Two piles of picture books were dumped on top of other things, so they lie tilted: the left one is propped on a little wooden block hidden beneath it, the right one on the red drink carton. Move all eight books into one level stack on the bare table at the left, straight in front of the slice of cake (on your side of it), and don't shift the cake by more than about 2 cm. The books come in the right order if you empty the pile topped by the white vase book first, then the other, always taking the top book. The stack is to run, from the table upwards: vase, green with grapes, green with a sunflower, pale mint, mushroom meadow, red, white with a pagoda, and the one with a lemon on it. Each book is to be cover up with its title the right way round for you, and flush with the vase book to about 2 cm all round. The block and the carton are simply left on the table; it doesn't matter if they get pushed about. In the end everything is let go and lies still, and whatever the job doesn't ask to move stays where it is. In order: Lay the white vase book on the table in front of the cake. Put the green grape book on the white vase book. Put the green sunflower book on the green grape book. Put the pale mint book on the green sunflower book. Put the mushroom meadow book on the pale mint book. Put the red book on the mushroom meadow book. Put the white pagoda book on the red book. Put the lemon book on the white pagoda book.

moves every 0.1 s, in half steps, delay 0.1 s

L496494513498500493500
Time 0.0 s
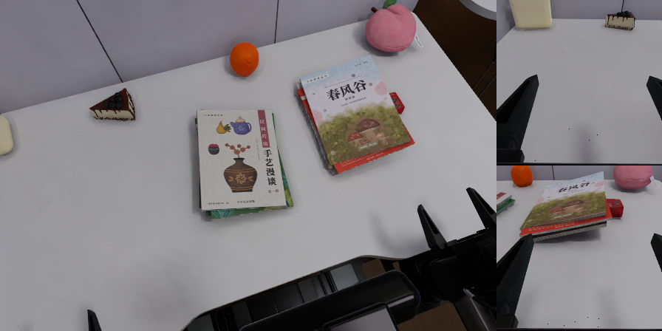C567 R586637292470500595595501530094 L428639244469501595595499531094

L491486527498498487500
L484480547493498477490
L478478560489496469490
L484484549491498476495
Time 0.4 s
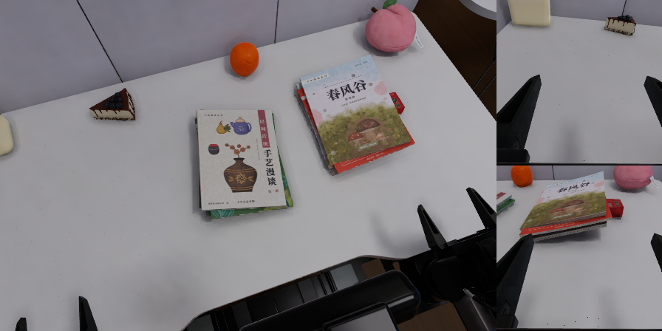C567 R586637292470500595595501530094 L426635251468507595594490532087

L482480549492494479492
L485472558492496472493
L506474559492510479500
L496478551491504476492
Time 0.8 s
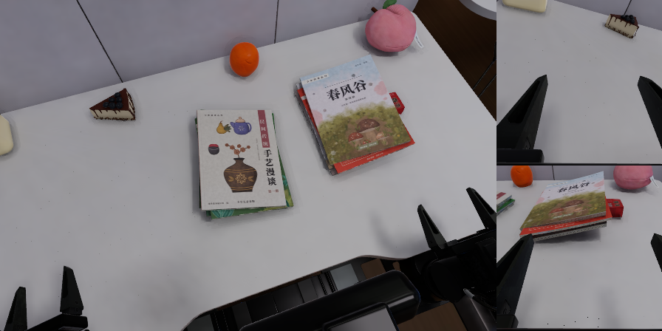C567 R586637292470500595595501530094 L422632261468520593590476536078

L499480554492504468492
L513490551489512469488
L527502539489520471491
L533508528489522471488
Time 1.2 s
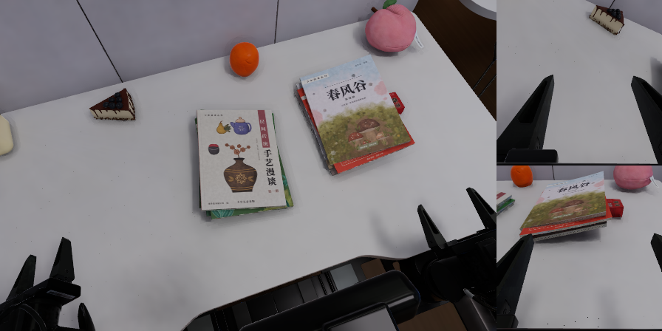C567 R586637292470500595595501530094 L424630271481531593586460531065

L535506527490524473492
L538510525490524473490
L540510526490524473494
L542512525488524473492
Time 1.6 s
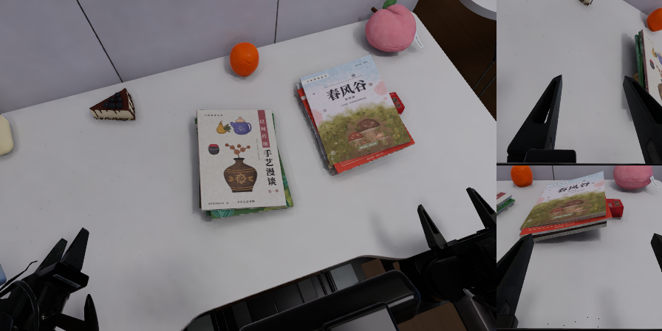C567 R586637292470500595595501530094 L432632276504540592582446520052

L542512525488524473494
L546512526490526473493
L547514528490526473495
L547514528490526473494
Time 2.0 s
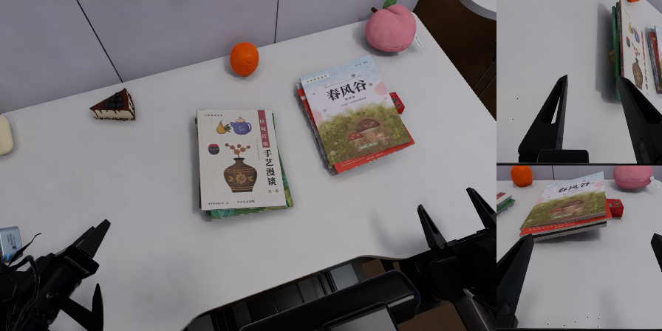C567 R586637292470500595595501530094 L440634281525544586574434512044

L547512528490526473500
L548512527490526473494
L550512527490526473500
L550512527488526473494
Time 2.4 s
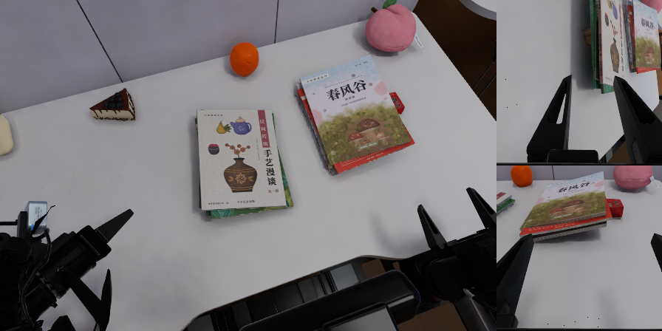C567 R586637292470500595595501530094 L449637286548543576562422505036

L549512529488526473500
L549512529490526473494
L550512527490526473500
L552514528490526473495
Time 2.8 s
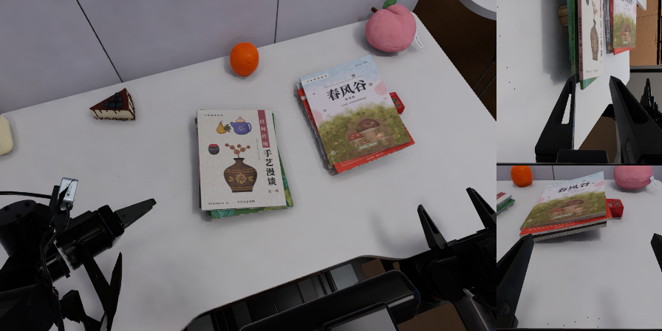C567 R586637292470500595595501530094 L460640292571536560544410502028

L549512529491524476500
L537510521492518485500
L530506516497512491500
L529502514499508491500
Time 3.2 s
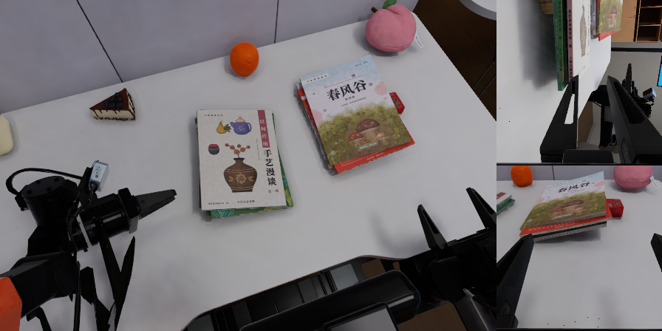C567 R586637292470500595595501530094 L468643297583529548532405503025

L528500511499508491500
L523504508498508493500
L519502506497508495500
L517500506499506496500
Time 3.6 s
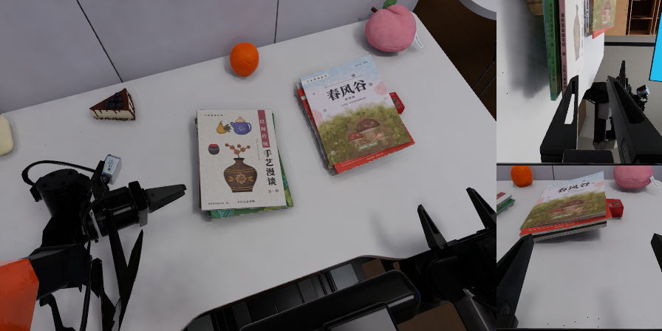C567 R586637292470500595595501530094 L472644300586525544527404502025

L517500506499506496500
L518500504499506496500
L517500506497504495500
L512498502
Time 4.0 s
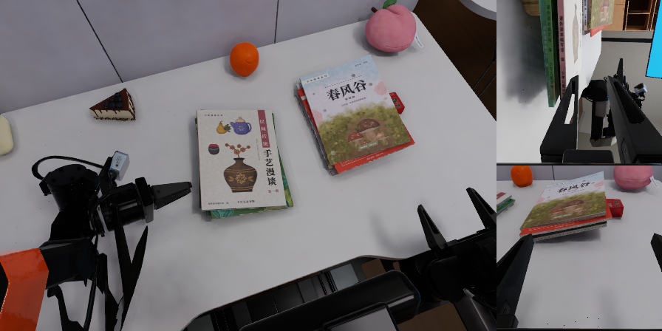C567 R586637292470500595595501530094 L474645301588524541525403503025

L509498499
L505496497
L505496497
L503496497
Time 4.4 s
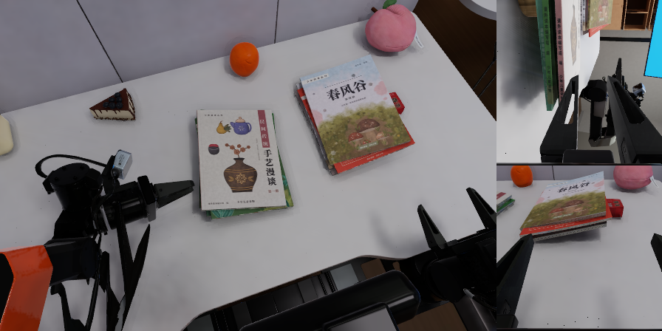C567 R586637292470500595595501530094 L475645301588523541524403503025

L503496497
L503496499
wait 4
L497506514500504500500
L496510526500506500500
L489516540498508499500
L485518544498508499500
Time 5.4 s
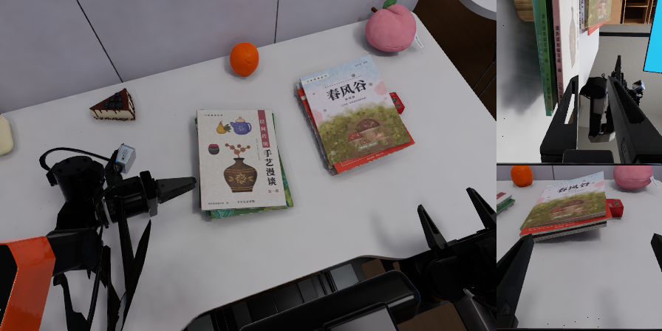C567 R586637292470500595595501530094 L476645304590522536523403502025

L486512535
L491510528497502501500
L492510525498504499500
L489506526
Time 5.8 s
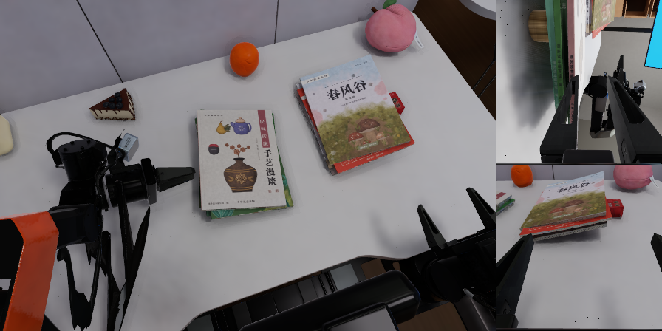C567 R586637292470500595595501530094 L475647310592523532523403502025

L489510522499502502500
L492506516
L497506514
L501510509
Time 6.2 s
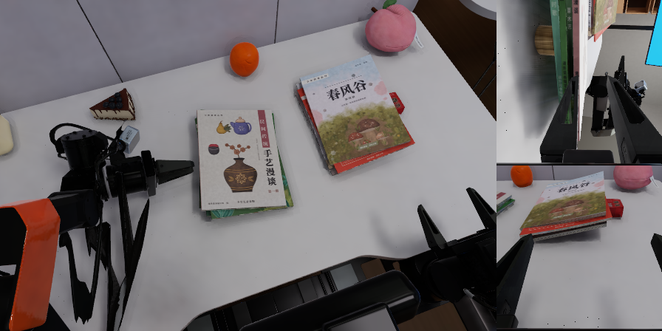C567 R586637292470500595595501530094 L474649313592523530524403502025

L504514508
L506512508500500500500
L505510504
L501506503
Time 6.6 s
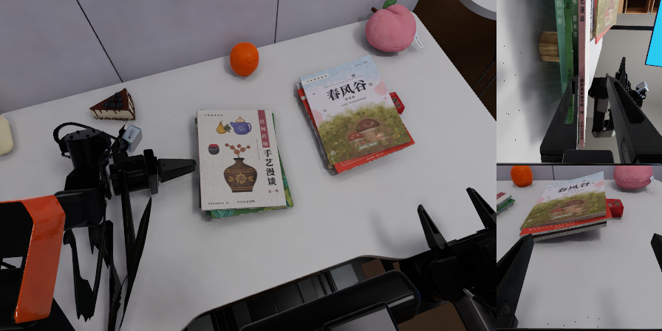C567 R586637292470500595595501530094 L475650315593523530523403502025

hold
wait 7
L504504501
L509506505
L513506504
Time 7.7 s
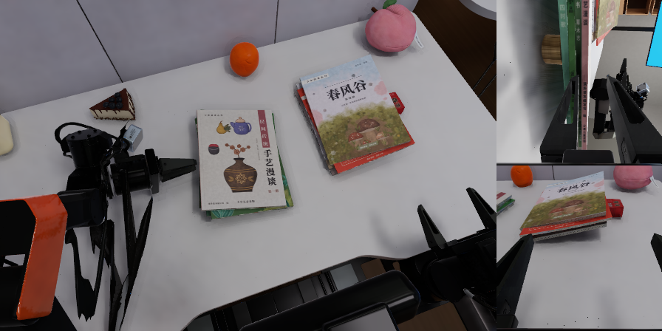C567 R586637292470500595595501530094 L475651315592523531523403502025

L516504503
L513500500
L511498499
L509496499
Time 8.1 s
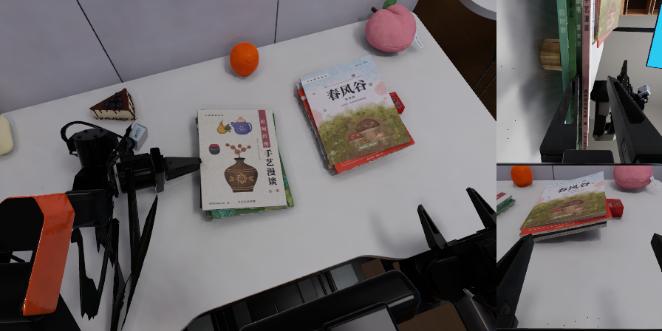C567 R586637292470500595595501530094 L477651316592523531523403502025

L511496499
L508494501
L508494501
L506494500498502499475
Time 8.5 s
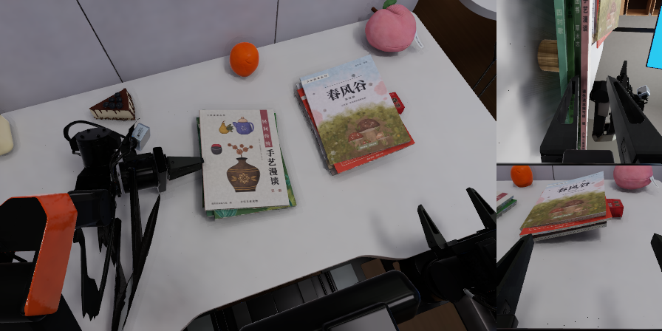C567 R586637292470500595595501530094 L478651316592523531523403503025

L504496499498502499475
L504496499500502500489
L503496499503500499495
L503496499501500498495
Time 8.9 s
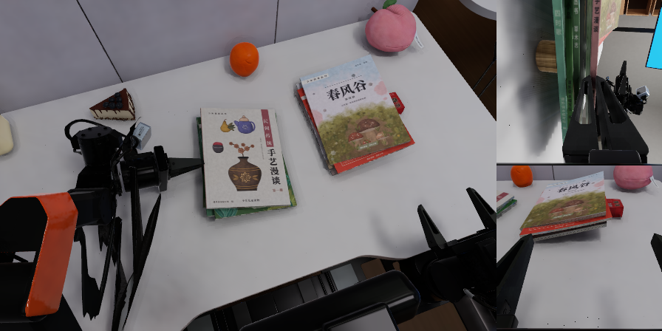C567 R586637292470500595595501530094 L479651317592523530523403503005

L501498498500502500495
hold
hold
hold
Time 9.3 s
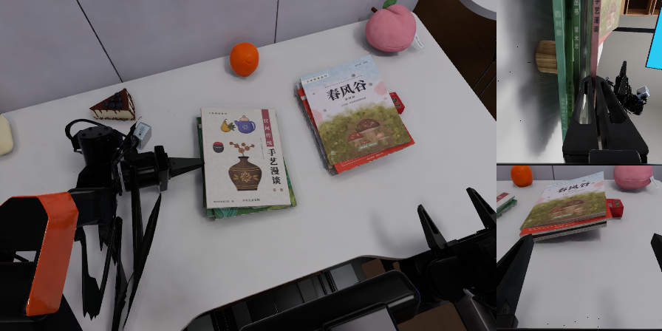C567 R586637292470500595595501530094 L479651317592523530523403504005

hold
L494498498
L488500498
L483502501
L476502503
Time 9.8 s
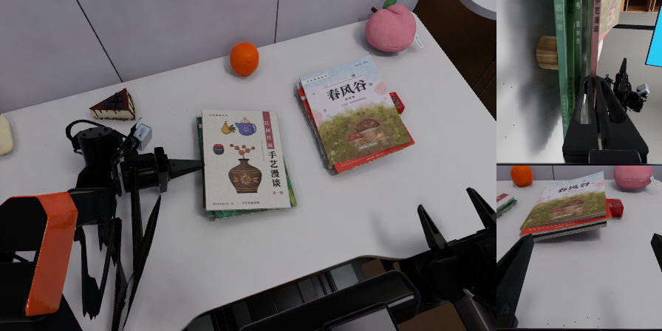C567 R586637292470500595595501530094 L479651316593523529523403503005

L473508504
L475510504
L482508504500496500519
L488506504500496500519
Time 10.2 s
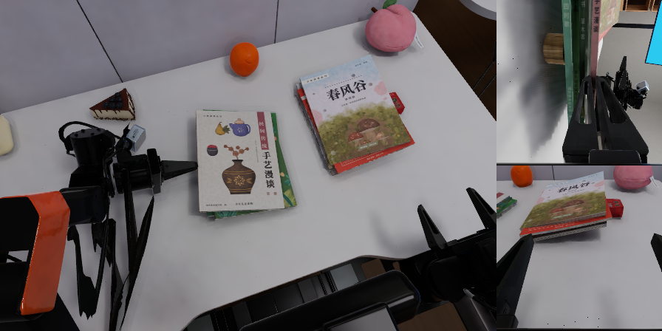C567 R586637292470500595595501530094 L475652315593523529523403503008

L492504504499498502513
L495504503
L494504504
L494504504
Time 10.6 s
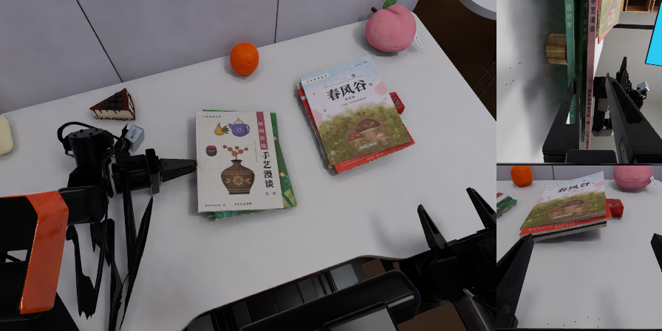C567 R586637292470500595595501530094 L475652315593523529523403503023

L495504503
L503504503
L511504506
L515502505
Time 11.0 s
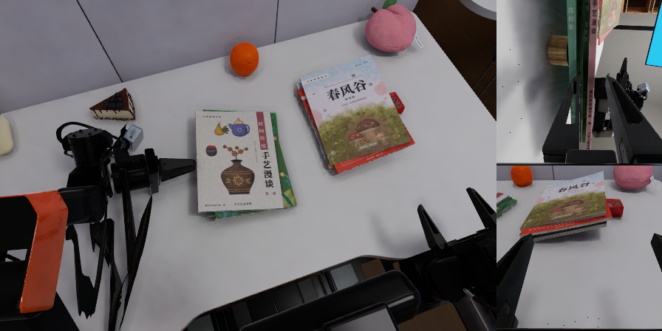C567 R586637292470500595595501530094 L474652316593523529523403503023

L518498502
L513500500500500500477
L506500500500500500477
L505502497500500500490
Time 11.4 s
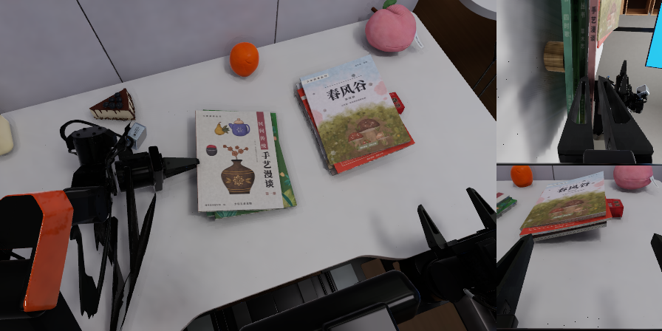C567 R586637292470500595595501530094 L476652317593523530523403503008

L505500497500502500495
L505500497500502500495
L504500499500500500495
L501478498501500504495
L495454496502500507495
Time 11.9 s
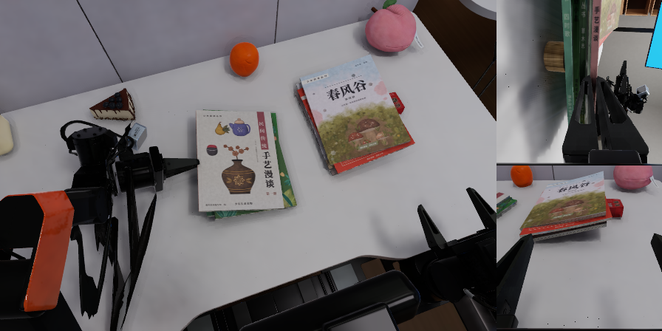C567 R586637292470500595595501530094 L476652317592523530523403503006

L468436489502498507495
L442426485505494504495
L418424486503490499495
L415426484505490497495
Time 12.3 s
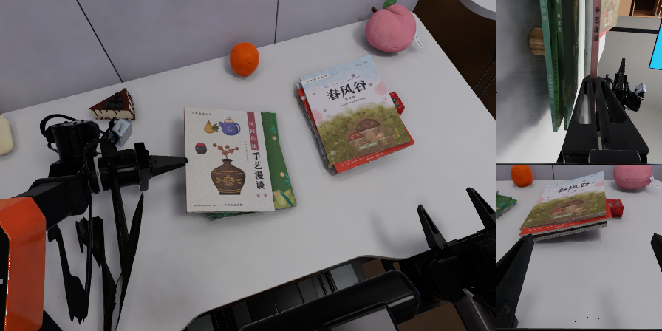C567 R586637292470500595595501530094 L470643314591528531528404505006

L446454491503492499495
L480476497
L498490499
L500492500
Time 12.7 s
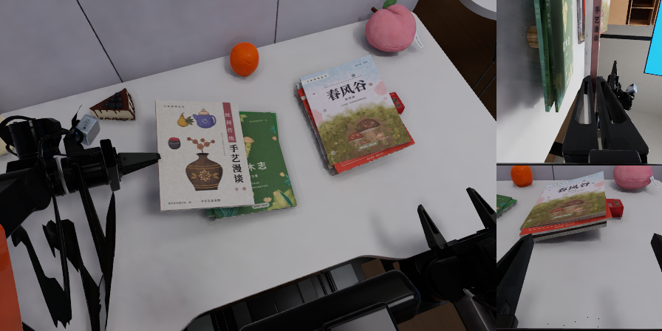C567 R586637292470500595595501530094 L461636312589527536528404505006

L500492500
L500492500
L500494500
L500494500
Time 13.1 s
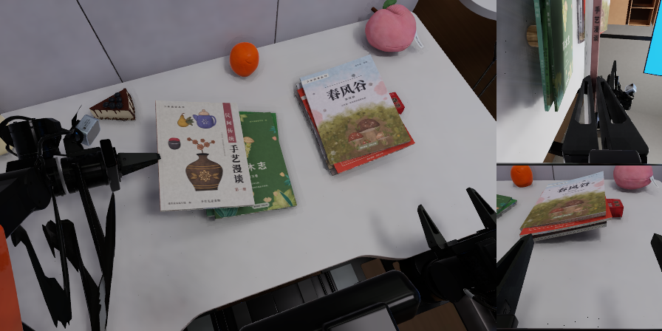C567 R586637292470500595595501530094 L461636312589527536527404505006

L500496500
hold
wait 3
R496494513494500504500 L477508494501496498495
R491488527489502509500 L455518489501494498495
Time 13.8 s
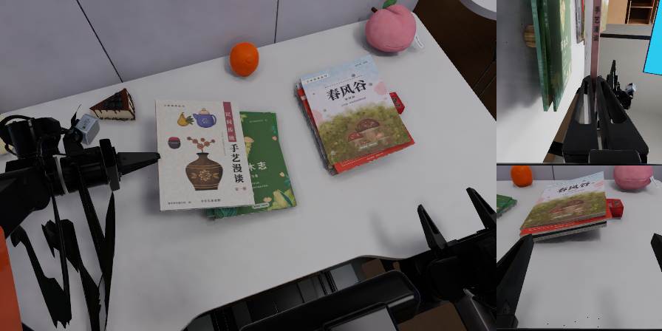C567 R586636292470499595595501530094 L461635312590526536527404504006

R487486540480502510495 L434526484496490499495
R494498532482504504495 L457518490494492498495
R496510518488502498500 L482508498494496498495
R500508506
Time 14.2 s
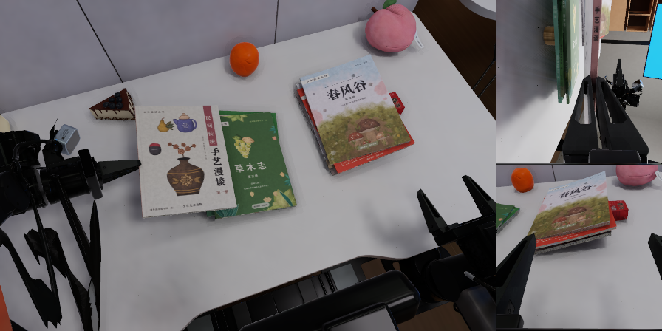C567 R585633297471505595595509529090 L452638310588526540527404504006

hold
L500504500
L501504498
hold
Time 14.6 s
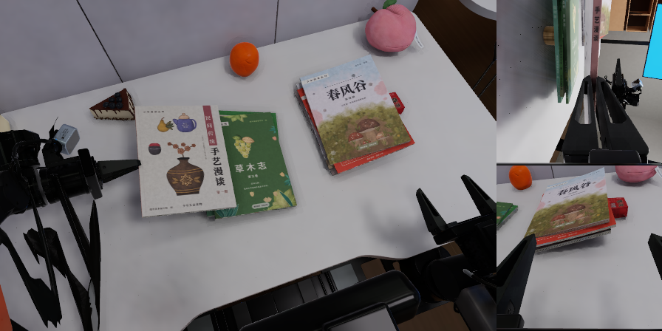C567 R585634297471506596596509528089 L452638310588526540526404505006

hold
hold
R494490519494498494500 L491504497500498500495
R487480538487498487500 L480506496
R482476549482496484500 L472508495499494497495
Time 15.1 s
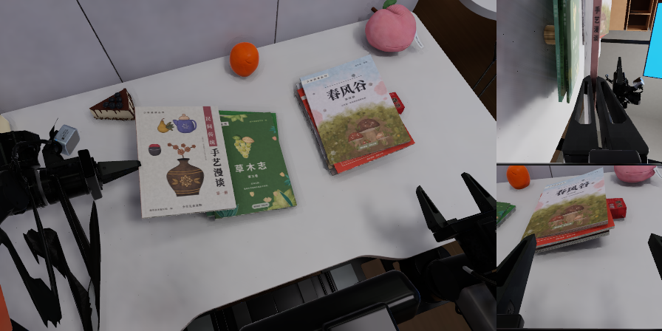C567 R584633299471508595596507528089 L451638309588526539527404504006

R484478554480496483500 L470506496499494497495
R479486552481498487494 L451508488500492500495
R483492551481504494494 L434506484499490497495
R465498535485490495500 L436504489499490497495
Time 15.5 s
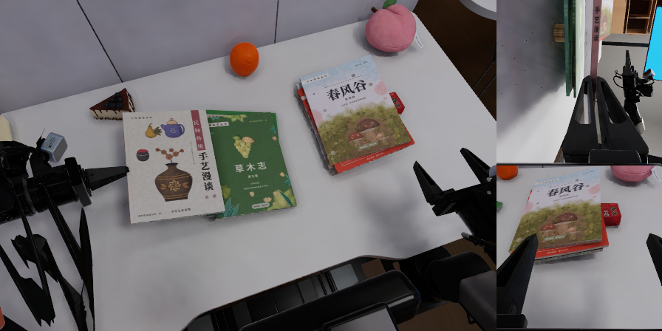C567 R582628308473520594596500528086 L444640307587525542526404504006

R463502541484490491495 L436504489497490497495
R455504548479486487495 L431506486497490497495
R459504541481488487500 L441504489497490497495
R465516524482482484500 L446520491497492497495
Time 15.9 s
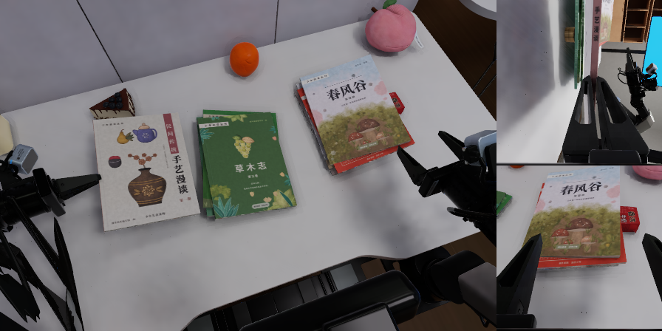C567 R576627314468529590594499533080 L433641305585524546525403505006

R463524511484472480500 L447536487498494499495
R477514507489482488500 L459532491494494498495
R479516506489482488494 L469542492494496498495
R468520500489472482494 L477552492
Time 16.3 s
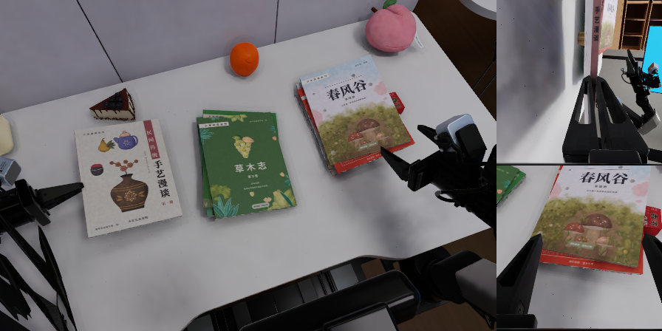C567 R568630317459542581587492549078 L423646302583523550523403506005

R465522503487470481494 L483552494
R461526504485468480500 L491544495494498498495
R461528504484468478500 L497530497494498511495
R459528503484468478500 L495526496492498523495
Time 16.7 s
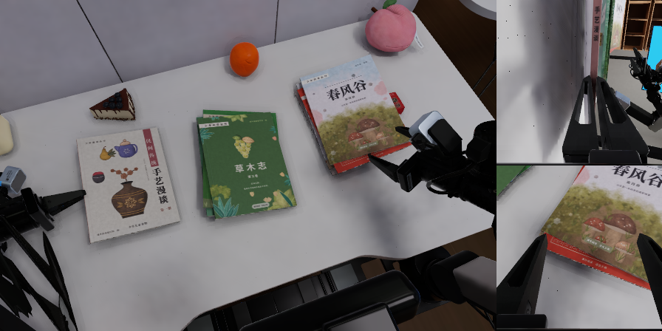C567 R562635317449554567572484567071 L420655302583524551523403508006

R457528503484468480500 L496528494491502533495
R458528501484468480500 L496532494489504534494
R458530501484468480495 L497534497489502534494
R455530502484466480495 L497536497489502532494
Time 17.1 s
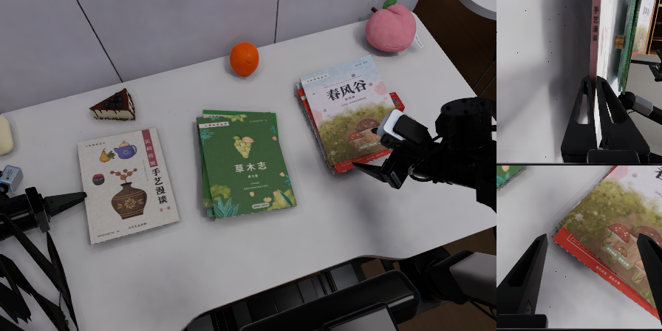C567 R554639317445567550553481583070 L419658302577540550539409513007

R455530502484466480500 L501520496493502521514
R455530502484468478500 L505506497494502511511
R456530500484468478500 L496500494497502503507
R454530499484466478500 L482498492
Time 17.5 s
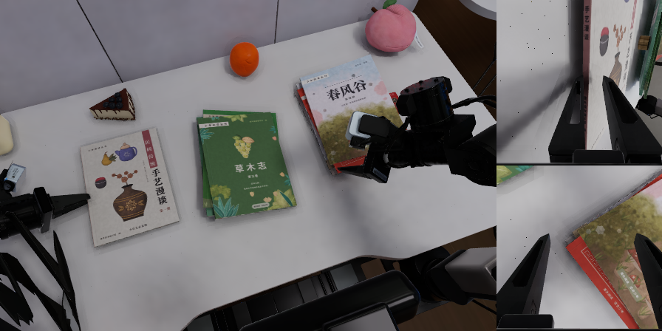C567 R547644317446577534532482593066 L419661301572550548549414516018

R454532499484466478500 L470488490
R453534501482468479500 L466480489496498505500
R454534499482470479494 L477462492495498509500
R456532500485472480494 L489456496495498509500
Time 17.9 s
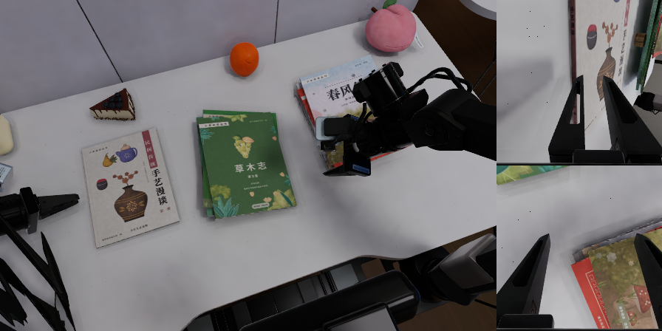C567 R539648316453587515507487599066 L415658300572551547550415515018

R466526501490478486500 L496460499497500509500
R470524501491484489500 L498482499498500506500
R475520500492488491500
R477518501494490492500 L501506498
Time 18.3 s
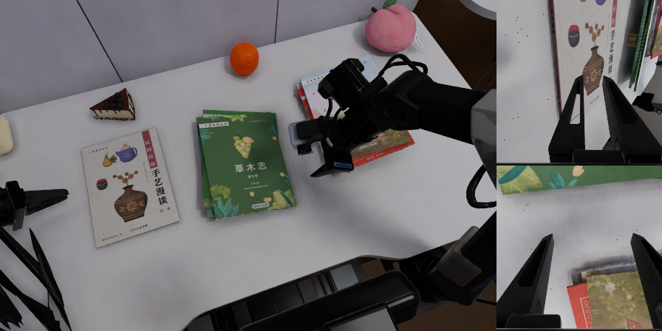C567 R532653316461592501490495599061 L414650300569554548554417516018

R481514500496492494500 L499506497
R483512501497492495500 L499506497
R485510499497494495500 L501506498
R485508499497494495500
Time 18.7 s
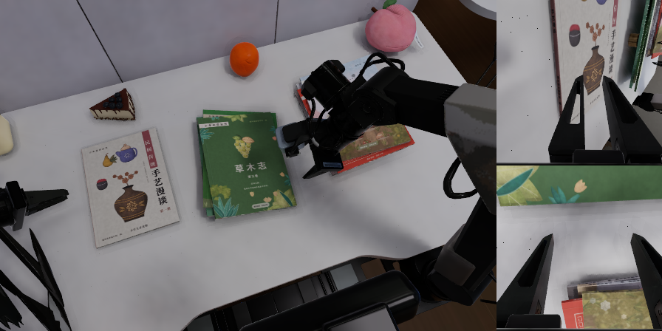C567 R529656316464593497484497599061 L414650300569555547554417516018

R487508500497494497500
R489506501497494497500
R494504500
R496500501
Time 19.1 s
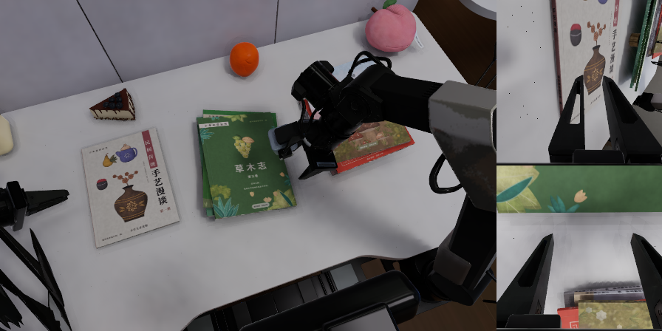C567 R526657316467594494481499598061 L414651300569555547554418517018

hold
hold
hold
R497510503 L520498511501500496500
R493520508 L542496520504498493500
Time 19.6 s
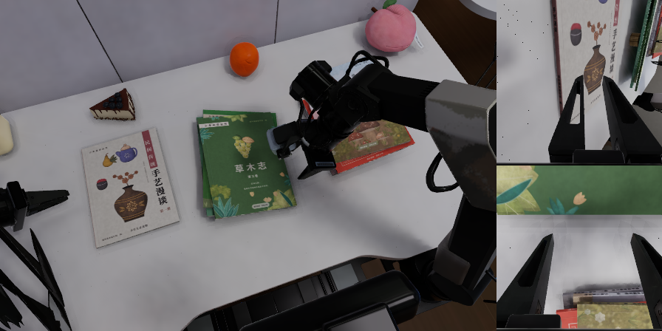C567 R526657317468594494480500598061 L414651300569555547554417518018

R494522506 L562492529507500492500
R497522501 L568486531509500492500
R498518499 L568488531511500493500
R496516499 L566490528511500491500
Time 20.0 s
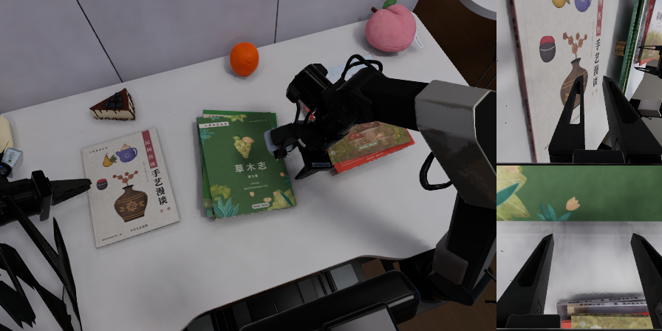C567 R525661318467594494480499598061 L425650306571549550548414517018

R497516497 L568490529509502491500
R497514497 L554494520508502494500
R494510498 L556492523508502494505
R492506497 L563490527509500492505
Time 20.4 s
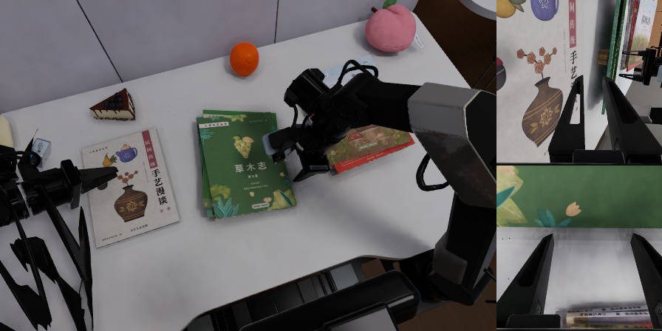C567 R524663317467594494479499598061 L437649312573543553542411514018

R494504498 L553490520508502494500
R492502499 L553492518508502494500
R490500499 L556492527507498492500
R490500499 L554494522508502494500
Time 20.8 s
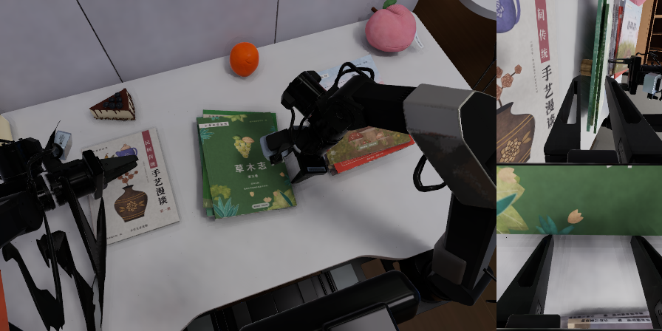C567 R523664317468594493479500598061 L447648317575537555537408512022

R489498501 L556494523508502494500
R487498500 L560494528506498494500
R485498499 L565496526508502494500
R484498497 L565496526506502496500
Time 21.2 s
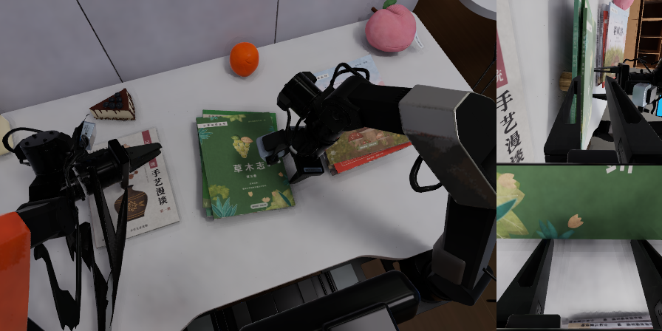C567 R522664317468595493480500598061 L459646323576530558532406507022

R484496497 L564496530504500495500
R484496497 L559494526506502496500
R490496499 L531496515
R492496499 L506498506
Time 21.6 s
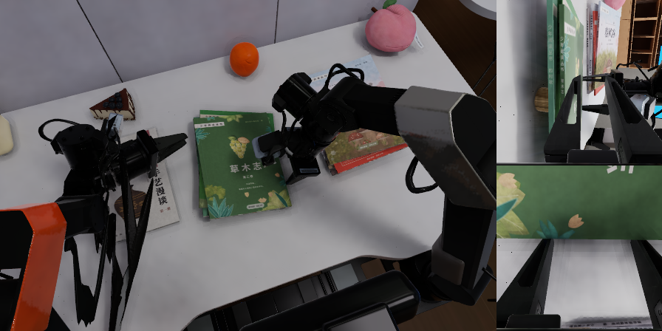C567 R520664316469595493480500598061 L470646327577527558529404506022

R499490502 L499496504
R506482502 L497496503
R515462505 L497496503
R523446506 L497496503
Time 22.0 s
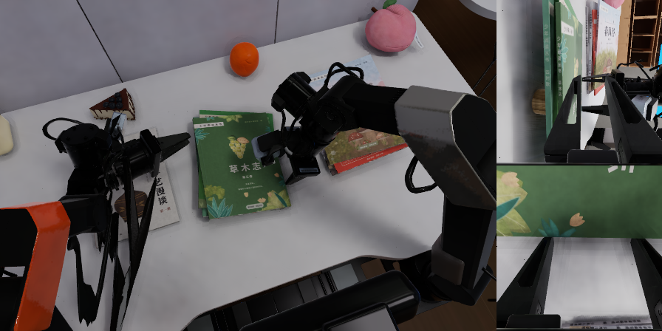C567 R520664316469595493480500598061 L471646328577526558529404505022

R537436515503502503495
R547436518503502503495
R532456513
R530460512501504504494
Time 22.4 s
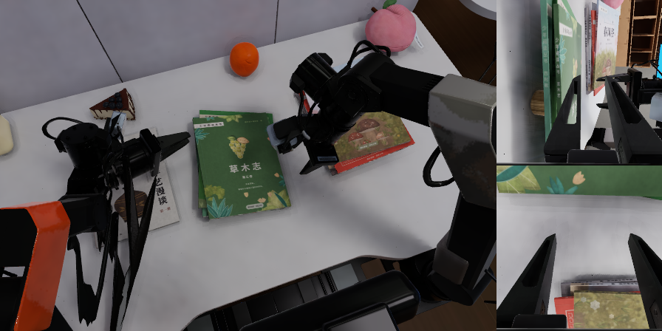C567 R527654317470595493478501598056 L471645328577526558529404505022

R535460509499502502494
R538462513
R522472509
R517478506501502503495
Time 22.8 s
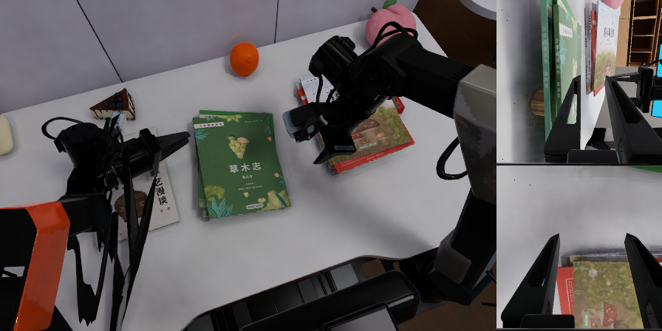C567 R533647320469595493480501598051 L471645328577526558529404504022

R518478504501500503495
R519478506
R515480507
R513482504
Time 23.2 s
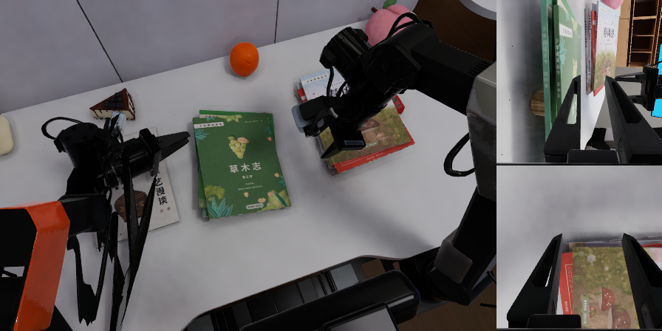C567 R536644320469595493479500598046 L471645328577526558529404504022

R513484504
R513484504
R511484504
R508486503
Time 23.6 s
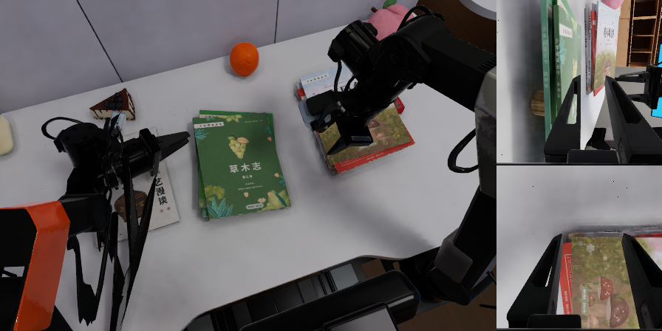C567 R539642321469595493480500598046 L471645328577526558529404504022

R504492501
R502494501
R502496501
R502496501
R500494500
hold
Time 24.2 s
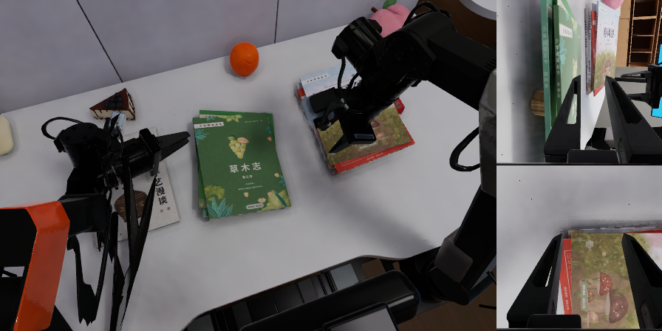C567 R539641321468595493480500598046 L471645328577526558529404504022

hold
hold
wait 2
R482522490500500500504 L500502500
R463542479 L498502499
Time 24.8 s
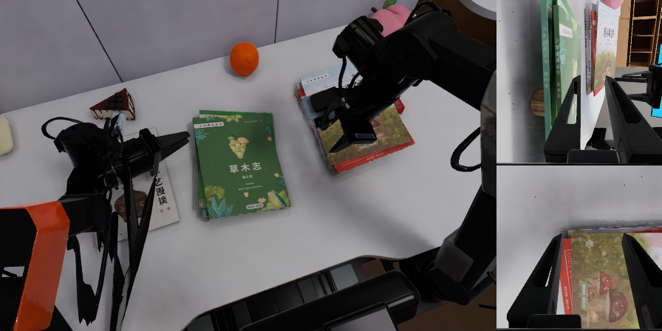C567 R539641322468594494480499598047 L471645328577526558529404504022

R466540476
R466542474499498497506 L496502501
R459550476499500497506 L496502501
R467542479 L496504501
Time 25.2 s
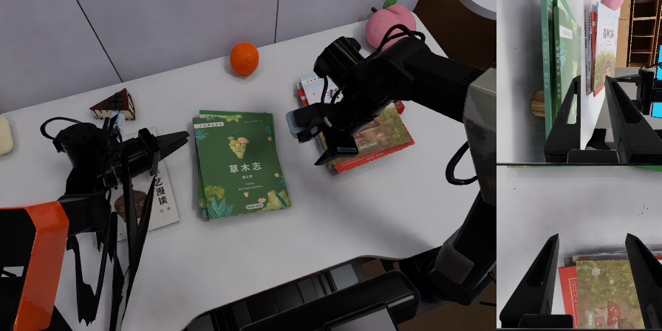C567 R532648318467594494481499598053 L470645328577526558529404504022

R466546476499496497505 L496502501498502499500
R459554476501500498505 L496502501
R473544480 L496502501
R484538486 L498504499
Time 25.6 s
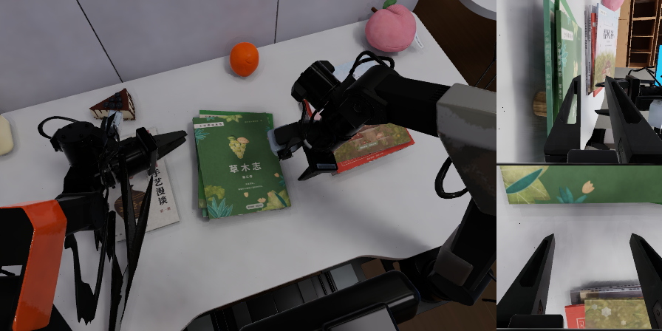C567 R525656314467594494481499598059 L469645329577526558528404505022

R487538496 L498504499497504501500
R489534496
R493530496 L497500501
R492518497
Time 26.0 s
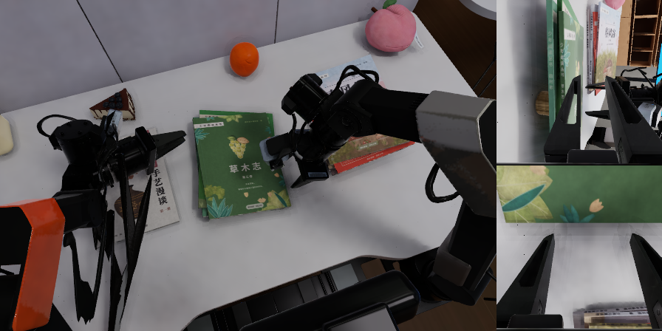C567 R522661313467594494480499598059 L469645329578527557529404505022

R491512497
R487508496
R486506497
R484502499
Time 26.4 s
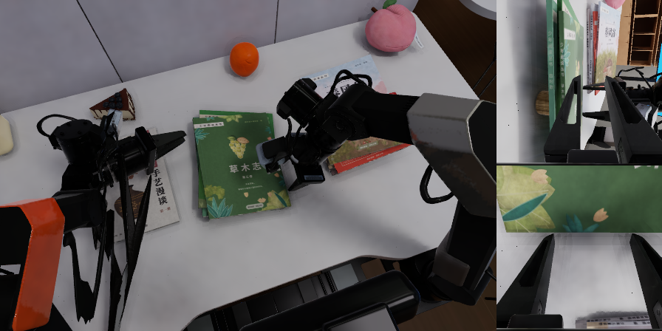C567 R521662312467594493481500598059 L469645329578527557529404505022

R482502498
R480502497
R480502496
R487502496
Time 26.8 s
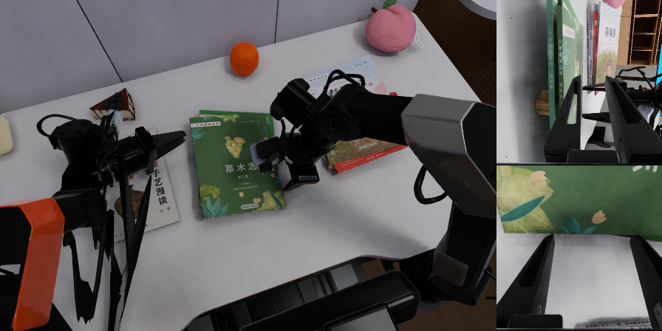C567 R519662312468594494481500598059 L469646329578527557529404505022

R492502497
R502496501
R508490503
R519470506
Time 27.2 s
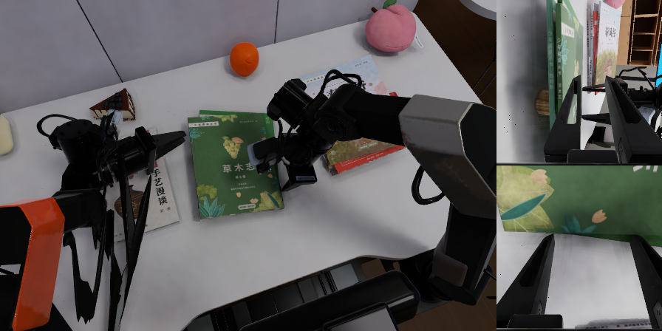C567 R518661311468595494481500598059 L469646329578527557529404505022

R528450509
R540442520501500503495
R548446527501500503495
R537466521
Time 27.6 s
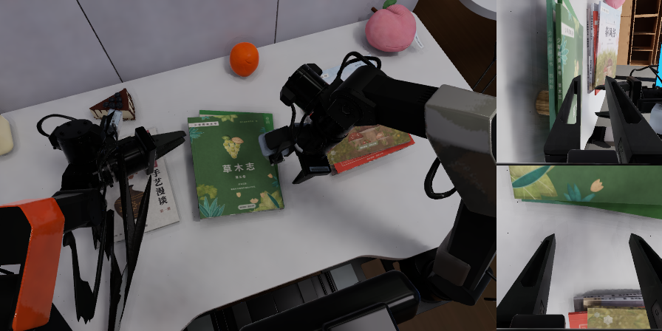C567 R523655313469595493479501598058 L469646329578527557529404505022

R535468520502504501495
R538468519500500500495
R537468521
R522482516
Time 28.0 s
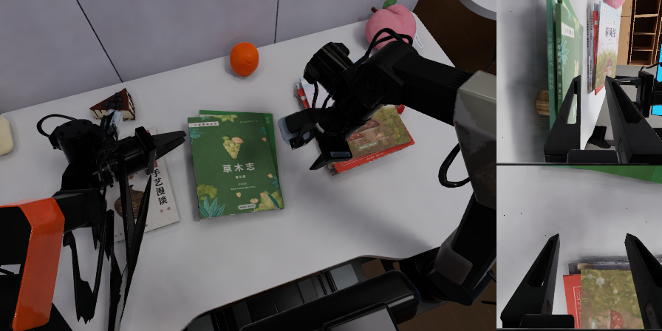C567 R532647317469595493479501598051 L469646329578527557529404505022

R517486512502502501495
R518486510500500500495
R520484511
R516486509
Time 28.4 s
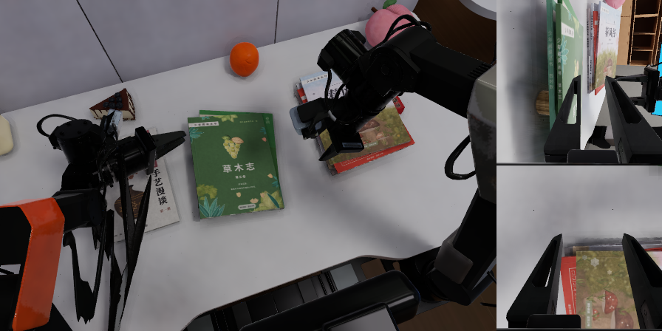C567 R535644319468595493480501598046 L469646329578527557529404505022

R514490509
R513492506
R511494506
R511492506
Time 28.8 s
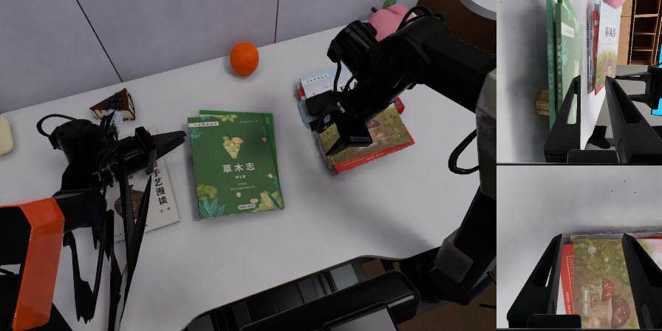C567 R538642321468595493480501598046 L469646329578527557529404505022

R508494507
R505498504
hold
hold
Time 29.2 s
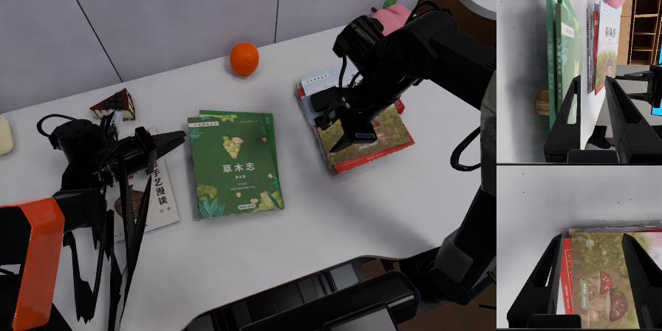C567 R540640321468595493480500598046 L469646329578527557529404505022

hold
L498514499
L494528500
L494540500
L494542500498502499500
L499526502
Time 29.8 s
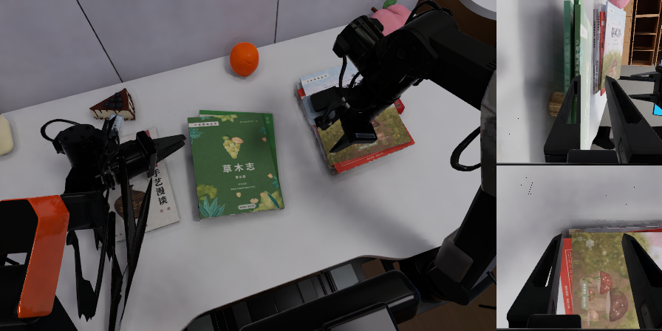C567 R540640321468595493480500598046 L468651329578527556529404505022

L504514506
L510504508
L512502508
L516502508
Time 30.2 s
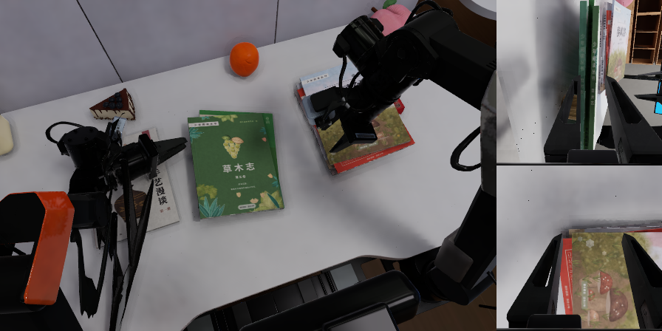C567 R540640321468595493480500598046 L468654330579527555529404505022

L516502508
L518496510
L522492511
L516494508
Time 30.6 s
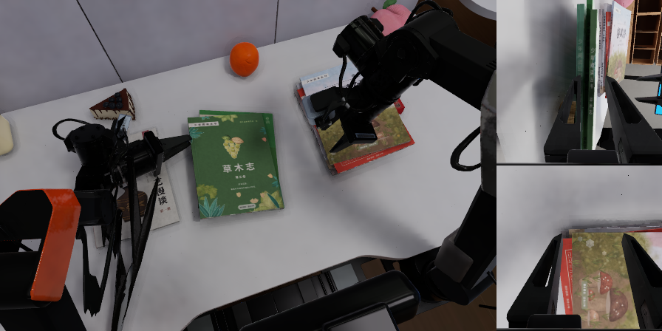C567 R540640321468595493480500598046 L471653331579527556529404505022

L511496504
L506500502500500500478
L506500500500500500478
L506500500500500500491
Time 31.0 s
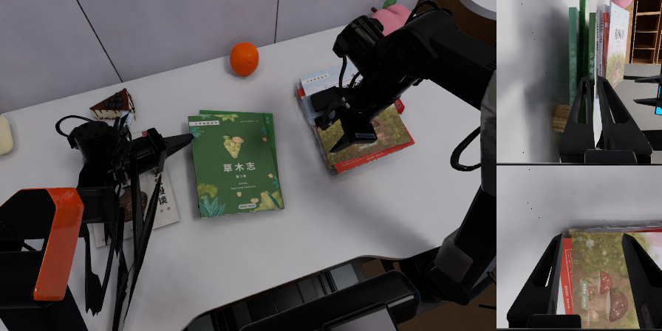C567 R540640321468595493480500598046 L472653332579527556529404504009

L504500499498500499495
L504500499498500499495
L506498500500500500495
L504484499503500492495
L503470499503500484495
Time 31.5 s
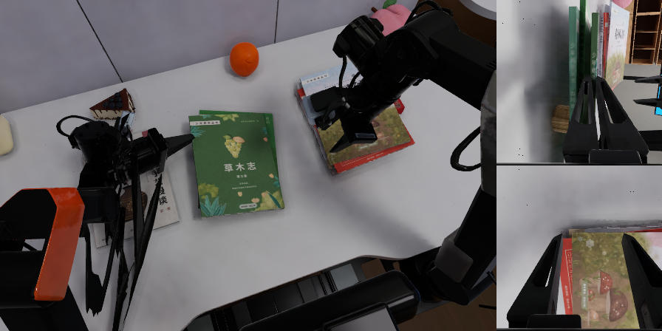C567 R540640321468595493480500598046 L472652332579526556528404505005

L483458494502500494495
L467450491500500506495
L446434492503496505495
L435434491504494501495
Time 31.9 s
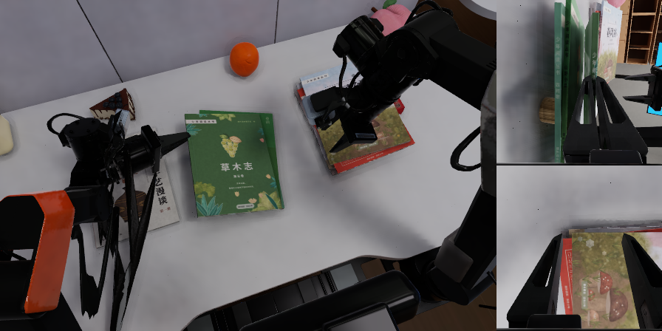C567 R540640321468595493480500598046 L470647331579526555527404507005

L432442488504494499495
L432446488503494497495
L458462494
L482480498
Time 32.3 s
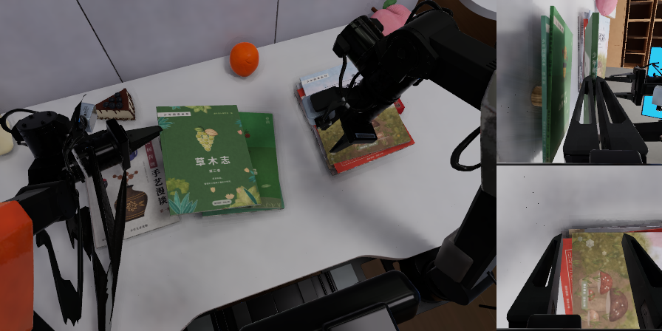C567 R540640321468595493480500598046 L458638329577525558526404507005

L497492497
L499494497
L499494497
L499494497
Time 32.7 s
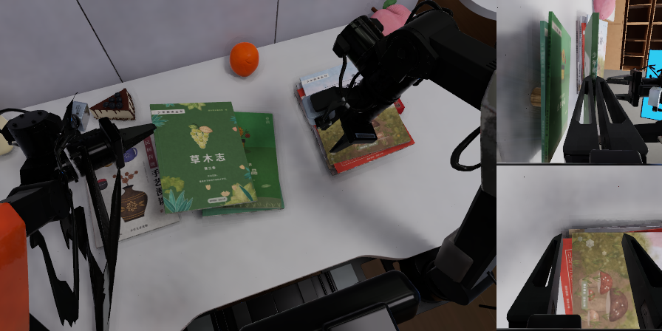C567 R540640321468595493480500598046 L457637329577525559526404507005

L498494499
L500496500
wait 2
R481518494500504500500 L476506496
R463536485500510500500 L454514491502496501495
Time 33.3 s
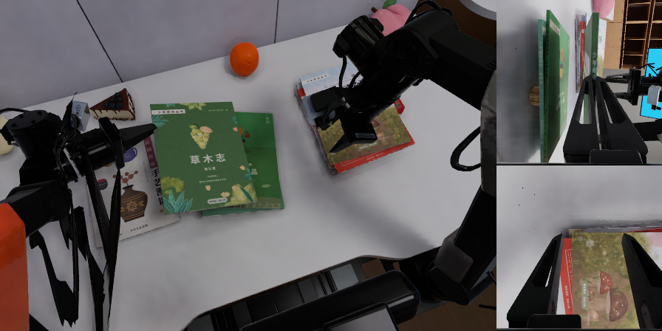C567 R539641321468594494481500598046 L457636328578524558526403506005

R458542480498508499507 L432518490500492500496
R466536480498504499507 L429522485496492499496
R471532486501506498500 L425522486496492499496
R480522491 L450516492496494499496
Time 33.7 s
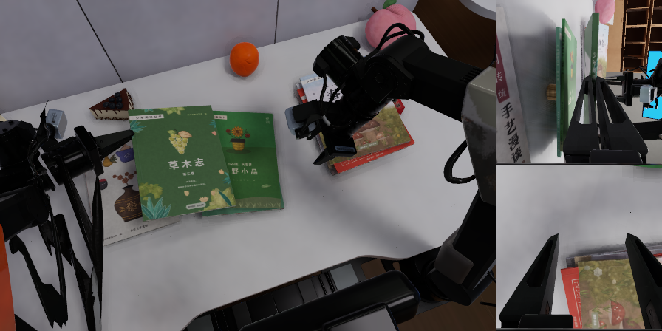C567 R532648319467594494488502599052 L444638326575523561526404505005

R478522491500502500505 L450514492496494499495
R473528491500506500505 L443512487
R469534485499506497500 L422514487497492497496
R480524489 L447510493497494497496
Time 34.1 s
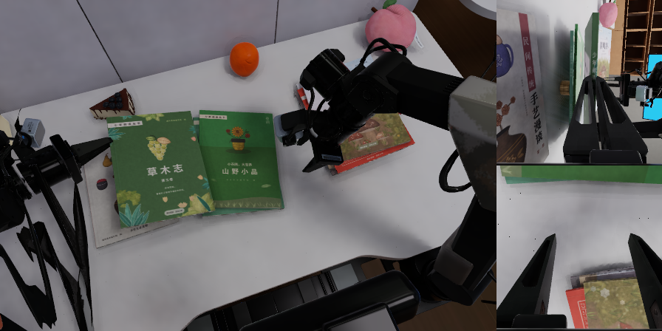C567 R528652317467594496492502600057 L433640323574524563526404506005

R480526491499502497500 L452516492498496499496
R475532492500506500500 L447522489499496497496
R476534490498506499500 L438524490497494497496
R484534492 L446538491497496497496
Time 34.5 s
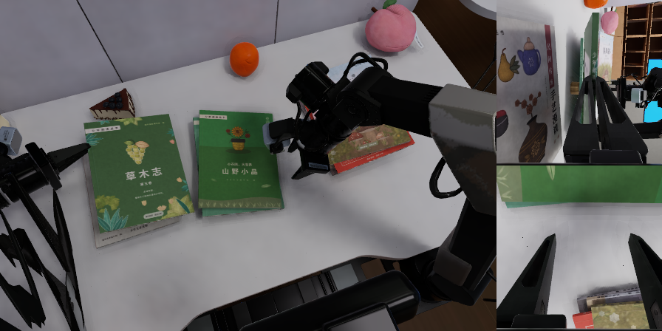C567 R524656316466594496495502600057 L424642321572523565526404505005

R486536497 L453552491
R491526497 L468540494495498496496
R494520498 L486532497493496496495
R494516500 L500526500
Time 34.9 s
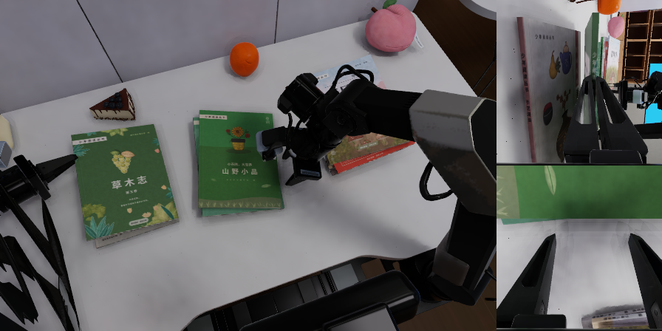C567 R521661314467594495496504600057 L414650320571523567525403507005

R492512499 L501532498495500509496
R490508499 L499534497490500518495
R485504499 L496534499489500526495
R485502501 L496538501489500528495
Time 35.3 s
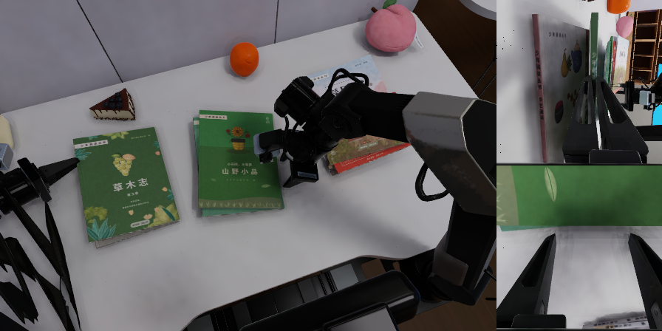C567 R520663314467594495496504600057 L414653319570527566529405509005

R485500501 L497538501489500528495
R485500501 L498538499489500528494
R483500501 L502524501494500519514
R483498501 L506508502497500509511
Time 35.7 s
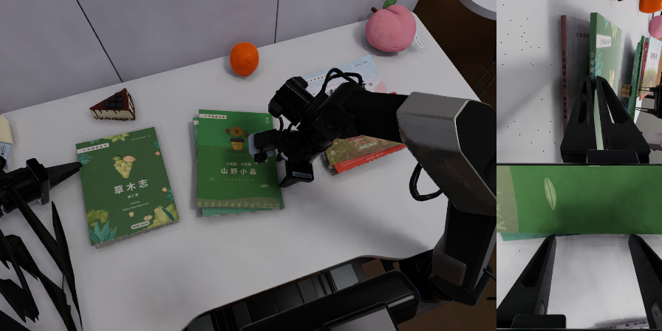C567 R518663314468594495496504600057 L413658319563544564546413515008

R487500500 L497502497497502501507
R491500501 L484502492
R500494500 L473492491497500501500
R506486502 L467480491
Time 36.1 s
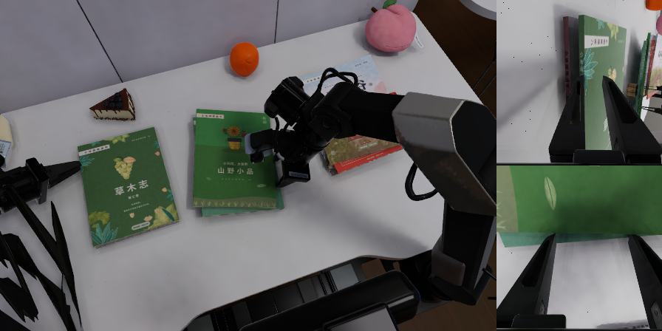C567 R516663314468594495496504600057 L412658319562546563549414515017

R520466504 L481462494496498507500
R529446508504498501500 L492448497495498509500
R541438516506494502500 L498464499497500508500
R550440521505490504500 L501488503
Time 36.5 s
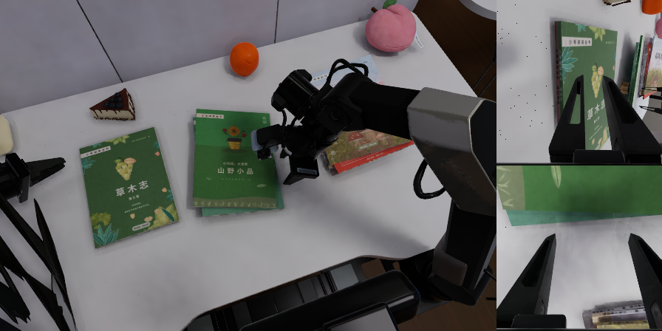C567 R521657314469595494494504600057 L408649317560549564552416517017

R538460519503496503500 L504510499
R538464519503496503493 L505514497
R540464518504492501493 L504514499
R540464518502494501500 L504512499
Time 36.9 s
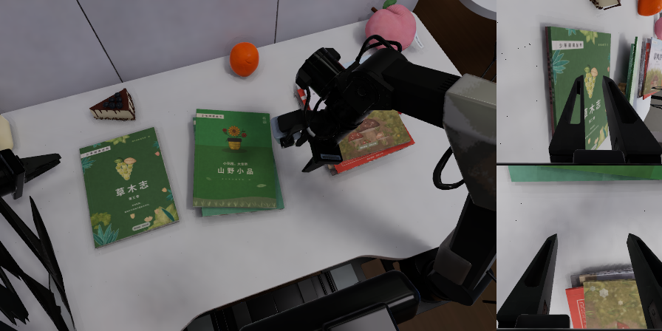C567 R529650317469595494487502599053 L408647317559549564553417516017

R523476514 L503510499
R518482510501500503495 L501506498
R520482509502496501495
R522480509
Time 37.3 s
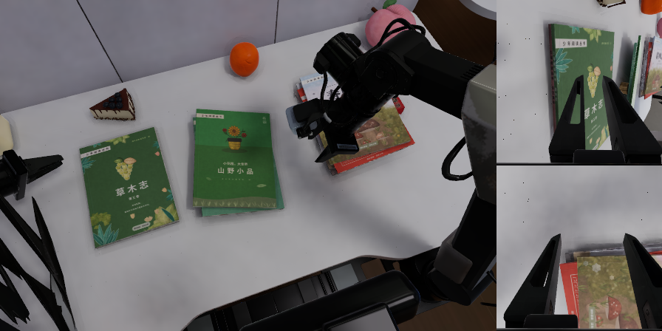C567 R534645319469595493483502599047 L408649317559550563553417517017

R516482509504498501500
R513486506
R511488506
R511488506502498501500
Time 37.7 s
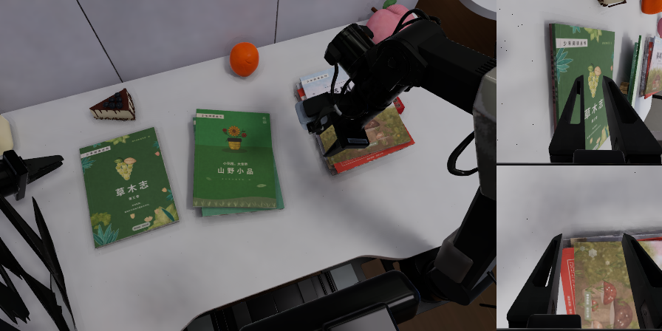C567 R538643320469595493482501598046 L408649317559550563553417517017

R511488506
R511490506499498502500
R505492504
R503496503
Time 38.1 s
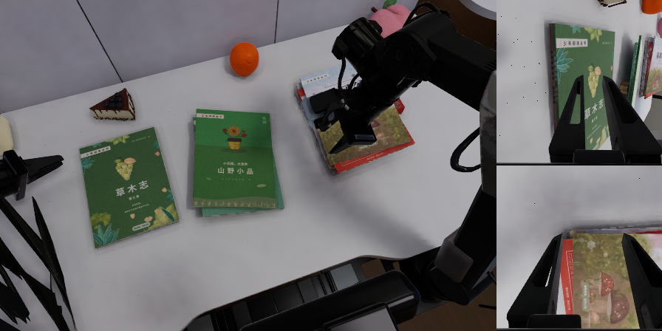C567 R540641321468595493480500598046 L408649317559550563553417517017

R499498502
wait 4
L525498496499504497500
L549496491497510495500
L571494488498514493505
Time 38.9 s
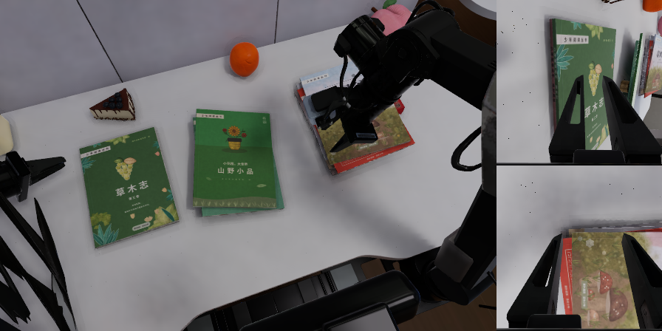C567 R540640321468594493480500598046 L410650317561551561552416517017

L578490488501516492505
L578490486501516492500
L556494491500510494500
L556492489500510494500
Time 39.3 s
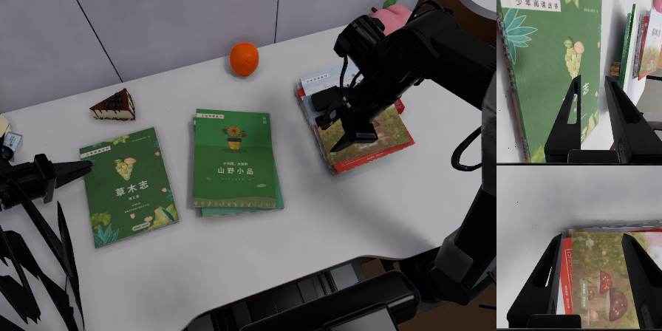C567 R540640321468594493480500598046 L424649314569548554550414514021

L565492488500512494500
L579490484501514492500
L558492490502510494500
L556492489502512494500
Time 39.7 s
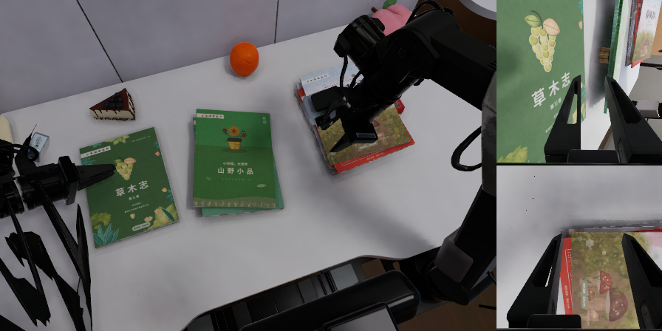C567 R540640321468594493480500598046 L436649312574546549547412511021

L565492488500512494500
L579492484500514494500
L559492488502512494500
L557492487500510494500
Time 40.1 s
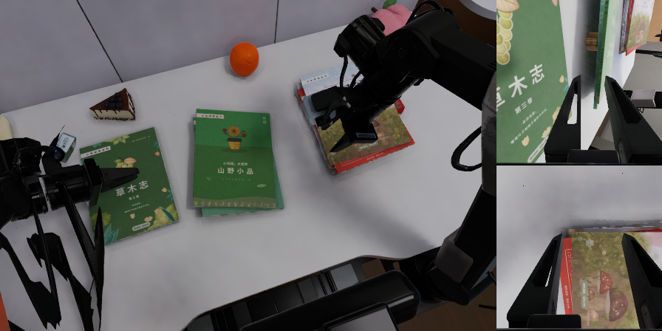C567 R540640321468594493480500598046 L448648309580543542544411508021

L563492487500510494500
L570490485502514494500
L552492488502510494500
L541494490501506496500
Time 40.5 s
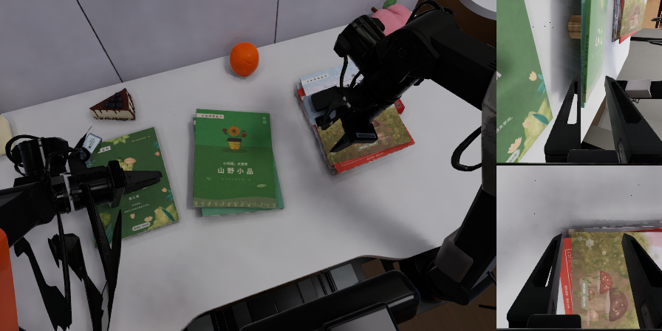C567 R540640321468594493480500598046 L459647307583541537542409506021

L537494491
L534494492503504499500
L527494494503504499500
L522496497
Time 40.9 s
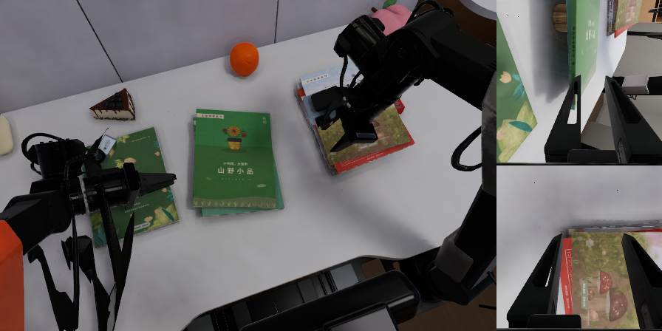C567 R540640321468594493480500598046 L466647306585539535540408505021

L520496496501502498500
L518494496
L518494496501504498500
L518494497
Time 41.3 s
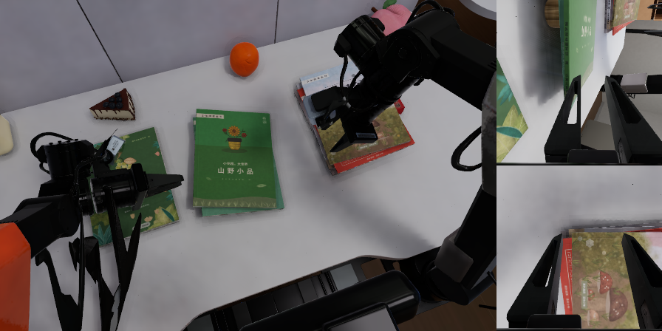C567 R540640321468594493480500598046 L470647305586538534539408504021

L513496498
L509496499
L504496499
L502496501
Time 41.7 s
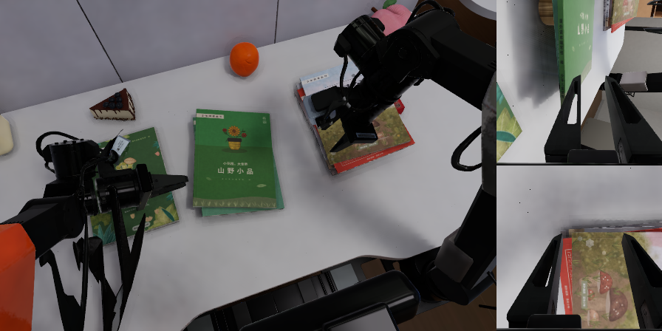C567 R540640321468594493480500598046 L472647305587538533539408504021

L502496501
L502496501
L502496501
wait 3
L498514499
L496530499
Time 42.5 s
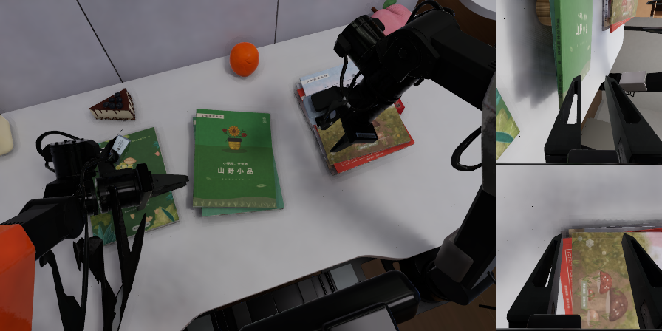C567 R540640321468594493480500598046 L472646305587538533539408503021

L494542498
L494546498
L498532499
L501518503
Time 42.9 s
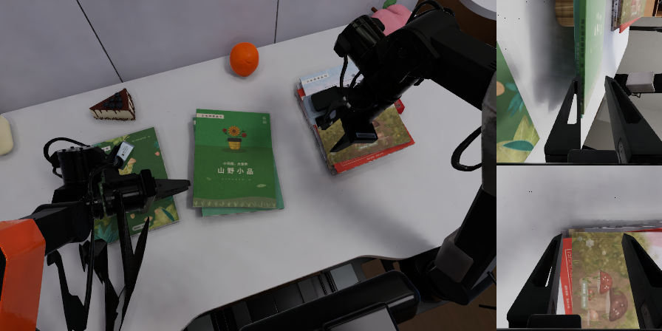C567 R540640321468594493480500598046 L472653305587538533539408503021

L507510504
L509508503
L512508502
L514508503
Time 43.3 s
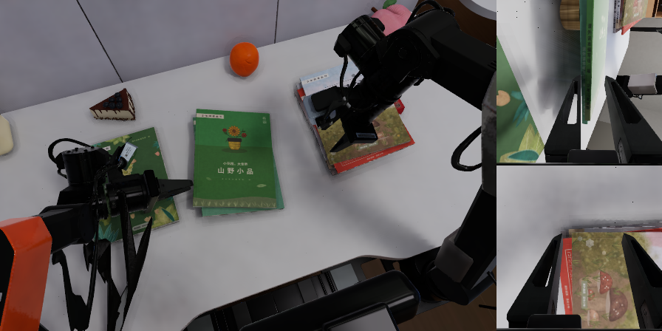C567 R540640321468594493480500598046 L473654306587537533539408503021

L516504503
L518500504
L512498502
L508500501
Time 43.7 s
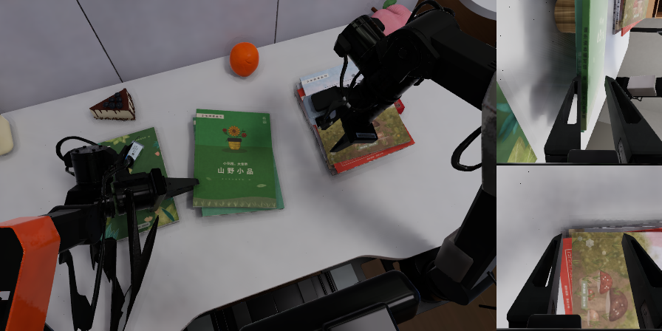C567 R540640321468594493480500598046 L476654306587537533539408503021

L502500501502500501478
L502500501502500501478
L500502500500500500491
L500502500500500500494
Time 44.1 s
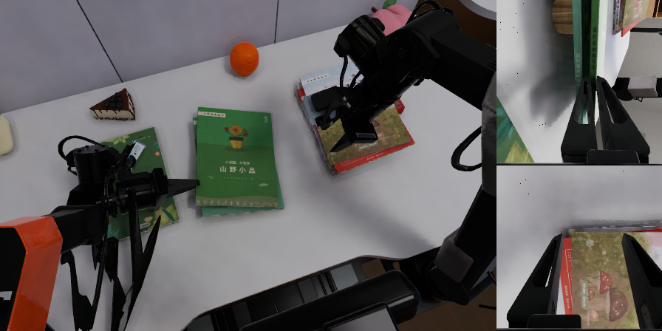C567 R540640321468594493480500598046 L476654306586538533539408503007

L500502500500500500494
L500500500500500500494
L502492501501500485494
L504482501501500471494
L493468496504502480494
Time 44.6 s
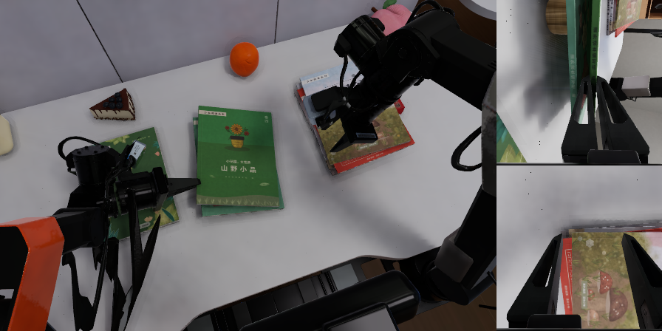C567 R540640321468594493480500598046 L477653307589532534532405503006

L479458493506500494495
L457438490507494498495
L438430484506490500495
L424430481506488500495
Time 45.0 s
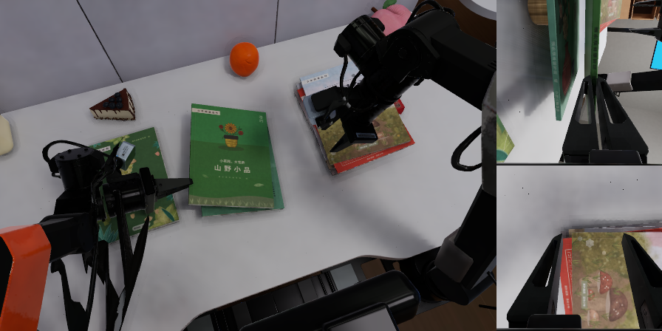C567 R540640321468594493480500598046 L472646304590527535527404504005

L423432479507488498495
L453456489505492497495
L482478498
L498492499
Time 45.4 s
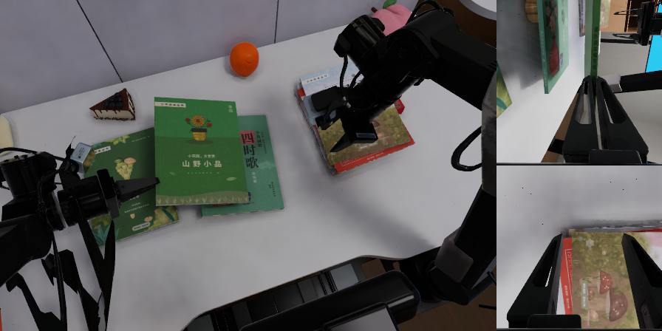C567 R540640321468594493480500598046 L461637301587526542527404505005

L500492500
L500492500
L500492500
L500494500
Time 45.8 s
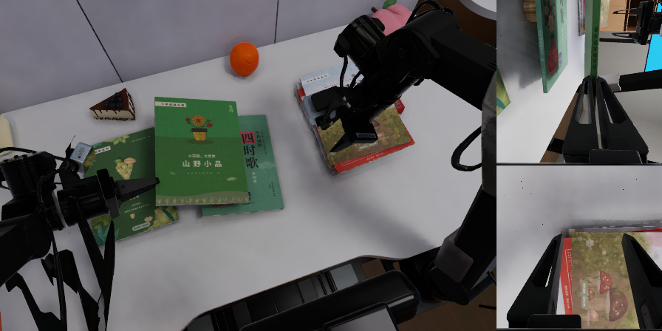C567 R540640321468594493480500598046 L461637301587526541526404504005

L500496500
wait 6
L481506494500496500495
L460514487499492497495
L441522480497486497495
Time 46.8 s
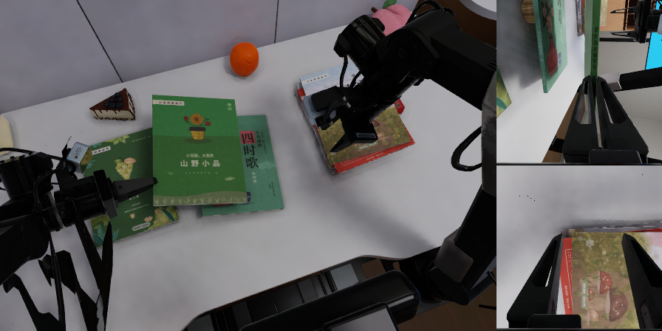C567 R540640321468594493480500598046 L459636300587525542526404502005

L434526478494486498495
L435526479494486498495
L435522480493486496495
L434522478496486494495
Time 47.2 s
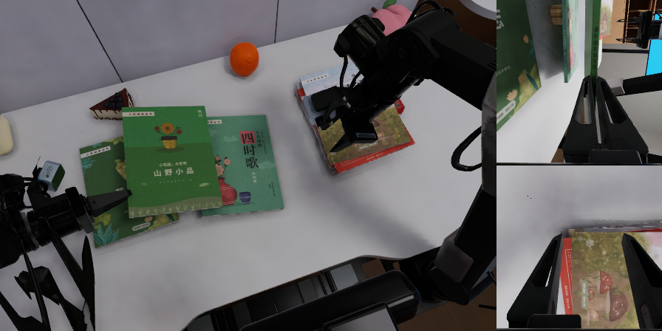C567 R540640321468594493480500598046 L447641296583524550526404503005

L446518484494488494495
L444520484494490494495
L439522480497490497495
L452518486492490493495
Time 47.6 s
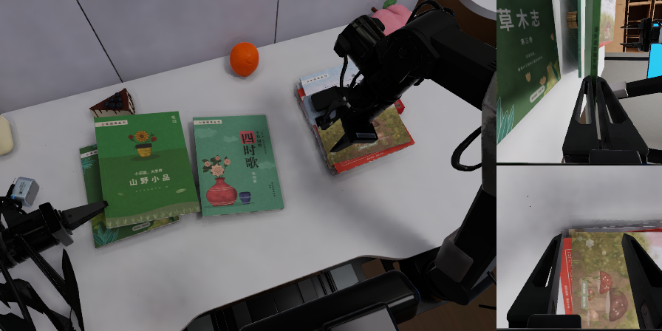C567 R540640321468594493480500598046 L435644292580523555526404503005

L456526485494492494495
L451532482497494497495
L462538487491494495495
L487538494491496495495
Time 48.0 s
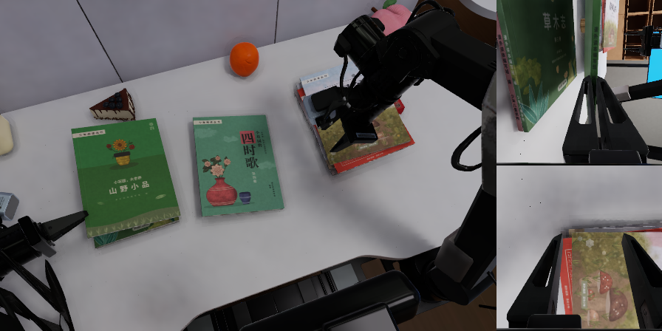C567 R540640321468594493480500598046 L426649289577523559525403505005

L501534496491500508495
L500536494488500517495
L498542493489504528495
L498548493488504530494
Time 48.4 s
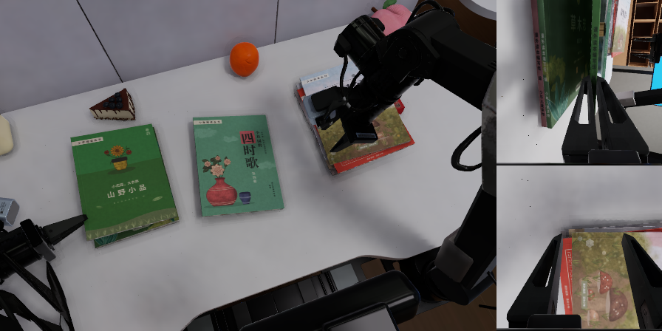C567 R540640321468594493480500598046 L424654289575529560529405510006

L501530496492502518514
L506512496495502509511
L498500493496502501507
L487502489
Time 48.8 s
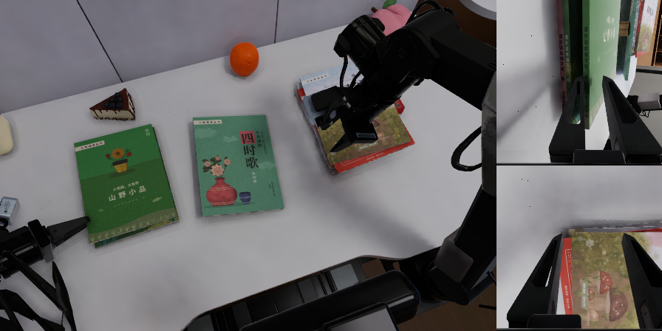C567 R540640321468594493480500598046 L423657289571539558540409511017

L475492487494500500500
L471482486492498499500
L482462490492500504500
L494448494491500508500
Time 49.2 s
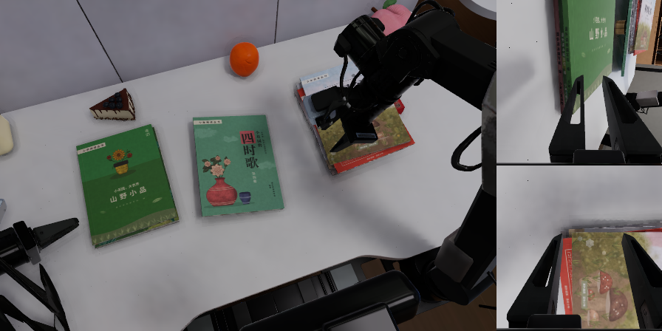C567 R540640321468594493480500598046 L419653287571540558541410512017

L501464496494500506500
L503490497
L506508496492502497500
L508510496492502497500
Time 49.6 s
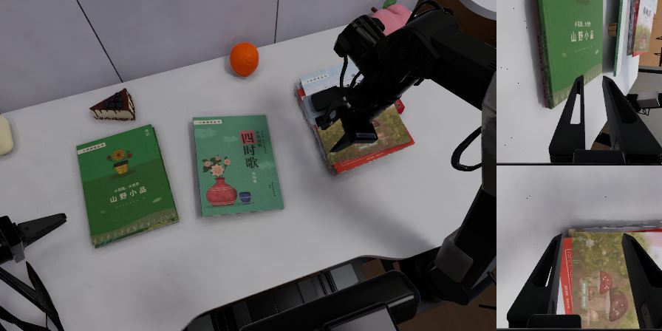C567 R540640321468594493480500598046 L418646287569543559545412511017

L506510496492502497500
L503506497
L503504499
hold
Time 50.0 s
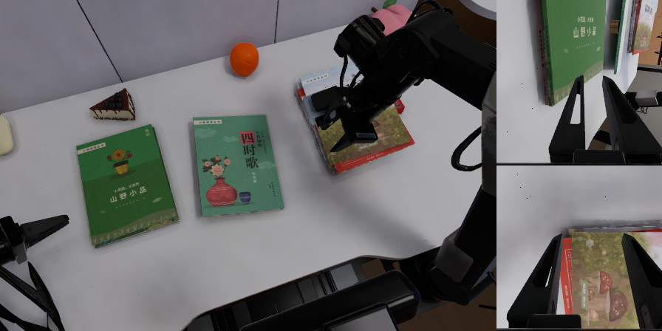C567 R540640321468594493480500598046 L418647287570544557544411514017

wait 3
L522500511497502501500
L541500522496504501500
L562498529499508502506
L565498532499508502506
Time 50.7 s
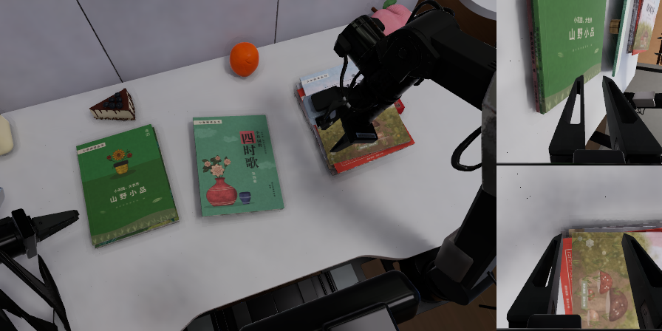C567 R540640321468594493480500598046 L423648290571545554543412517018

L570498532499510502500
L548498520499508502500
L547498522499508502500
L553498530497506501500
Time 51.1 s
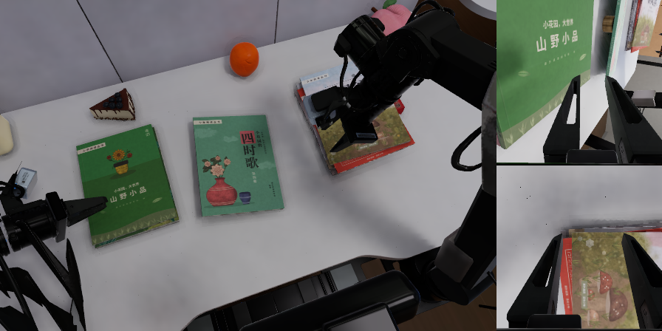C567 R540640321468594493480500598046 L435648296573547550544412517022

L569498533499510502500
L548498520501506503500
L547498522499506502500
L556498529497506501500
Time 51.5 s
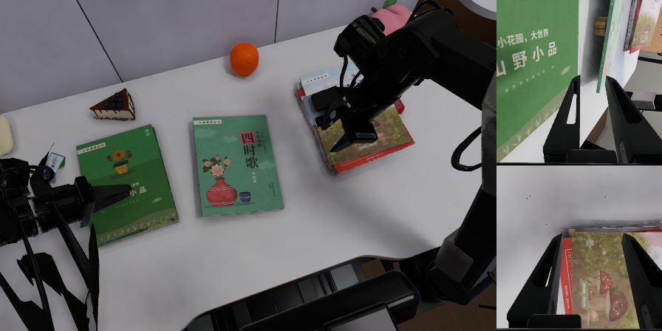C567 R540640321468594493480500598046 L445648301574548546545413518022

L569498533497510501500
L545498523499506502500
L544498525500506500505
L553498530498506499505
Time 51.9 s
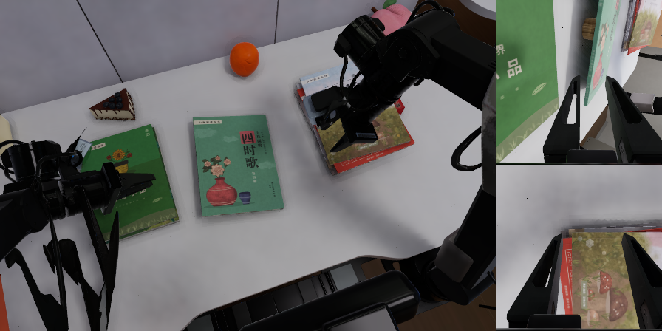C567 R540640321468594493480500598046 L456648306576550542546413519023

L559500530499508502500
L543500523
L534498520500504500500
L530498518
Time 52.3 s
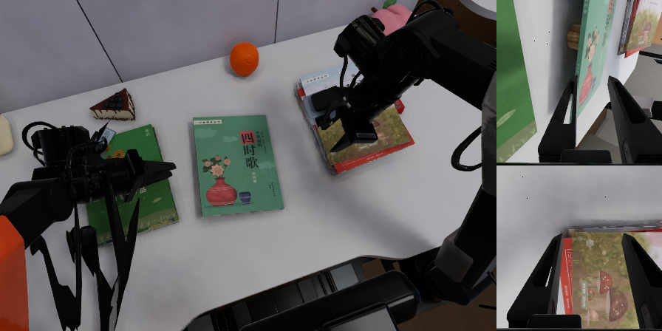C567 R540640321468594493480500598046 L465648311577551539547414519027

L526498517
L521498513
L518498510
L516500509
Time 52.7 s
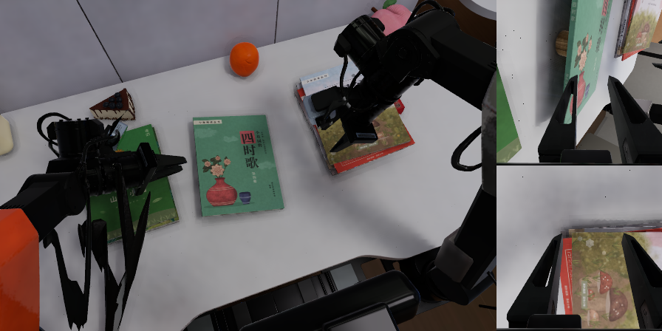C567 R540640321468594493480500598046 L470647314577551538547414519027

L514500509500502500500
L514498509
L514498509
L511500506
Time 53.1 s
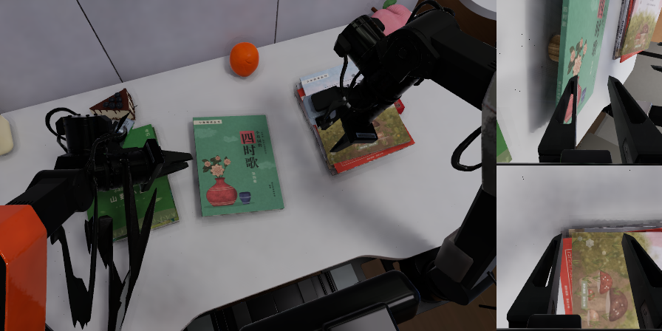C567 R540640321468594493480500598046 L473647316577551538547414519027

L505500504
hold
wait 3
L497514501
L496530501
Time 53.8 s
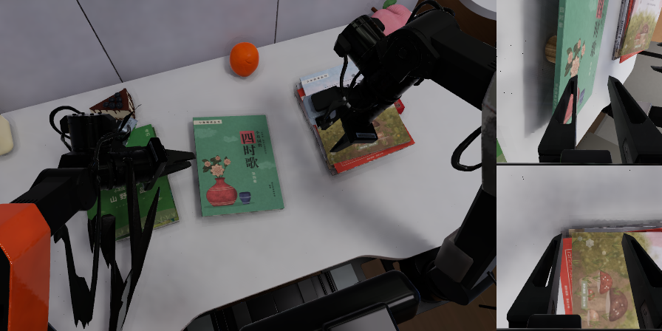C567 R540640321468594493480500598046 L474647316578551537548414519027

L492542497
L491544497
L496530501
L501518503
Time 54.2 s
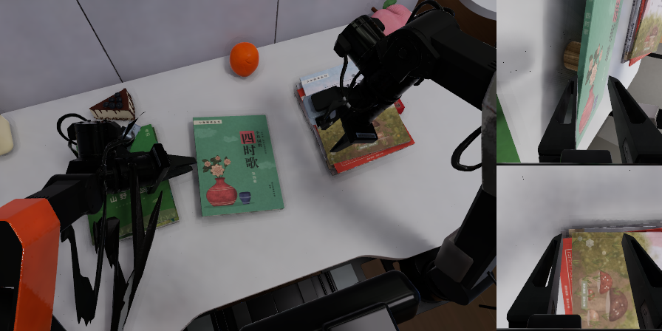C567 R540640321468594493480500598046 L473654317577551537548414519027

L505508504
L508508503
L512508502
L512508502
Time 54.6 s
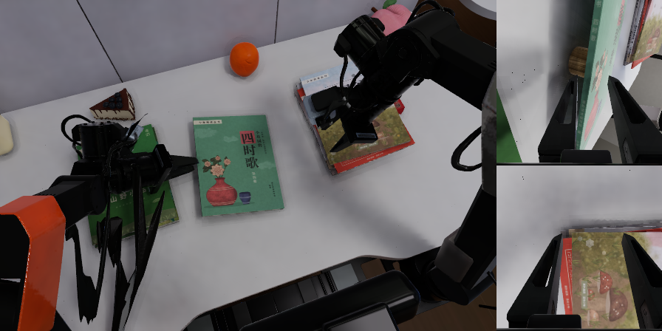C567 R540640321468594493480500598046 L474656318577551538547414518027

L515504505
L519500506
L515498505
L509496503
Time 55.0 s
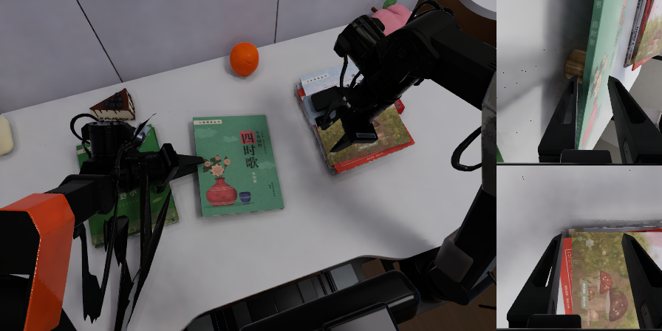C567 R540640321468594493480500598046 L477657318577551537547414519027

L501498503500500500473
L502500501500500500473
L502498501502500501487
L500500500500500500490
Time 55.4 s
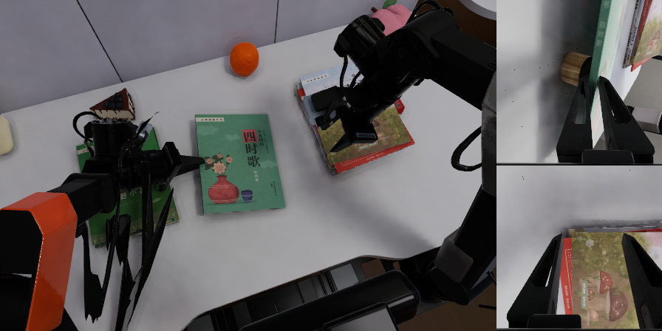C567 R540640321468594493480500598046 L478657319577551538548414519011

L498500499500500500490
L498500499500500500490
L502488501508502490490
L506476500516504478490
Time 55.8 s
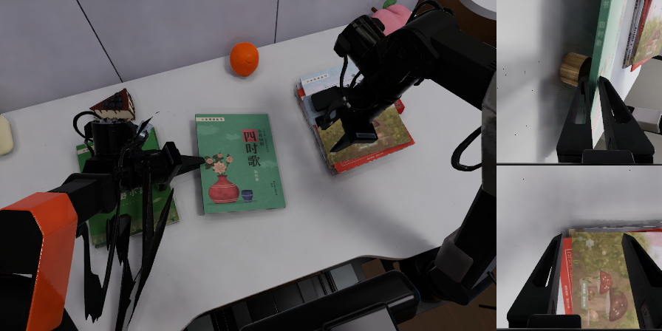C567 R540640321468594493480500598046 L478656319577551538548414518011

L504476499517504474490
L500480500517502474492
L482464496513500481493
L467452491508498488494
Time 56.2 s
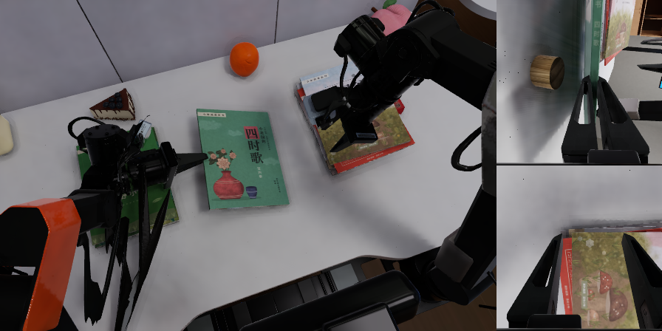C567 R540640321468594493480500598046 L480651319586532540532405507006

L449434489507496492494
L439432486508496496494
L430438487505494497494
L430440487505494497494
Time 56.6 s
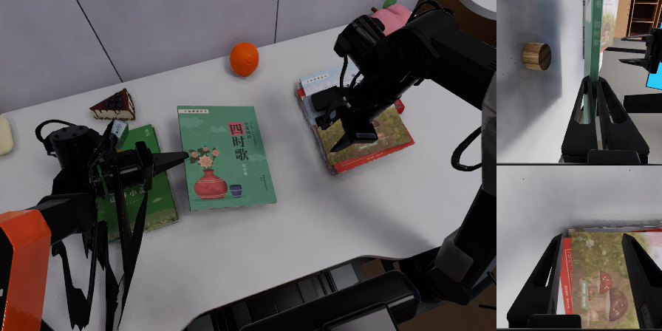C567 R540640321468594493480500598046 L470642316586527542527404507006

L456460494505496497494
L482478498
L499492497
L501492498
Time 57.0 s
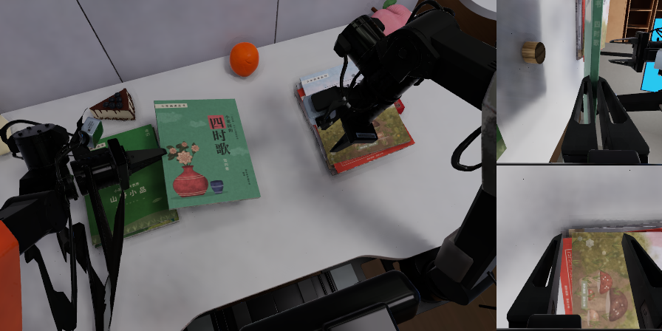C567 R540640321468594493480500598046 L463637315585526545526404507006

L501492498
L501492498
L501494498
L500494500
hold
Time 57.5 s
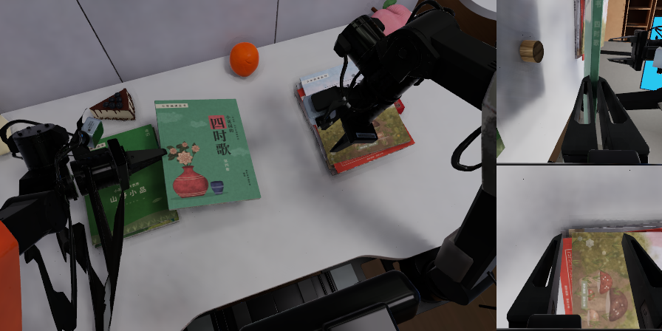C567 R540640321468594493480500598046 L463636315586526545525404506006

hold
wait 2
R505500504497506503500 L477506494500498500494
R509500509492512506500 L453514489500496500494
R514500515489516509495 L433520486498492499494
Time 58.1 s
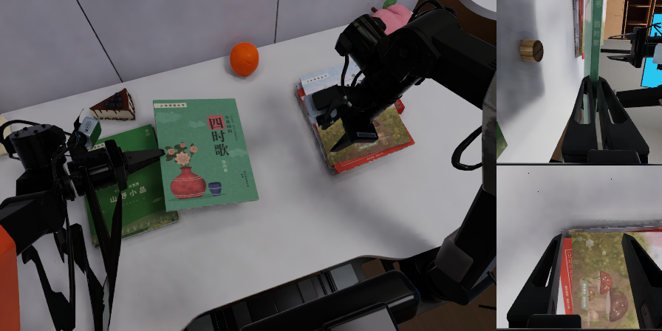C567 R540640321467594493480500598046 L462636314586525544526403504006

R516504516486518510495 L429524485499492497494
R518504516484520510500 L427526484497492497494
R513504513489514507500 L446520491494494498494
R515504513487514506500 L446518491494494498494
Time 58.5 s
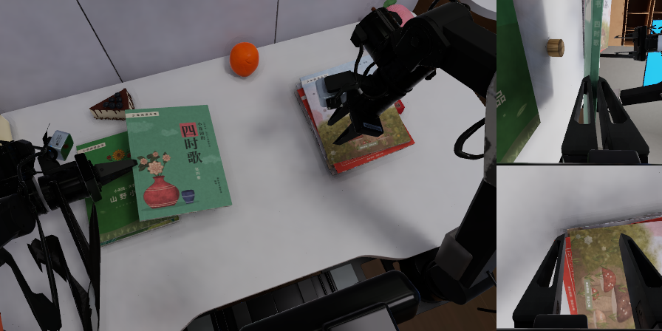C567 R542640325459590489492508599041 L448640311584524549525403505006

R516502516484518510500 L439518486499494497494
R519504519484520510500 L433522486495492496494
R521504520484522511495 L433522486495492496494
R522504522480526515495 L432522484494494494494
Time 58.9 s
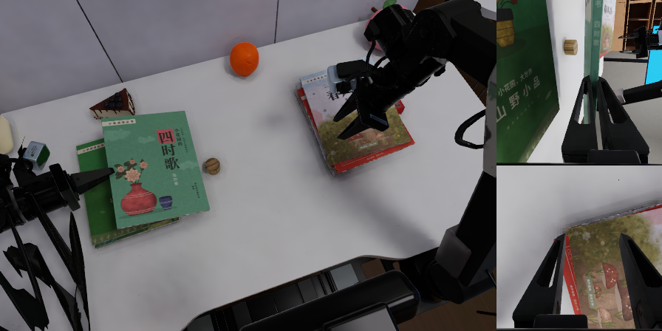C567 R545640328451586486503517598040 L436643308582524552526404504006

R520504517484520510500 L447518489494494494494
R522506518482520509500 L446518491494494494494
R523504520479524514500 L441520487
R519506519484518510500 L451516490493494496494
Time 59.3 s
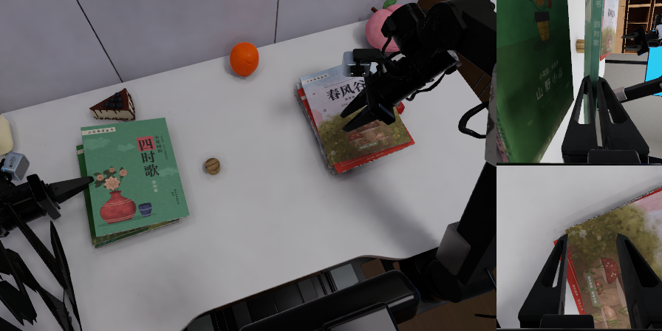C567 R548640331443581485514528595037 L427646306581524553525403504006

R522506522484520510500 L476524496491494495494
R522500524480524515500 L499526497
R530502529476530515495 L499534496495502503494
R532506532475530517495 L497538495493502508494
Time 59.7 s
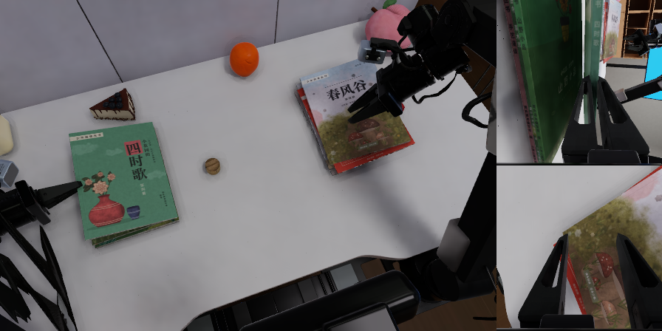C567 R552639335432572485526543587036 L420650305580524555524403506006

R530506531475530517500 L497542495493500515494
R532506532476530515500 L496550494492502518494
R532504532476530515500 L497534495493502515514
R532504532475530517500 L499518496495502509511
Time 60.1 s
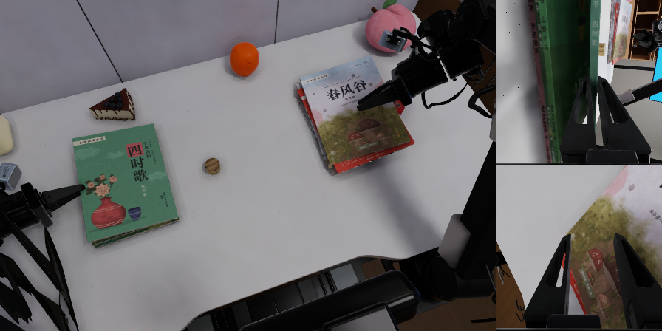C567 R558639341421561490537559572032 L420654304578530555530405509009

R530506531477528518500 L492504493497500501507
R530506531477528518500 L482504490
R532506532477528518495 L472484489493500502500
R532506532478530516495 L470464488492500504500
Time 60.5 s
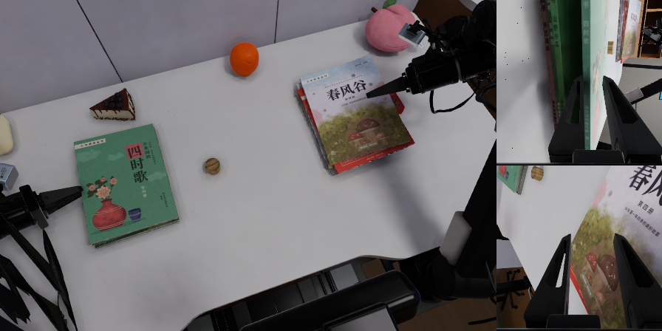C567 R563639347413549498541574553031 L418655303578532554533406509018

R532508532478530516500 L473444491492490506505
R530504529480526515500 L477438492488480504505
R521504520486516510500 L485456493494486504500
R522504522485518512500 L484470492493482502500
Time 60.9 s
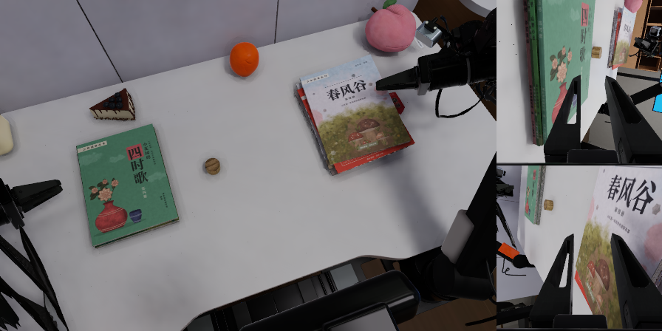C567 R568639353409541507541585534028 L413645302574536557533407516022

R525504527483522513500 L479478493489476496500
R523506520489516509500 L484480491494482500500
R520504517492512506500 L490486492496488501508
R519502519492510506500 L492494493492490499508
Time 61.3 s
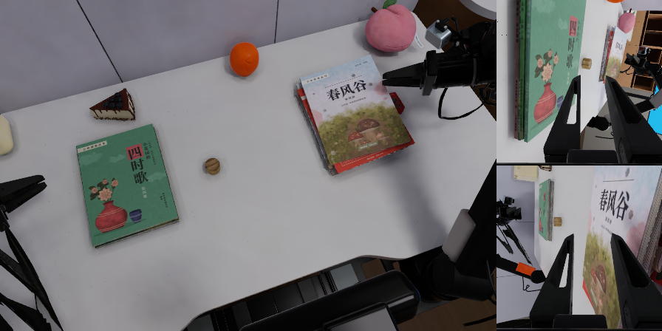C567 R572639357408535515538590521028 L410637301566537565531407522022

R519502519494508506500 L492500493492490499500
R516504516494508506500 L491498495494492498500
R513504513494508504500 L493500496494492498500
R511502512497506503500 L493502496494492498500
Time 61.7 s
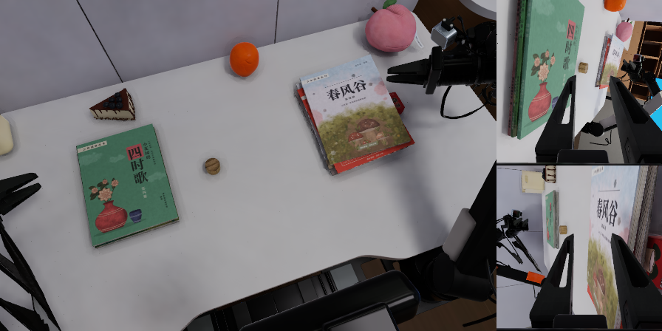C567 R576639361407533519535593514028 L408635301562538569528408527029

R511502510496506505500 L494500494494494500500
R511502512494506504500 L493500496494494500500
R508502509 L494504498494494500500
R503502505 L497506497
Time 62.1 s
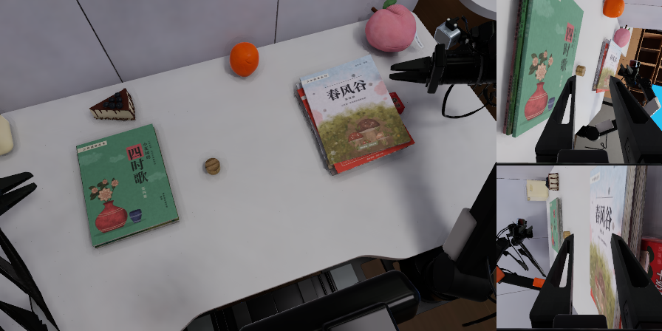C567 R577640363407531522534594509028 L407633301560539570526408529029

L499510497
L499512497
L499510497
L499510497
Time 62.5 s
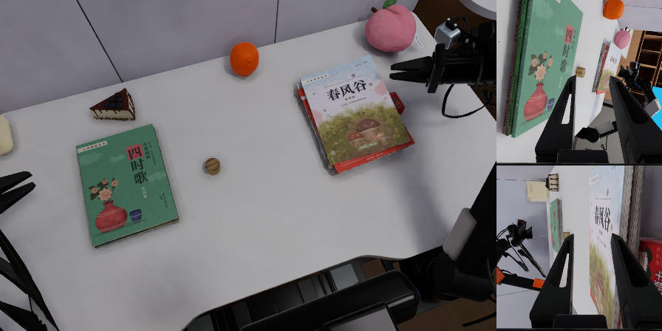C567 R578640363407531522534594509028 L407633301558540571527408529029

L499508497
L499506497
hold
hold
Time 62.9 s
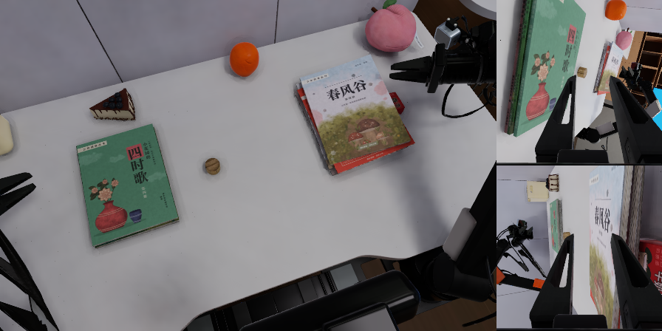C567 R578640363407531522533594509028 L407633300558540571527409530029

hold
R503514509499500502495
R504528518501500504495
R507542523498500506500
R505546523496500505500
R499534516
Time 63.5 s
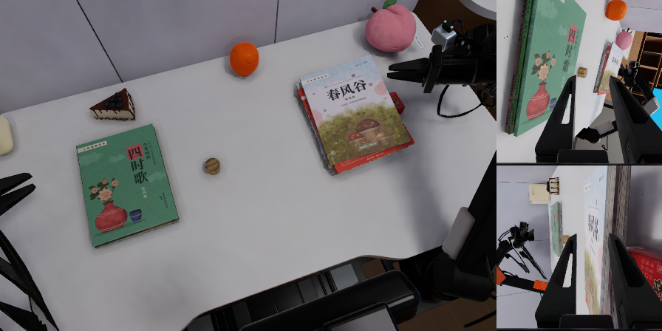C567 R578644367407528522531595509023 L407634300558541571527409531029

R493520508
R489510503
R485504499
R482502498
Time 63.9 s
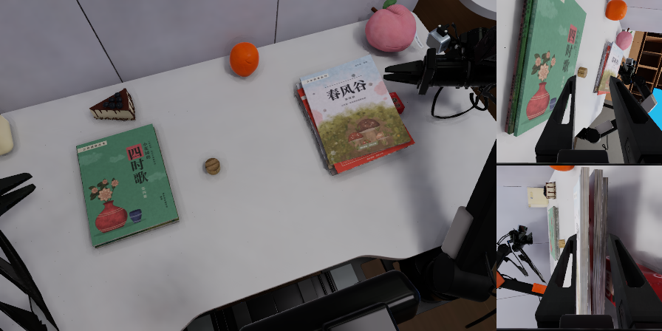C567 R578648369407528523530595508023 L407634300558541571527409531029

R480498497
R480494497
R478488497
R482490496
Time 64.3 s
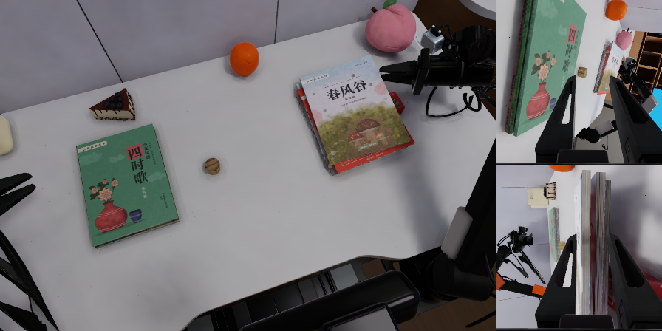C567 R576649370407528523530595507023 L407634300558541571527409531029

R489492496
R493496496500500500477
R495498496500500500477
R496498494500498500491
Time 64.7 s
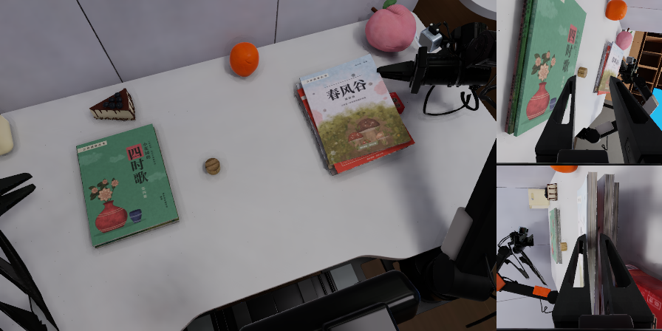C567 R574648370407527523530595507008 L407634300558541571527409531029

R497496497500498500495
R496496499500500500495
R498498499500500500495
R487470494499500504495
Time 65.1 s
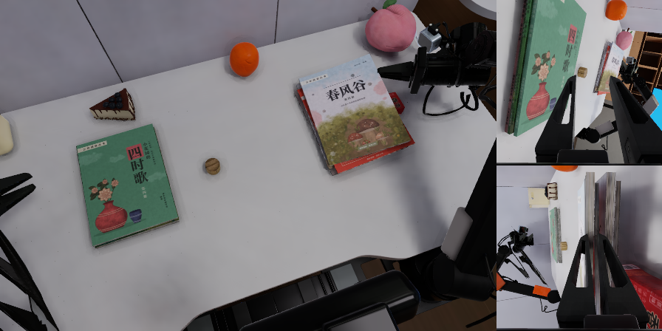C567 R574648369407527523530595508006 L407634300558541571527409531029

R475444492496500507495
R453426484500498506495
R435424479
R425428471506494502495
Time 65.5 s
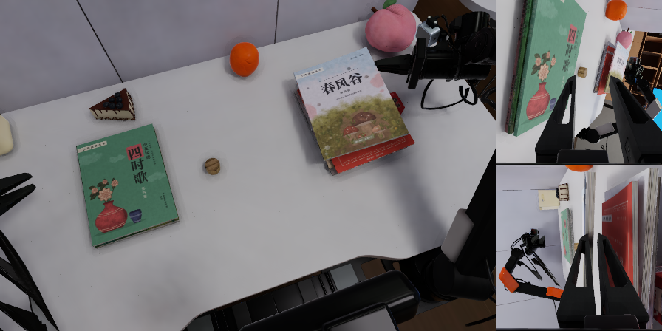C567 R568640368406526522527596502006 L407634300558541571527409531029

R422432468506494500495
R452456480506496500495
R481478487507496498495
R501494498
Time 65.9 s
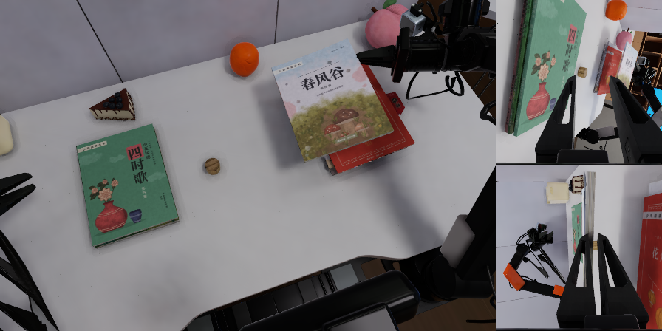C567 R556630364405525519527596505006 L407634300558541571527409531029

hold
R503498503
hold
hold
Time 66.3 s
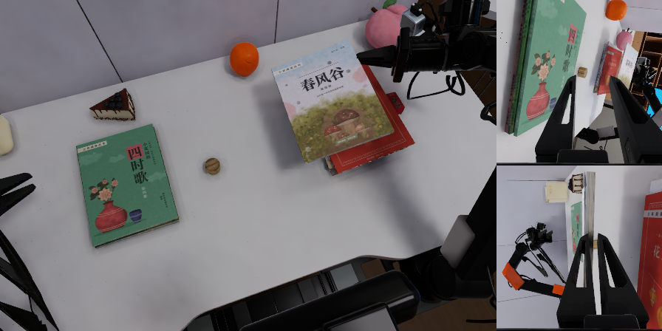C567 R556630364405526519527596506006 L407634300558541571527409531029

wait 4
R485502495
R468504489
R444508479502498501495
R425508471504494501495
R428506470506494502495
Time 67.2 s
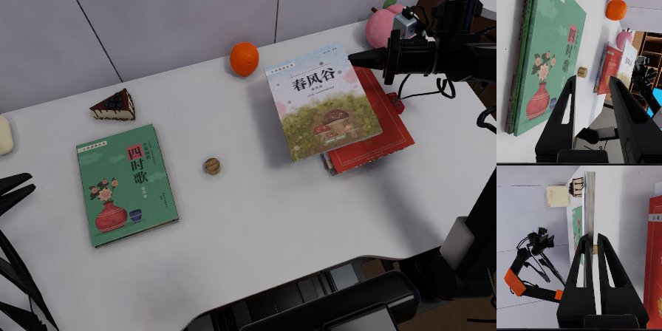C567 R550631363406525521527596503006 L407634300558541571527409531029

R428506470504494501495
R427508472
R422510470502494501495
R445506475
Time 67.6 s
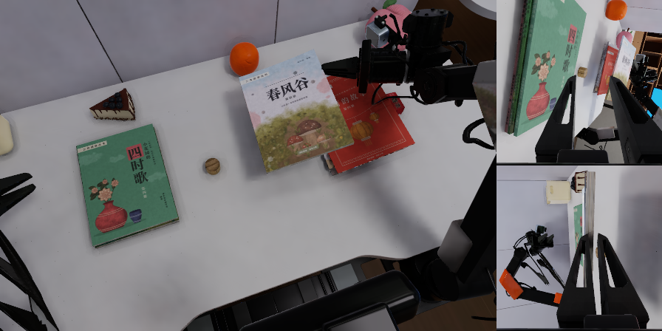C567 R537633359405524519526597505006 L407634300558541571527409531029

R447506476
R437510479
R425512473502496501495
R443510475502494501495
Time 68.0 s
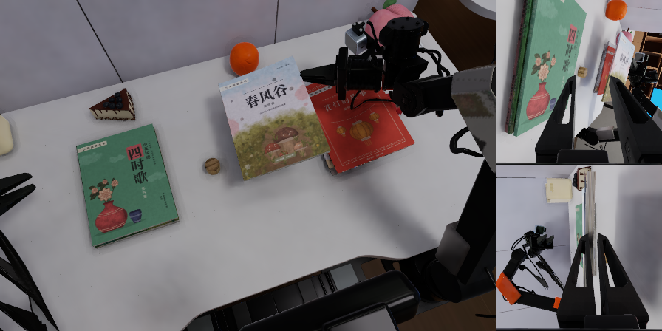C567 R527634356405524519526597505006 L407634300558541571527409531029

R446512478
R439512480500498500495
R425514473
R444510477502494501495
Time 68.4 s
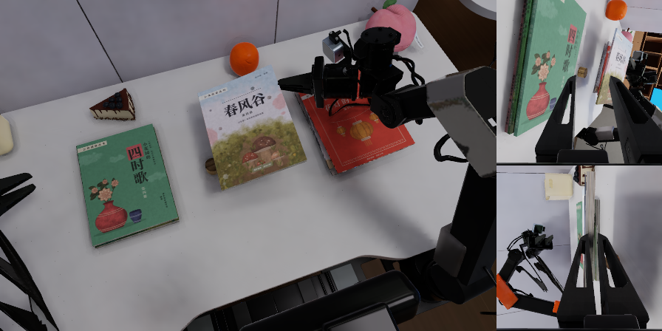C567 R514637352405524518525597505006 L407634300558541571527409531029

R446508480
R437508481
R422508474502496501495
R442506477501494503495
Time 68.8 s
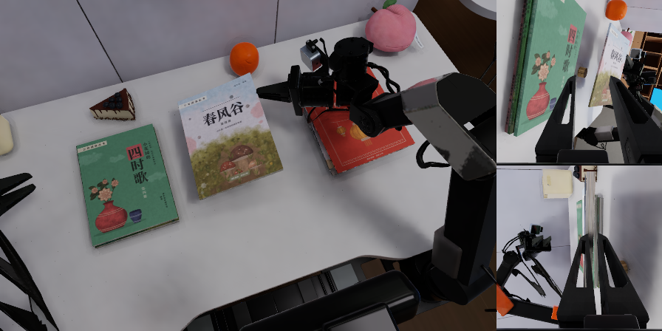C567 R503639348404524516526597505006 L407634300558541571527409531029

R445506482
R438508484502498501495
R423508477
R442506477
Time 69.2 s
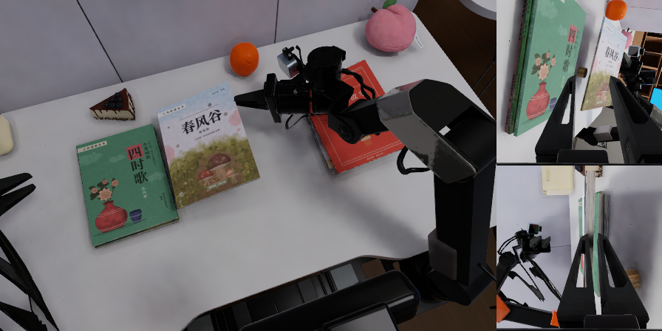C567 R492640345404524515525597505006 L407634300558541571527409531029

R446508478
R437508481501498503495
R425508477
R444508477
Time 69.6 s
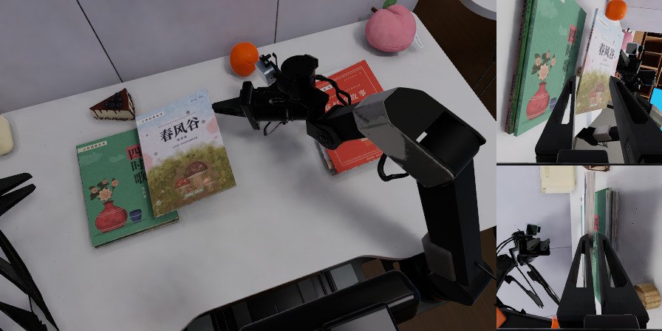C567 R483642342404524515525597505006 L407634300558541571527409531029

R446508480502496501495
R437508481
R433506480
R428510470501496503495
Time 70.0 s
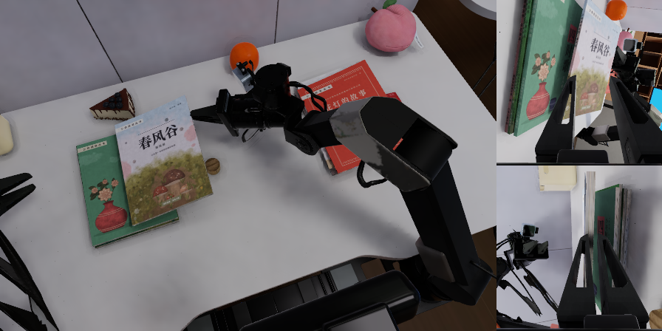C567 R470644338404524513525597506006 L407634300558541571527409531029

R425512473
R445510482
R444510479500496500495
R434508478
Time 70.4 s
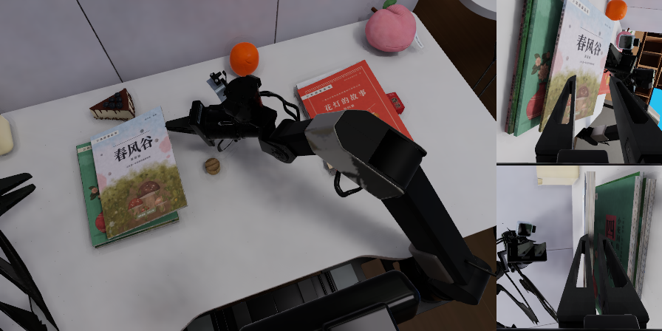C567 R458646334403523511524597506006 L407634300558541571527409531029

R452502486
R477514486
R493524496
R501528503503502499495
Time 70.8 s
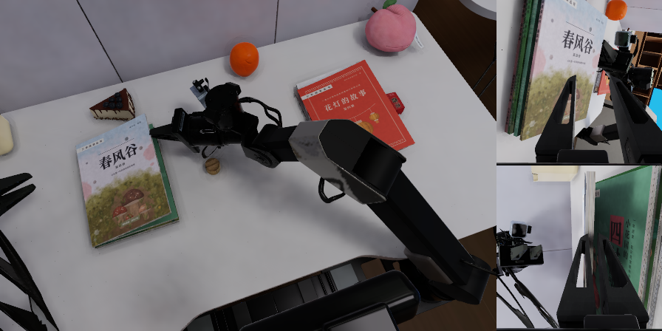C567 R451648331403523510524597507006 L407634300558541571527409531029

R506536502504500493495
R508544503504500489495
R508550503503502486495
R508544503502502488514
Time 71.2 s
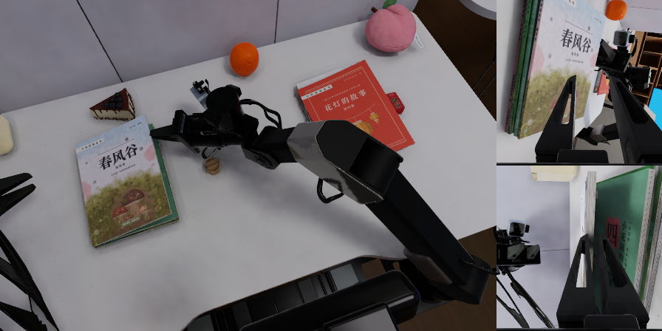C567 R451649331403523510524597510006 L407634300558541571527409531029

R506532502499502489513
R514518503497502495509
R521502507
R528476511504500499500
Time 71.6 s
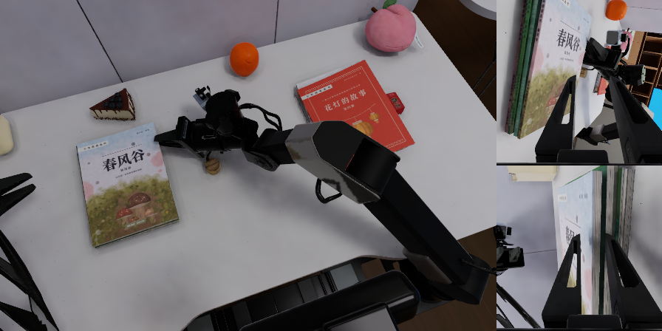C567 R452656331405530510530595508018 L407634300558541571527409531029

R531462515
R520442509506502496500
R509432503505502491500
R501448498506500496500
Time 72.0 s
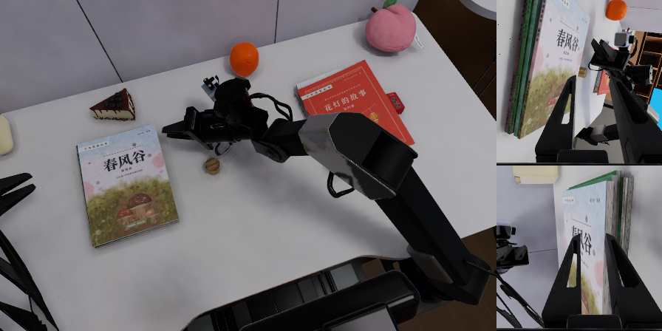C567 R457652334406532511533594508018 L407634300558541571527409531029

R498466499
R501494498
R500508500
R500506500
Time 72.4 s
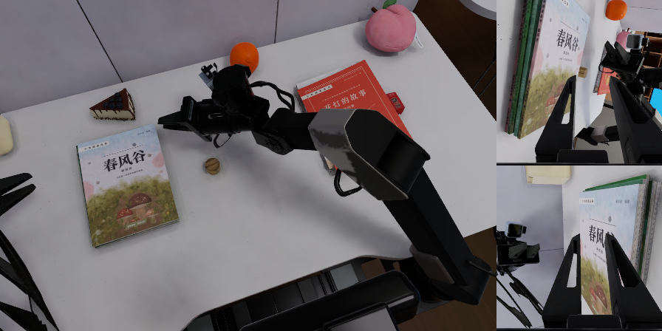C567 R457643334406531512533594511018 L407634300558541571527409531029

R502508501
R501506498
R501504498
hold
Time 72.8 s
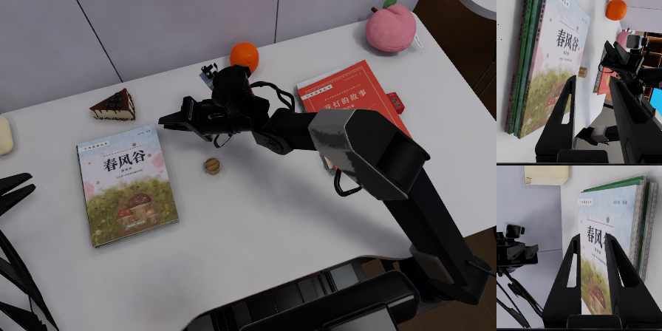C567 R457644334406532512533594511018 L407634300558541571527409531029

hold
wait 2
R523496499
R547492499499502502500
R566482497
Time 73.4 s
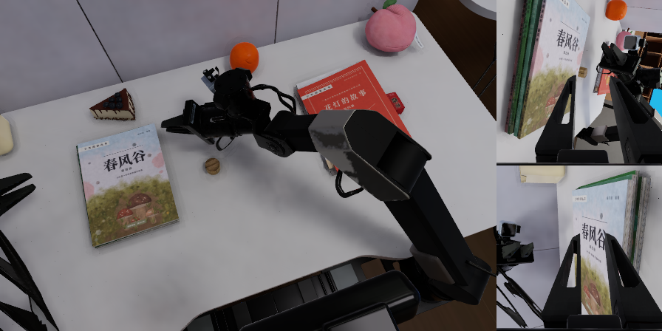C567 R459646333407534512535593510018 L407634300558541571527409531029

R577468502503504505500
R580464501503506505500
R557470500
R556472497
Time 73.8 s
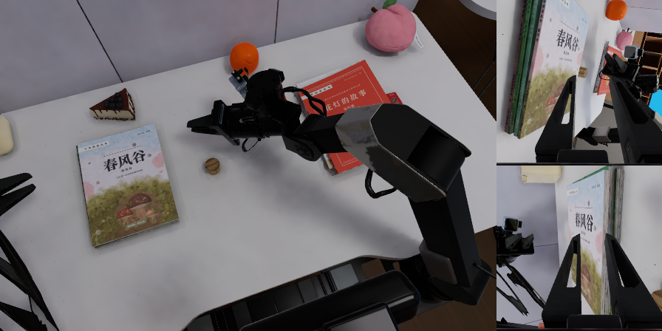C567 R473644333407533515535593509018 L407634300558541571527409531029

R566474497503502503500
R580476501
R557474500
R557476500503504505500
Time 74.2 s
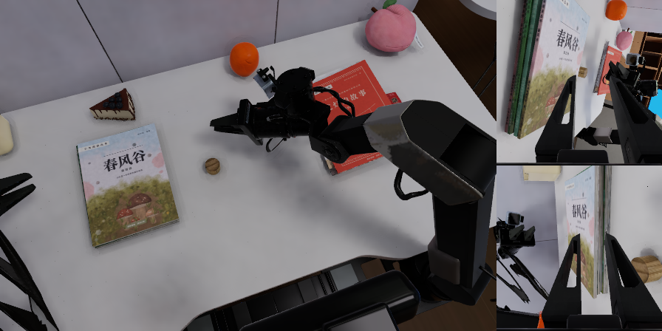C567 R485642332407533516535593509018 L407634300558541571527409531029

R568480497503504505500
R579486497
R558484502
R556484502503504503500
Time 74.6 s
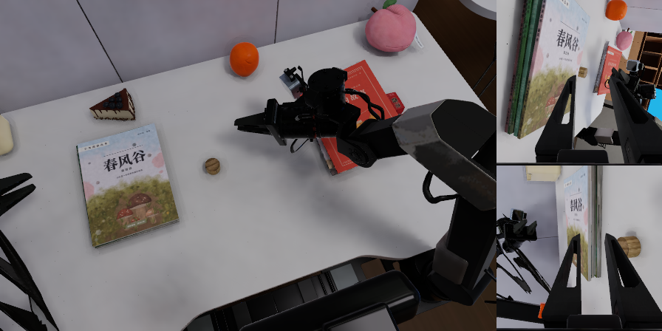C567 R495641331407532517534594509018 L407634300558541571527409531029

R568488499
R579490497501504504500
R559488501501504504500
R559490501
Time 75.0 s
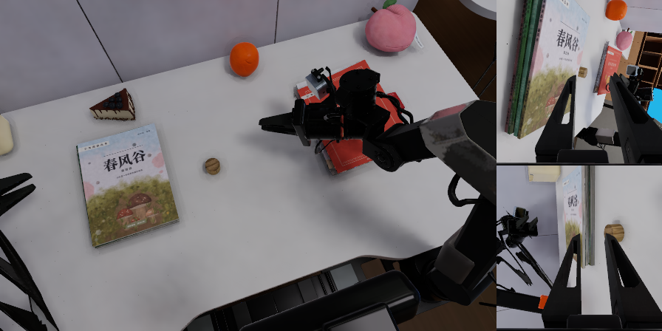C567 R509640331407531519533594508018 L407634300558541571527409531029

R568490499503502503500
R580492501501506503500
R557490500503506503500
R559490501503506503500
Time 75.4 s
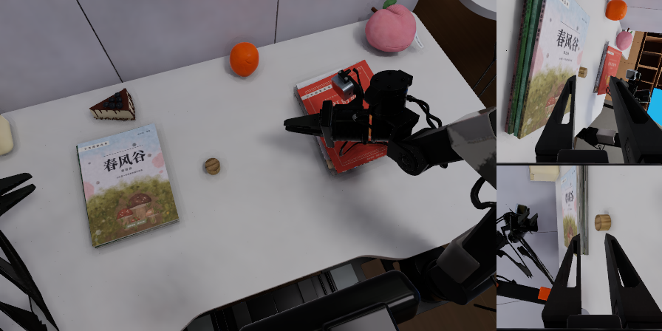C567 R521640331407530520532594508018 L407634300558541571527409531029

R568492497
R580492501
R559494501
R559492501499506502505
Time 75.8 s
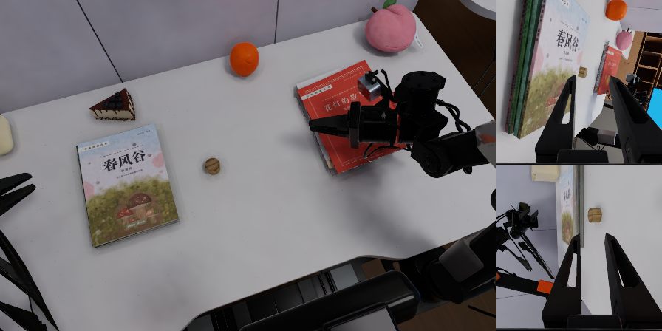C567 R531639330406529521531595510018 L407634300558541571527409531029

R568494497501504503505
R582494502501508503500
R558494502499506502500
R559494501499506502500
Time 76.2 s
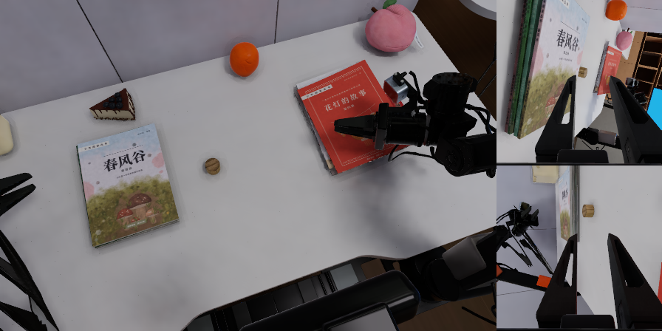C567 R545639330407528524530595509022 L407634300558541571527409531029

R568494497
R568492504499506502500
R563492506499508502500
R562492504501506503500
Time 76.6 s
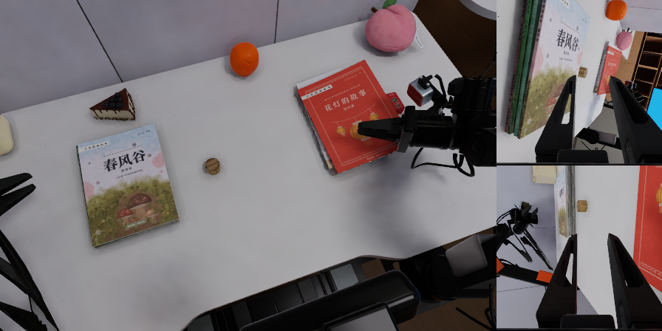C567 R555640328407528524530595509022 L407634300558541571527409531029

R562494504499506502500
R559498505497506503500
R557502506494506504500
R556504508492506504500
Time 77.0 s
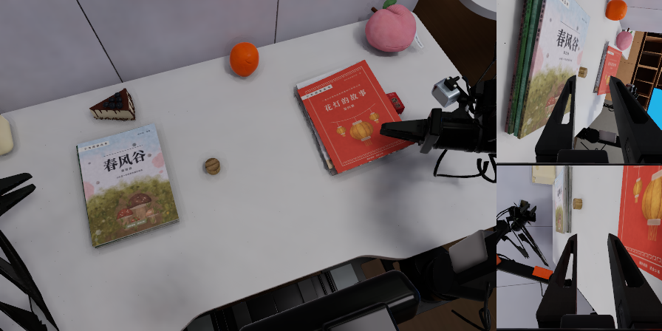C567 R567639327407527526531594512022 L407634300558541571527409531029

R561506508492506504500
R559508507492506504500
R544510508490506505500
R535510508492504504500
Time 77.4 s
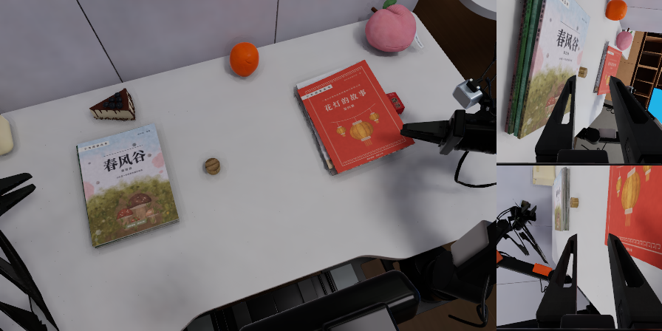C567 R577639327407526528530595511022 L407634300558541571527409531029

R534508505
R532506504495504503500
R528506505495504503500
R522506503
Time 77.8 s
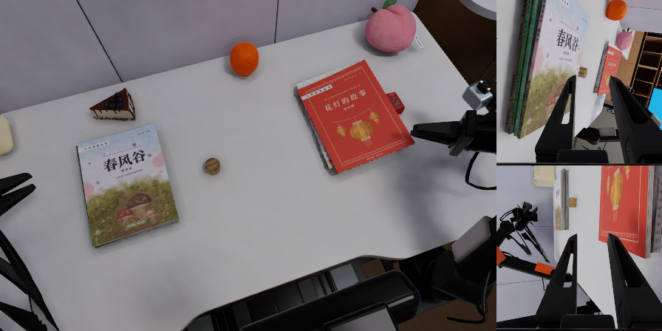C567 R582640327407526528529595510022 L407634300558541571527409531029

R520504504
R520504504
R520504503
R518502502
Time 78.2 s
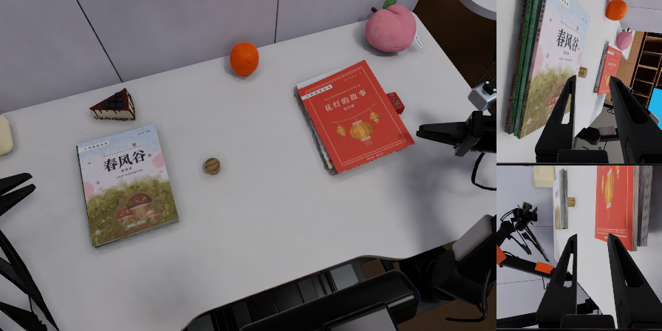C567 R585641327407526528529595509022 L407634300558541571527409531029

R511502504
R507500504
R503500503
hold
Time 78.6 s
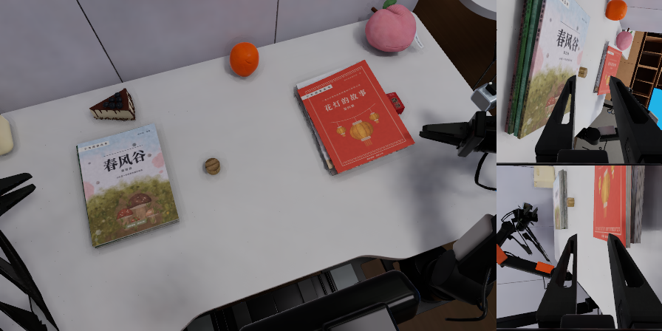C567 R587642328407525528529595508022 L407634300558541571527409531029

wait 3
R506514502
R509530503
R511542504
R510544501
R502532501
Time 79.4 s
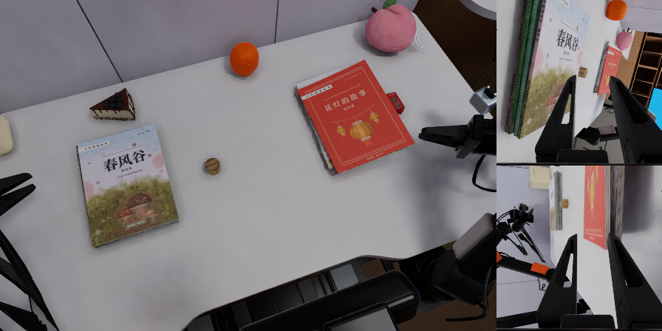C567 R589646329408526529529595509022 L407634300558541571527409531029

R493518502
R487508502
R485504501
R484500503
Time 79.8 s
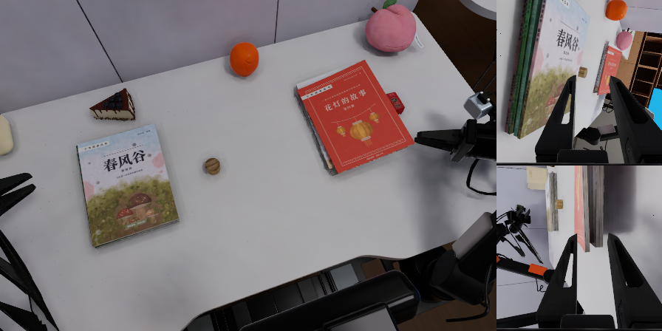C567 R589650329408526529529595508022 L407634300558541571527409531029

R482498503
R480494502
R478490501
R483490501
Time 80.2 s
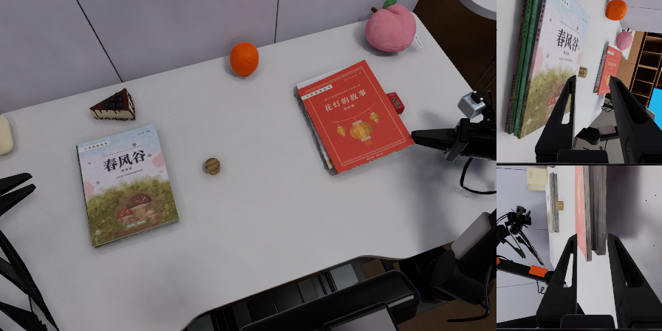C567 R586651330408526529529595507022 L407634300558541571527409531029

R490492499
R494494498502500501478
R496496499502500501478
R496496499502500501491
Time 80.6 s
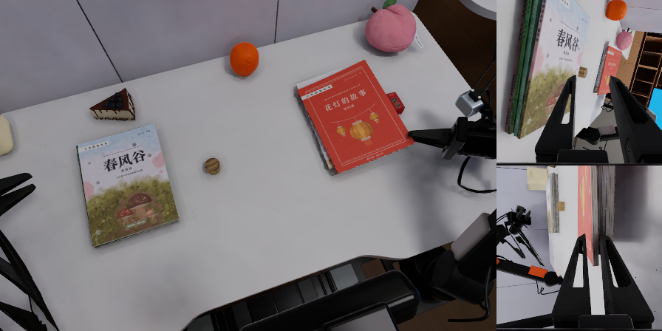C567 R584650330408526529529595508007 L407634300558541571527409531029

R496496499
R496496499
hold
R489472496499500504496
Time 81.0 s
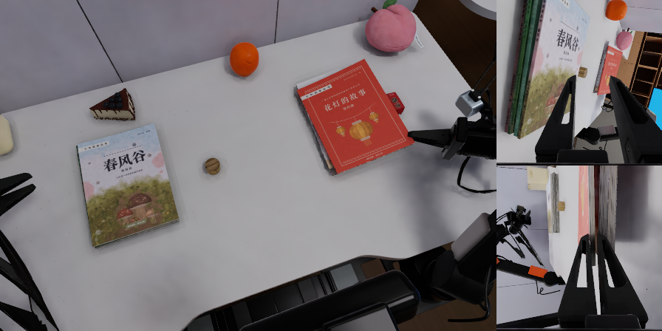C567 R584650330408526529529595509005 L407634300558541571527409531029

R477446494498500506496
R458434488
R446434486508500503496
R443442481513498500496
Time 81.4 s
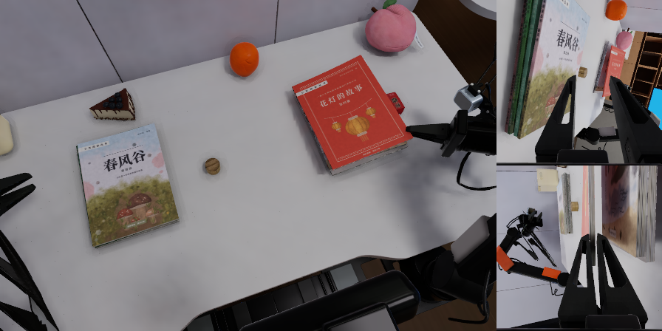C567 R579642329407524528526597503005 L407634300558541571527409531029

R448450479511498499496
R454454480513498498496
R456456481513496498496
R471468486513496500496
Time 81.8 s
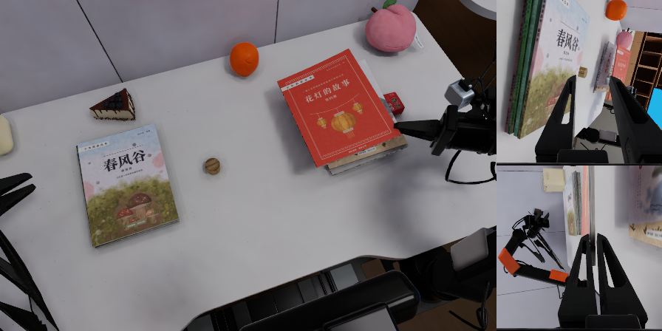C567 R570635326407524529526597503005 L407634300558541571527409531029

R488482492511498499496
R497492497
R500494500
R500494500
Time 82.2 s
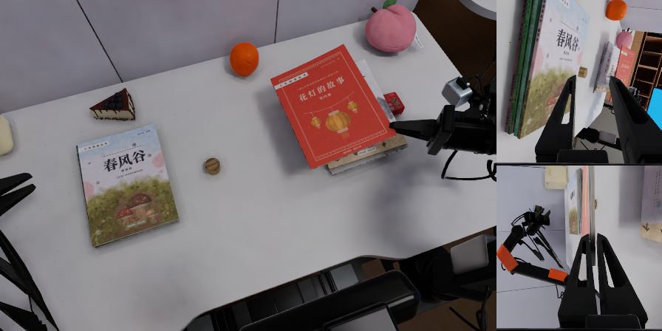C567 R567632325407523529526596507005 L407634300558541571527409531029

R500496500
hold
hold
hold
hold
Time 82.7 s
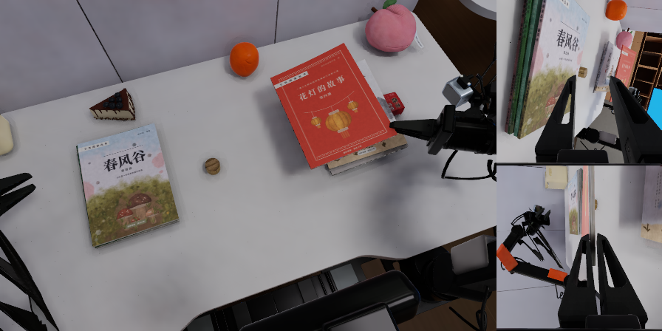C567 R567632325407523529526596508005 L407634300558541571527409531029

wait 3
R492500497
R486500497
R472502491
R464506488
R456506481505496497496
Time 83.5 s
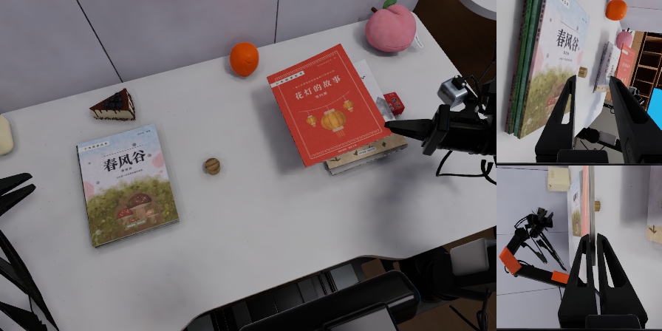C567 R564632325407522529525597505005 L407634300558541571527409531029

R454506480
R446506480
R439508480
R430508475
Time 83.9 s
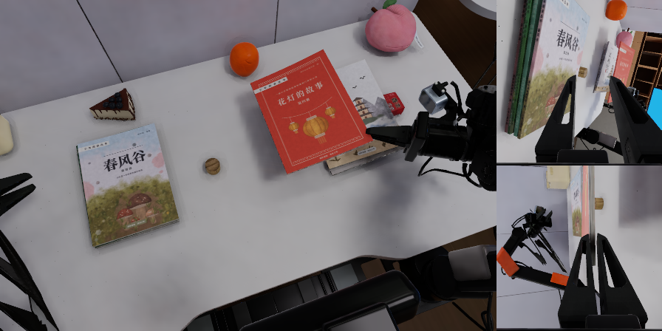C567 R554633322407523529525597505005 L407634300558541571527409531029

R427510474504498499496
R436510477
R435512479
R430514481
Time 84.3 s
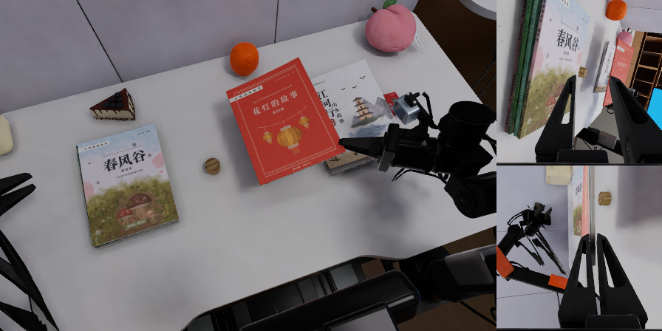C567 R542635317407522529525597507005 L407634300558541571527409531029

R423512477500496500496
R449510483
R449510483
R439510486
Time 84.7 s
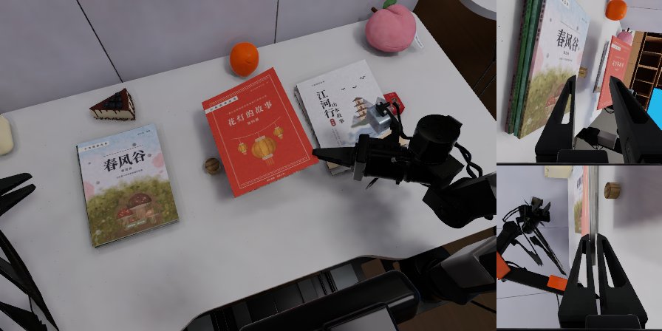C567 R530636314407523528525597507005 L407634300558541571527409531029

R425510479501498503496
R448508485
R447508487
R436508489
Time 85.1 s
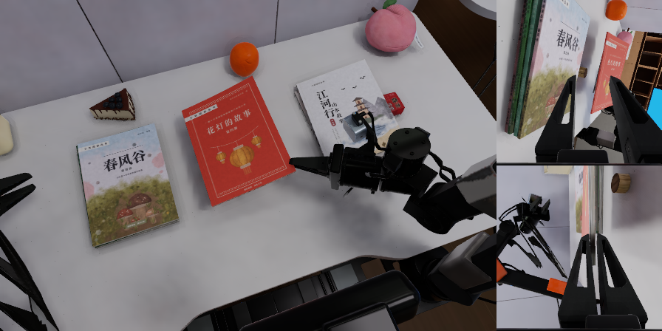C567 R519638310406522527525597506005 L407634300558541571527409531029

R422504482
R446504486
R447504487
R436502489
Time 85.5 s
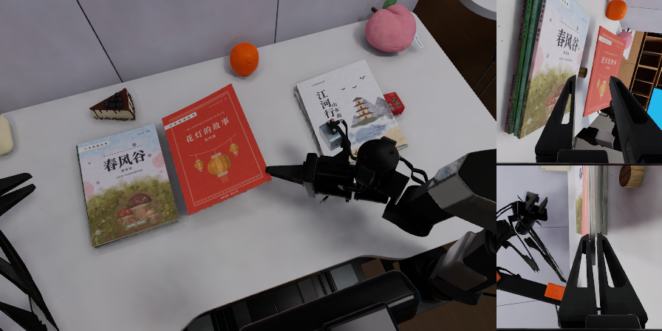C567 R508640307406523527525596506005 L407634300558541571527409531029

R422504482
R446506486
R447510487
R439508488
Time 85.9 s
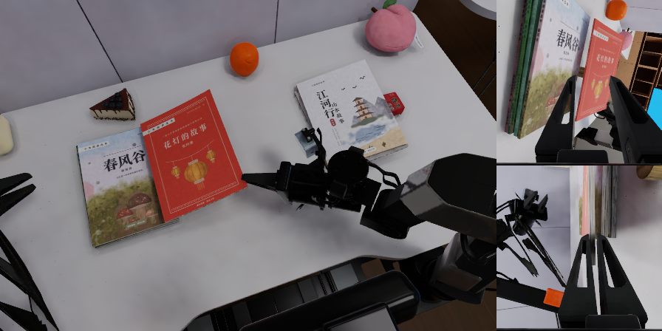C567 R498641303406522526525597507005 L407634300558541571527409531029

R423506483
R447504487
R449506489501502503496
R439506488
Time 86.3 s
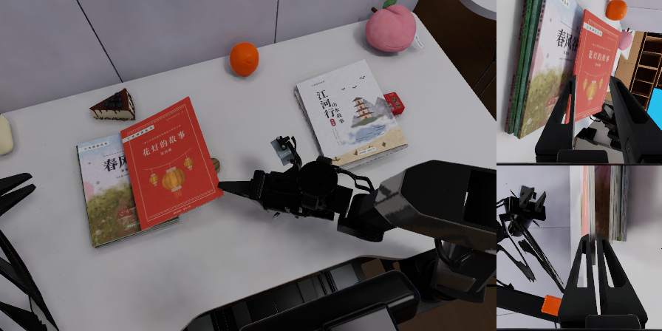C567 R486643300406522526525597507005 L407634300558541571527409531029

R435506487
R430510481
R427508484
R447506489
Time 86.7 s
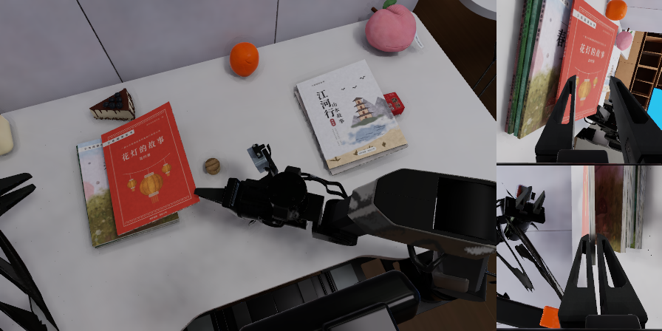C567 R475644297406522527525597507005 L407634300558541571527409531029

R445506488
R436508489
R452502492
R478514495
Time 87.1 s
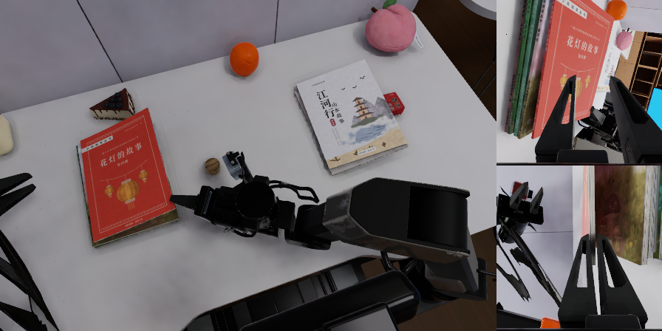C567 R464645294406522527525597508005 L407634300558541571527409531029

R496522505
R501528509503504499496
R505536510502504494496
R508544509503504491496
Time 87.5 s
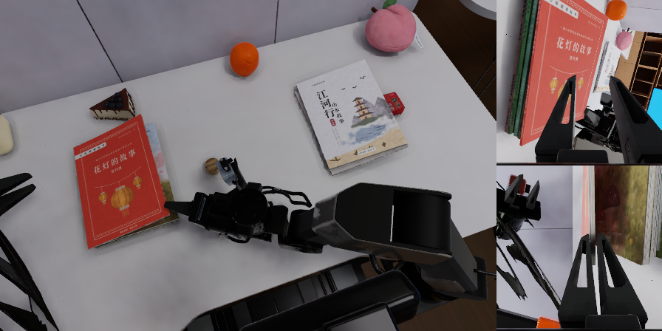C567 R462648293406521526523597508005 L407634300558541571527409531029

R509550509504504487496
R508542509503504486514
R508534509500504487514
R515520511501506492510
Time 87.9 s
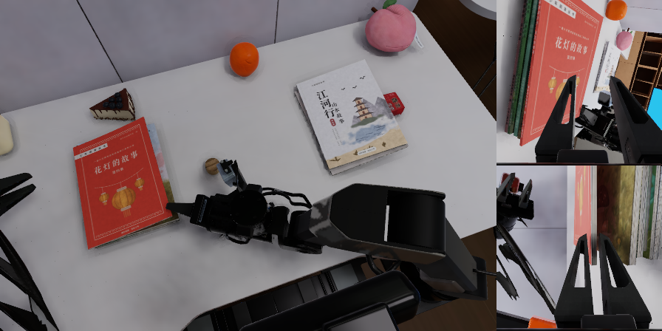C567 R463650293406522526525596510008 L407634300558541571527409531029

R522502516
R530484518
R532470519503504497500
R521450513504502493500
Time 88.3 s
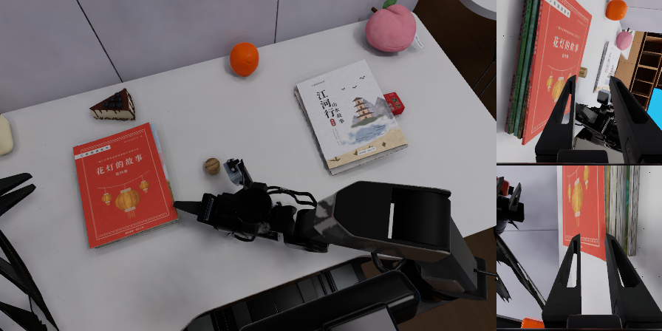C567 R467652294407526527530595509018 L407634300558541571527409531029

R511436510503504491500
R504446508
R502466507
R502496507
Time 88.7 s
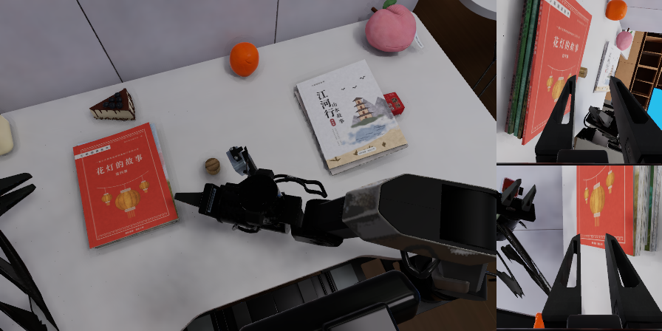C567 R469643295408529527533594510018 L407634300558541571527409531029

R502510507
R502510507
R500508506
R501506504
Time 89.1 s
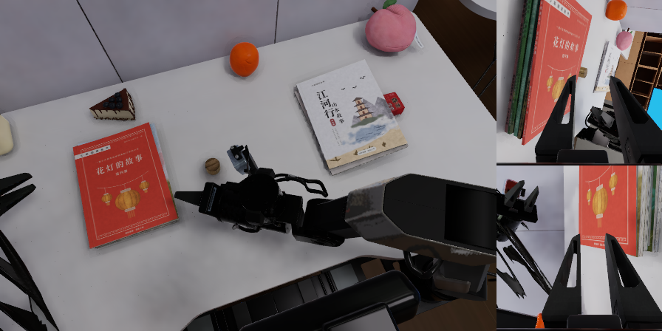C567 R469642295408529528533594510018 L407634300558541571527409531029

R501504503
hold
hold
R518500515
R539500528501498498500
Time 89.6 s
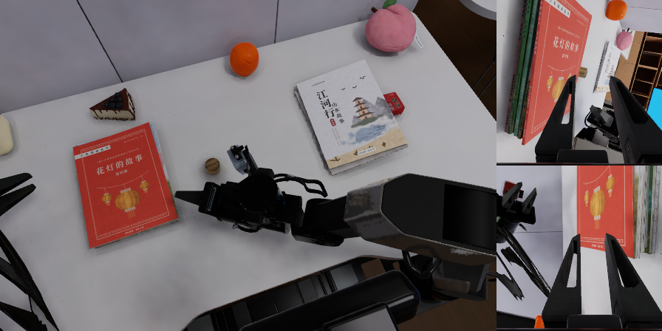C567 R469643296409530529534594510018 L407634300558541571527409531029

R556500542
R563490546500500500500
R565488547
R546488532
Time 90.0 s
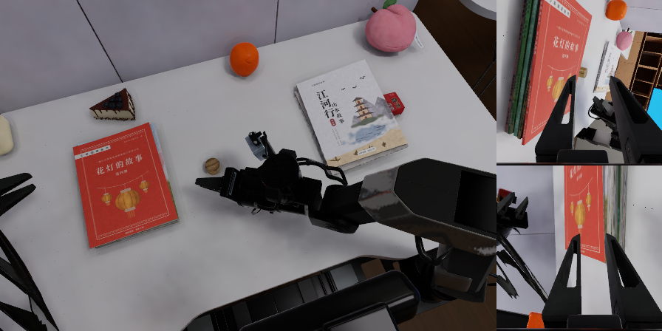C567 R479645304409532527536593511018 L407634300558541571527409531029

R546488534500500500505
R553492537501496498505
R565492547
R547494535
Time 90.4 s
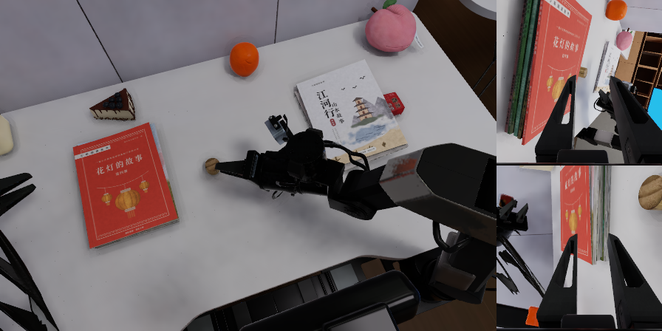C567 R488644311409533526537592512022 L407634300558541571527409531029

R546494532498500499500
R554494535
R566494549501502498500
R547496535
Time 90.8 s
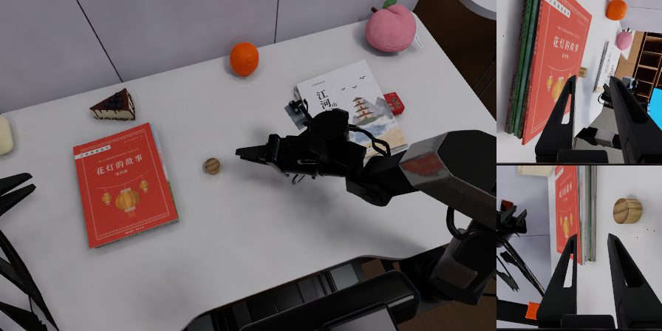C567 R498644318409534525538592512022 L407634300558541571527409531029

R546496532498500499500
R554496533
R566496549499502497500
R546496534
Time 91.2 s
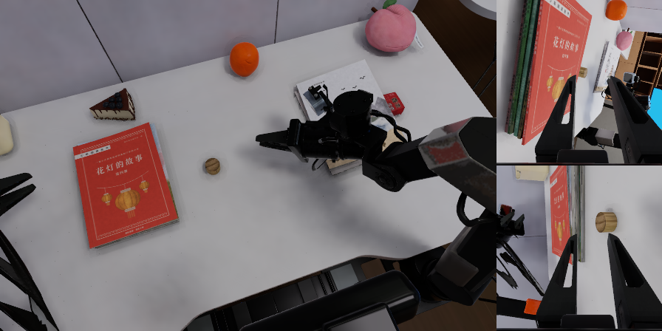C567 R508644325410536523539591511022 L407634300558541571527409531029

R544494533
R551492536502498501500
R564494549501500498500
R545494536
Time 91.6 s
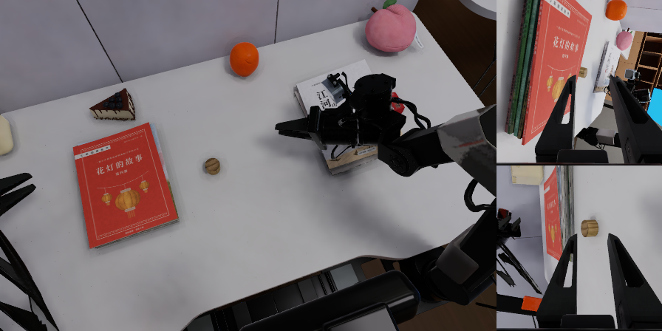C567 R517644332410537523540591512022 L407634300558541571527409531029

R545492536
R551496538500498500500
R563496551499502497500
R545498536
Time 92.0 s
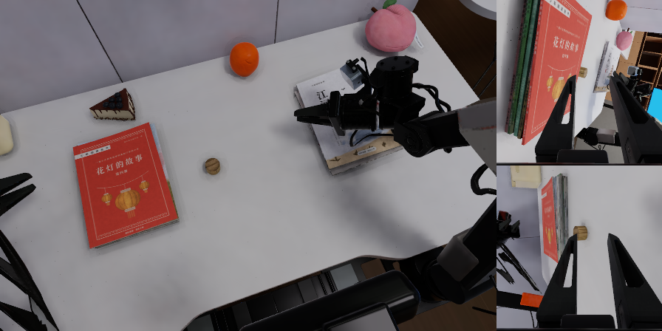C567 R527643339410538522541590513022 L407634300558541571527409531029

R543498535
R549498537498498499500
R562500548
R545500536498502499500
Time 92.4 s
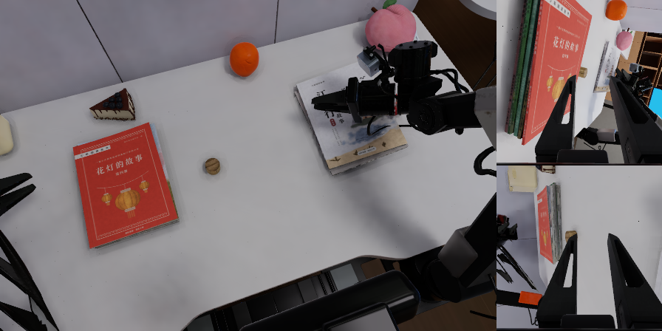C567 R537643346411539522542590513022 L407634300558541571527409531029

R545502536
R551500538498498499500
R562500548497500497500
R543500535
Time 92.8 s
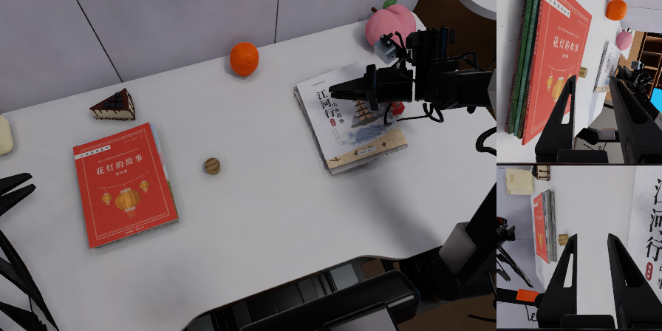C567 R546642353411541521544589513022 L407634300558541571527409531029

R541502535
R551502538
R558502547498500499500
R560504549
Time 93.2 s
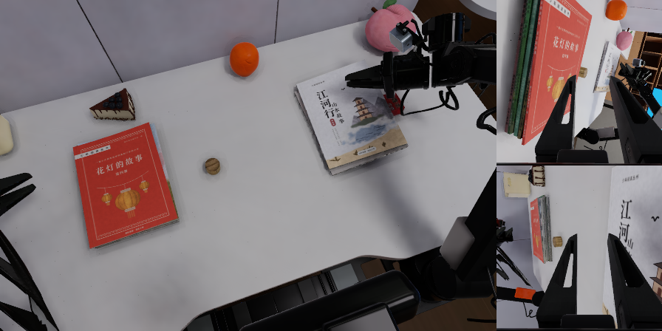C567 R554642359411541521545588514022 L407634300558541571527409531029

R554504545
R548506539
R535508528
R526506523496500501500
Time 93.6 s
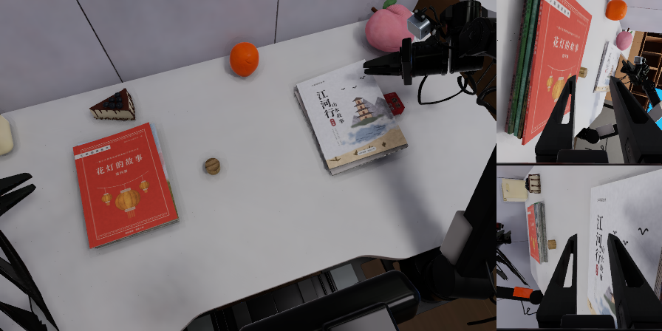C567 R565642368412542521546588514022 L407634300558541571527409531029

R523504520
R521502520
R518504515
R513502511
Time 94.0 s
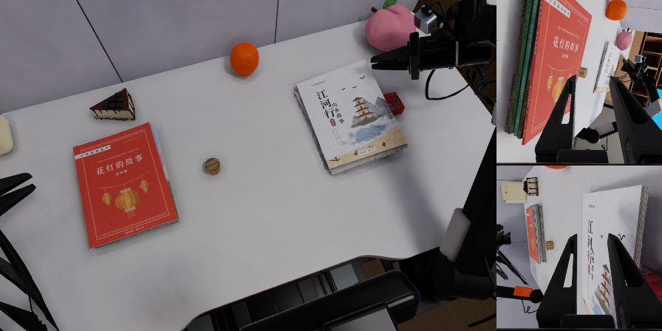C567 R570642371412543520546588513022 L407634300558541571527409531029

R511502510
R511500510
R511500510
R509500509
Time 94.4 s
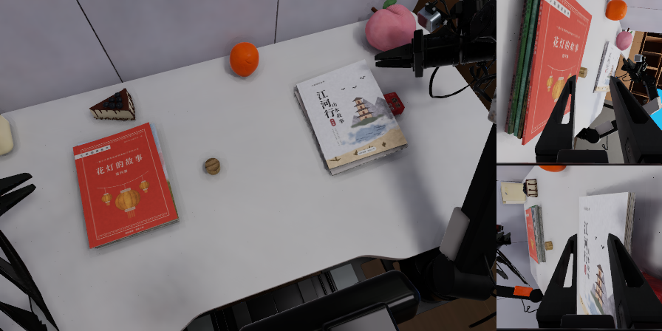C567 R572642373412543520546588512022 L407634300558541571527409531029

R504500506
hold
hold
hold
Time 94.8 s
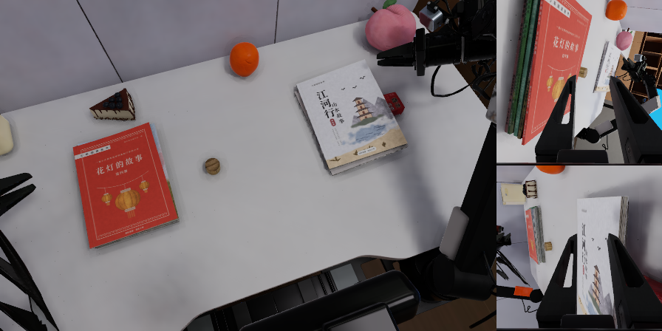C567 R573643374412543520546588512022 L407634300558541571527409531029

hold
hold
hold
hold
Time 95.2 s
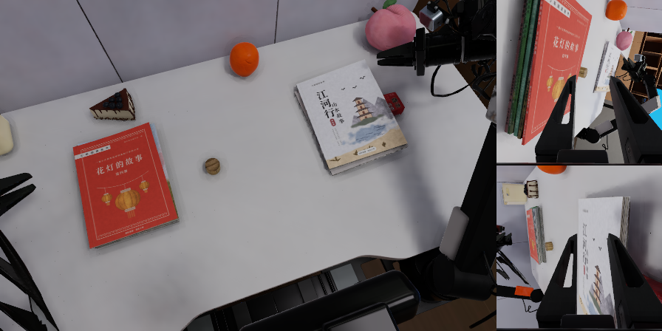C567 R573642374412543520545588512022 L407634300558541571527409531029

R504516501501500498505
R506532502501500496505
R509542503
R509546503499500496500
R503536503
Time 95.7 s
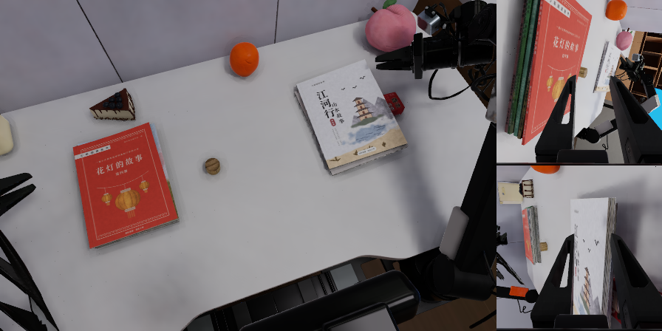C567 R574647374412543520546588514027 L407634300558541571527409531029

R495522503
R491512503
R489510503
R485508501
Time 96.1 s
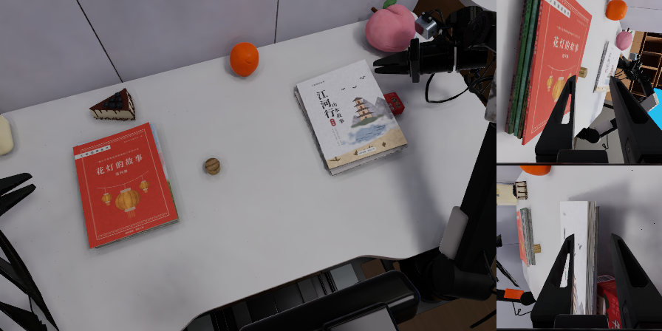C567 R574651375412544521547587514027 L407634300558541571527409531029

R483508501
R483502501
R482496498
R485494499
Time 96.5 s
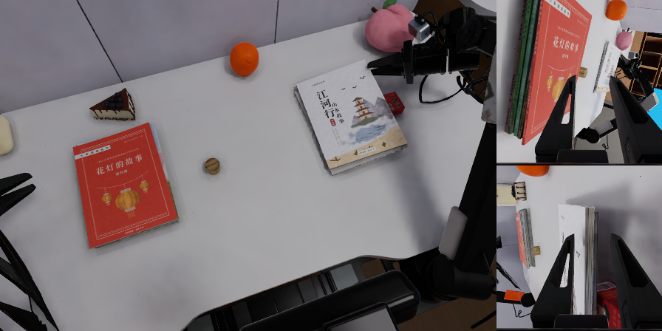C567 R572652376412544520547588513027 L407634300558541571527409531029

R490494499
R496498501501500498473
R498500499501502498473
R498500499501500498487
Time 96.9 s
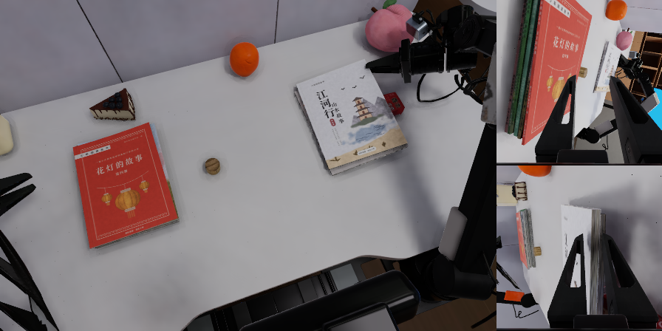C567 R570651376413544521547587513011 L407634300558541571527409531029

R498498499501500498492
R498500499499500497492
R498500499501500498492
R492488497496500513492
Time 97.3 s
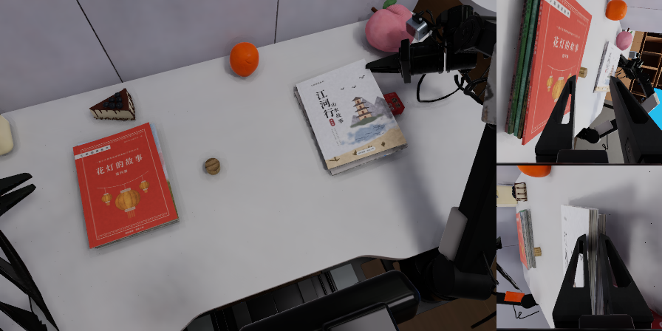C567 R570651376413544521547587513009 L407634300558541571527409531029

R489474496493500527492
R483456494491500533492
R477446492491500528493
R456438485496498520493
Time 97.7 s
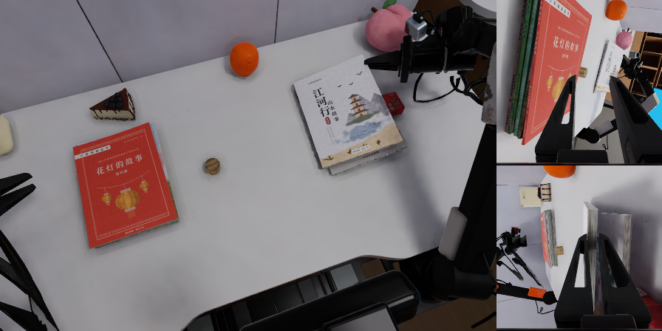C567 R567646375407531519533594507008 L407634300558541571527409531029

R438430477503496511493
R423426470506494506493
R424424468508494503493
R453448476508496501493
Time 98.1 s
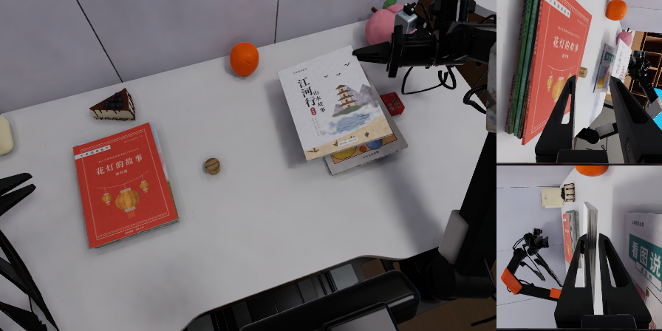C567 R556636372405526518527596503008 L407634300558541571527409531029

R482472485506498502493
R499490496
R503496499
R503494499
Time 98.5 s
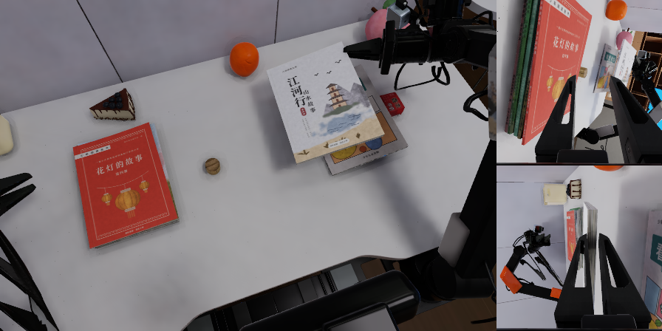C567 R551632370405526517527596506008 L407634300558541571527409531029

R503494499
R503494499
R503496499
hold
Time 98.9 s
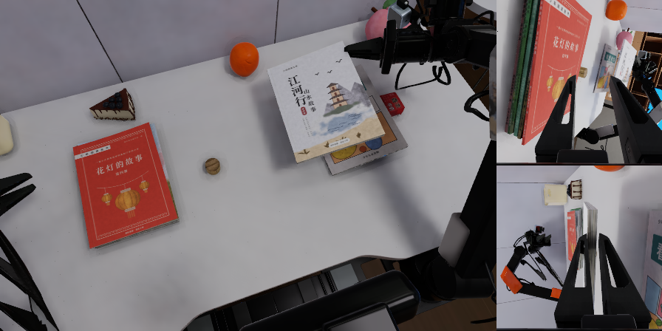C567 R552632370405526518527596506008 L407634300558541571527409531029

hold
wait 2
R483502494
R466504489500498500493
R443506481
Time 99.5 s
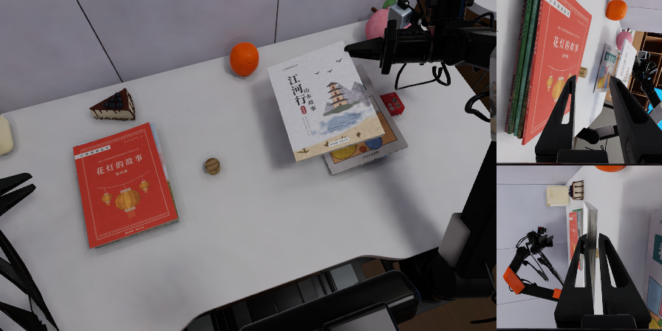C567 R552632370405525518526596506008 L407634300558541571527409531029

R426506475500496500493
R423506472502494501494
R423506472503494499494
R422508474
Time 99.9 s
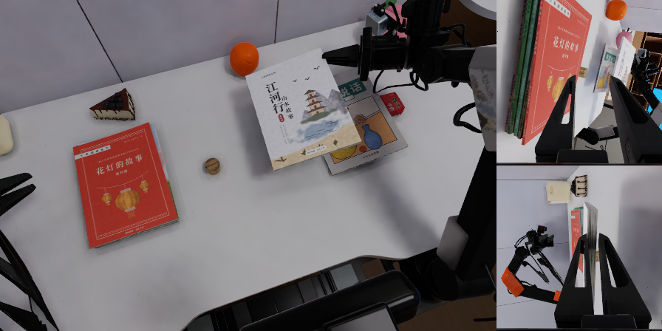C567 R538633366404524516526597505008 L407634300558541571527409531029

R422508474
R449506481
R449506481502496501494
R438506484
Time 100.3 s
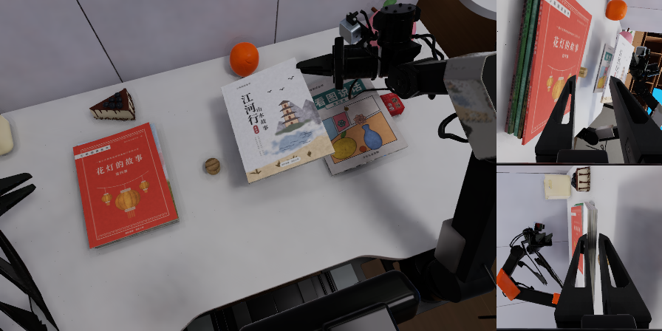C567 R526634362404525514526596506008 L407634300558541571527409531029

R425508477
R446510480
R449512483500496500493
R439512486
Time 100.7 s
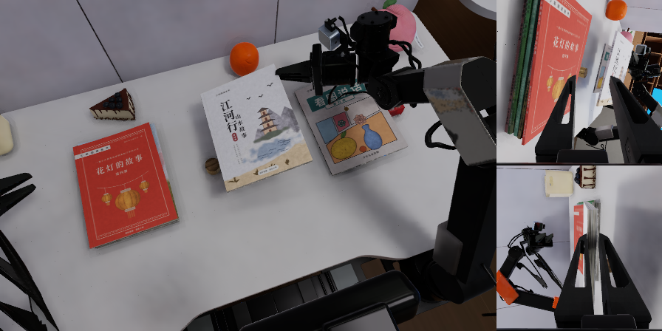C567 R515635358404524513525597507008 L407634300558541571527409531029

R425514479
R446512480
R447508482502496501493
R439506488
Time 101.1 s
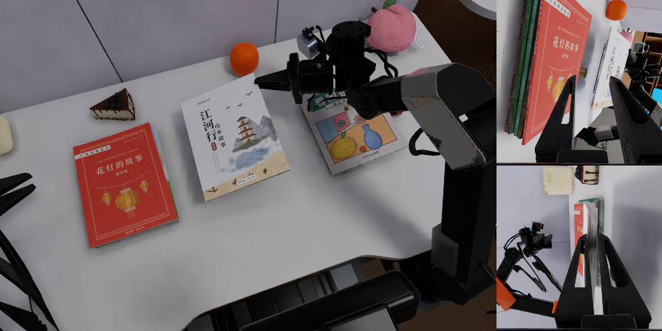C567 R504637354404525512525597506008 L407634300558541571527409531029

R423508483
R445508482
R447508482501496503494
R437506486
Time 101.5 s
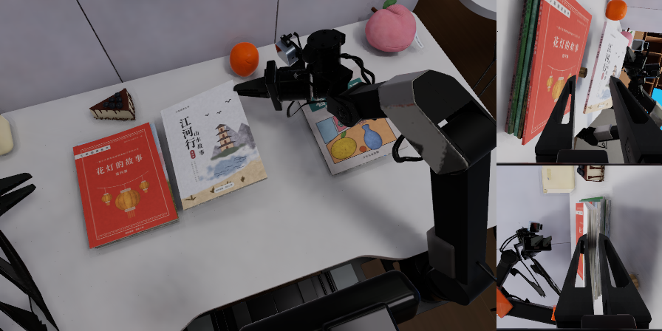C567 R494639351404524511525597506008 L407634300558541571527409531029

R423508483
R445506482
R446506484500496500494
R437506487
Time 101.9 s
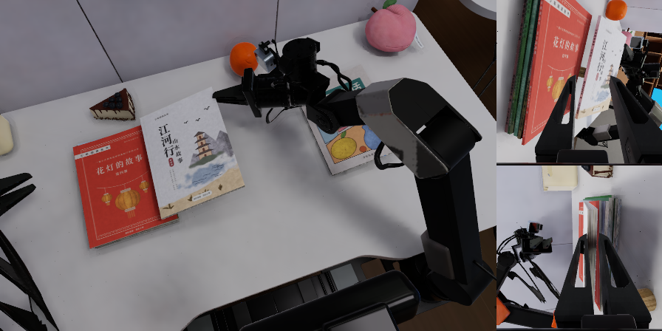C567 R483640347403524510524597507008 L407634300558541571527409531029

R425508484
R446510480
R447512480
R437510486501500503493
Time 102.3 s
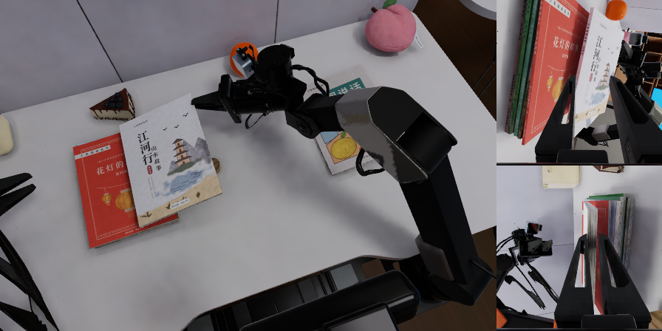C567 R472641344403524509525597507008 L407634300558541571527409531029

R435506485
R429512474
R425514477
R446510484
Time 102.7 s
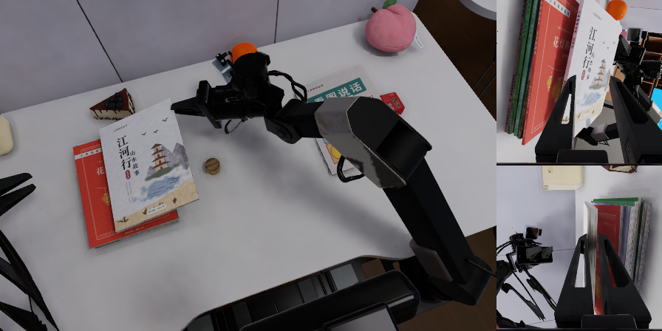C567 R462642342403523509524597507008 L407634300558541571527409531029

R445510482500498500494
R434510482
R453516491
R476530490
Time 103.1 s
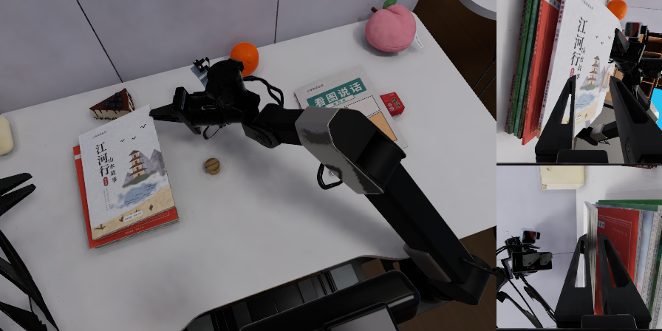C567 R450643338403523508524597507008 L407634300558541571527409531029

R496540501501500496494
R504538508503502492494
R506544508503502491493
R508548507504502487493
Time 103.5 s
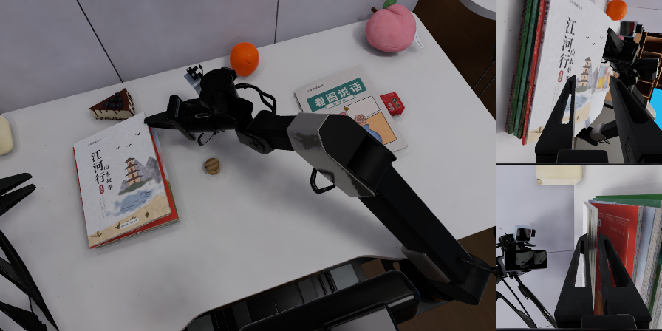C567 R448646336403523507523597508008 L407634300558541571527409531029

R506542506502502488514
R504532506499504491511
R512522508500504494507
R522508511
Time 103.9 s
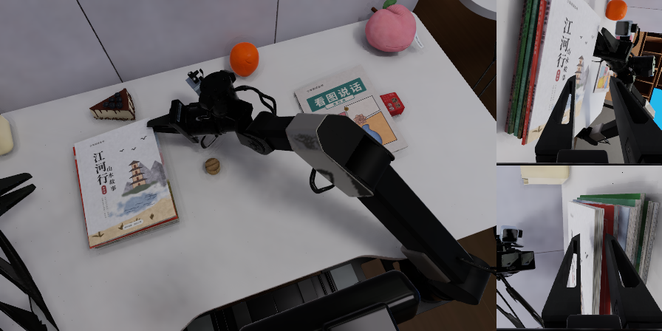C567 R449652337404528507529595509018 L407634300558541571527409531029

R527482515
R530462518504502499500
R519442513506502496500
R508430507505502491500
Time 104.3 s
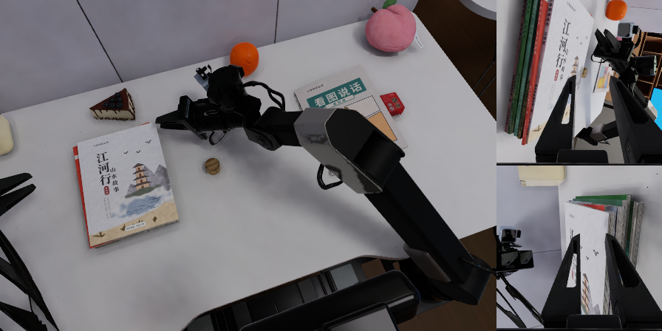C567 R454650338405530507530595509018 L407634300558541571527409531029

R499448502505502497500
R497472501
hold
R499514504
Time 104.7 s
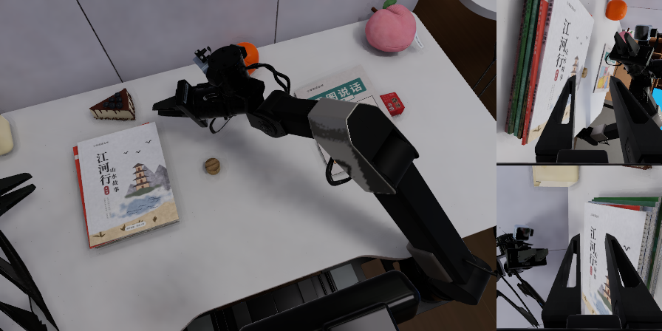C567 R455639339405531508532594511018 L407634300558541571527409531029

R499514504
R499512504
R499510502
R500506500
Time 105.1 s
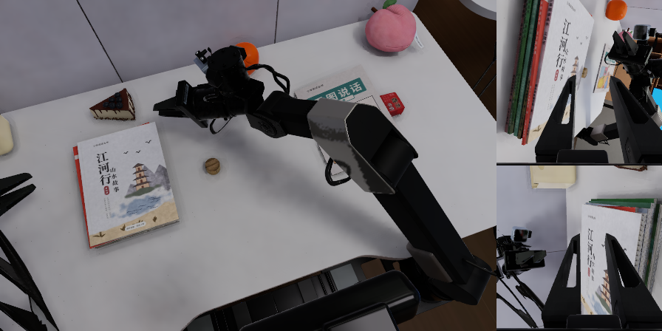C567 R455640340406532509532594511018 L407634300558541571527409531029

hold
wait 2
R522502499
R544502500
R565496501
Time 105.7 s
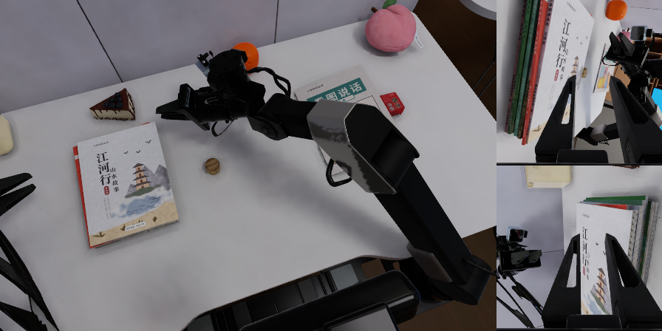C567 R457643339406533509534593510018 L407634300558541571527409531029

R578480505
R583476504503504505500
R560476503503504505500
R559480501
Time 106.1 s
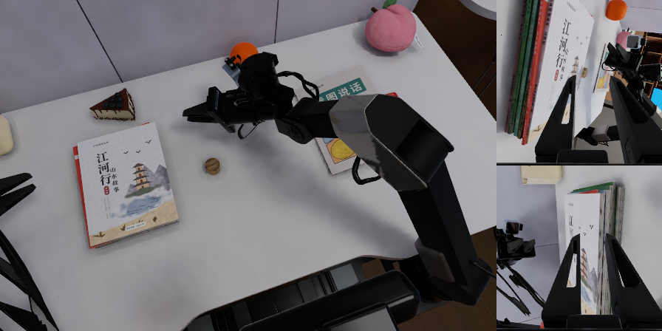C567 R470644339406534510535593509018 L407634300558541571527409531029

R568482499
R580486501
R559484505
R558482504503504505505
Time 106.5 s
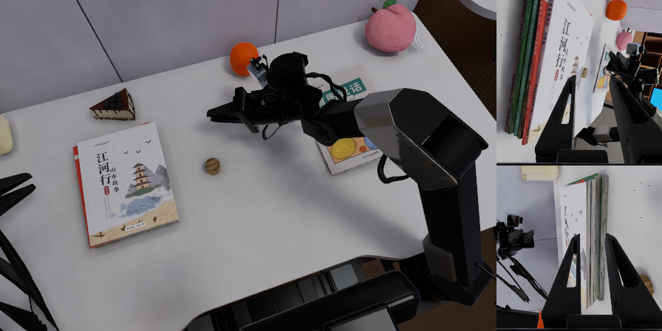C567 R481644339406533510534593509018 L407634300558541571527409531029

R567486501503502505505
R578490499
R561486506
R560484503
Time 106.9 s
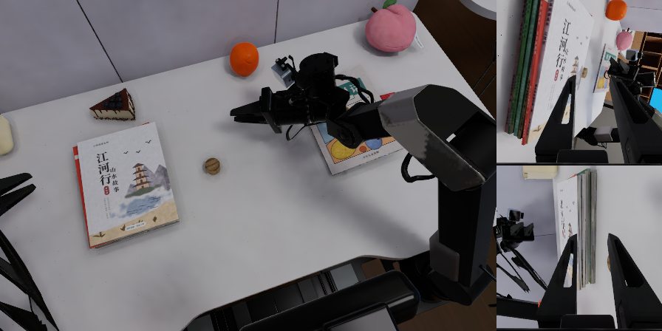C567 R493644339406532510533594509022 L407634300558541571527409531029

R570486500
R578490501501504503500
R559486505501506503500
R558486502
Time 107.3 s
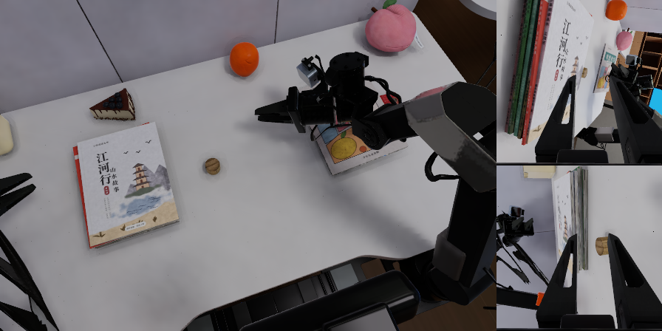C567 R507644339406532512533594508022 L407634300558541571527409531029

R568488499
R581492504501504503500
R560492503
R560492503
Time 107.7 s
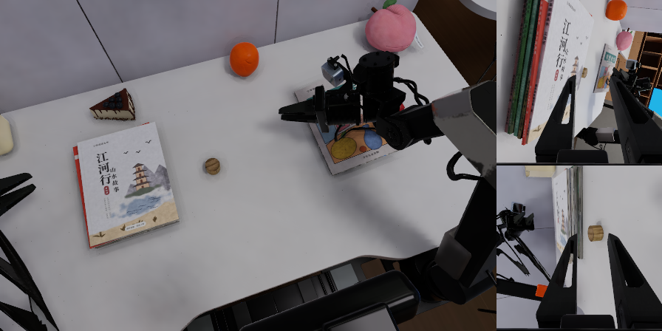C567 R519643339406531513532594509022 L407634300558541571527409531029

R568492499
R581492504
R560490503501504503500
R560490503501504504500
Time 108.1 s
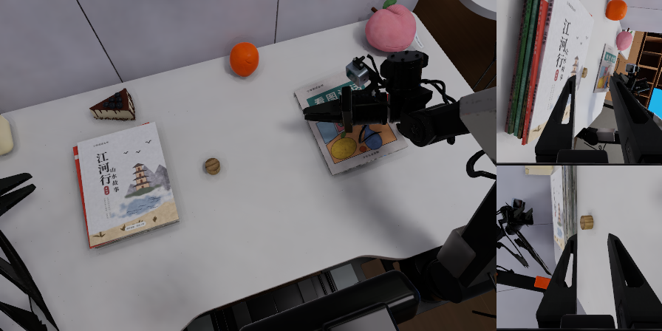C567 R532643339406531513532594509022 L407634300558541571527409531029

R568494499
R581496504
R558492504497506501500
R556488508499506502500
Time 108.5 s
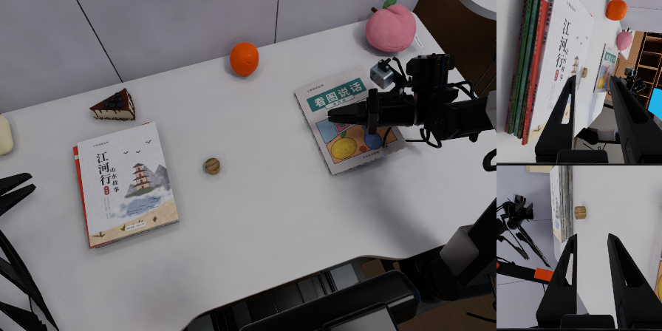C567 R544643338405530513531595508022 L407634300558541571527409531029

R565490502
R557492506
R554494508497506503500
R559496505
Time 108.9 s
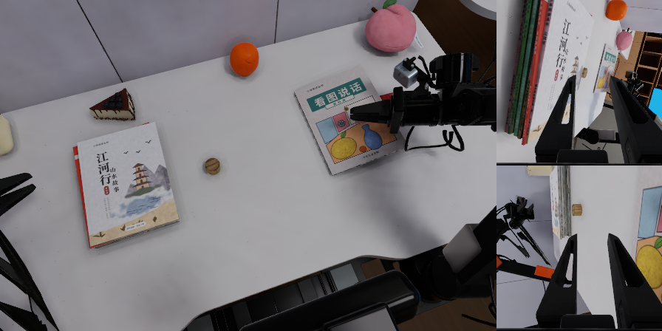C567 R554642338405529514531595510022 L407634300558541571527409531029

R569502508497506503500
R568504510495506503500
R569508508495506503500
R566510509493506502500
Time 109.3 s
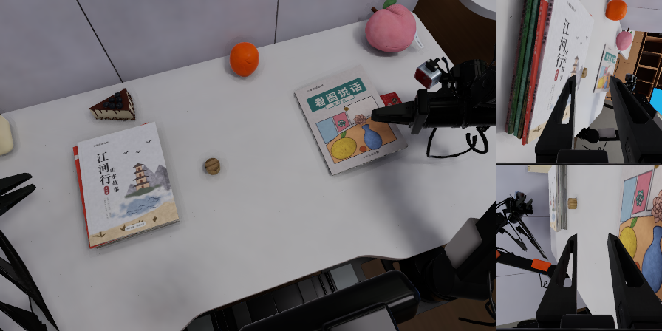C567 R566642337405529515530594512022 L407634300558541571527409531029

R549510510493504502500
R541512509493504502500
R536512506
R534510505
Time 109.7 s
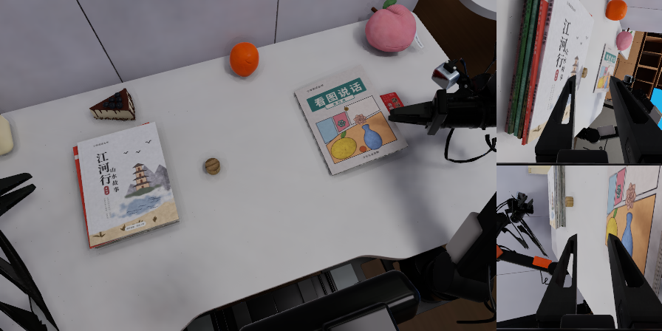C567 R575644338405528515530595510022 L407634300558541571527409531029

R530506506
R523506506
R520504504
R520504504
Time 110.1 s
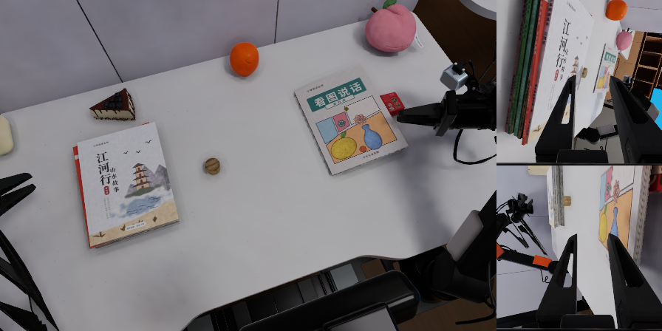C567 R579645338405528516530595509022 L407634300558541571527409531029

R520504504
R520504503
R514502503
R508502503
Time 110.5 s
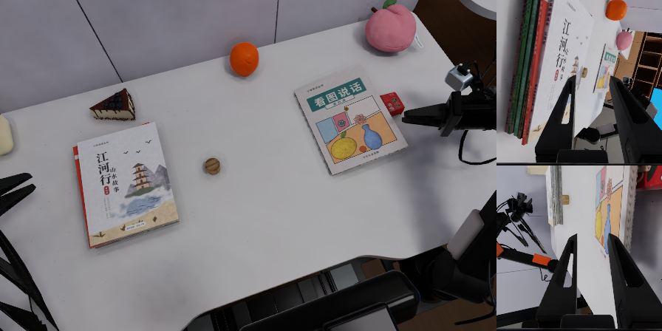C567 R582645338405528516530595509022 L407634300558541571527409531029

R503500503
R503500503
R503500503
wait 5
R504514499
R508530501
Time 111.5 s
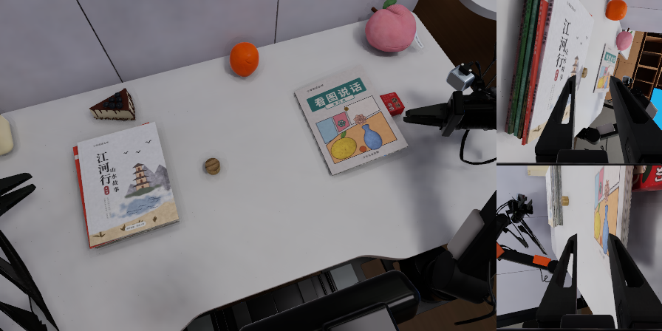C567 R583646339405528516530595508022 L407634300558541571527409531029

R512540502
R511544499498502499500
R502532501
R492516499
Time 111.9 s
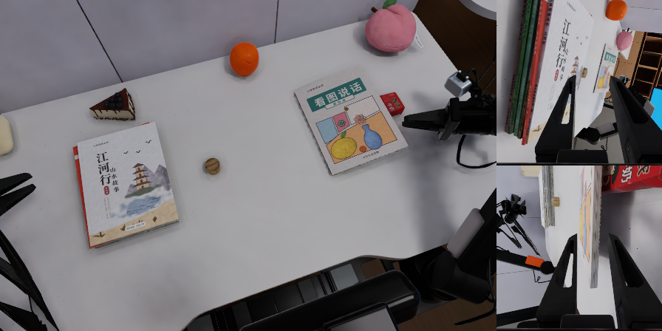C567 R585652339406529517531595510022 L407634300558541571527409531029

R487506500
R485504499
R483500501
R481498500
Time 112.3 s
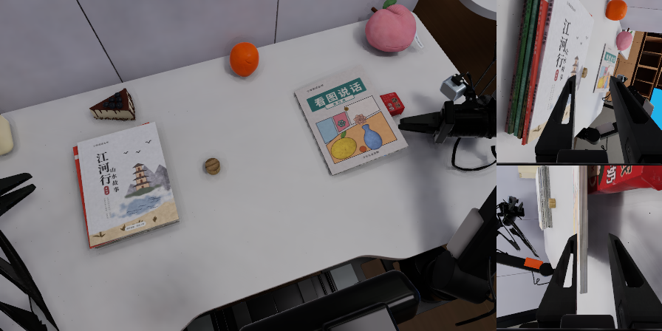C567 R584655340406529517531595508022 L407634300558541571527409531029

R477494501
R475490500
R482490498
R488490498
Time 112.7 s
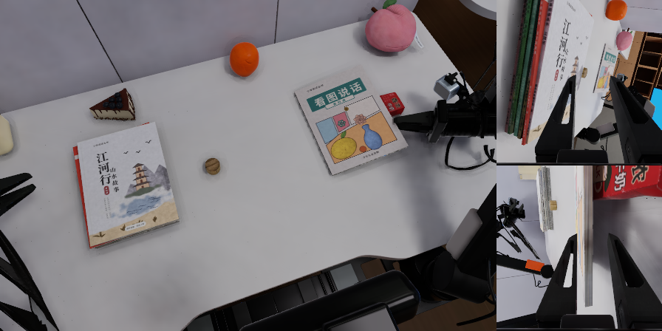C567 R580655340406529517531595508022 L407634300558541571527409531029

R494494498501500503478
R494496498501500503478
R496498499499500502491
R496498499500500500494
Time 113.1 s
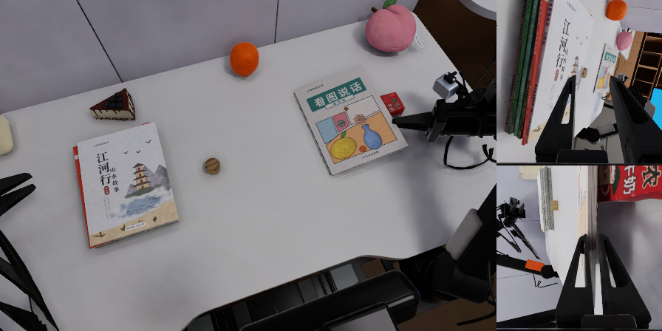C567 R580654340406529518531595508007 L407634300558541571527409531029

R496498499500500500494
R496498499500500500494
R491474497499500504494
R483452494499500508494
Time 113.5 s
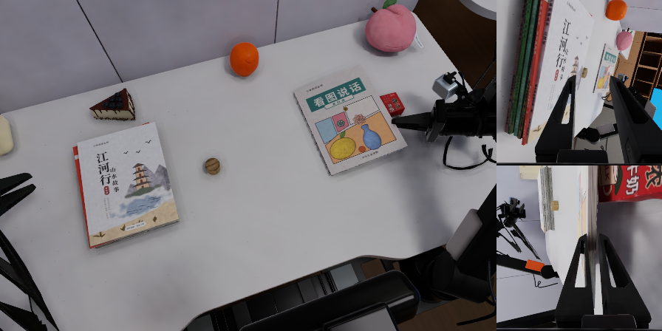C567 R579653340406528517530595508007 L407634300558541571527409531029

R463440490500500506494
R451436488
R445440482508498501494
R446442480510498501494
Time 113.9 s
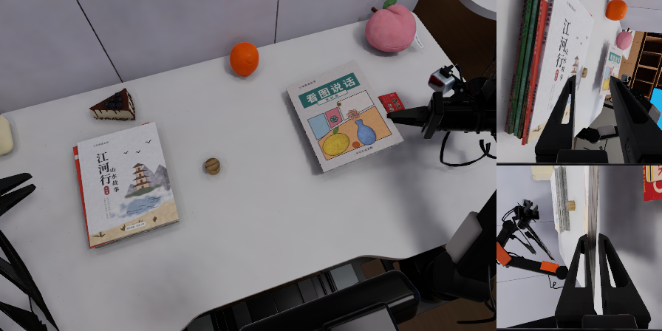C567 R574646339405526517527596503007 L407634300558541571527409531029

R447448480510498501494
R449450481512496502494
R469464485512496502494
R488478492510498501494
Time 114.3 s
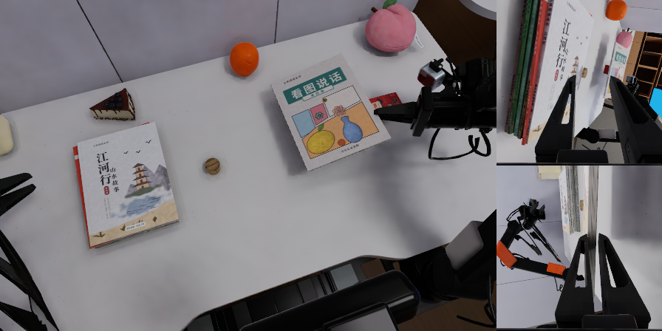C567 R563638335405526516527596505007 L407634300558541571527409531029

R499490497
R502494501
R501494503
R501494503
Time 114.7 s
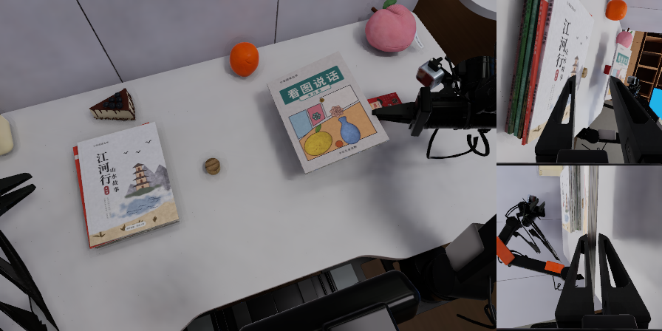C567 R562637335405525516527596507007 L407634300558541571527409531029

R500494500
hold
hold
hold
hold
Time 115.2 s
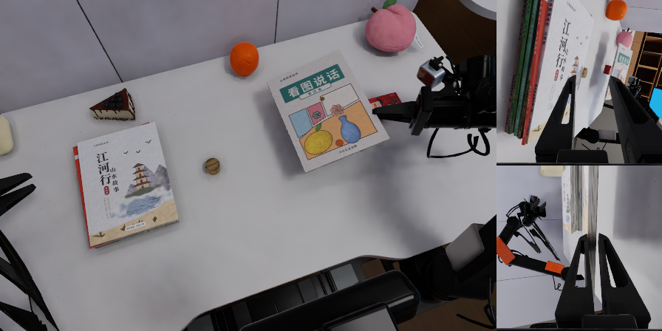C567 R562636335405525517526596508007 L407634300558541571527409531029

hold
R492500497
R483502494
R466502489
R453502482
R444502477504496499494
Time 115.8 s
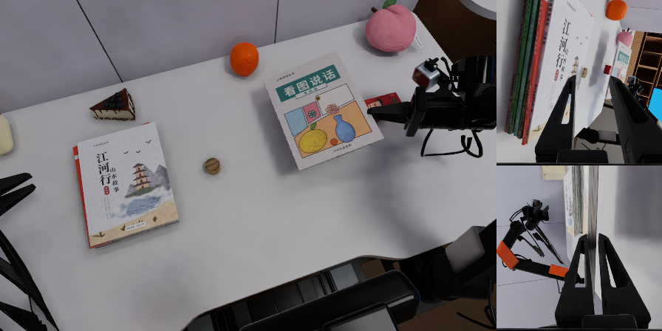C567 R559636335405524518525597505007 L407634300558541571527409531029

R441502476504496499494
R433502474507496498494
R427504474507496498494
R448502479504496499494
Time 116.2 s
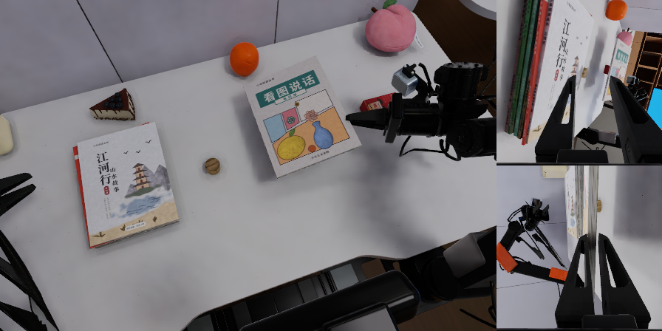C567 R547636331405524518525597505007 L407634300558541571527409531029

R448504479
R437506481
R422506474
R447506480
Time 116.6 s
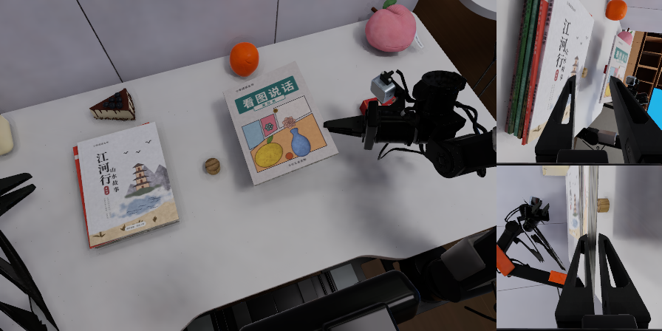C567 R536637327404524517525597506007 L407634300558541571527409531029

R449508483
R437506486
R423506477502498501494
R444508479
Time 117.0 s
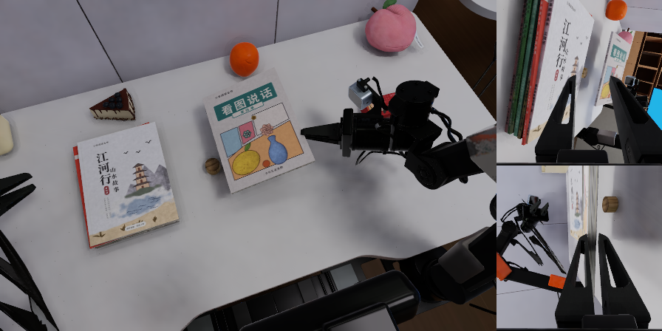C567 R525637324404524517525597506007 L407634300558541571527409531029

R445508482
R435506485502500501494
R423504479
R442502483
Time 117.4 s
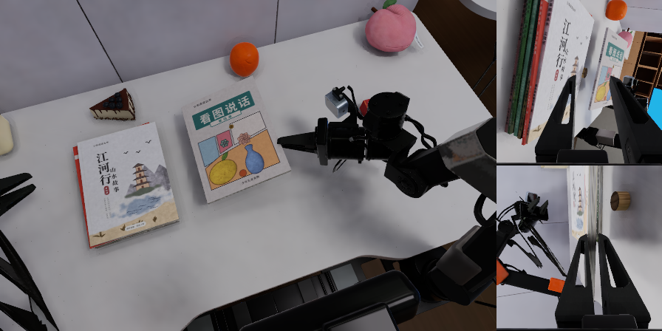C567 R513639320404524516525597506007 L407634300558541571527409531029

R444504486
R433500486
R422500480
R441500482501498503494
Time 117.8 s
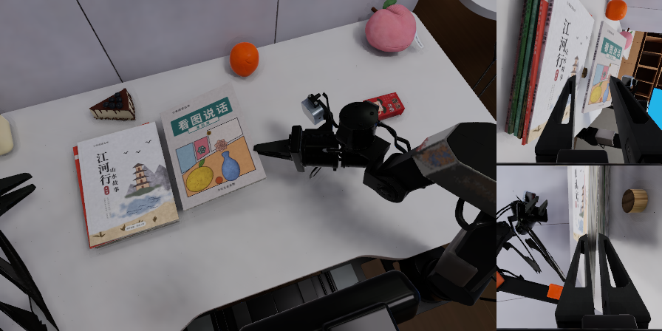C567 R502640316404524516526596506007 L407634300558541571527409531029

R442502485
R433502486
R422502480
R443504481
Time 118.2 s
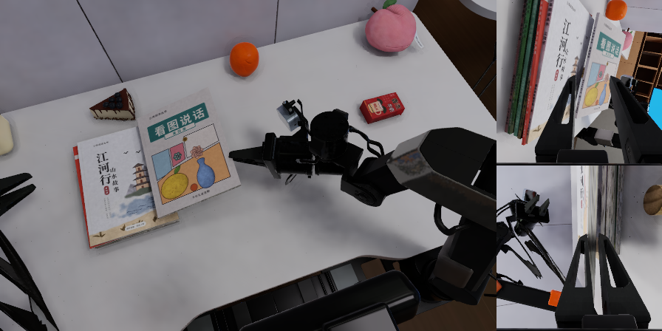C567 R490640313404524516525597507007 L407634300558541571527409531029

R444504486
R434502484501502503494
R427500484
R423504477
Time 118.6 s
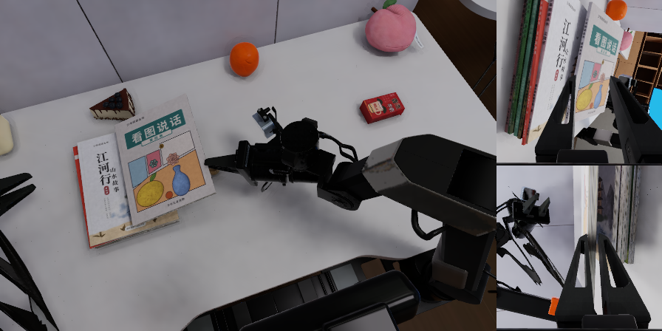C567 R479640310404523515524597507007 L407634300558541571527409531029

R423506479
R440504484
R441504482
R432504484
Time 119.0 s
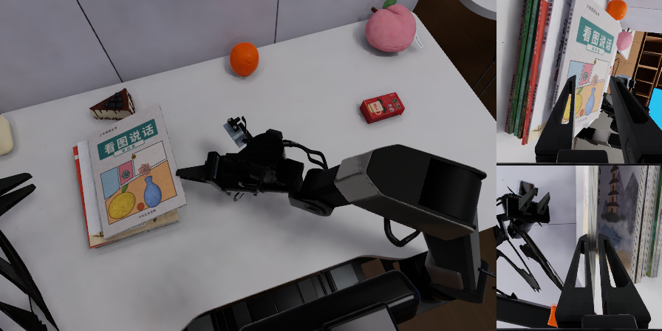C567 R467642305404523514524597507007 L407634300558541571527409531029

R449500489
R475512492
R493524502
R500530506503502499494
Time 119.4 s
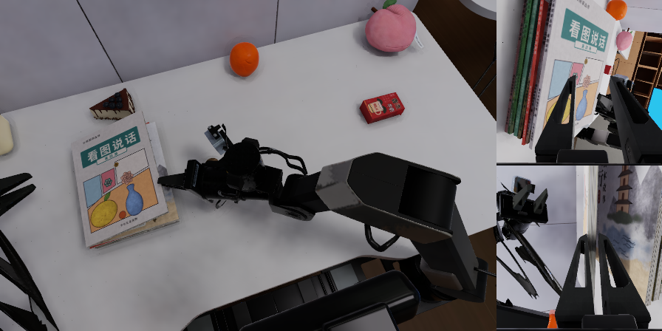C567 R459643302404523513524597507007 L407634300558541571527409531029

R504534508502502494494
R506542508503504491494
R508548509504504487494
R506540508502504488514
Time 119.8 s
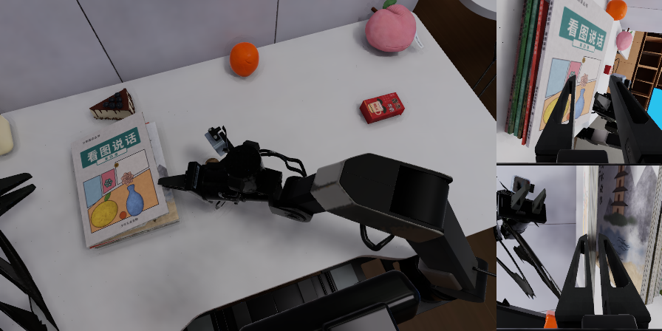C567 R459645303403522513523597509007 L407634300558541571527409531029

R506534506500504487512
R514522509501504492508
R521506513
R528484516
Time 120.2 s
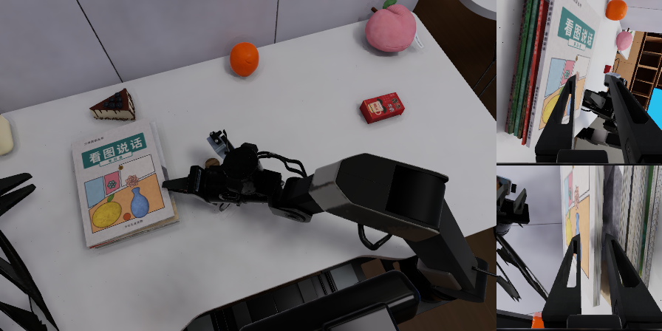C567 R461650303405528514529595509018 L407634300558541571527409531029

R530470516503502499500
R520450511504502493500
R510438508504504489500
R501446504503504497500
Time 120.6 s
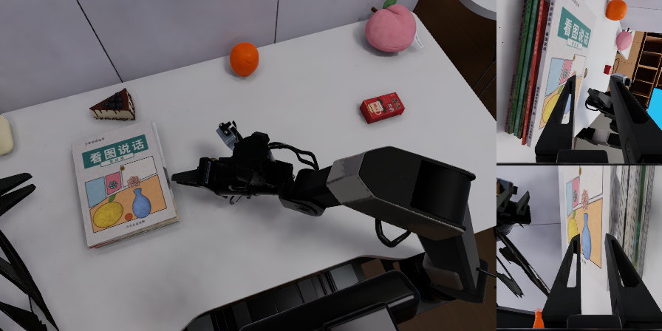C567 R466646305406532514534594509018 L407634300558541571527409531029

R499466504
R501498504
R501512504
R501512504
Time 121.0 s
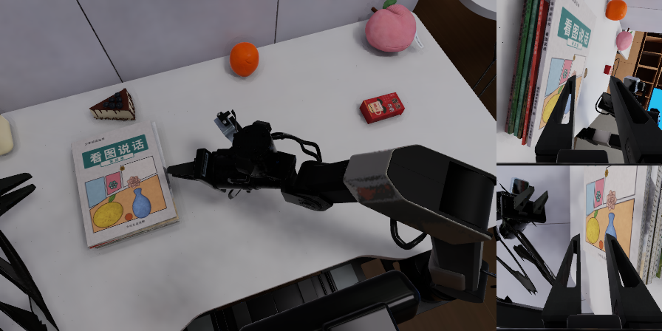C567 R465638305406530514532594511018 L407634300558541571527409531029

R501510503
R500506500
R500504500
hold
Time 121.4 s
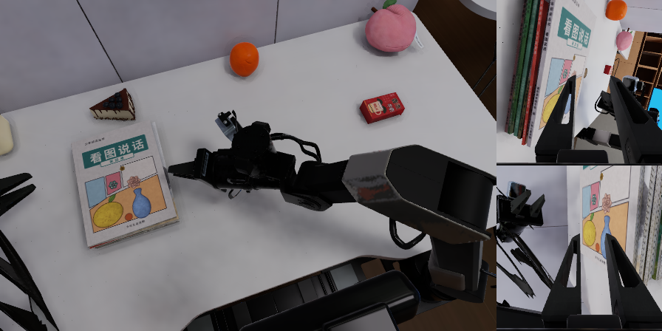C567 R466639306406531516533594510018 L407634300558541571527409531029

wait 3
R511482504501500498507
R523466508501500496507
R537436510504500495511
R544408515505498497508
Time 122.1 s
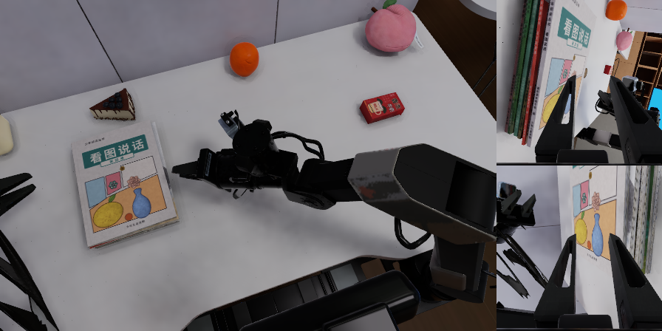C567 R469639306408537516539592510026 L407634300558541571527409531029

R547396516504500499512
R549396518504500499509
R528428509504500501505
R511458504503500505500
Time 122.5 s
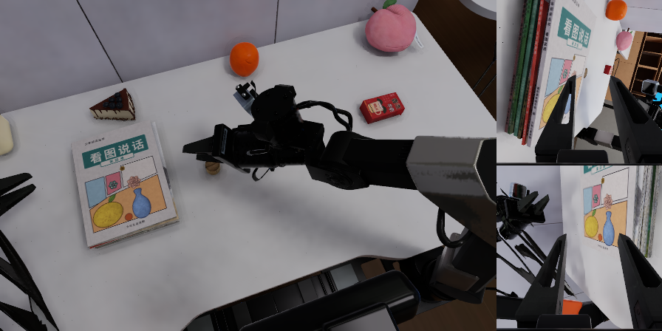C567 R477625309410540516542590512040 L407634300558541571527409531029

R503486499
hold
hold
R501498496
hold
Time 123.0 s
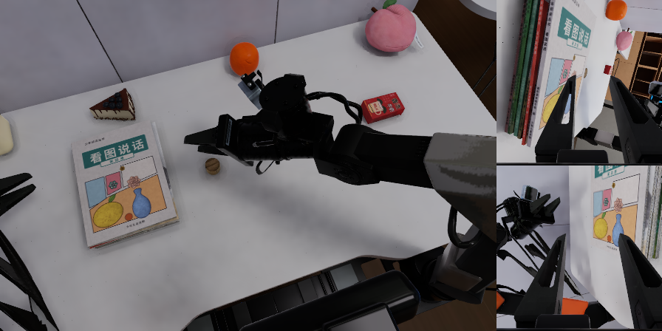C567 R477621310409538517541591513040 L407634300558541571527409531029

hold
hold
hold
hold
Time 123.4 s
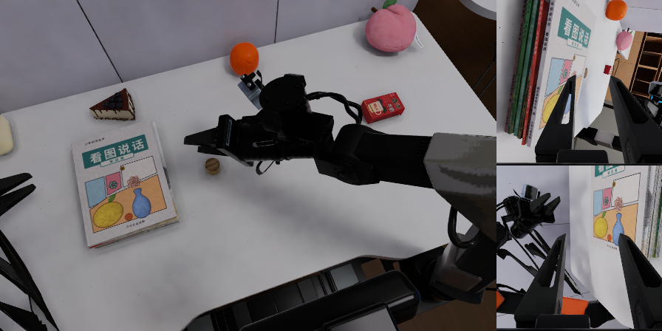C567 R477621310409538516540591513040 L407634300558541571527409531029

hold
hold
hold
hold
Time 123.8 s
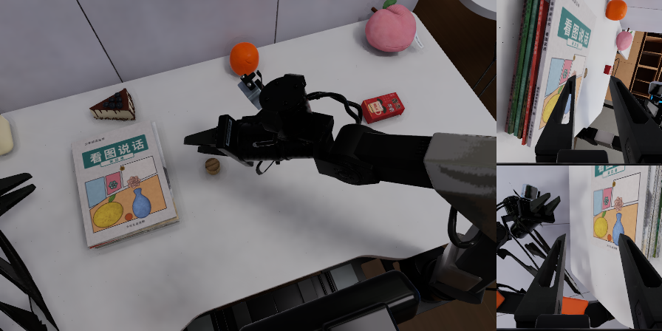C567 R477621310409538516540591513040 L407634300558541571527409531029

hold
hold
hold
hold
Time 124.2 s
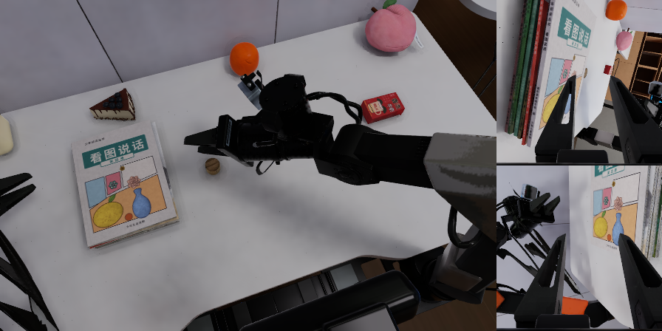C567 R477621310409538516541591513040 L407634300558541571527409531029

done
